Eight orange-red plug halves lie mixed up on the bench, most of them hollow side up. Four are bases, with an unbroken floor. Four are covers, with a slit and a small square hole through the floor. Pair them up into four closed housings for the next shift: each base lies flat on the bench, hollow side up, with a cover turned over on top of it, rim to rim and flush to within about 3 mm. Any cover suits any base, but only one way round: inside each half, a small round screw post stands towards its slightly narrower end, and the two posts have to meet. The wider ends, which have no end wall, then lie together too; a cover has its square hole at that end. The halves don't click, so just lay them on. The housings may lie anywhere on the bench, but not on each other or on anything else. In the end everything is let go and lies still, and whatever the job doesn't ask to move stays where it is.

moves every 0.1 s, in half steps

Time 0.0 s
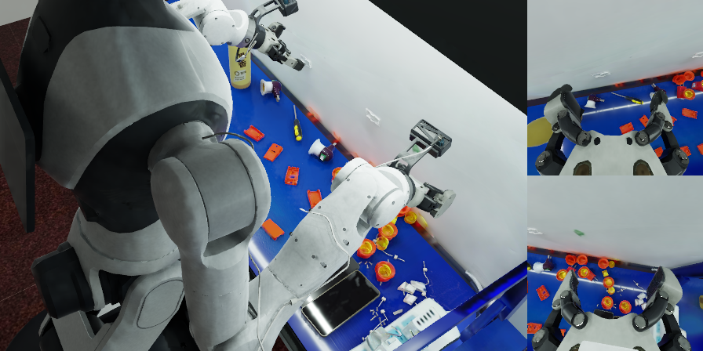C550 R587697406563557554565500424121e492692327 L525692510575558531538501407120e402677481

L499500493504508502500
L499500486509518505500
L496500477512528507500
L496500470516532509500
L495502468518534510500
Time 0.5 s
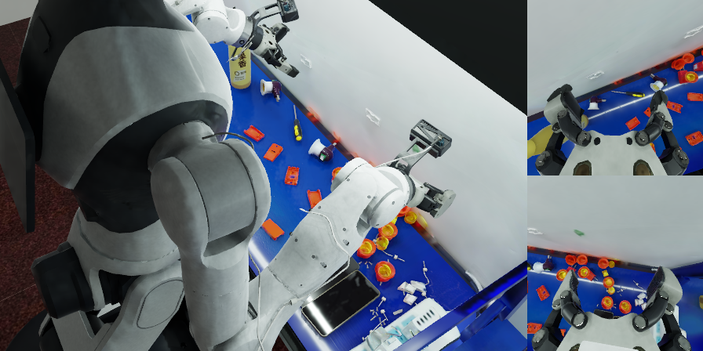C550 R587697406563557554565500424121e492692327 L524693504577560521517512402120e399673486

L496506461515536510500
L495508459515536510496
L496506457516534509500
L495508451516536509491
L496510450516536509493
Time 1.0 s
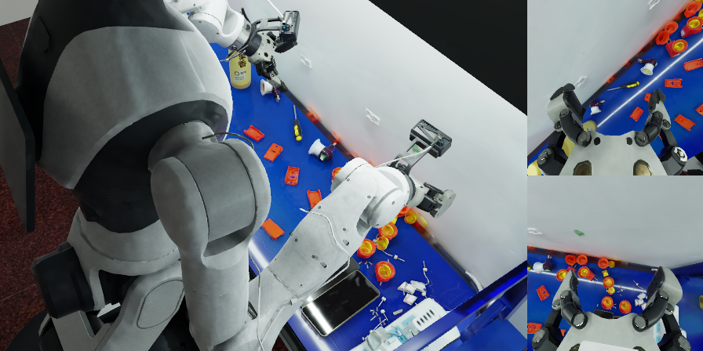C550 R587697406563557554565500424121e492692327 L523695493576565504484525405113e397667492

L496514450516534509490
L495516447516536509493
L494516444516536509490
L494516444516536509493
L493520442516536509490
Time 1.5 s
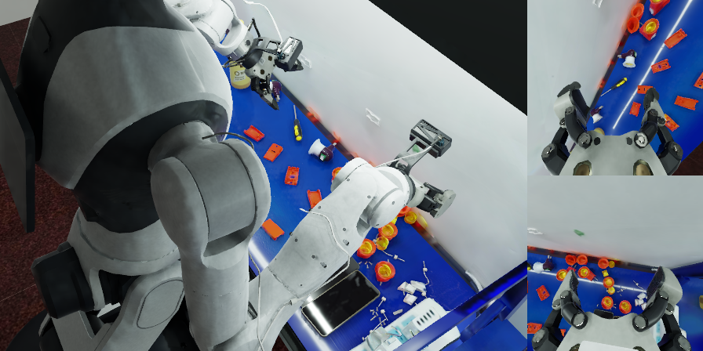C550 R587697406563557554565500424121e492692327 L521700479569572490452535420098e400664496

L492522443518534510493
L492524439518534510490
L496522436516536509494
L494524435513536509491
L494526440515536510493
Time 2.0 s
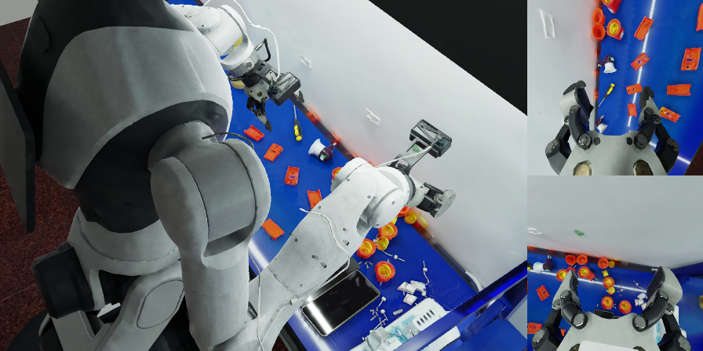C550 R587697406563557554565500424121e492692327 L519706464557580481427540445084e408666498

L494528440516536509490
L495528438516534509493
L492530439515534510490e552500513
L495530438516536509493e558492518
L495532443518536510490
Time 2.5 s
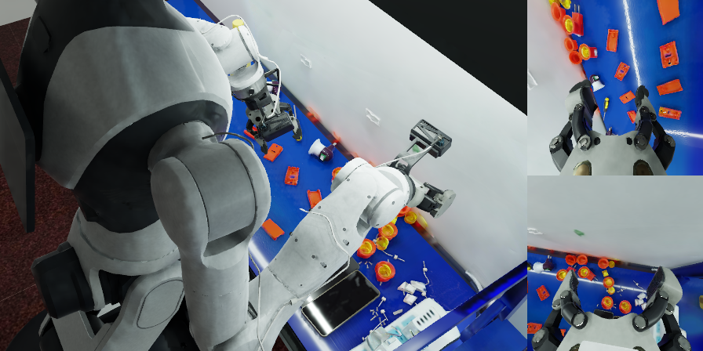C550 R587697406563557554565500424121e492692327 L517713450545586477412539473071e418667499

L494532440516536509493
L494530440515536510495e566496504
L492530443515536510500e576486507
L496530450519536508500
L494530449518536510500
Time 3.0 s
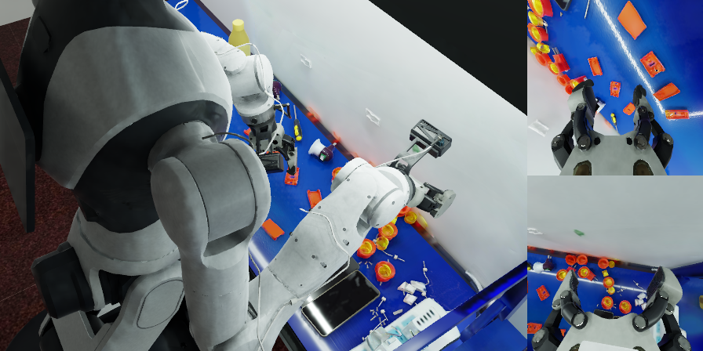C550 R587697406563557554565500424121e492692327 L515721435529593478406532509063e435668498

L493530446515536510500e582482492
L496530450516536509500e595460502
L498528458519536508500
L498526458518536510500
L497526460518536510500e606436478
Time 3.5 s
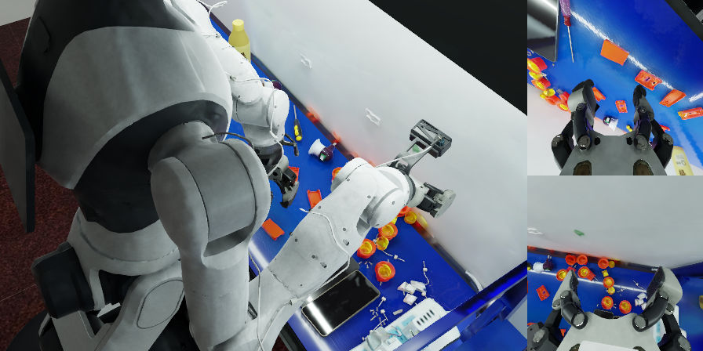C550 R587697406563557554565500424121e492692327 L512729421514598483411520542063e457661495

L498524470517534507500
L502514488512522502500
L500512487511518504500e556456476
L500514484511520506500e562448470
L503512486511522504500
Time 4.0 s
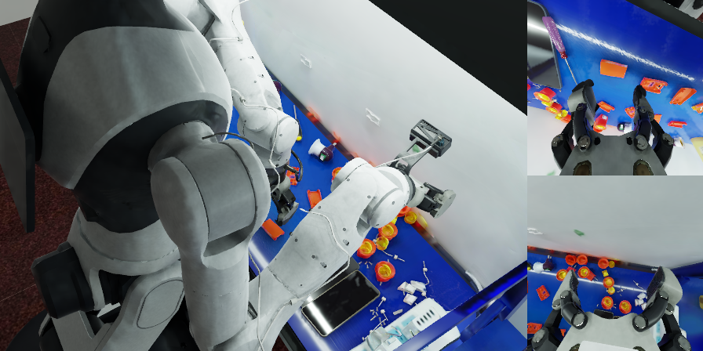C550 R587697406563557554565500424121e492692327 L511733414505600492423509564063e476648488

L503510495508514502500
L500508491507512504500
L499508493507514504500e540456469
L502506492508518502500e542452466
L505508496511518501500
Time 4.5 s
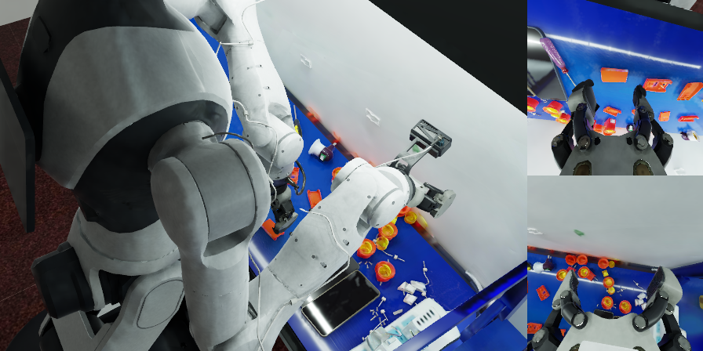C550 R587697406563557554565500424121e492692327 L511735411501600497433502574063e484640481

L505506496508512502500
L501504498504506502500e518476480
L503502504e510480490
L504500505
hold
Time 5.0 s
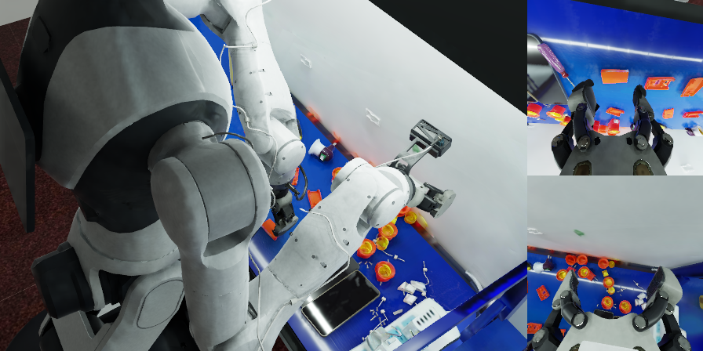C550 R587697406563557554565500424121e492692327 L511736411500600500436500577063e488637477

hold
hold
L498512499
L496526498
L492532498e512492479
L490532497e516482475
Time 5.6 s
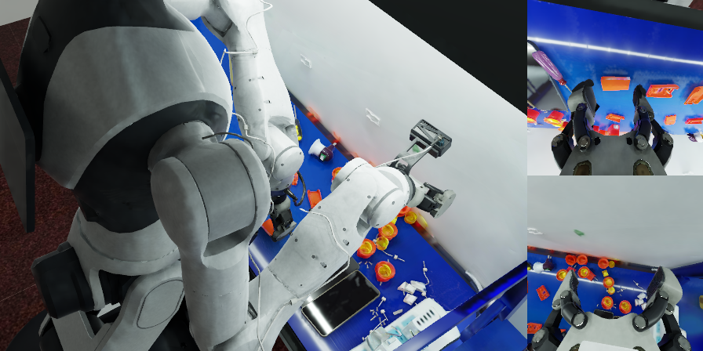C550 R587697406563557554565500424121e492692327 L510741410500600499435500576063e489637475

L500520504
L502512505
L502506501501500498468e509482487
L498504499500500500468e509482487
L503500504503500499479
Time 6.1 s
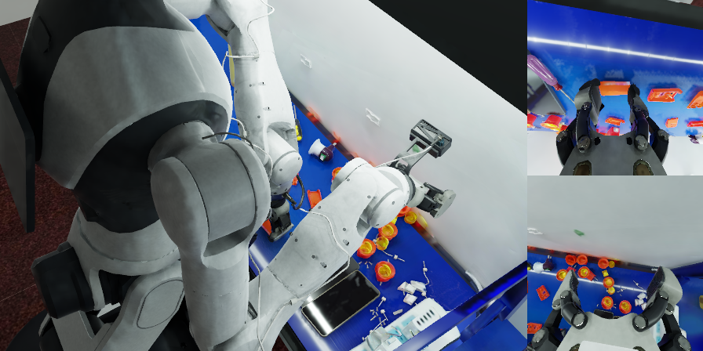C550 R587697406563557554565500424121e492692327 L510743410500600500436500576044e491634471

L501500503500500500488
L502500501500500500488
L502500501500500500488
L502486501
L502472501
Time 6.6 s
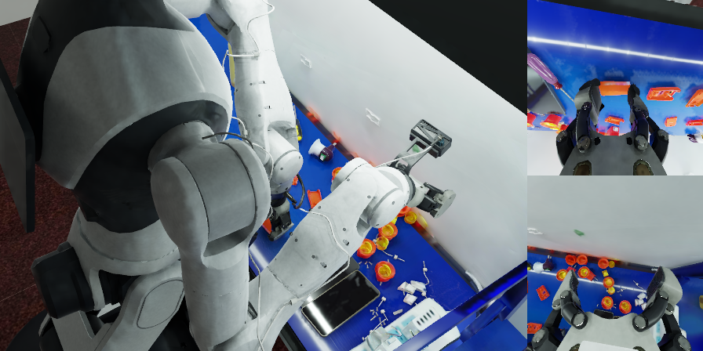C550 R587697406563557554565500424121e491692327 L510742410499600500435500576044e491632472

R493508501505496507500 L504464502493494501490e504454514
R485514503509494516500 L505462503483490502490e500448525
R477524501513492526500 L508470511477486504490
R468524505518488530500 L507480513472482505490
R462524502517490532488 L509478509468480508490
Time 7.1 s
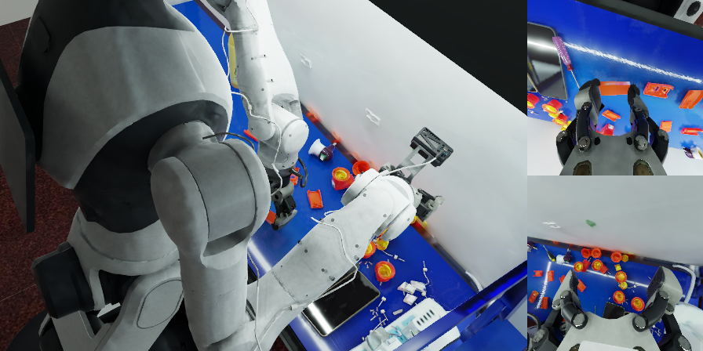C550 R580701408546560566569522431119e491692327 L511734411497598480427511567044e487625482

R459520505517490532488 L507474508467478507490e469486556
R453516506517488532480 L509472509467478507490e467486552
R451514505517488532486e502496480 L509470516469480506490
R449508506517488532479e505492471 L512466516469480506490
R447508505514488533486 L510462510468480508490
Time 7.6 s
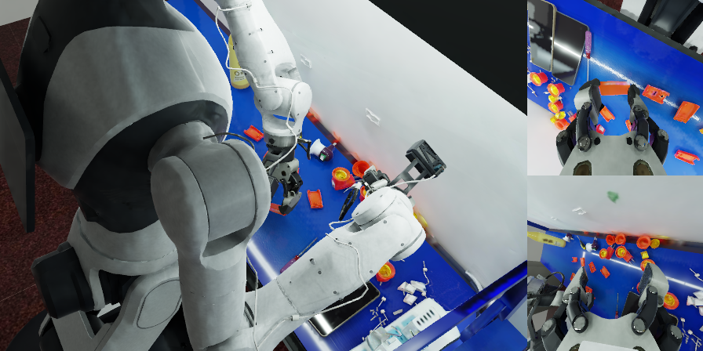C550 R568703411522558578566550444092e490692325 L513727413497589454416522549044e479623494

R444502506517488532479 L512462511468478508490
R443496508518488533485e501490469 L513460514467478507490
R441492509517488532479e507486458 L513456514467478507490
R440492506514488533486 L515456515469478506490
R439486508516488534480 L515454515469478506490
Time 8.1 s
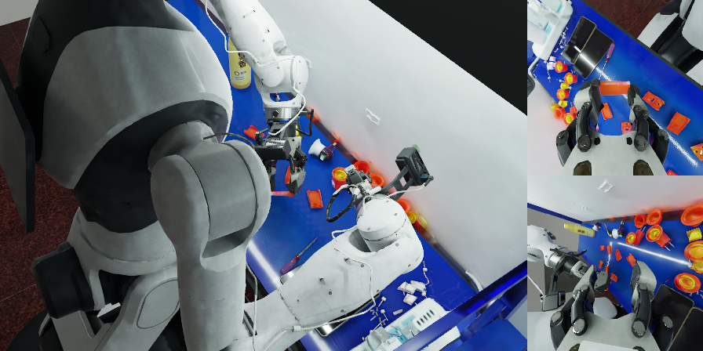C550 R551700413493546589550578463058e490690320 L516715416503569428406527523044e467625505

R443480508517488532486e503490474 L515452515467480507490
R445474509517488532492e510486465 L515452515467480507490
R444476506515486531500 L516452516468478508490e453522524
R448468508517486532500 L515452515468478508490e452524521
R450462509518488533500e506492481 L513450514467478507490
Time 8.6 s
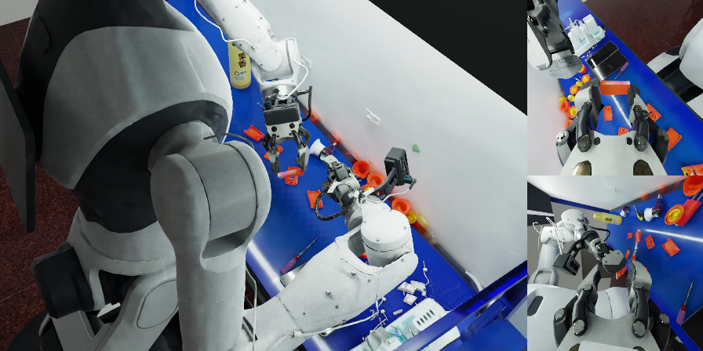C550 R537691416472525593528595483047e490689316 L520702419514546412403523497044e456629511

R454456509518488533500e513488473 L511450513467478507490
R457460504514486533500 L511450513468480508490
R463454505517486532500 L509450512468480508490
R469446506519488531500e514496492 L509450512468480505490
R484468505510492519500e523486474 L507454508469482506490
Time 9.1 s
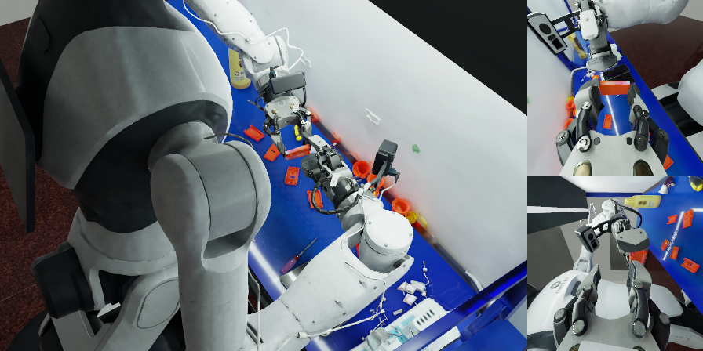C550 R528679417459500591502600500047e491688314 L523690423527522406404514475044e448631514

R496498500 L504464505477484505490
L503470504482488504490
Re517484473 L499482502487494502490
Re523480467 L501484503490494501490e483512502
R496506498 L502484501489492503490
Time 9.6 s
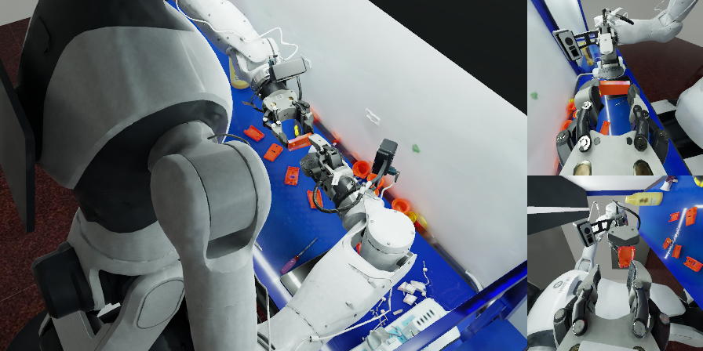C550 R527678417457500590500600500047e497684308 L524683424537508407407506464044e443634515

R496504500 L502484501489494503490
L500486500490494501490
Re516484479 L501484503490494501490
Re519482474 L499484502489494503490
R498504499 L502488501492496502490
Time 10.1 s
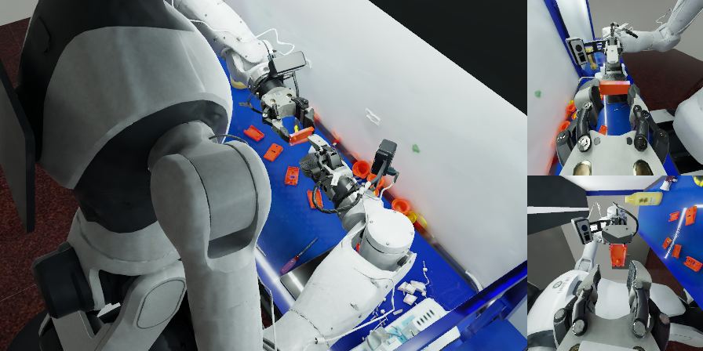C550 R527678417457500590500600500047e499682305 L524679424541501409409500459044e441635515

L500494500
hold
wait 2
R488504521
R477508542502502501500
R476504539
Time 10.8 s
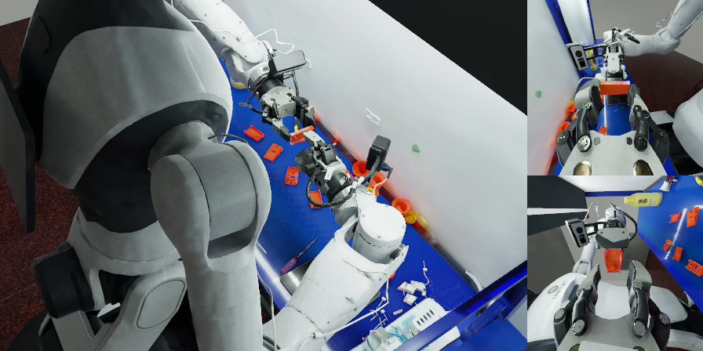C550 R525680422458500591499600500047e499683307 L524679424542500409409500458044e440635515

R484498525
R493498512500500500465
R497498505500500500465
R499498502500500500478
R500500500500500500490
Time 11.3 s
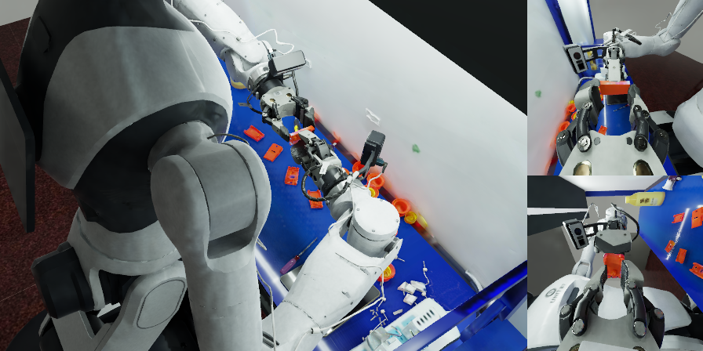C550 R523680425458499591499600500024e499684309 L524679424542501409409500458044e440635516

R500500500500500500490
R500500500500500500490
L500500500500500500520
L500500500500500500520
L500500500500500500515
hold
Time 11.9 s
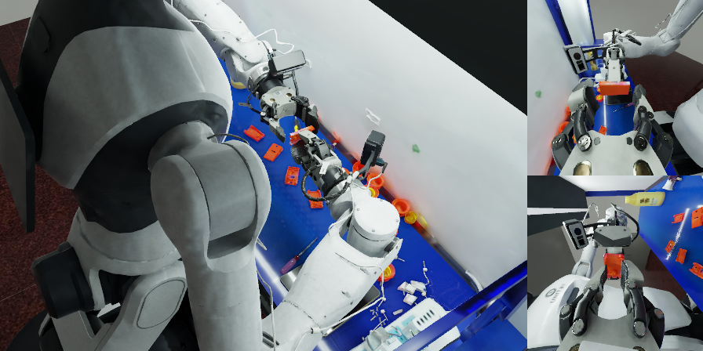C550 R523680425458499591499600500024e499684308 L524679424542500409409500458063e440635516

hold
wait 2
R503500495 L491500520
R506500489 L481500540
R504510484497494494490 L478504552
R502520483493488485490 L477508554
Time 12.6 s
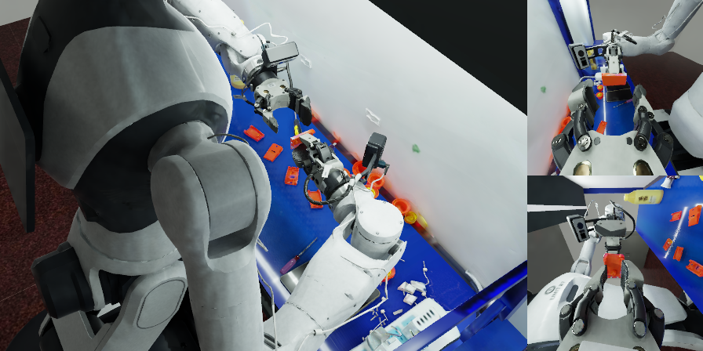C550 R524681422455502589502600499024e501683308 L520678432541499409409499459063e435633517

R499528490489484478490 L482510545502496501500
R494532494487480474490e559478491 L485510535
R491534495488478473490e566474493 L483508532504498502500
R492538493486476472490 L482508533
R490538492485476473490 L481506535
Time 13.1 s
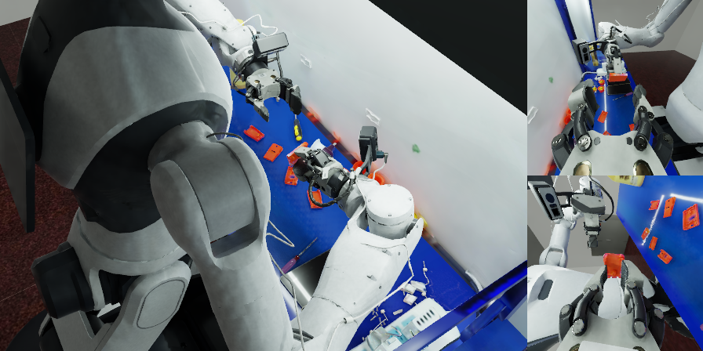C550 R522690420442524578526596490024e513679307 L516679440543501410410499457063e429631518

R490536492488478473490 L481510535502498501500e468500501
R490538492488478473490e553472499 L483510536504496502500e468500501
R489540492488478473490e557468499 L485508535
R490544490486478472490 L486506529
R487542491487476474490 L488508526504498502500
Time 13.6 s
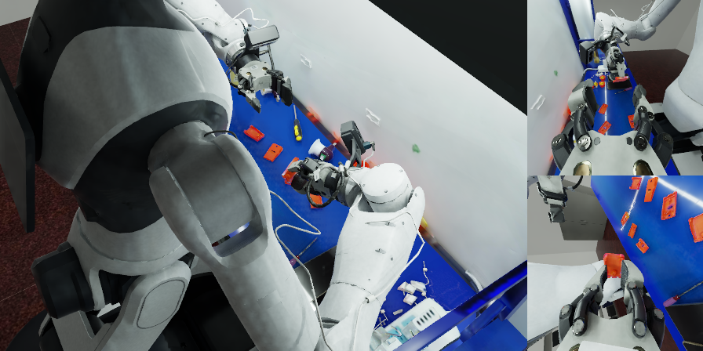C550 R519701418437548562551585486024e525674309 L512680448544502410410499456063e423630518

R486540492488476473490 L494508515
R488540493488478473490e542476514 L497506505
R485540494487478474490e545470513 L499504502
R490544490486476472490 L499504502
R487540491488476473490 L499506502
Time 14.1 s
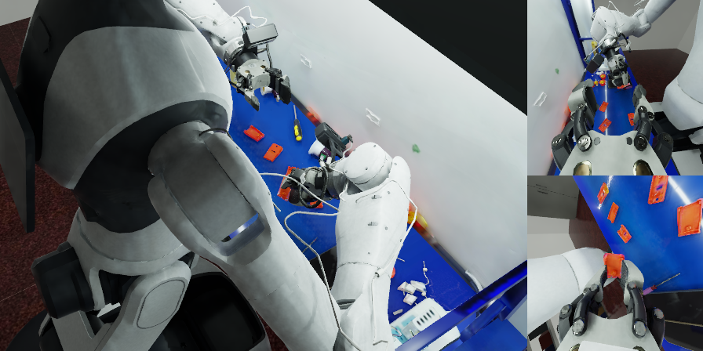C550 R516713415442570541573568489023e533670314 L511680449545503411410499455063e422630518

R484540491488476475490 L499506502
R483540493488478475490e536480526 L499506502
R485540494487478474490e539476528 L499506502
R491540488486476472490 L499504502
R489536492488476473490
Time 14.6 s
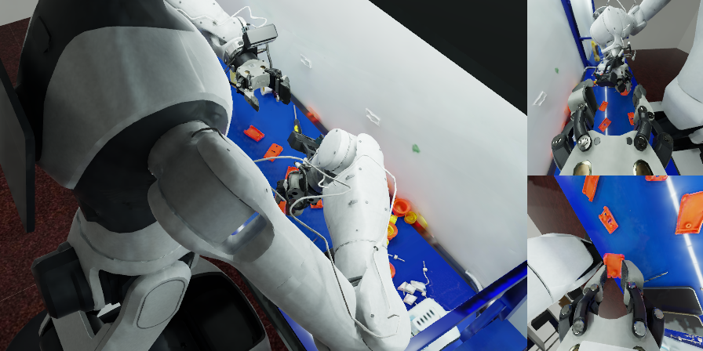C550 R514724413454586521588547498023e539668322 L511681449544503410410499455063e422630518

R485534494487476474490
R487532495487478477490e531482544
R489520499494486485490e534472530
R500516496493486485490
R498518495491486484490
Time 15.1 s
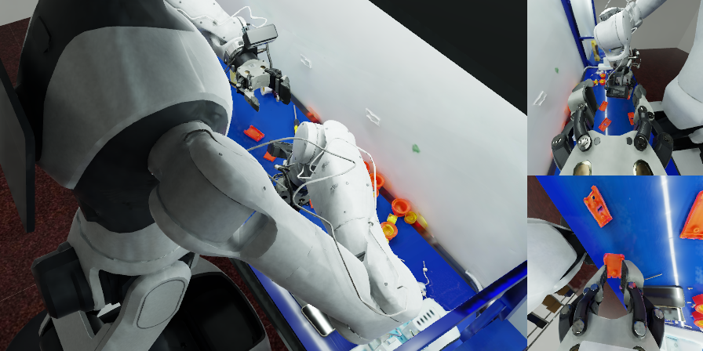C550 R512730412468595507595531509023e544666330 L511681449544503411410499455063e422630518

R494516499493486487490
R495512497496490491490e525474525
R496512498494492490490e529466530
R505512496493488485490
R499512497494488485490
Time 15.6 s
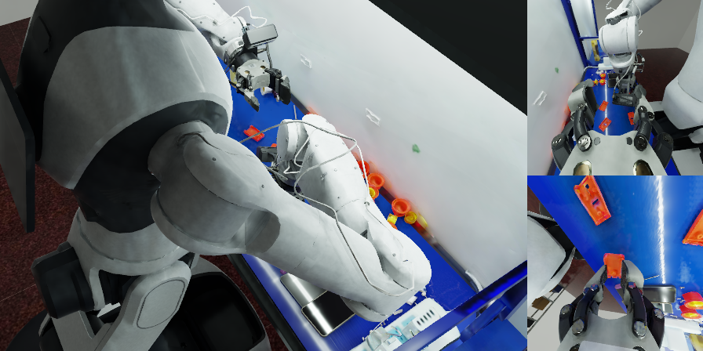C550 R511734411479598499596521516023e548662338 L511681450545504411410499455063e422630518

R495512497493488487490
R496508498495492493490e515478527
Re516476513
R507500499
hold
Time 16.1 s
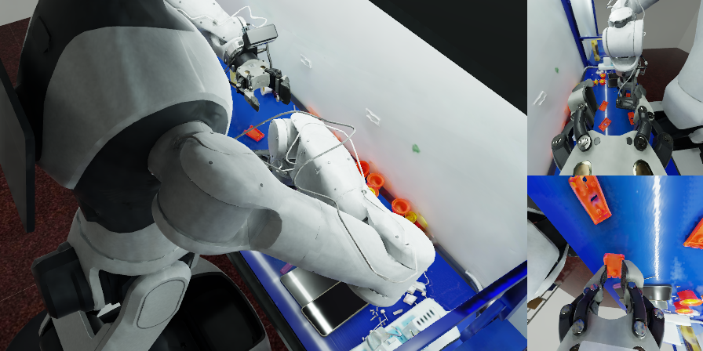C550 R511735411483599496596517520023e550660342 L511681450545504411410499455063e422630518

hold
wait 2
R500512500503502490490
R502524501506502481490
R494528499504500480490
R493526501503502479490e509482537
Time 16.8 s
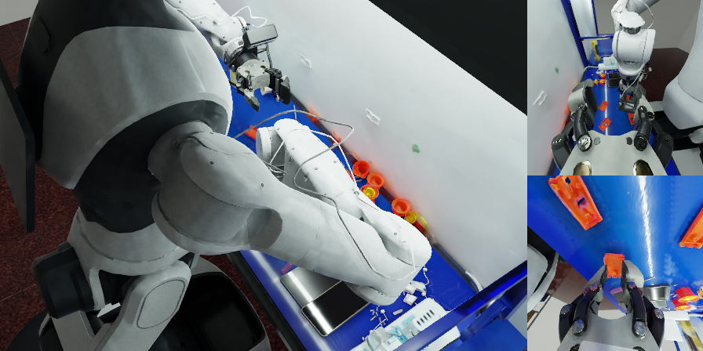C550 R511740411496600499598504517023e549661344 L511681450545504411410499455063e422630518

R494518499501500489490e515472535
R503508499500496496490
R504506500
R500504500
R500504500e511478517
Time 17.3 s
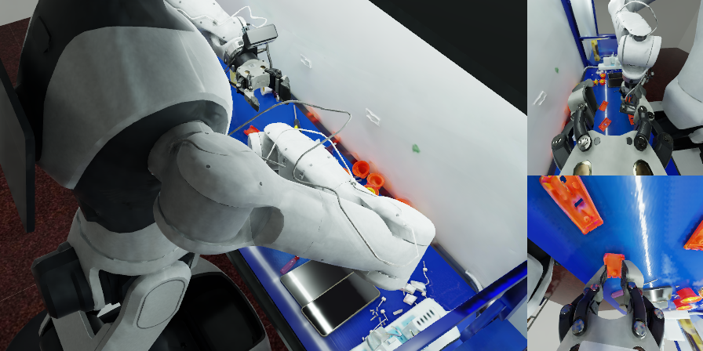C550 R510742411499600500598501518023e551657348 L511681450545504411410499455063e422630518

Re512472520
R508500502
R504502500
hold
Re507484513
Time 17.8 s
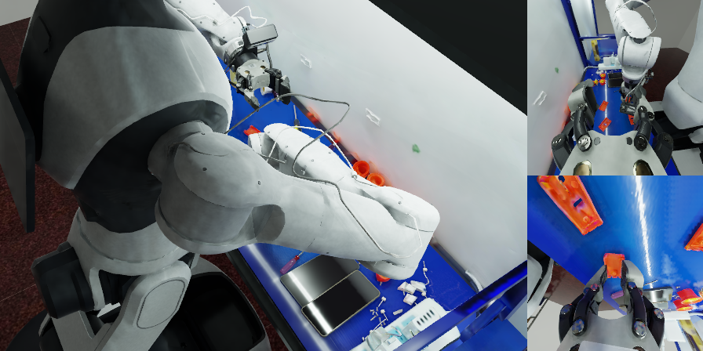C550 R511742411499600500598501518023e553654350 L511681450545504411410499455063e422630518

R500502500e507480515
R504502502
R502502501501500498524
R500502500500500500524
R500500500500500500517
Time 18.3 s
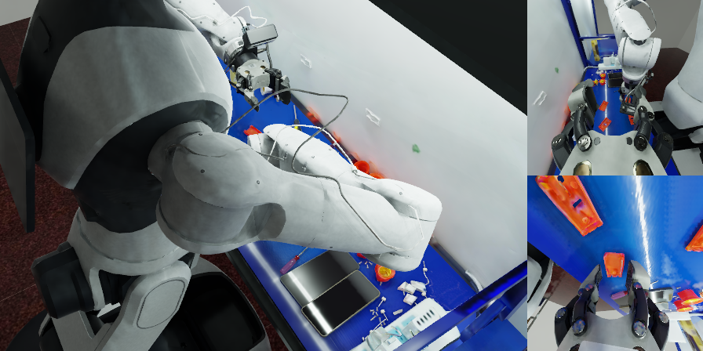C550 R511743411500600500598500518044e554652352 L511681450545504411410499455063e422630518

hold
hold
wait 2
R500486500
R500472500
R502464501
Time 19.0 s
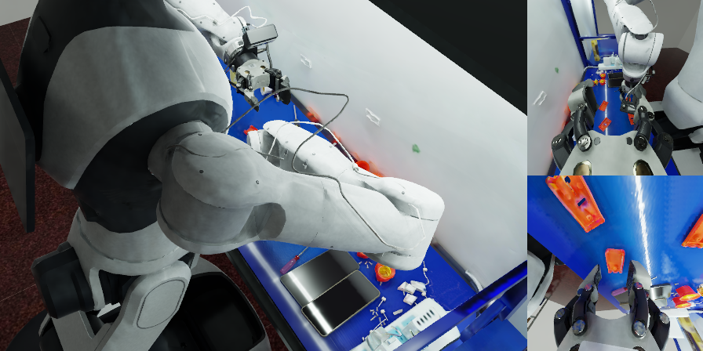C550 R511739411500600500598500518046e554650352 L511681450545504411410499455063e422630518

R502460501e514464508
R502476501e510470510
R505492503
hold
hold
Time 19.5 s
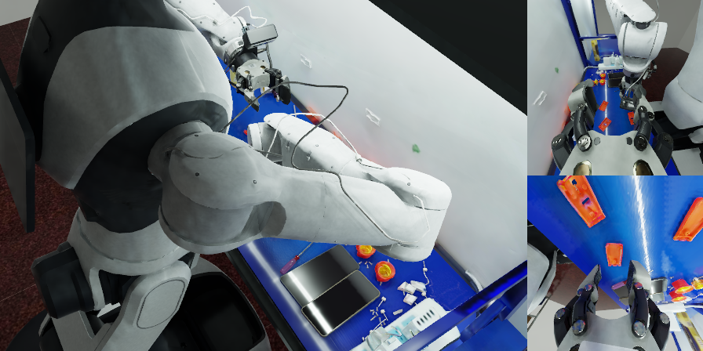C550 R511735411500600500598500518046e556646353 L511681450545504411410499455063e421630518

hold
R504494514500504500500 L499504506502496501500
R508490527500510500500 L495506513505492503500
R515488552500516500500 L491504525508490507500
R519488565500518500500e495490547 L489500533508488507500
R517492557500514500500e497484544 L492498527506490506500
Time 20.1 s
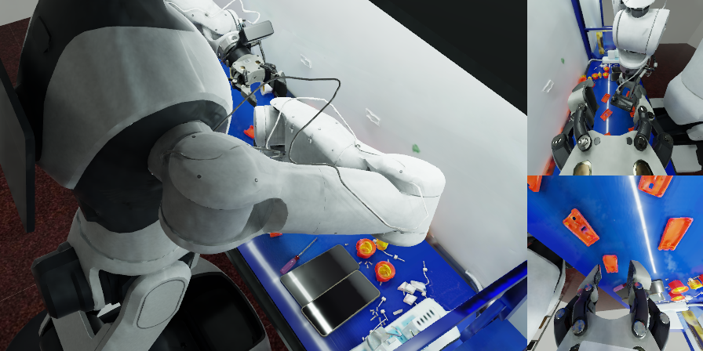C550 R513733421499600499600501507046e555646360 L509682455551511415414498449063e415627518

R523494558501512498500 L489498528506492506500
R524498565501514498500 L489494533506492506500
R522498569501514498500 L489494537506490506500
R518504567500514500500 L489494537507490504500
R516508566499514502500 L488494539508490507500
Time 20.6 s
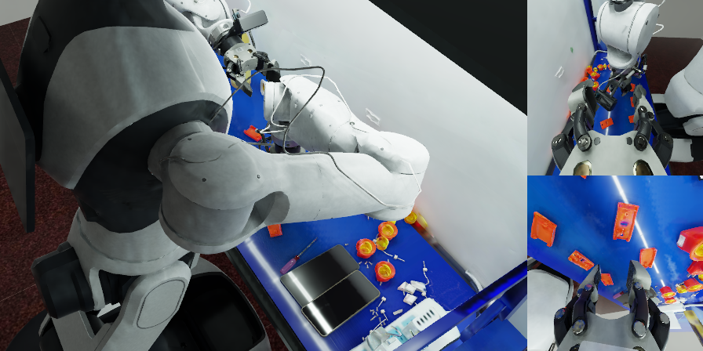C550 R519733438500600500600500495046e551645370 L506682464557519420419497442063e407623517

R516508559499514502500e481496547 L488494534506490506500
R510504533500508500500e490488531 L494492519504494502500
R512506527501508498500 L495494518504496502500
R511510529500510500500 L495496522505494503500
R509510530500510500500 L496496525505492503500
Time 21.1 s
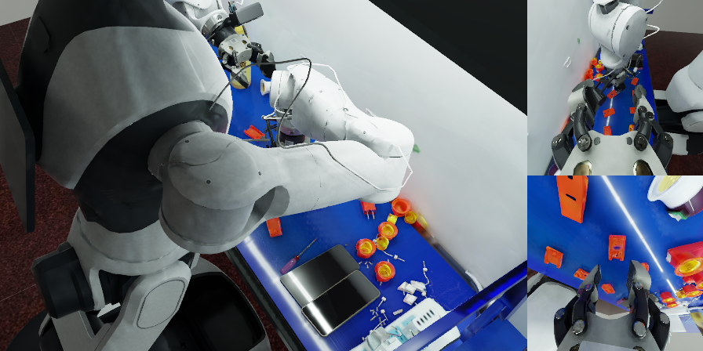C550 R522735447500600500599500486046e548645378 L504682471561525425423497436063e401620515

R505508523500508500500 L495494518504494502500
R504506518500506500500 L498494512
R501504510 L499498511504496502500
Re500488509 L498500512505494503500
Re501486507 L498498512504494502500
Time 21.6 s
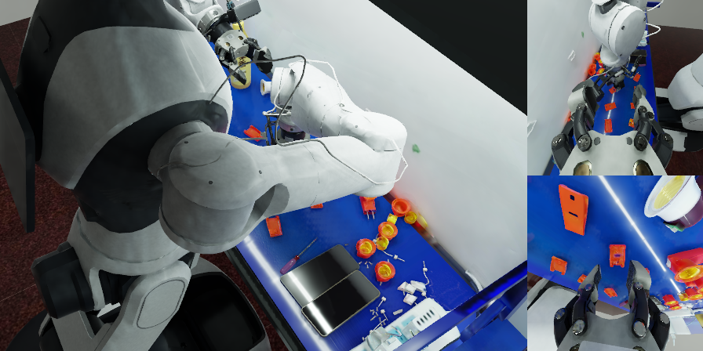C550 R522736450500600500599500483046e546645381 L503682474563529428426496433063e397619514

R504500500 L500498513504494502500
L500500513505494503500
L500498509
L501496503
L502496501
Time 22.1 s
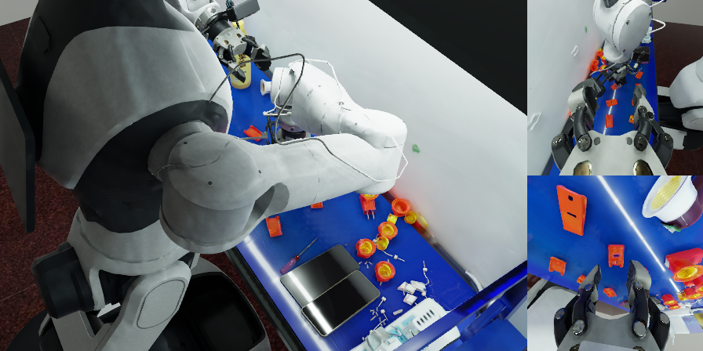C550 R522736450500600500599500483046e546645381 L502682476565532431428497431063e395619513

L502496501
L503496499
L503496499
L503496499
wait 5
R501512498
R501526498
R500532496499502502500
R500530496
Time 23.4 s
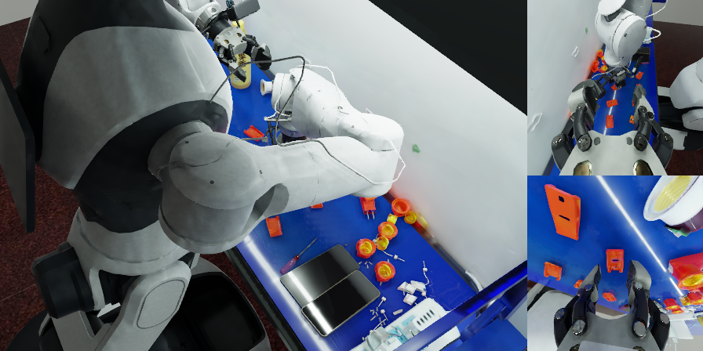C550 R523740450500600500598500482046e545647381 L502682476565532431428497431063e395618513

R501522498
R498514499
R500506500500500500466
R500502500500500500466
R500500500500500500479
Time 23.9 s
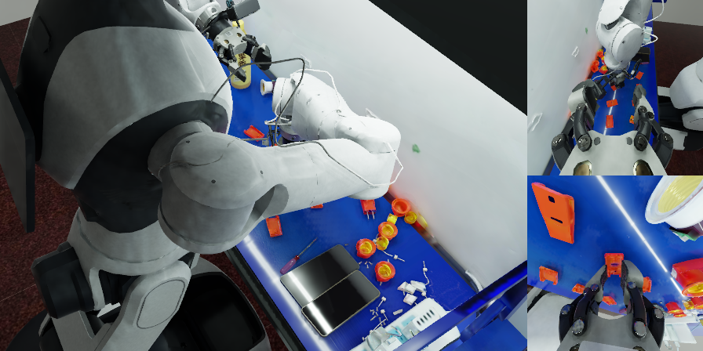C550 R523743450500600500598500481023e545648381 L502682476565532431428497431063e395618513

R498500499500500500490
R498500499500500500490
R500500500500500500490
R500488500
R500474500
R499464502509498505490
R499462502516496509490
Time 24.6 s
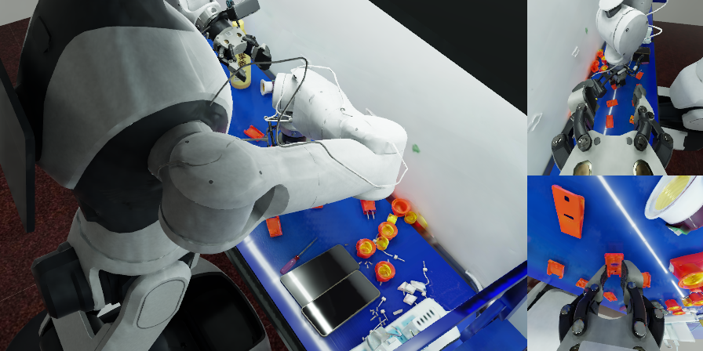C550 R522738450497600503598503482023e547646378 L502682476565532431428497431063e395619513

R496468498525494513490 L499498497504502493500
R493472501532494517490 L501496494509504484500
R490474497531494519490 L499494486511504476500
R489472496530494521490 L497496480513506473500
R489468496530494521490 L496500475513506473500
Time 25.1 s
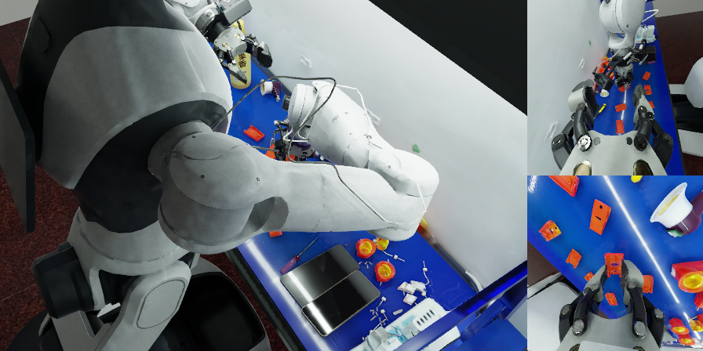C550 R520730451481594530597522492023e554648360 L503680474568526432427519434063e395619513

R489466494531494519490 L497500473514506471500
R487460495531494519490e504520422 L497502469514508471500
R487458495531494519490e497522426 L497504469514508471500
R486454497532494520490 L496504466514508471500
R486454497532494520490 L496504466513508473500
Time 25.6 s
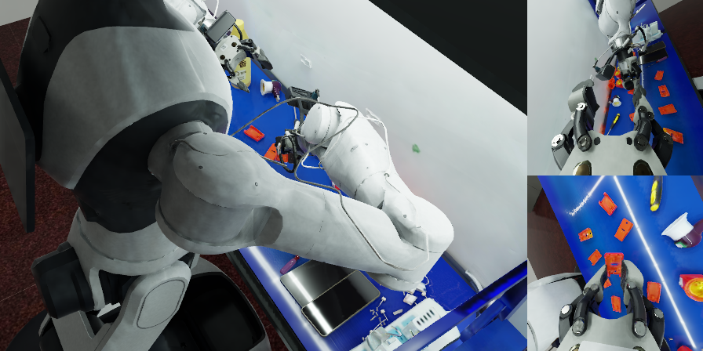C550 R516719451463576553592539508023e554651343 L503679467571516431433548443063e397620514

R489450496531494519490 L497504464513508473500
R487450495531494519490 L496504466515506472500
R489446496531494519490 L496504466514508471500
R489446494529494518490 L495504468514508471500
R490444497531494519490 L497504473515508472500
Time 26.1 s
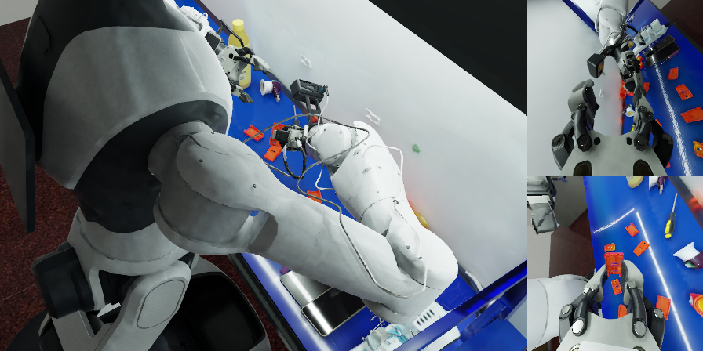C550 R512704450447550569583549527023e553652331 L504679459570506428448573456063e401623515

R489442496531494519490e484516466 L497502476514506474500
R491444495529494518490e483518473 L497500480514506471500
R492442498531494519490 L496500482515506472500
R494446499529496518490 L497504489508504486500
R496456498524496515490 L497504496
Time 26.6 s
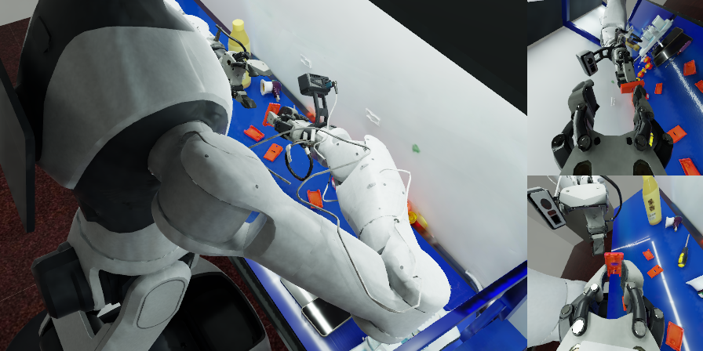C550 R509690450438523575573552545023e550655326 L504678455567500426463587466063e404625516

R497464496518496510490 L497506501
R501482498509500505490 L497504501
R501484498509500505490 L497504501
R498480499511498506490 L496504500
R500482500509498505490 L497504501
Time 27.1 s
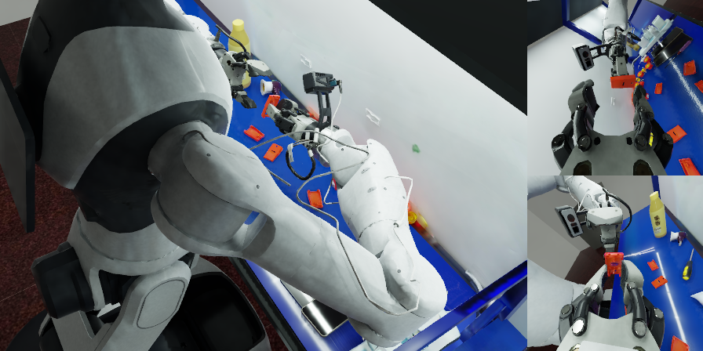C550 R509683449435509575568551553023e549657326 L504678455567500426463587466063e404625516

R498484499507498504490 L498504499
R498486499507498504490 L498504499
R498486499507498504490 L497504501
R498486499507498504490 L497504501
R500488500507498504490 L498504499
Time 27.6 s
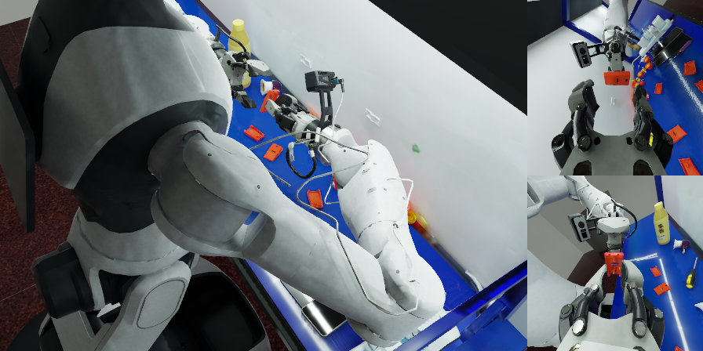C550 R508679449433502574565550557023e549658326 L504678455567500426463587466063e404625516

R500494500 L496504498
L496504500
L497504501
L498504499
L498504499
L498504499
L496504500
L496504500
L498504499
hold
L497504501
L497504501
hold
L514504483
L530504466
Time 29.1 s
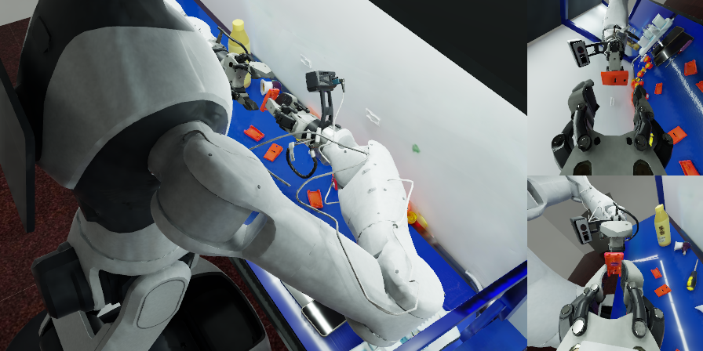C550 R508679449433500574564550558023e548658326 L506679453568500426463586466063e406626516

L527500467
L518498476
L508500489500500500468
L501498494500500500468
L499498497500500500479
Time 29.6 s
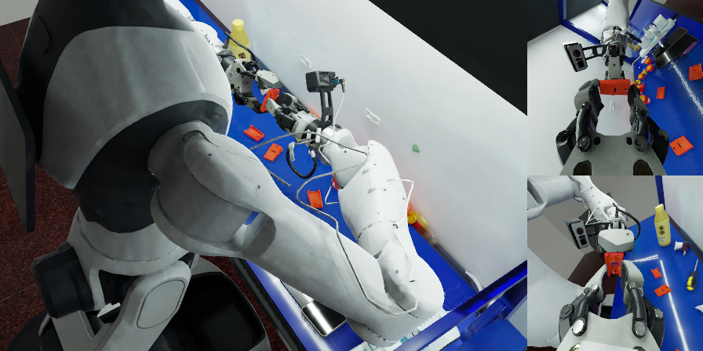C550 R508679449433500574564550558023e548658326 L509679450567500426463586466045e410627517

L499500497500500500487
L498500499500500500487
L498500499500500500487
R500500500500500500524
R500500500500500500524
R500500500500500500517
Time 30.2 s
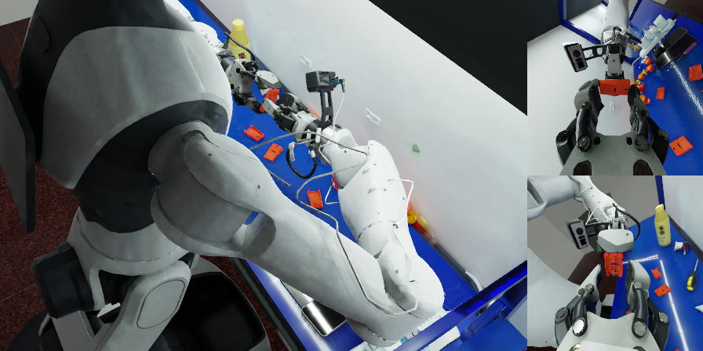C550 R508679449433500574564550558044e548658326 L509679449567500426463586466045e409627517

hold
hold
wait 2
R515500485 L495500504
R529500468 L491500509
R539502462 L490514515509504505490
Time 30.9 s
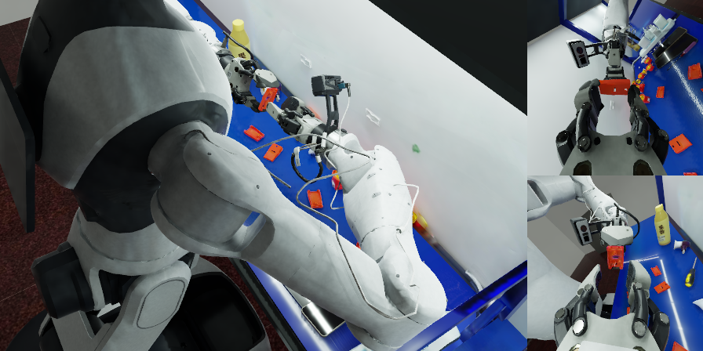C550 R511679445433500574564550559045e548657323 L508679450567501426462586467045e408627517

R537504466 L488528518518506510490
R524504477 L494540524525506513490
R511506488 L497550526530506516490
R505506491 L498552529533508516490
R506506489 L498550533533508516490
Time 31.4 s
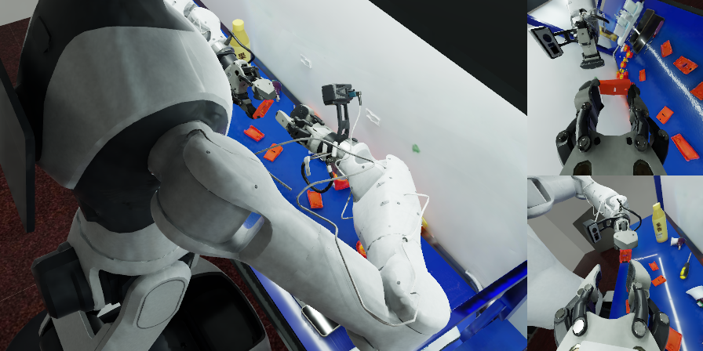C550 R515679440433500574564550558045e548655319 L505691456559528425449585492045e407624517

R508506489 L499548536533506518490
R508508490 L499548536533506518490
R508508490 L499544536533508516490
R506508489 L498544538532508517490
R507506492 L497544539532508517490
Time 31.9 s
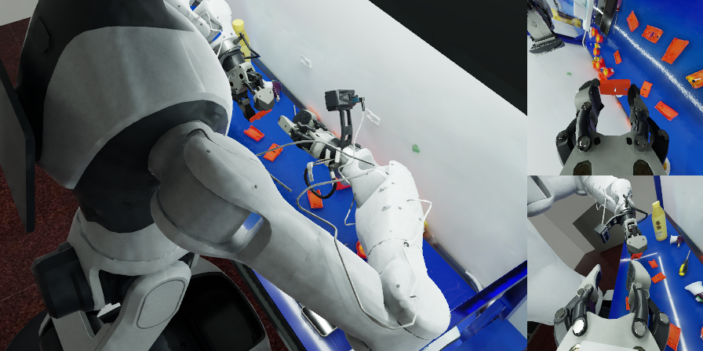C550 R516681438433500574564550558045e547654318 L504704465547559434435574520045e409622518

R506506494 L498544538533508516490
R505504496 L498544538532508517490
R502502496 L496542537532508517490e525508504
L497542539532508517490e526510503
L497540535530508516490
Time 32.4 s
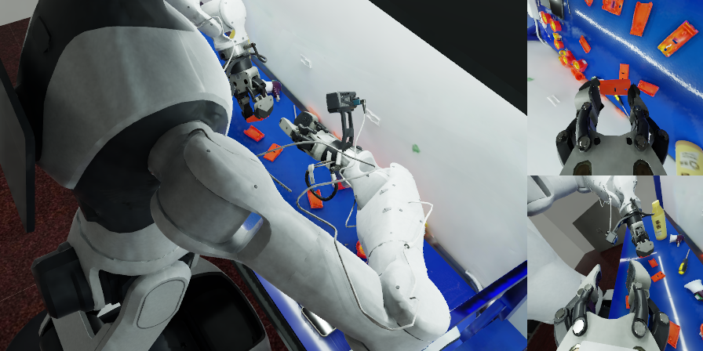C550 R517681437433500574564550558045e547654317 L502716475531582453428553544045e416623519

L497538535532508517490
L497534535532508517490
L498532533532510517490
L498528529528508515490
L499518518519506511490
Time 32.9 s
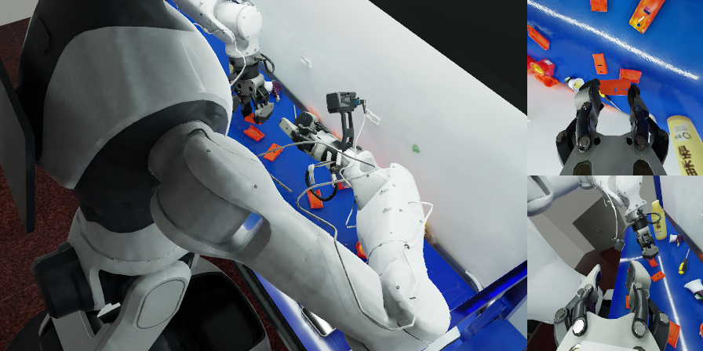C550 R517681437433500574564550558045e547654317 L500724482515596475425528561045e426623519

L499514515518504510490
L499514518519504511490
L500514513518506510490
L500512512512504507490
L499510511514504508490e536484497
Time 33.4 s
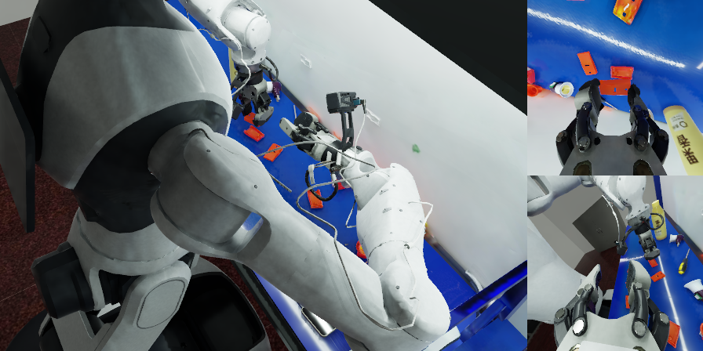C550 R517681437433500574564550558045e547654317 L500728486507599488426513566045e433623519

L499510515518504510490e544480494
L499508515518506510490
L500508513516504509490
L501504507509502505490
Le515488497
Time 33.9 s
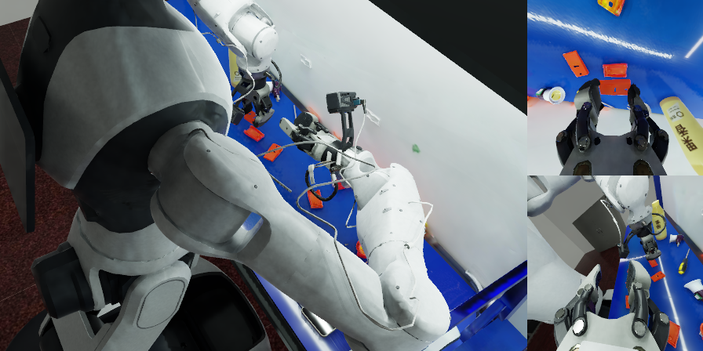C550 R517681437433500574564550558045e547654317 L499730488500600499428501569045e441622517

Le510488499
L500500504
hold
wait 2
L500518500
L501536498
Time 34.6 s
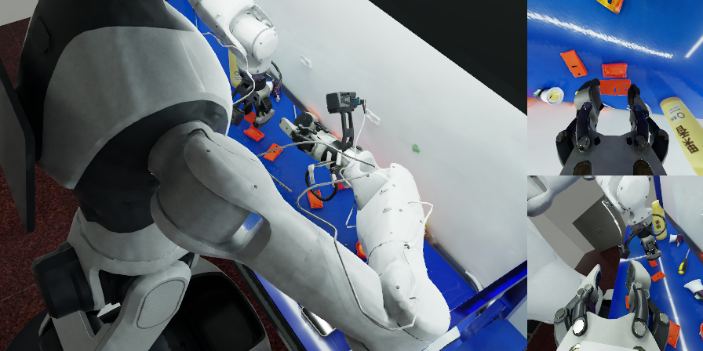C550 R517681437433500574564550558045e547654317 L500731488501600500428501569044e442621517

L496546495501498503490
L494546494e530508491
L496528495e527492492
L497512505
L502510505
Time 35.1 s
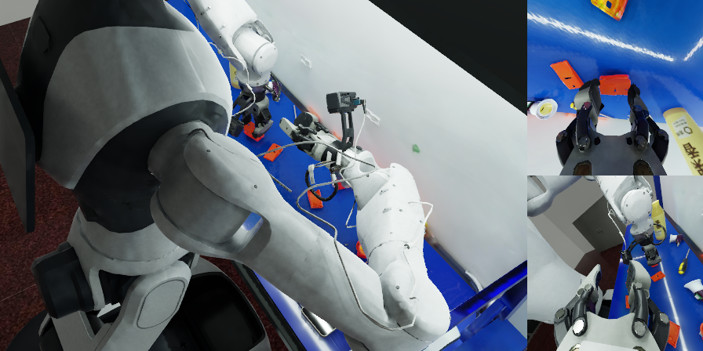C550 R517681437433500574564550558045e547654317 L499739487500600500427500569044e448623516

L502508501
L498506499e516486495
L498504499e519480494
L500502504
L500502504
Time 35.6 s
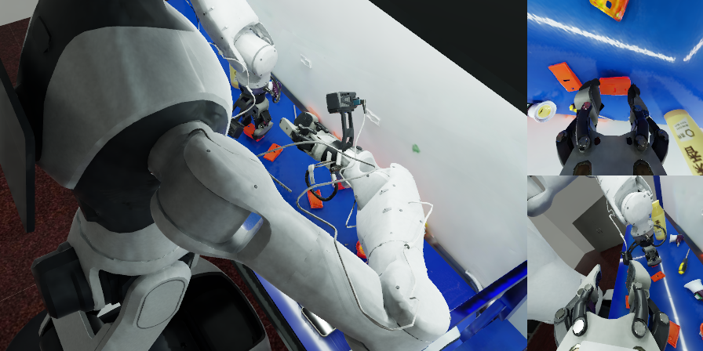C550 R517681437433500574564550558045e547654317 L499740487500600500427500569044e450621515

hold
L502502501e517484493
Le520480493
L502500505
L500502504
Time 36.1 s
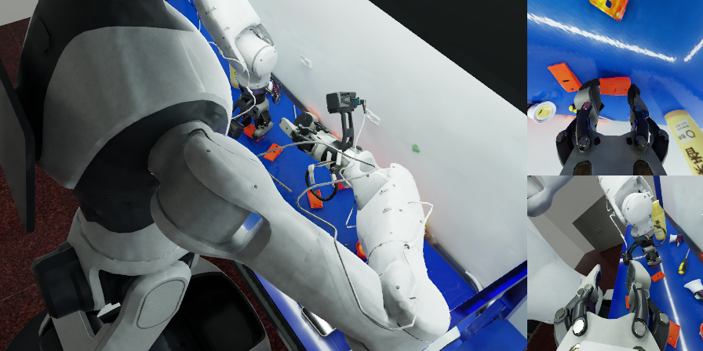C550 R517681437433500574564550558045e547654317 L499741487500600500427500569044e453619514

L501502503500500500519
L502500501500500500519e506492497
L500500500500500500514
hold
hold
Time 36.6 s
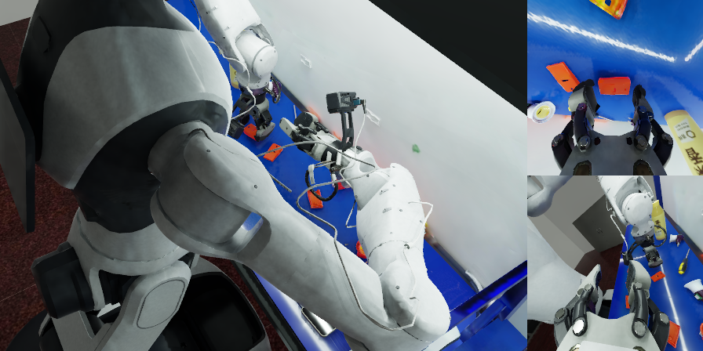C550 R517681437433500574564550558045e547654317 L499741488500600500427500569062e454618513

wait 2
L500490500
L500478500
L500470500
L498468499e501464498
L498480499e505472496
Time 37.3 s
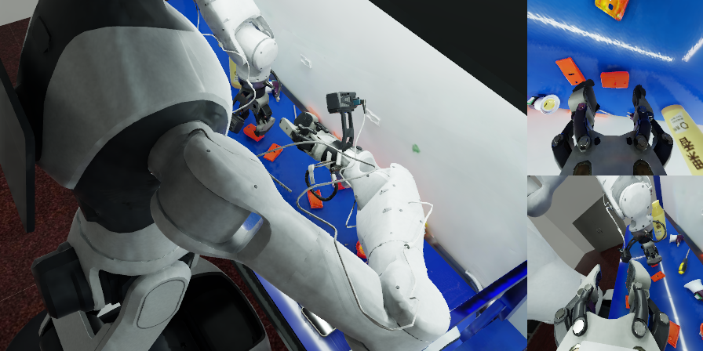C550 R517681437433500574564550558045e547654317 L499736487500600500427500568062e453614514

L501492503
hold
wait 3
L490500490496508498500
L479502480495516497500
L460504465493522496490
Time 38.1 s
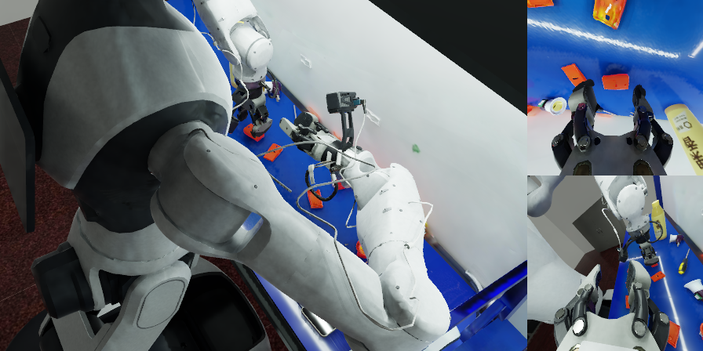C550 R517681437433500574564550558045e547654317 L496735484502600498433503574060e452612514

L448502453491526495490
L452502458490520497494
L458500461493518496492
L459498462494520494492
L459498462492518498495
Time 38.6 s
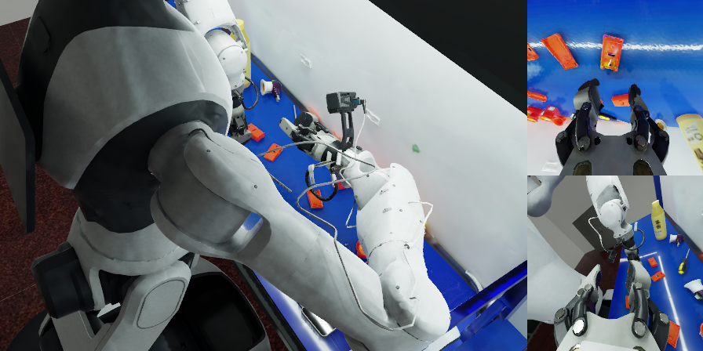C550 R517681437433500574564550558045e547654317 L485735474505599490449511586046e448610515

L468500471496514500500
L476500478496512498500
L479502480495512497500
L483502486496510498500
L485502490498508499500
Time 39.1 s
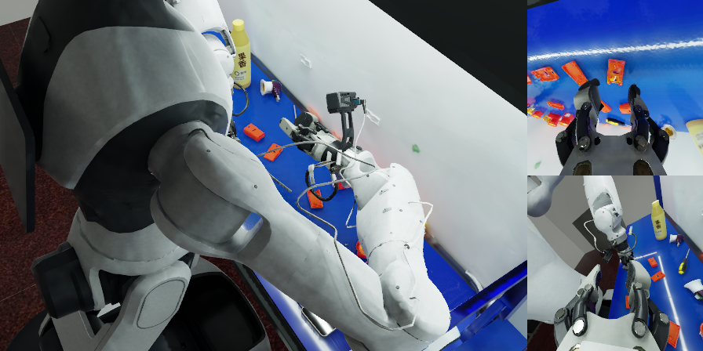C550 R517681437433500574564550558045e547654317 L480736468505599486459515590046e447610515

L490500490498508499500
L490500490496508498500
L490500490496508498500
L489502492498506499500
L493500496
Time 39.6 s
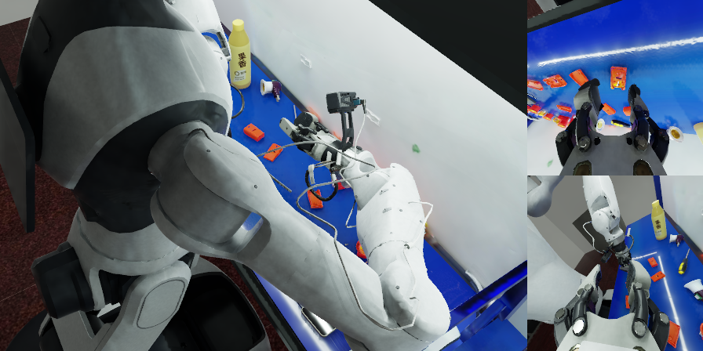C550 R517681437433500574564550558045e547654317 L478736466506599484465517592046e447610515

hold
hold
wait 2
L501514503510500503500
L500526504519502506500
L503530499520504509500
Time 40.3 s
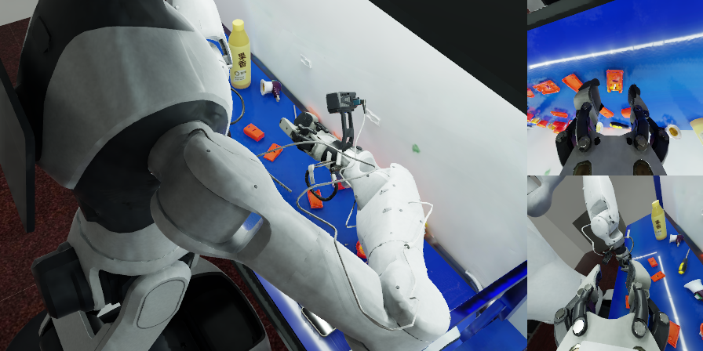C550 R517681437433500574564550558045e547654317 L477739467503600493465508593046e451612514

L504530500520504509500
L504522500511502504500
L502514496
L500508500500500500465e513500493
L503504499500500500465e513496493
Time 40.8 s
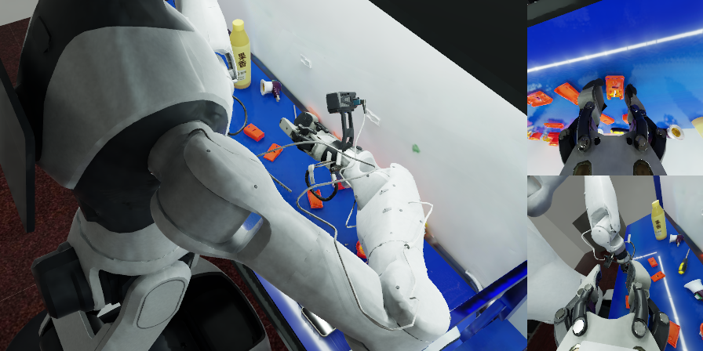C550 R517681437433500574564550558045e547654317 L477743467500600499466501594028e458617511

L501500503502500501477
L503500504503500499490
L504500502501500498490
L501500498500500500490
L500490500
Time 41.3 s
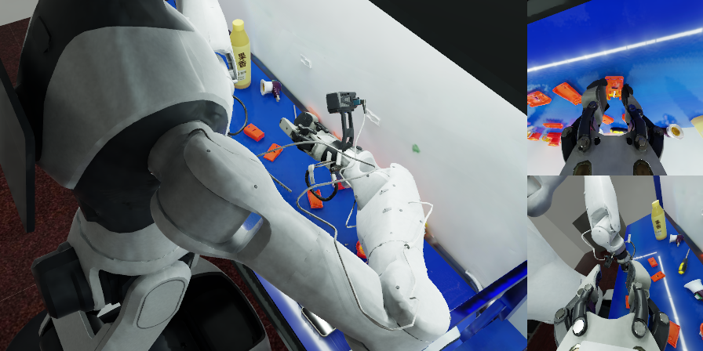C550 R517681437433500574564550558045e547654317 L478743467500600500466500594022e458616511

L500480500
L504468497492496498490
L507460495483494493490
L515474493474490488490
L519488490468488487490
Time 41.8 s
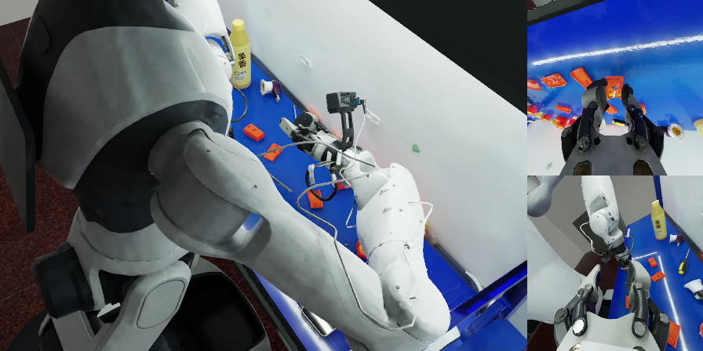C550 R517681437433500574564550558045e547654317 L480736464507599485463517591022e450611514

L520496493468486487490
L524498493469486485490
R499502502501500498500 L526500489466488486490
R501504503504500497500 L525502488466488486490
R500506504506500494500 L529494489468486487490
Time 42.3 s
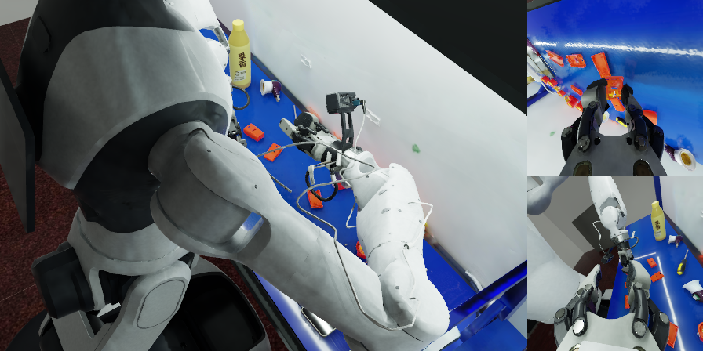C550 R517682437433500574565548559045e547655317 L487734460523587457458549576022e439614518

R498510504507500492500 L531486485468486487490
R497510505508500493510 L534474484466486486490
R499512506508500493510 L532468483466488486490
R499512506507500492512 L535462485466488486490
R499512506506502494507 L535458485468486487490
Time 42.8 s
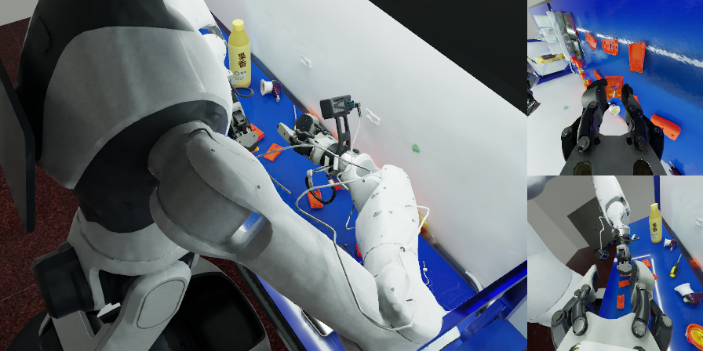C550 R517685438433501574569538562058e546658319 L496725455539566436459575552022e433618519

R499512506507500495507 L534454484468486487490
R499514506508500493505e503502511 L533450482466488486490
R498514508507500492500e506498510 L532446483466488486490
R497514505505500491500 L531444485466488486490
R499510506507500492500 L529440484466488486490
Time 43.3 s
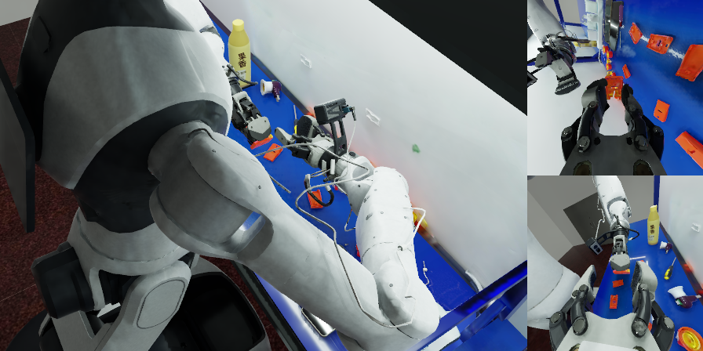C550 R516688440433501574571529564064e546659320 L504710450554538425466592521022e429622519

R500508504508500493500 L528438486467488484490
R498504504505500496500 L515464493481494492490
Re511486504 L512470495485494494490
Re513482505 L515458494480492491490
L514456492478492490490e482518499
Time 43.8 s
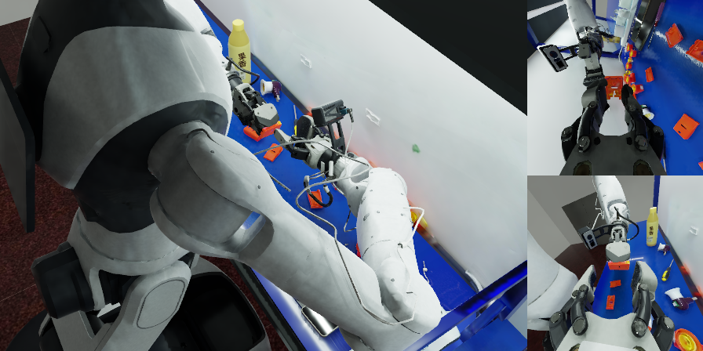C550 R516689440433500574572526564064e547658321 L509698447562517423474596500022e428625519

L506476494489496496490e483516498
L505480496490496497490
L506476497489496496490
Re511484504 L505478496489498496490
Re513482505 L504482497491498495490
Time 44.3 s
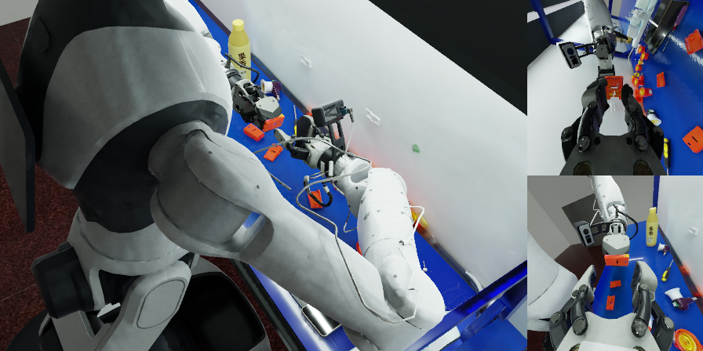C550 R516689440433500575572526564064e547657322 L510693447565507424478597489022e425627519

L504484497493498496490e485514499
L504486497494498499490e483514498
L504486497494498499490
L502486496492498498490
Re509486505 L501488498495498497490
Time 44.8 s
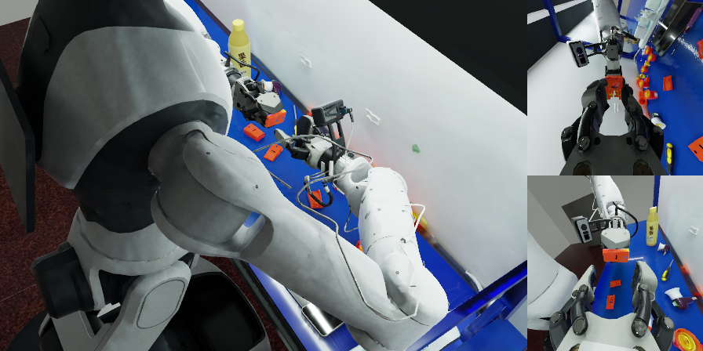C550 R516689440433500575572526564064e548656322 L511689446567501425480597484022e423629519

Re509486505 L501496498
hold
Le492508498
Le492508498
hold
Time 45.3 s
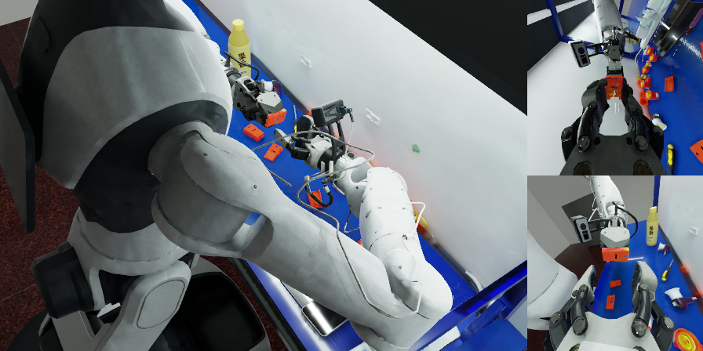C550 R516689440433501574572526564064e549654323 L511689446567500426481597483022e422630518

hold
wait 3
R486500517
R469498536
R465496531
R475498521
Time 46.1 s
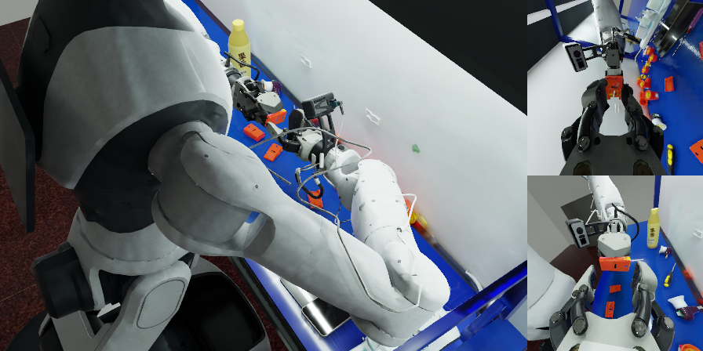C550 R512689445433500575572526564064e550656326 L511689446567500426480597483022e422630518

R490502510502498501468
R495500504502498501468
R500502500500500500480
R498502499500500500488
R498502499500500500488
R500502500500500500488
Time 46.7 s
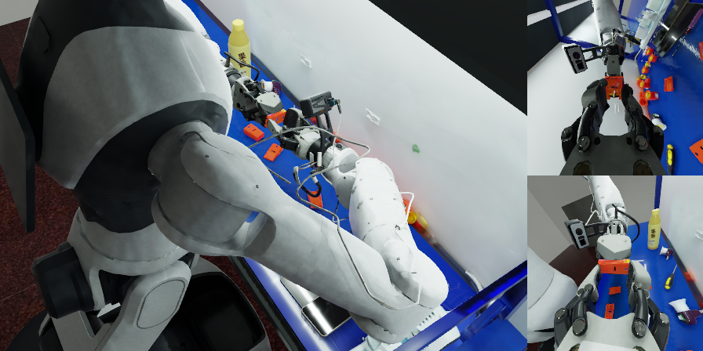C550 R511689446433500574572525565045e550656327 L511689446567500425480597483022e422630518

R500500500 L500498500498500499524
L500498500498500499524
L500500500500500500517
hold
hold
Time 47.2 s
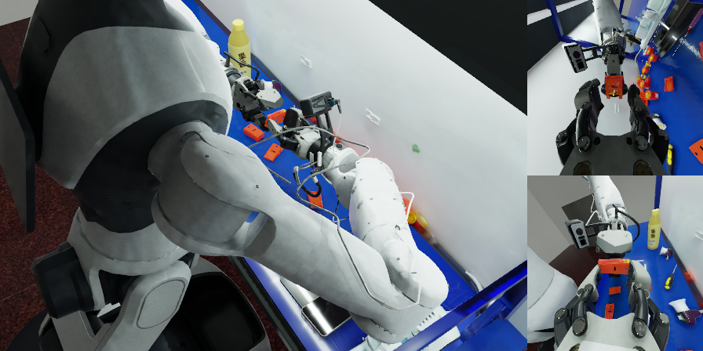C550 R511689446433500574572525565045e550656327 L511689446567500426481597483045e421630518

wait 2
R503502495 L485498515
R508502490 L471498532
R510514485498496492490e509482500 L467502544501496503500e444494494
R510526482495490484490e512478507 L470504547504492505500e438492493
R507538483494484474490 L481498542508490507500
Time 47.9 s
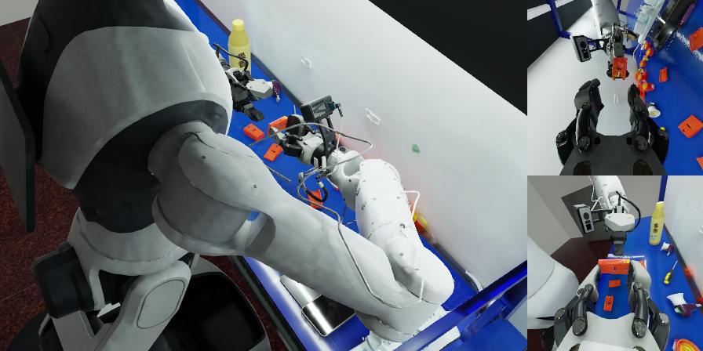C550 R512693443429507570570521568045e551654327 L505689455569504428478596484045e411627517

R503548486494482469490 L492490532510490508500
R500548487495482468490 L500480534509488505500
R500548484493482467490 L499476538509486505500
R500546479493480467490e517472523 L499474540511486506500
R500544479494480469490e519468524 L499472538511488506500
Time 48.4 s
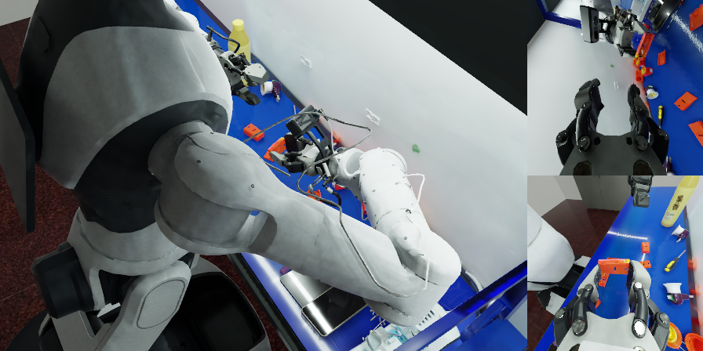C550 R512706438424533556561506579045e554650331 L504685465576515437473596490045e399621515

R503544479493480467490 L499474538511488506500
R501542478493480467490 L500478537511488506500
R497538476495480468490 L502484530510488508500
R497538476494480469490e515466522 L502488526508488507500
R498536474494478469490e516458525 L500492513505494503500
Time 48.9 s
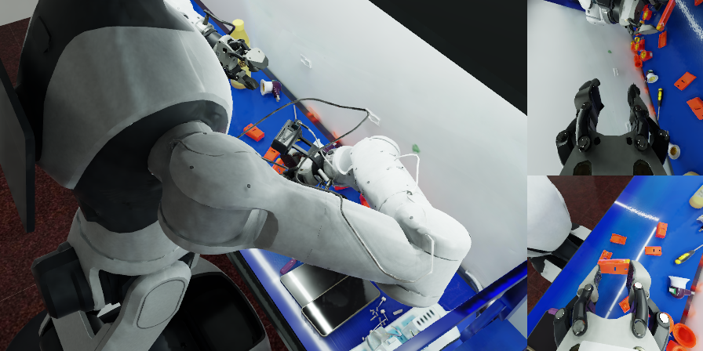C550 R512717431429557541546495588045e557644335 L504682473581525447467594495045e390618510

R501534473493478467490 L501496503
R499530472493480467490
R497528473493480467490
R498526474495478468490e511460529
R497522476494478469490e510454535
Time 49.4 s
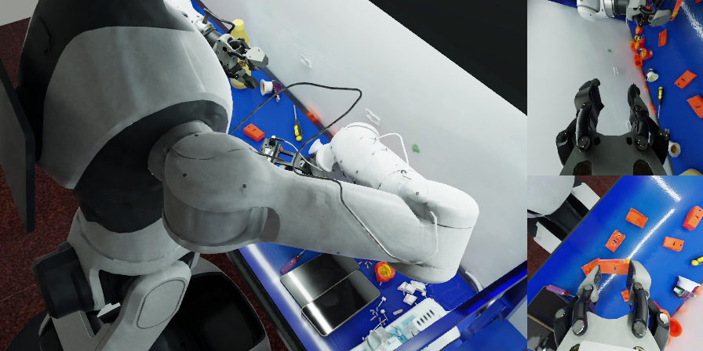C550 R512725425442577526529489595045e559637340 L504682473581526447467594495045e389618510

R502520471491478466490
R498518474493480467490
R496514475494480469490
R497510476494478469490e503458545
R498508478495478468490e501452553
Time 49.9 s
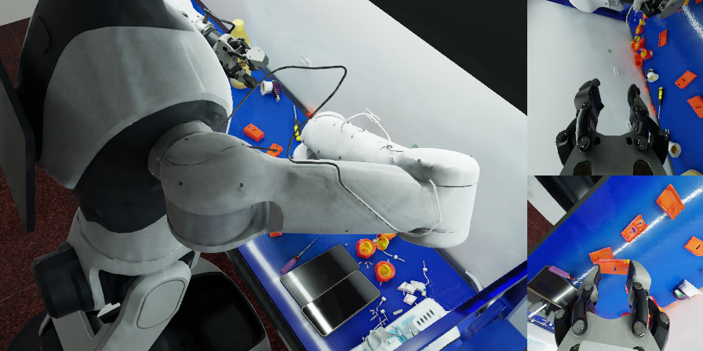C550 R513730418467594511506490599045e560629349 L504682473581526447467594495045e389618510

R503504479494480469490
R499502486496486482490
R499500490496488482490
R502500488495486477490e491466550
R497498489495486479490e490464552
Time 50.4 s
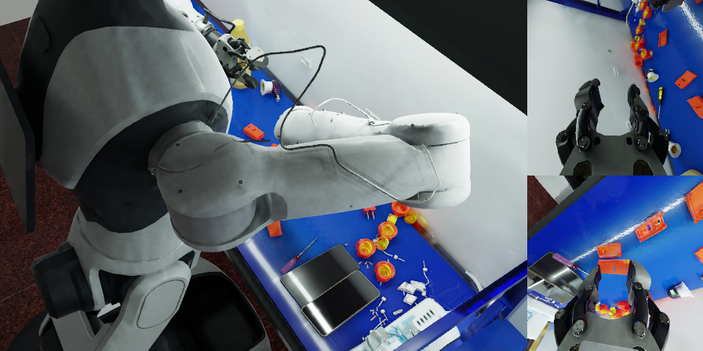C550 R513730414485599504492495600045e559622359 L504682473581526447467594495045e389618510

R504498489496484475490
R502496488495482472490
R498496492496486482490
R496498498498494495490e492484523
Re496488511
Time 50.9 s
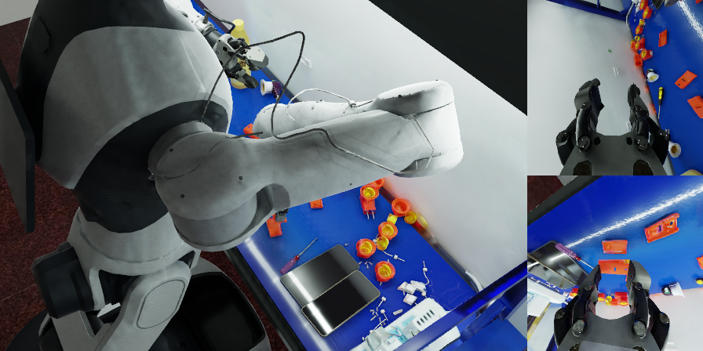C550 R513730412500600500482500598045e556618368 L504682473581526447467594495045e389618510

hold
hold
hold
R494518499
R488536498
R483544493
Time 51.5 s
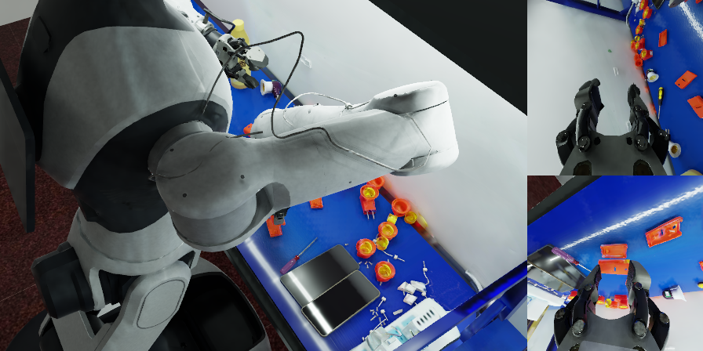C550 R512734412500600501482499598045e556620370 L504682473581526447467594495045e389618510

R483540493
R489524496
R495514497
R500512500
R500510500
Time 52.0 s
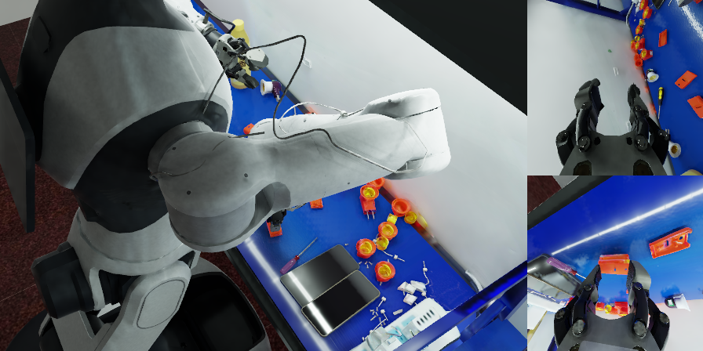C550 R510739411500600500482500598045e555625371 L504682473581526447467594495045e389618510

R498506499
R498504499
R498504499
hold
R500504500
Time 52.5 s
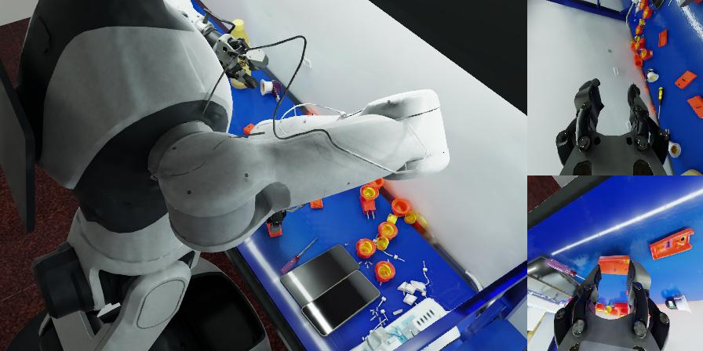C550 R510740411500600500482500598045e555625372 L504682473581526447467594495045e389618510

hold
hold
R498502499
R498504499
R498502499500500500520
R500500500500500500520
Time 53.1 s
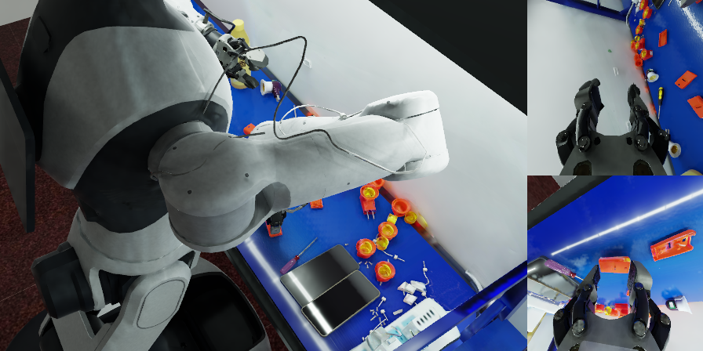C550 R510740411500600500482500598049e555626372 L504682473581526447467594495045e389618510

R500500500500500500514
hold
hold
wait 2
R500490500
R500482500
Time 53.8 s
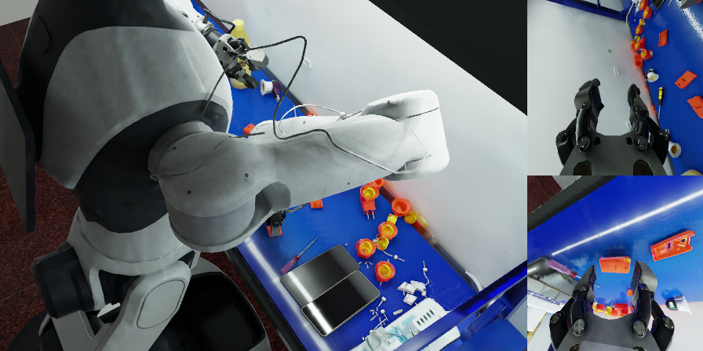C550 R510739411500600500482500598063e555625372 L504682473581526447467594495045e389618510

R502474501
R504472502
R503480504
R503492504
hold
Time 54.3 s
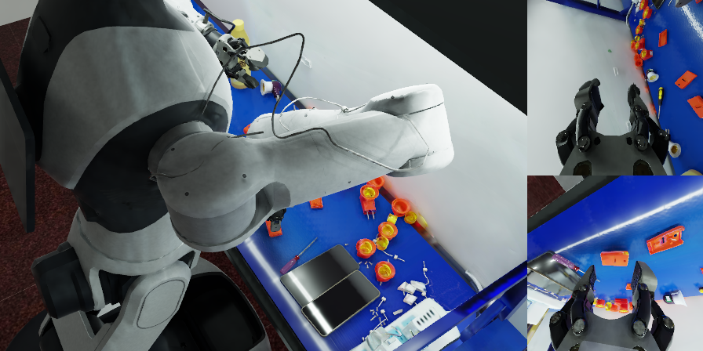C550 R510735411500600500482500598063e555623371 L504682473581526447467594495045e389618510

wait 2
R503508499
R503518499
R501524498
R498524499500498500500
R498518499
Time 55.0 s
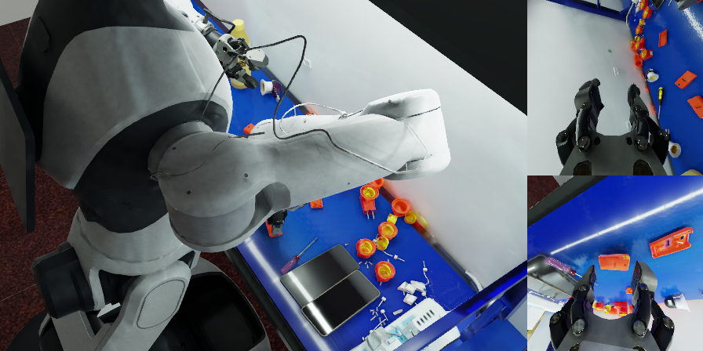C550 R511739411500600501481499598063e555625371 L504682473581526447467594495045e389618510

R498510499
R498504499500500500469
R498502499500500500469
R498502499499500502480
R498502499499500502490
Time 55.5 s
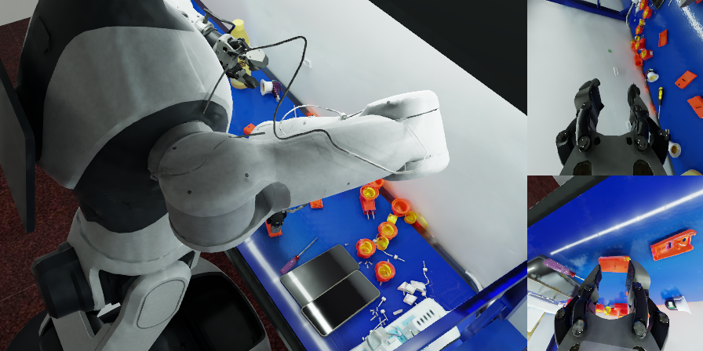C550 R511740411500600500481500598044e555626372 L504682473581526447467594495045e389618510

R500502500500500500489
R500502500500500500490
R500500500
R503498499
R503498499
R504498500
R502500501
R502502501
R502502501500500500521
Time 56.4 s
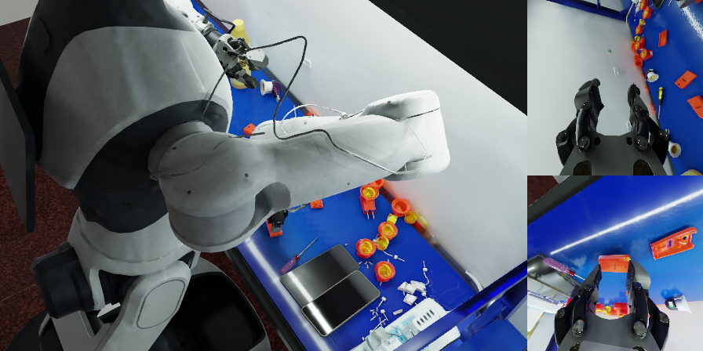C550 R511740412500600501481500598046e555625371 L504682473581526447467594496045e389618510

R500502500500500500521
R499502497500500500515
hold
hold
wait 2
R500492500
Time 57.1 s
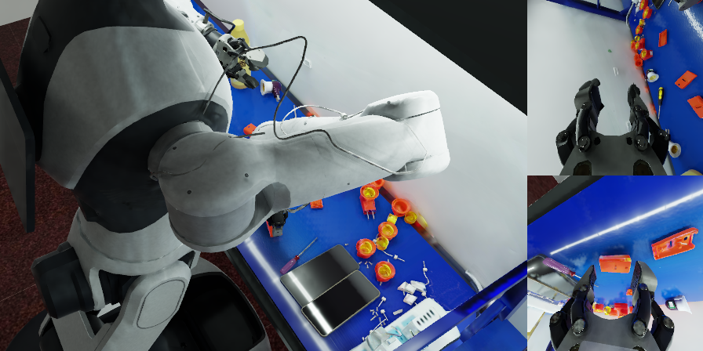C550 R511740411500600500481500598063e555625371 L504682473581526447467594496045e389618510

R500482500
R501474503
R503470504
R503480504
R503492504
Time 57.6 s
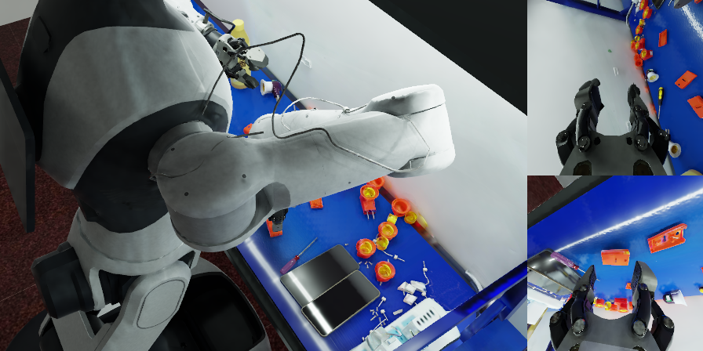C550 R511735411500600500481500598063e556622370 L504682473581526447467594496045e389618510

hold
hold
R498496504500510500500
R496494507500520500500
R490492515500528500500
R486492522500536500500
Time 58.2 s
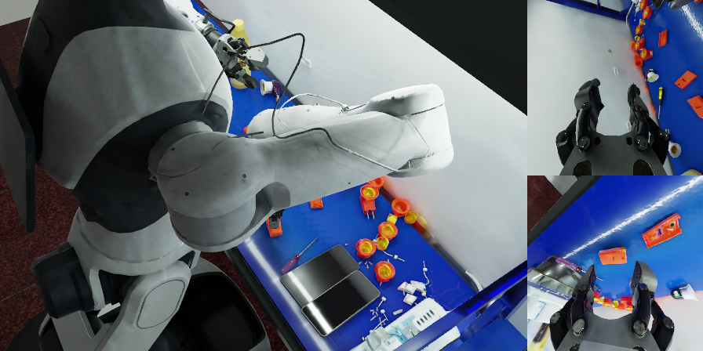C550 R510734413500600500499500600063e555623371 L504682473581526447467594496045e389618510

R481492526500538500494
R480492528500536500494
R479496530502536501491
R478498531502538501494e493532512
R476500530499538502492e491538513
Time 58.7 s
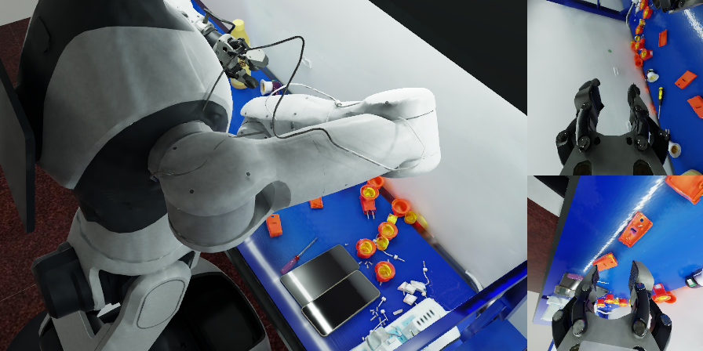C550 R506732420501600500534500594053e553627375 L504682473581526447467594496045e389618510

R474504531499538502494
R476506532500538500495
R477508529502534501500
R483506518502520501500
R489506512499518502500
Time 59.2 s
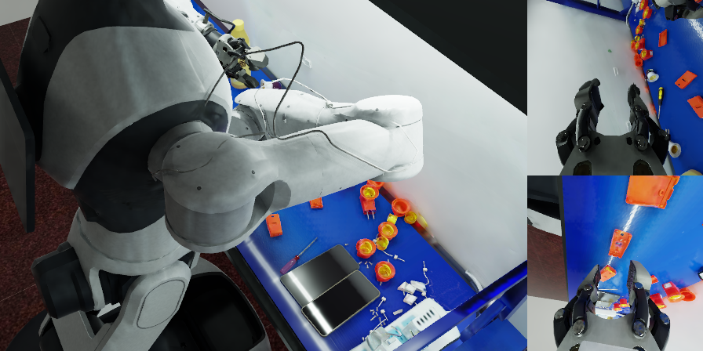C550 R501733426501600500559500581047e551634378 L504682473581526447467594496045e389618510

R488506514499522502500
R490506515500522500500
R490506510500514500500
R491506509500516500500
R491508509500520500500
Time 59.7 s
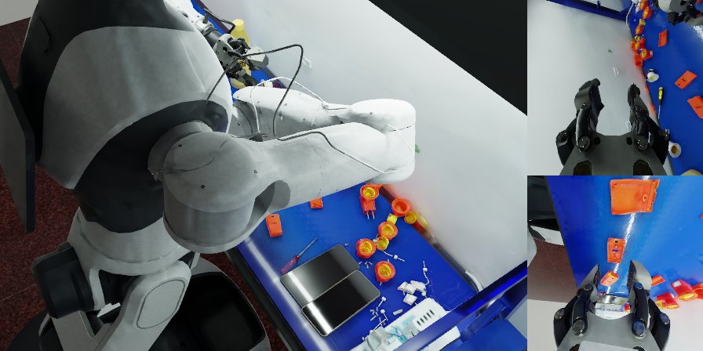C550 R500735429501600500572500569047e549637380 L504682473581526447467594496045e389618510

R490508510499522502500
R493506508499518502500
R495504504502508501500
R497502501
hold
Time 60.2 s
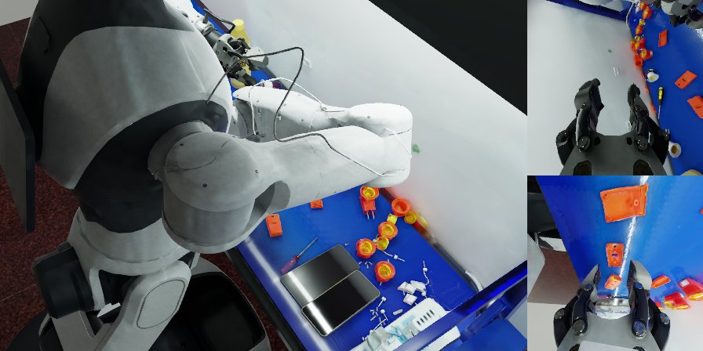C550 R499736430500600500579500562047e548640380 L504682473581526447467594496045e390618510

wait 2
R497514501 L498502499493498505500
R498526499 L499506497484498512500
R499532497 L499508493476498519500
R498530499498502499500 L498510495472498521500
R498522499 L498510495470498522500
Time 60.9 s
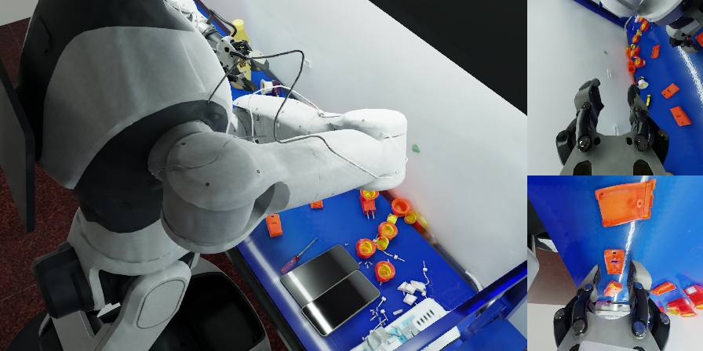C550 R499741430500600500579500561047e547642381 L504683471578527444454586477045e391618511

R497514501 L500510496471496523500
R500506500500500500465 L499510493471498523500
R499502502500500500465 L499508490470498522500
R499488502500500500478 L500508491470496522505
R500474500500500500490 L499508490470498525505
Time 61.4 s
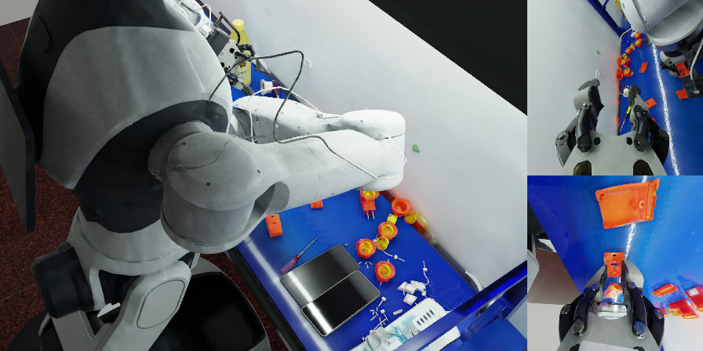C550 R498741430500600499579500561023e547643380 L504685469574526439439565454048e395619513

R502464505509496505490 L497508489470498525505
R505462507519494508490 L499504490470498522500
R509468509526492512490 L499504490470498522500
R508474511531490515490 L499506490470496525500
R509474512534490514490 L498504487470496525505
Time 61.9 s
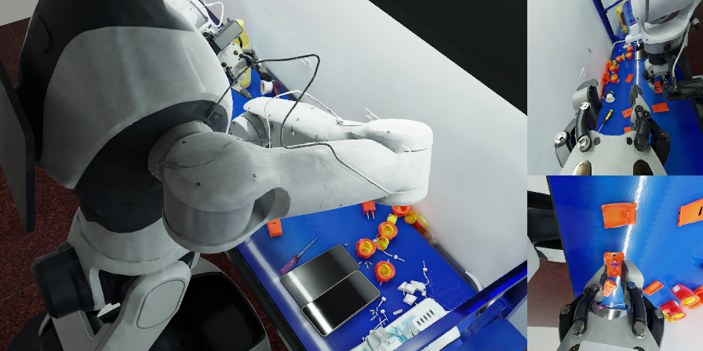C550 R499733433490597520575494566023e554638369 L504685466570524433430535438052e398620514

R510472510533490516490 L498504487470498525505
R512466511533490516490e522498418 L497504489470498525506
R514464512533492516490e517500418 L499504490471496523500
R510460515533492516490 L497504489471496523500
R513458514533490516490 L497502489470498525500
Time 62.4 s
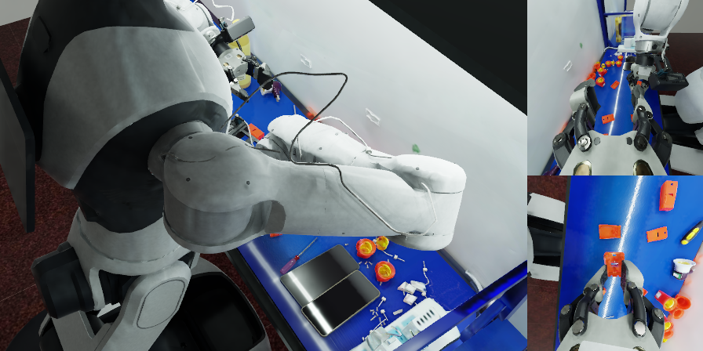C550 R501724438473584547570483570023e559637350 L504685463567519429427500431058e401621515

R515454515533490516490 L499502490470498525505
R516454516531492515490 L500500488470496525505e504514500
R515452518531492515490 L497500489470496525500e503514499
R517450519534490514490e495508447 L497496489470496522500
R520446518534490514490e493510451 L499496490470498522500
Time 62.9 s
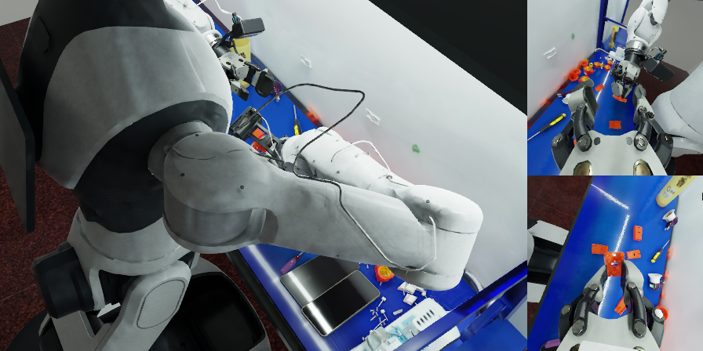C550 R503710442456561566565471570023e559636336 L504683460566513426433466434063e403623516

R516446516533492516490 L499498490470498525500
R515444518533492516490 L499498490470498525500
R515446518533492516490 L499494490471498523500
R516444516533492516490 L499494493471496523500
R513444514531490515490 L499492493470496525500
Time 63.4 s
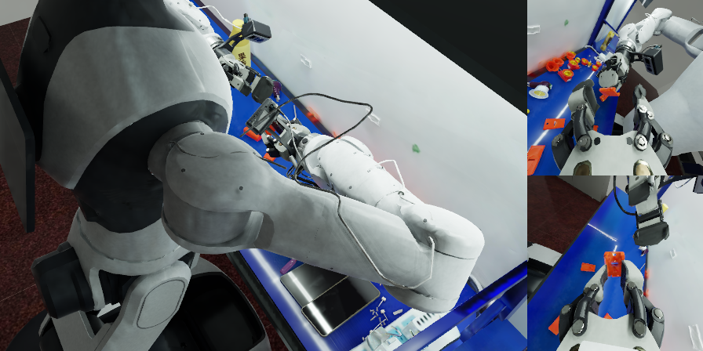C550 R506695447443531576564460565023e557638330 L504681457566507425446435447063e405623516

R512448511529490514490 L496492491472498521500
R510456510524492511490e495518497 L498492492477500517500
R507466508519494508490e496518500 L498496495481500515500
R505480507511498506490 L499498497492500507500
R504484505509498505490 L498500499493498508500
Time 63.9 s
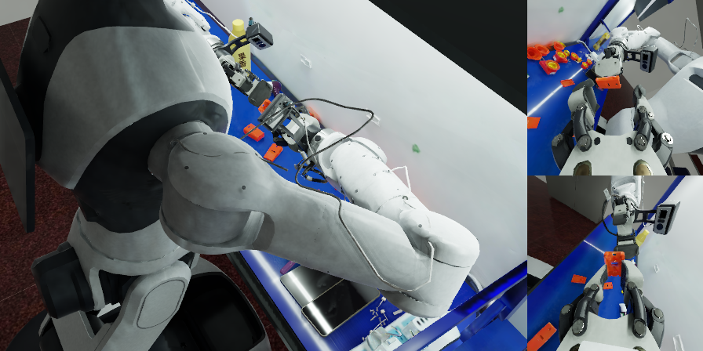C550 R508685448436513576564454561023e557641330 L503680456566502425455421458063e406623517

R500480504511498504490 L500498500491498509500
R503482504511498504490 L498498499492498507500
R501484503509496505490 L498498499493500505500
R503488504507498504490 L499498497493500505500
R502488505507498504490 L501500498493500505500
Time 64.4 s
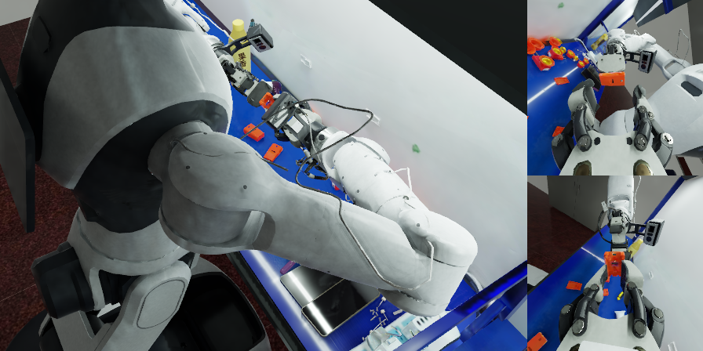C550 R508681449434504575565451559023e556642331 L503679455566500425460416464063e406623517

R501486503507498504490 L500500500493500505500e492508498
R501488503506498501490 L500500500494498506500e490508497
R501494503
hold
hold
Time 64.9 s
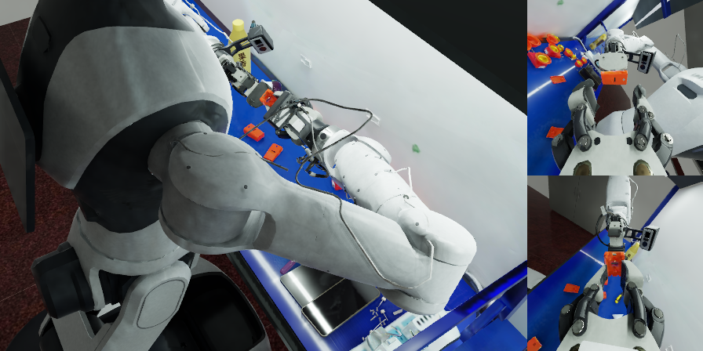C550 R508679449433501575564450558023e557642331 L504678455567500426463413467063e406625517

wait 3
L514500483
L530500466497500501500
L525496466
L517496477
L510498490500500500468
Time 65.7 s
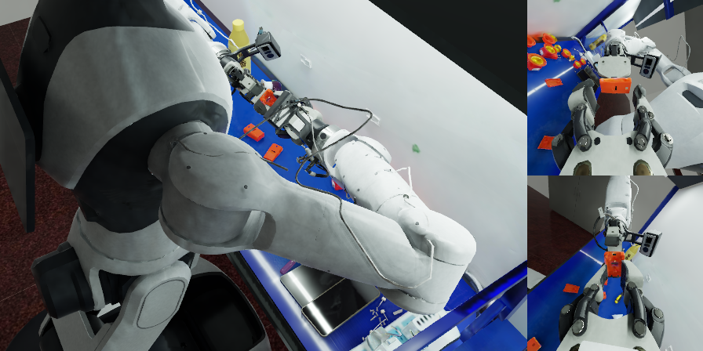C550 R508679449433501575564450558023e557642332 L508679450567500426464413468057e410626517

L505496496500500500468
L503498499500500500480
L503498499500500500488
L503498499501500498488
L503498499501500498488
R500500500500500500524
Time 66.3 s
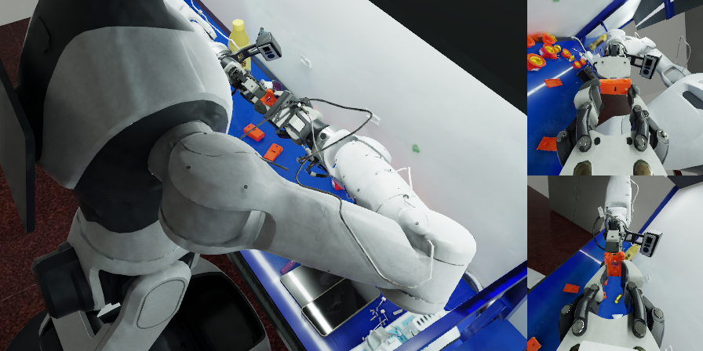C550 R508679449433501575564450558026e557642332 L508679449567500426464413467044e411626517

R500500500500500500524
R500500500500500500517
hold
hold
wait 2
R514500483 L495500504
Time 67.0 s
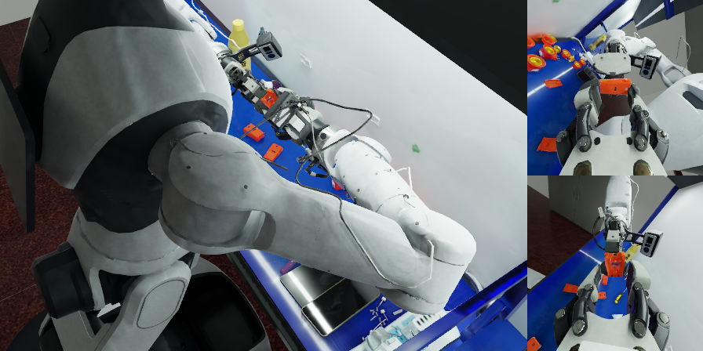C550 R509679449433500574564450558045e556642331 L508679449567500426464413467044e411626517

R529500468 L492500511
R538502459 L486512513508504502490
R538504459 L484526512518508505490
R529506468 L486538508526512507490
R520506477 L488544505532516508490
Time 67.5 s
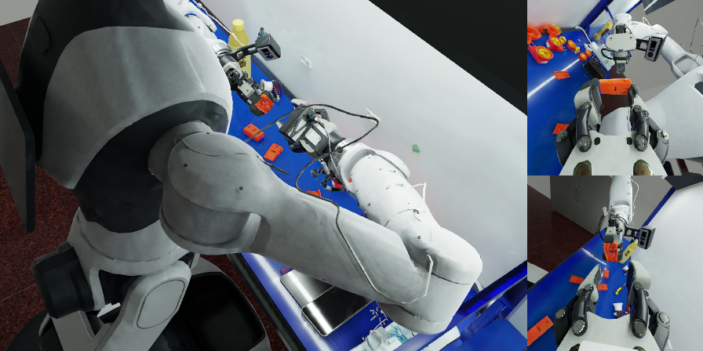C550 R516679440433500574564450558045e555640324 L505684451561513422464417458044e409625517

R514506478 L489546503534516509490
R515506476 L489546503535516508490e496502498
R518508476 L485546499535516508490e498504499
R519508474 L485542499532514508490
R518508476 L481542497532516508490
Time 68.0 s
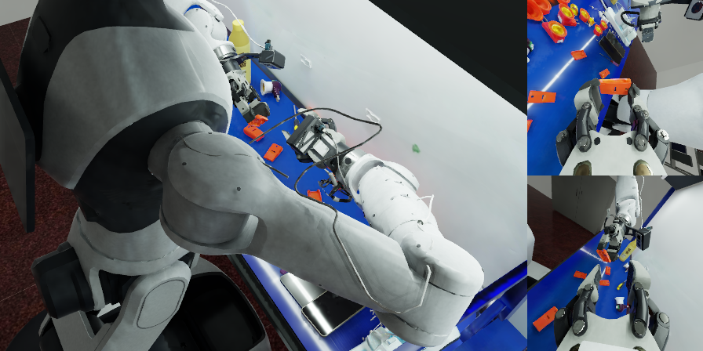C550 R518680435433500574564450558045e554639320 L502696451549540422463429440044e409624517

R517506477e491506479 L484542496533518507490
R515506481e492506482 L482542495532518508490
R511506483 L481542497534516509490
R508504490 L480542496534516509490
R505502496 L479540493532518508490
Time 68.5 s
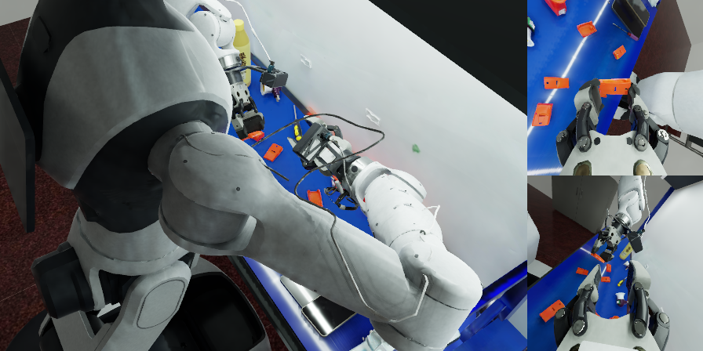C550 R521681431433500575564450558045e553639317 L497709451532568435457449425044e415624518

L479540493532518508490
L480540496532518508490
L478538495532518508490
L480538496534518509490e541516500
L479536493533518511490e547518498
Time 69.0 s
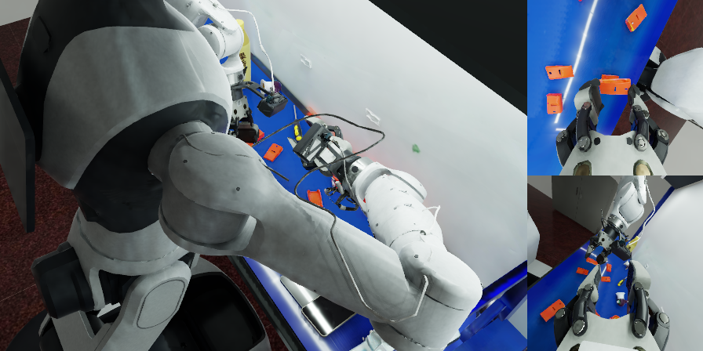C550 R521681431433500575564450558045e553639316 L492719451517588456448470420044e425625519

L482532490531516510490
L481530492532518508490
L482526495527516508490
L487518495518510505490
L489516499518510505490
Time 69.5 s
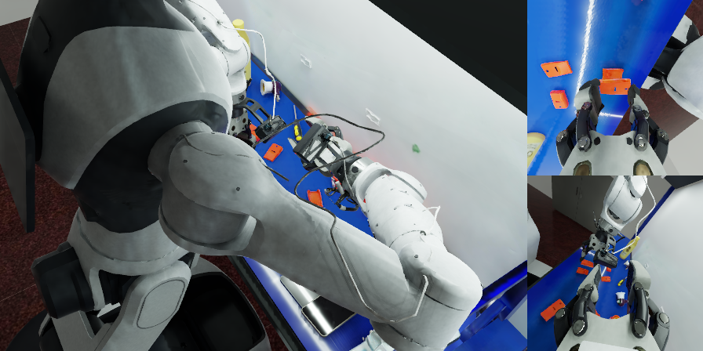C550 R521681431433500575564450558045e553639316 L489726450508597477440486421044e438628517

L488514500521510507490
L489512499519510506490
L491510500513508505490
L491512500515510506490
L493514505522512505490
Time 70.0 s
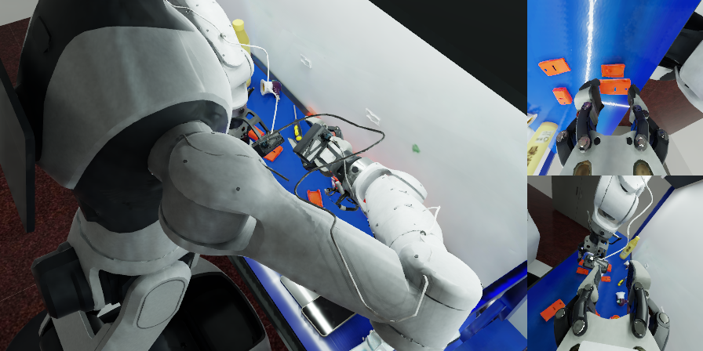C550 R521681431433501575564450558045e553639316 L487728450502600492434496425044e448629515

L492512502524510506490
L495508502513506505490e526512487
Le502510496
hold
L498500504
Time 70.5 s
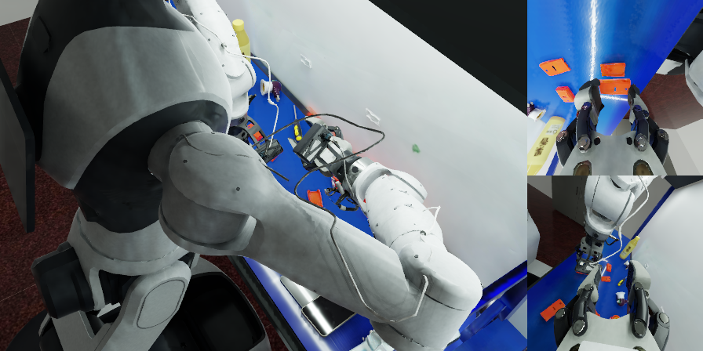C550 R521681431433501575564450558045e553639316 L487730450500600500431500428044e454631512

L498500504
L498502504
L498502504
L498502504
L498502504
L498502504
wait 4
L503518499
L505536498
L505544496
L505542496
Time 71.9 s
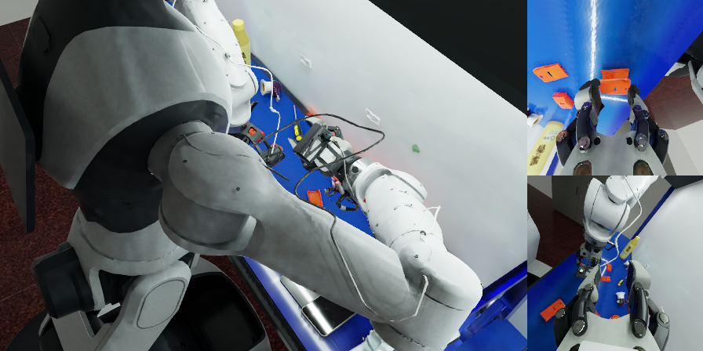C550 R521681431433501575564450558045e553639316 L488736450500600500431500427044e455634511

L503524495
L500514496
L499512497
L499510497
L499506497
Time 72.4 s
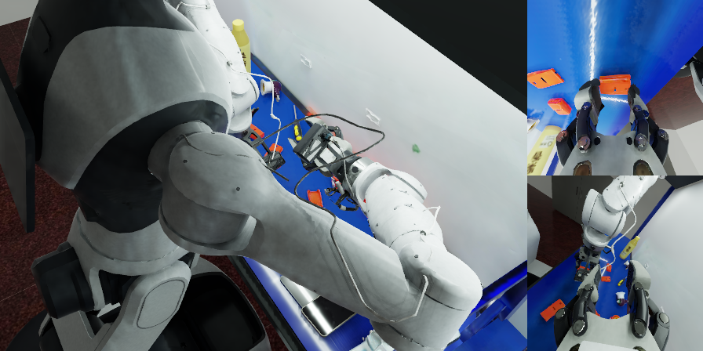C550 R521681431433501575564450558045e553639316 L488740450500600500431500427044e456637509

L502502496
L499502497
hold
L499502497
L501502498
L501504498
L499504497
L500502496
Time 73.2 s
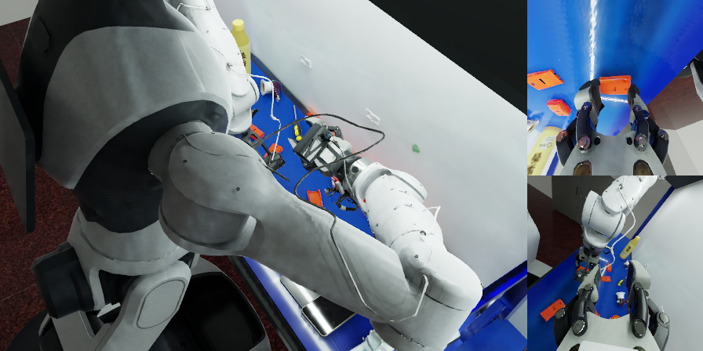C550 R521681431433501575564450558045e553639316 L488741450500600500431500427044e456637509

L500502496500500500520
L501500498500500500520
L501500498498500499515
hold
hold
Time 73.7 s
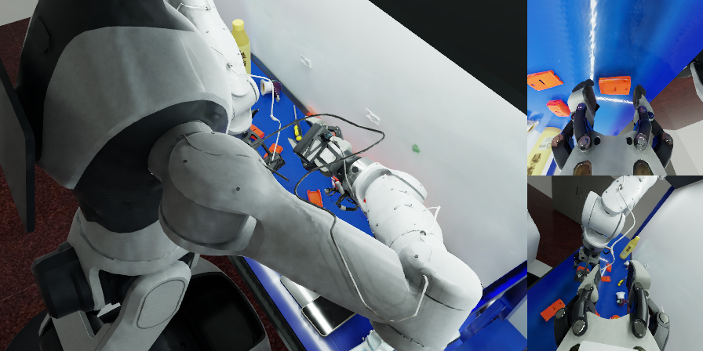C550 R521681431433501575564450558045e553639316 L488741450500600500431500427063e456637509

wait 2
L499490497
L498480499
L500470500
L504466500
L504478500
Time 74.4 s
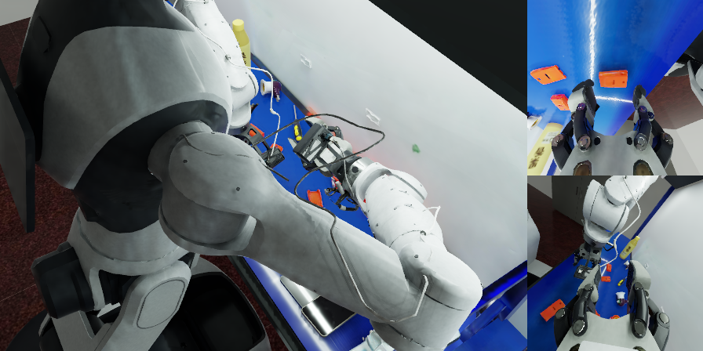C550 R521681431433501575564450558045e553639316 L488736449500600500431499428063e455635510

L504492502e495504502
Le496508500
hold
hold
hold
L511494508500496500500
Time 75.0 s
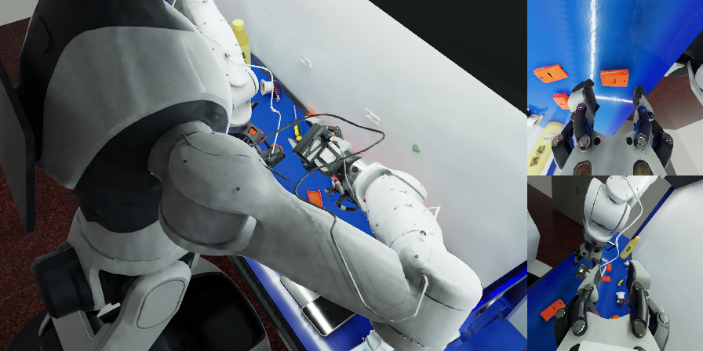C550 R521681431433501575564450558045e553639316 L488735450500600500431500427063e454635511

L522488519500490500500
L542488536503486499500
L554490548503486499500
L551492544501488498500
L548498545501490498500
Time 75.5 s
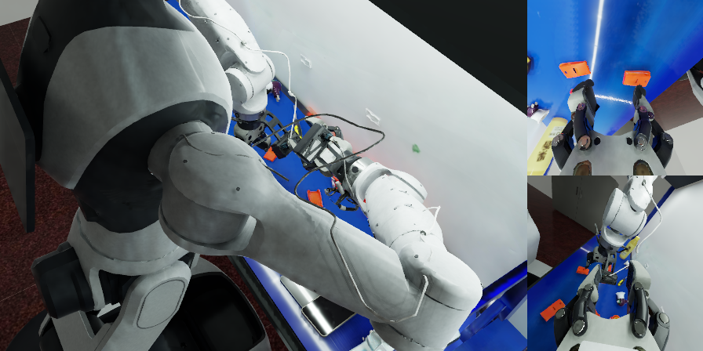C550 R521681431433501575564450558045e553639316 L497733458499600500439500421063e453633512

L548502542500490500500
L545504538501490498500
L537502529501492498500e498510499
L529504523500492500500e498512499
L522508519500492500500
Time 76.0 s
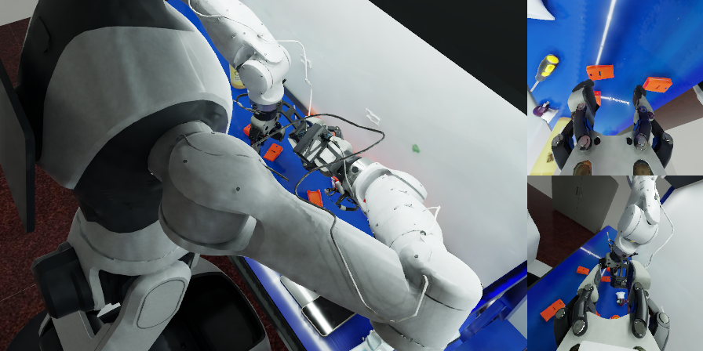C550 R521681431433501575564450558045e553639316 L506734466500600500445500417063e454634511

L517508514
L514508508498496499500
L514506508
L511506508500496500500
L513504509
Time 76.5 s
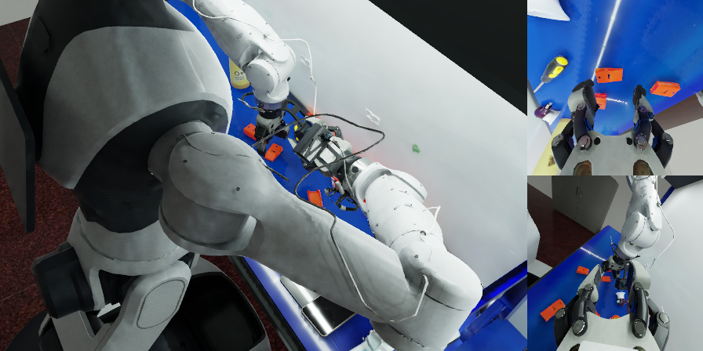C550 R521681431433501575564450558045e553639316 L509736469500600500447500415063e454635511

L512504507500496500500
L509504505
L504502500
hold
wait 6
R507504492496504500500 L502512501
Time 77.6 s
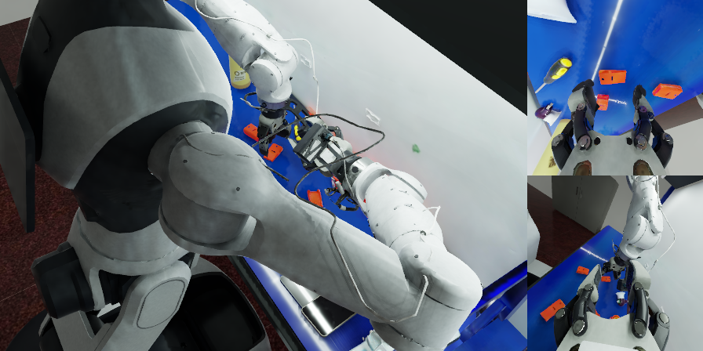C550 R522682430434501575565450558045e552639315 L511736470500600500449500414063e455635510

R516506484494508499500 L504526502
R529504468490512497500 L501532503
R540502456487514495500 L498532504
R548498449488514493500 L498522504
R548494449488514493500 L496514503
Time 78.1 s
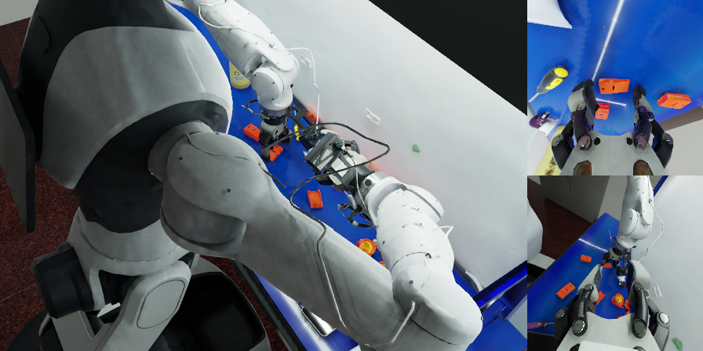C550 R531683420442511581569454556045e547634305 L512742470500600500449500414063e456638509

R535494465491510495500 L497508501
R535494465493510496500 L497504501500502500468
R541494454489512494500 L499502502500502500468
R538496459491510495500 L498502504500502500479
R537494461491510495500 L498488504500500500489
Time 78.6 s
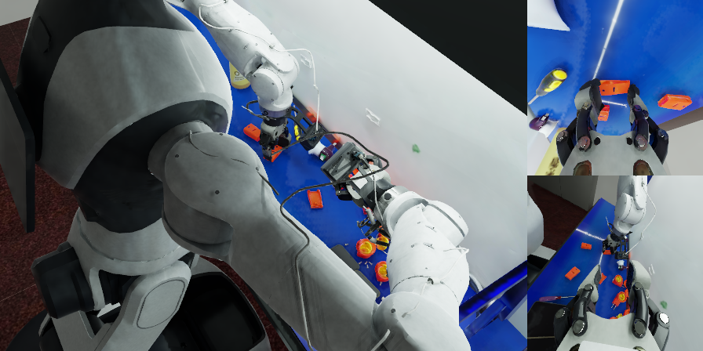C550 R540682410450521584572456553045e540630295 L512743470500600499448500414043e456638509

R546496454489512494500 L496476503502500501489
R533496468494510494500 L499480502502500501489
R527500476493510496500 L508476490500492500490
R528506470489512496500 L511470481500484500490
R522502480493510496500 L527474460501478498490
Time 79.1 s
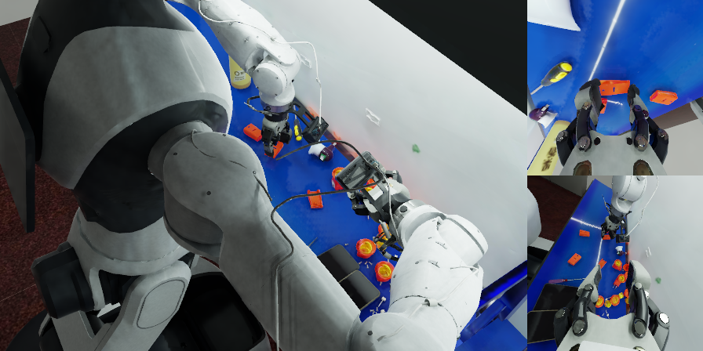C550 R548683401460530587576458550045e534628289 L513737468500600500456500410043e457637509

R507498495 L534482441500472500490
L523492458500484500490
L521494461500486500490
L527492451500478500490
L530490446500480500490
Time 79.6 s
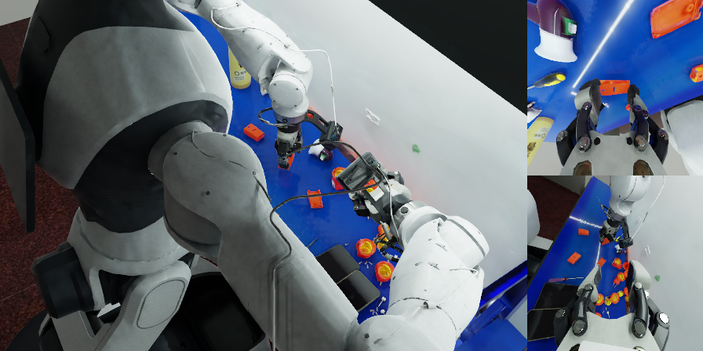C550 R549682401460530587576457549045e533628288 L520734456500600500473500404043e465640503

L529490447499480502490
L533490443499478502490
L532490445500480500490
L527490451500482500490
L521492457500482500490
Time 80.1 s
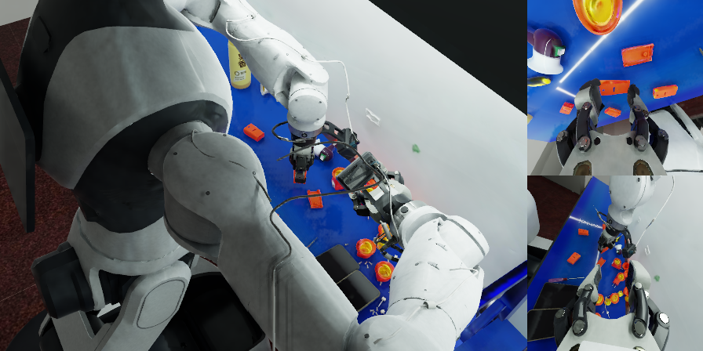C550 R549682401461530587576457549045e533628288 L528731442500600500492500400043e474643494

L520494463500484500490
L515496469499488502490
L509498484499494502490
L507498488500492500490
L508498486502488501490
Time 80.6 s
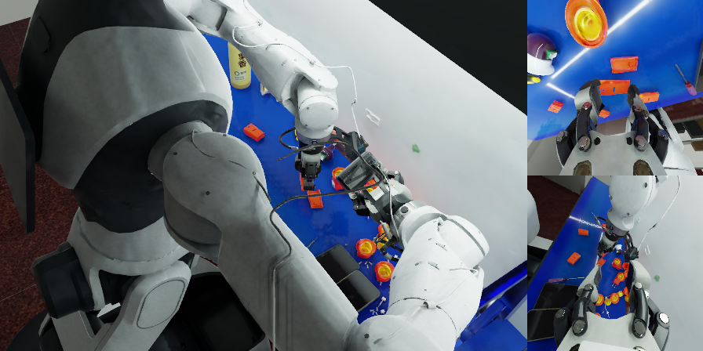C550 R549682401461530587576457549045e533628288 L532731436500600500503500400043e477645489

L508496481500490500490
L505498487500492500490
L504498489499492502490
L507498488500492500490e512492491
L507498488500492500490e512490491
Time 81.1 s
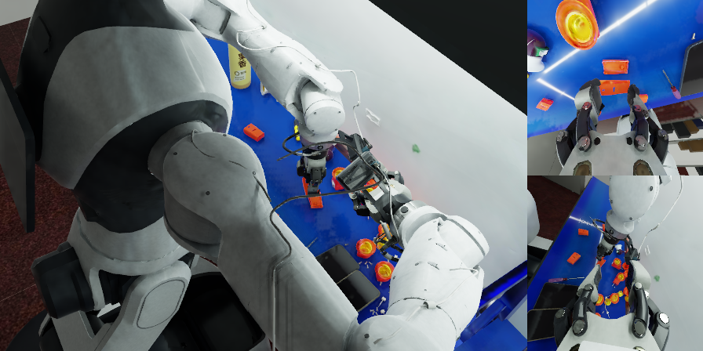C550 R549682401461530587576457549045e533628288 L533730432500600499511499401043e479645486

L506498497
hold
hold
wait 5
L504518500
L511536501
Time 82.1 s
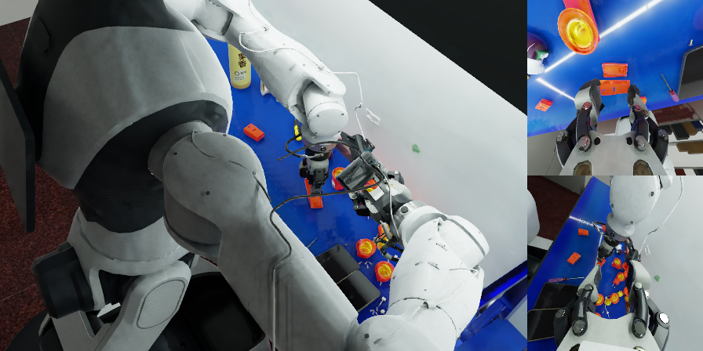C550 R549682401461530587576457549045e533628288 L535732432500600500512500401043e480645484

L511544501
L511540501500502500490
L507524499
L503516499
L500512500
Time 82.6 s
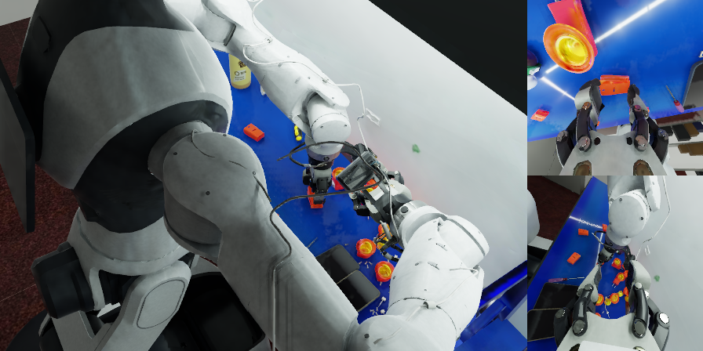C550 R549682401461530587576457549045e533628288 L537738432500600500511500401043e481648481

L498510499
L498508499
L500506500
L500504500
hold
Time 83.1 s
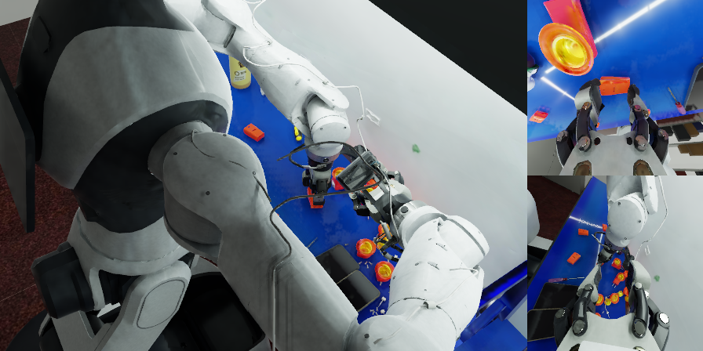C550 R549682401461530587576457549045e533628288 L537739432500600500511500401043e481649480

L498504499
L498504499
hold
L500502500
L500504500
L500502500500500500521
L500502500500500500521
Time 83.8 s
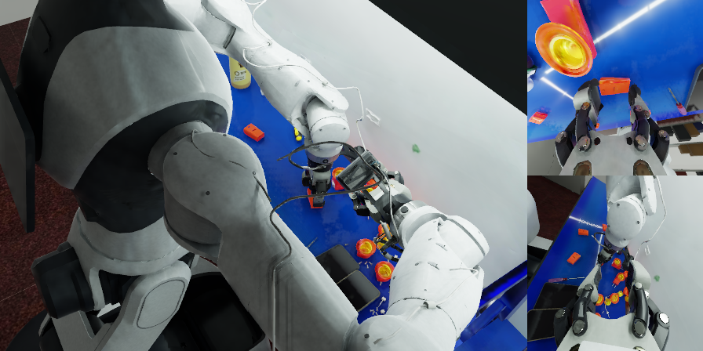C550 R549682401461530587576457549045e533628288 L537740432500600500511500401054e481649480

L500500500500500500515
L501500498
L499500497
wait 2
L500492500
L500482500
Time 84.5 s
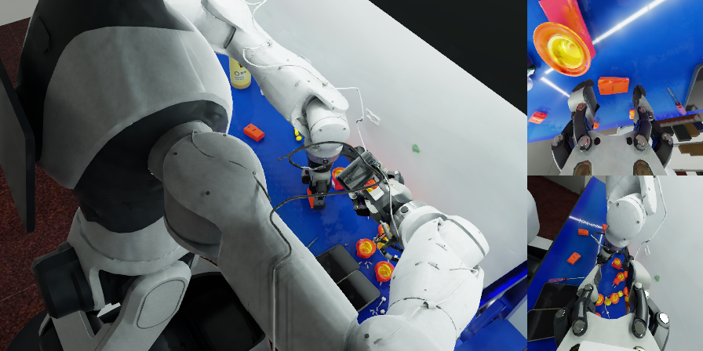C550 R549682401461530587576457549045e533628288 L537739432500600500511500401062e481649480

L499474502
L502470501
L502480501
L502490501
hold
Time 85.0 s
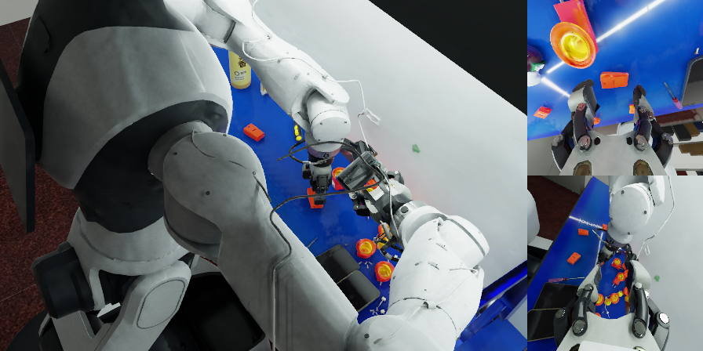C550 R549682401461530587576457549045e533628288 L537735432500600500511500401062e480647483

hold
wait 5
L491496509493500496500
L480492516484500491500
L465488531477500488500
L452482538475502487500
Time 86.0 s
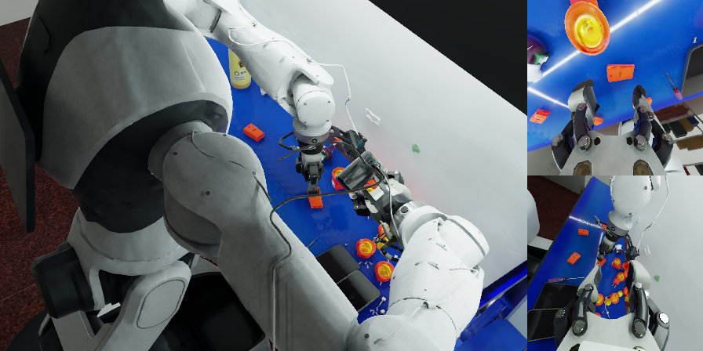C550 R549682401461530587576457549045e533628288 L532733437507599488510488401062e471648493

L457484533482500488500
L459480530482500488500
L452474533479502488500
L448474545479500488500
L469484524488500493500
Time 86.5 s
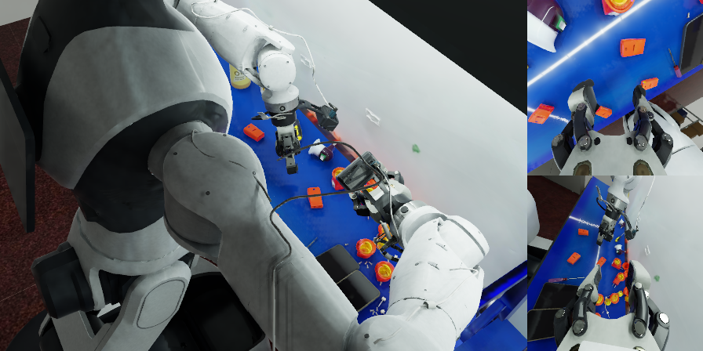C550 R549682401461530587576457549045e533628288 L522727446517595472507471405062e450647508

L470482525488498493500e433500523
L465472526483500489500e415496526
L461476538483498489500
L469482524486500492500
L466470529481500489500
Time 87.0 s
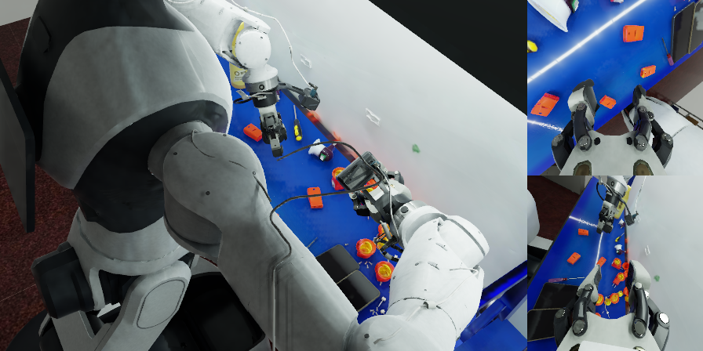C550 R549682401461530587576457549045e533628288 L513720453524588459504457410062e431644514

L457452536473500483500
L471472532485496490500
L490494510
L500500496
hold
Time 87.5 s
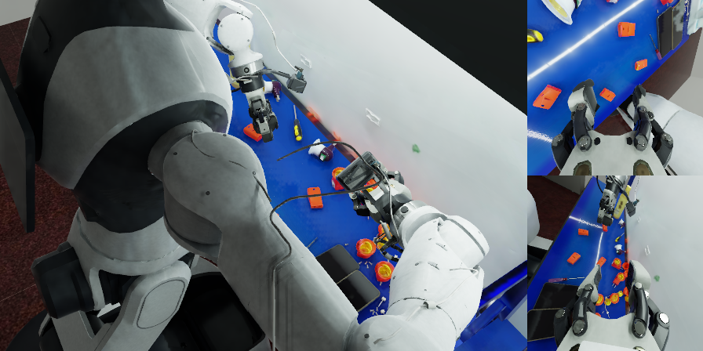C550 R549682401461530587576457549045e533628288 L508715457530582451502449414062e420640516

hold
hold
hold
hold
hold
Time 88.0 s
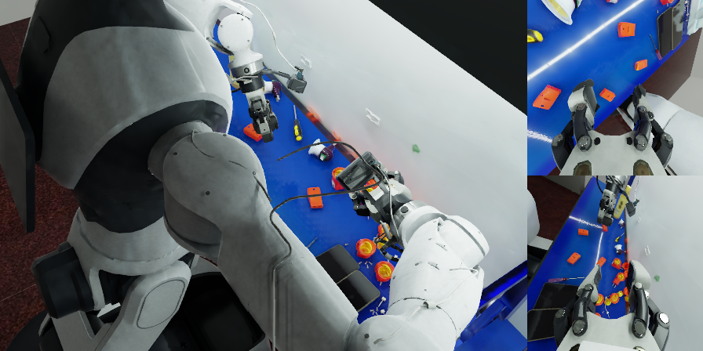C550 R549682401461530587576457549045e533628288 L509716457530582451502449414062e420640516

hold
hold
hold
hold
hold
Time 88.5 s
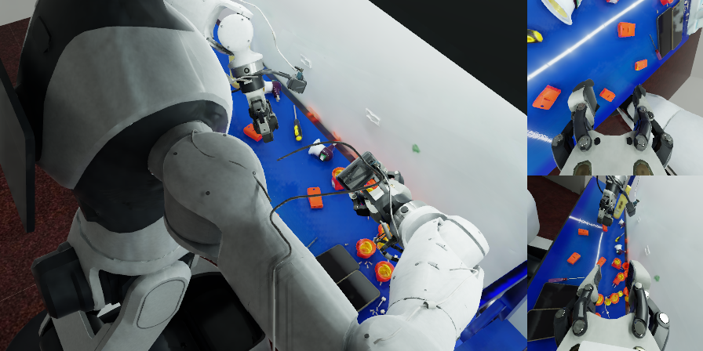C550 R549682401461530587576457549045e533628288 L509716457530582451502448414062e420640516

done
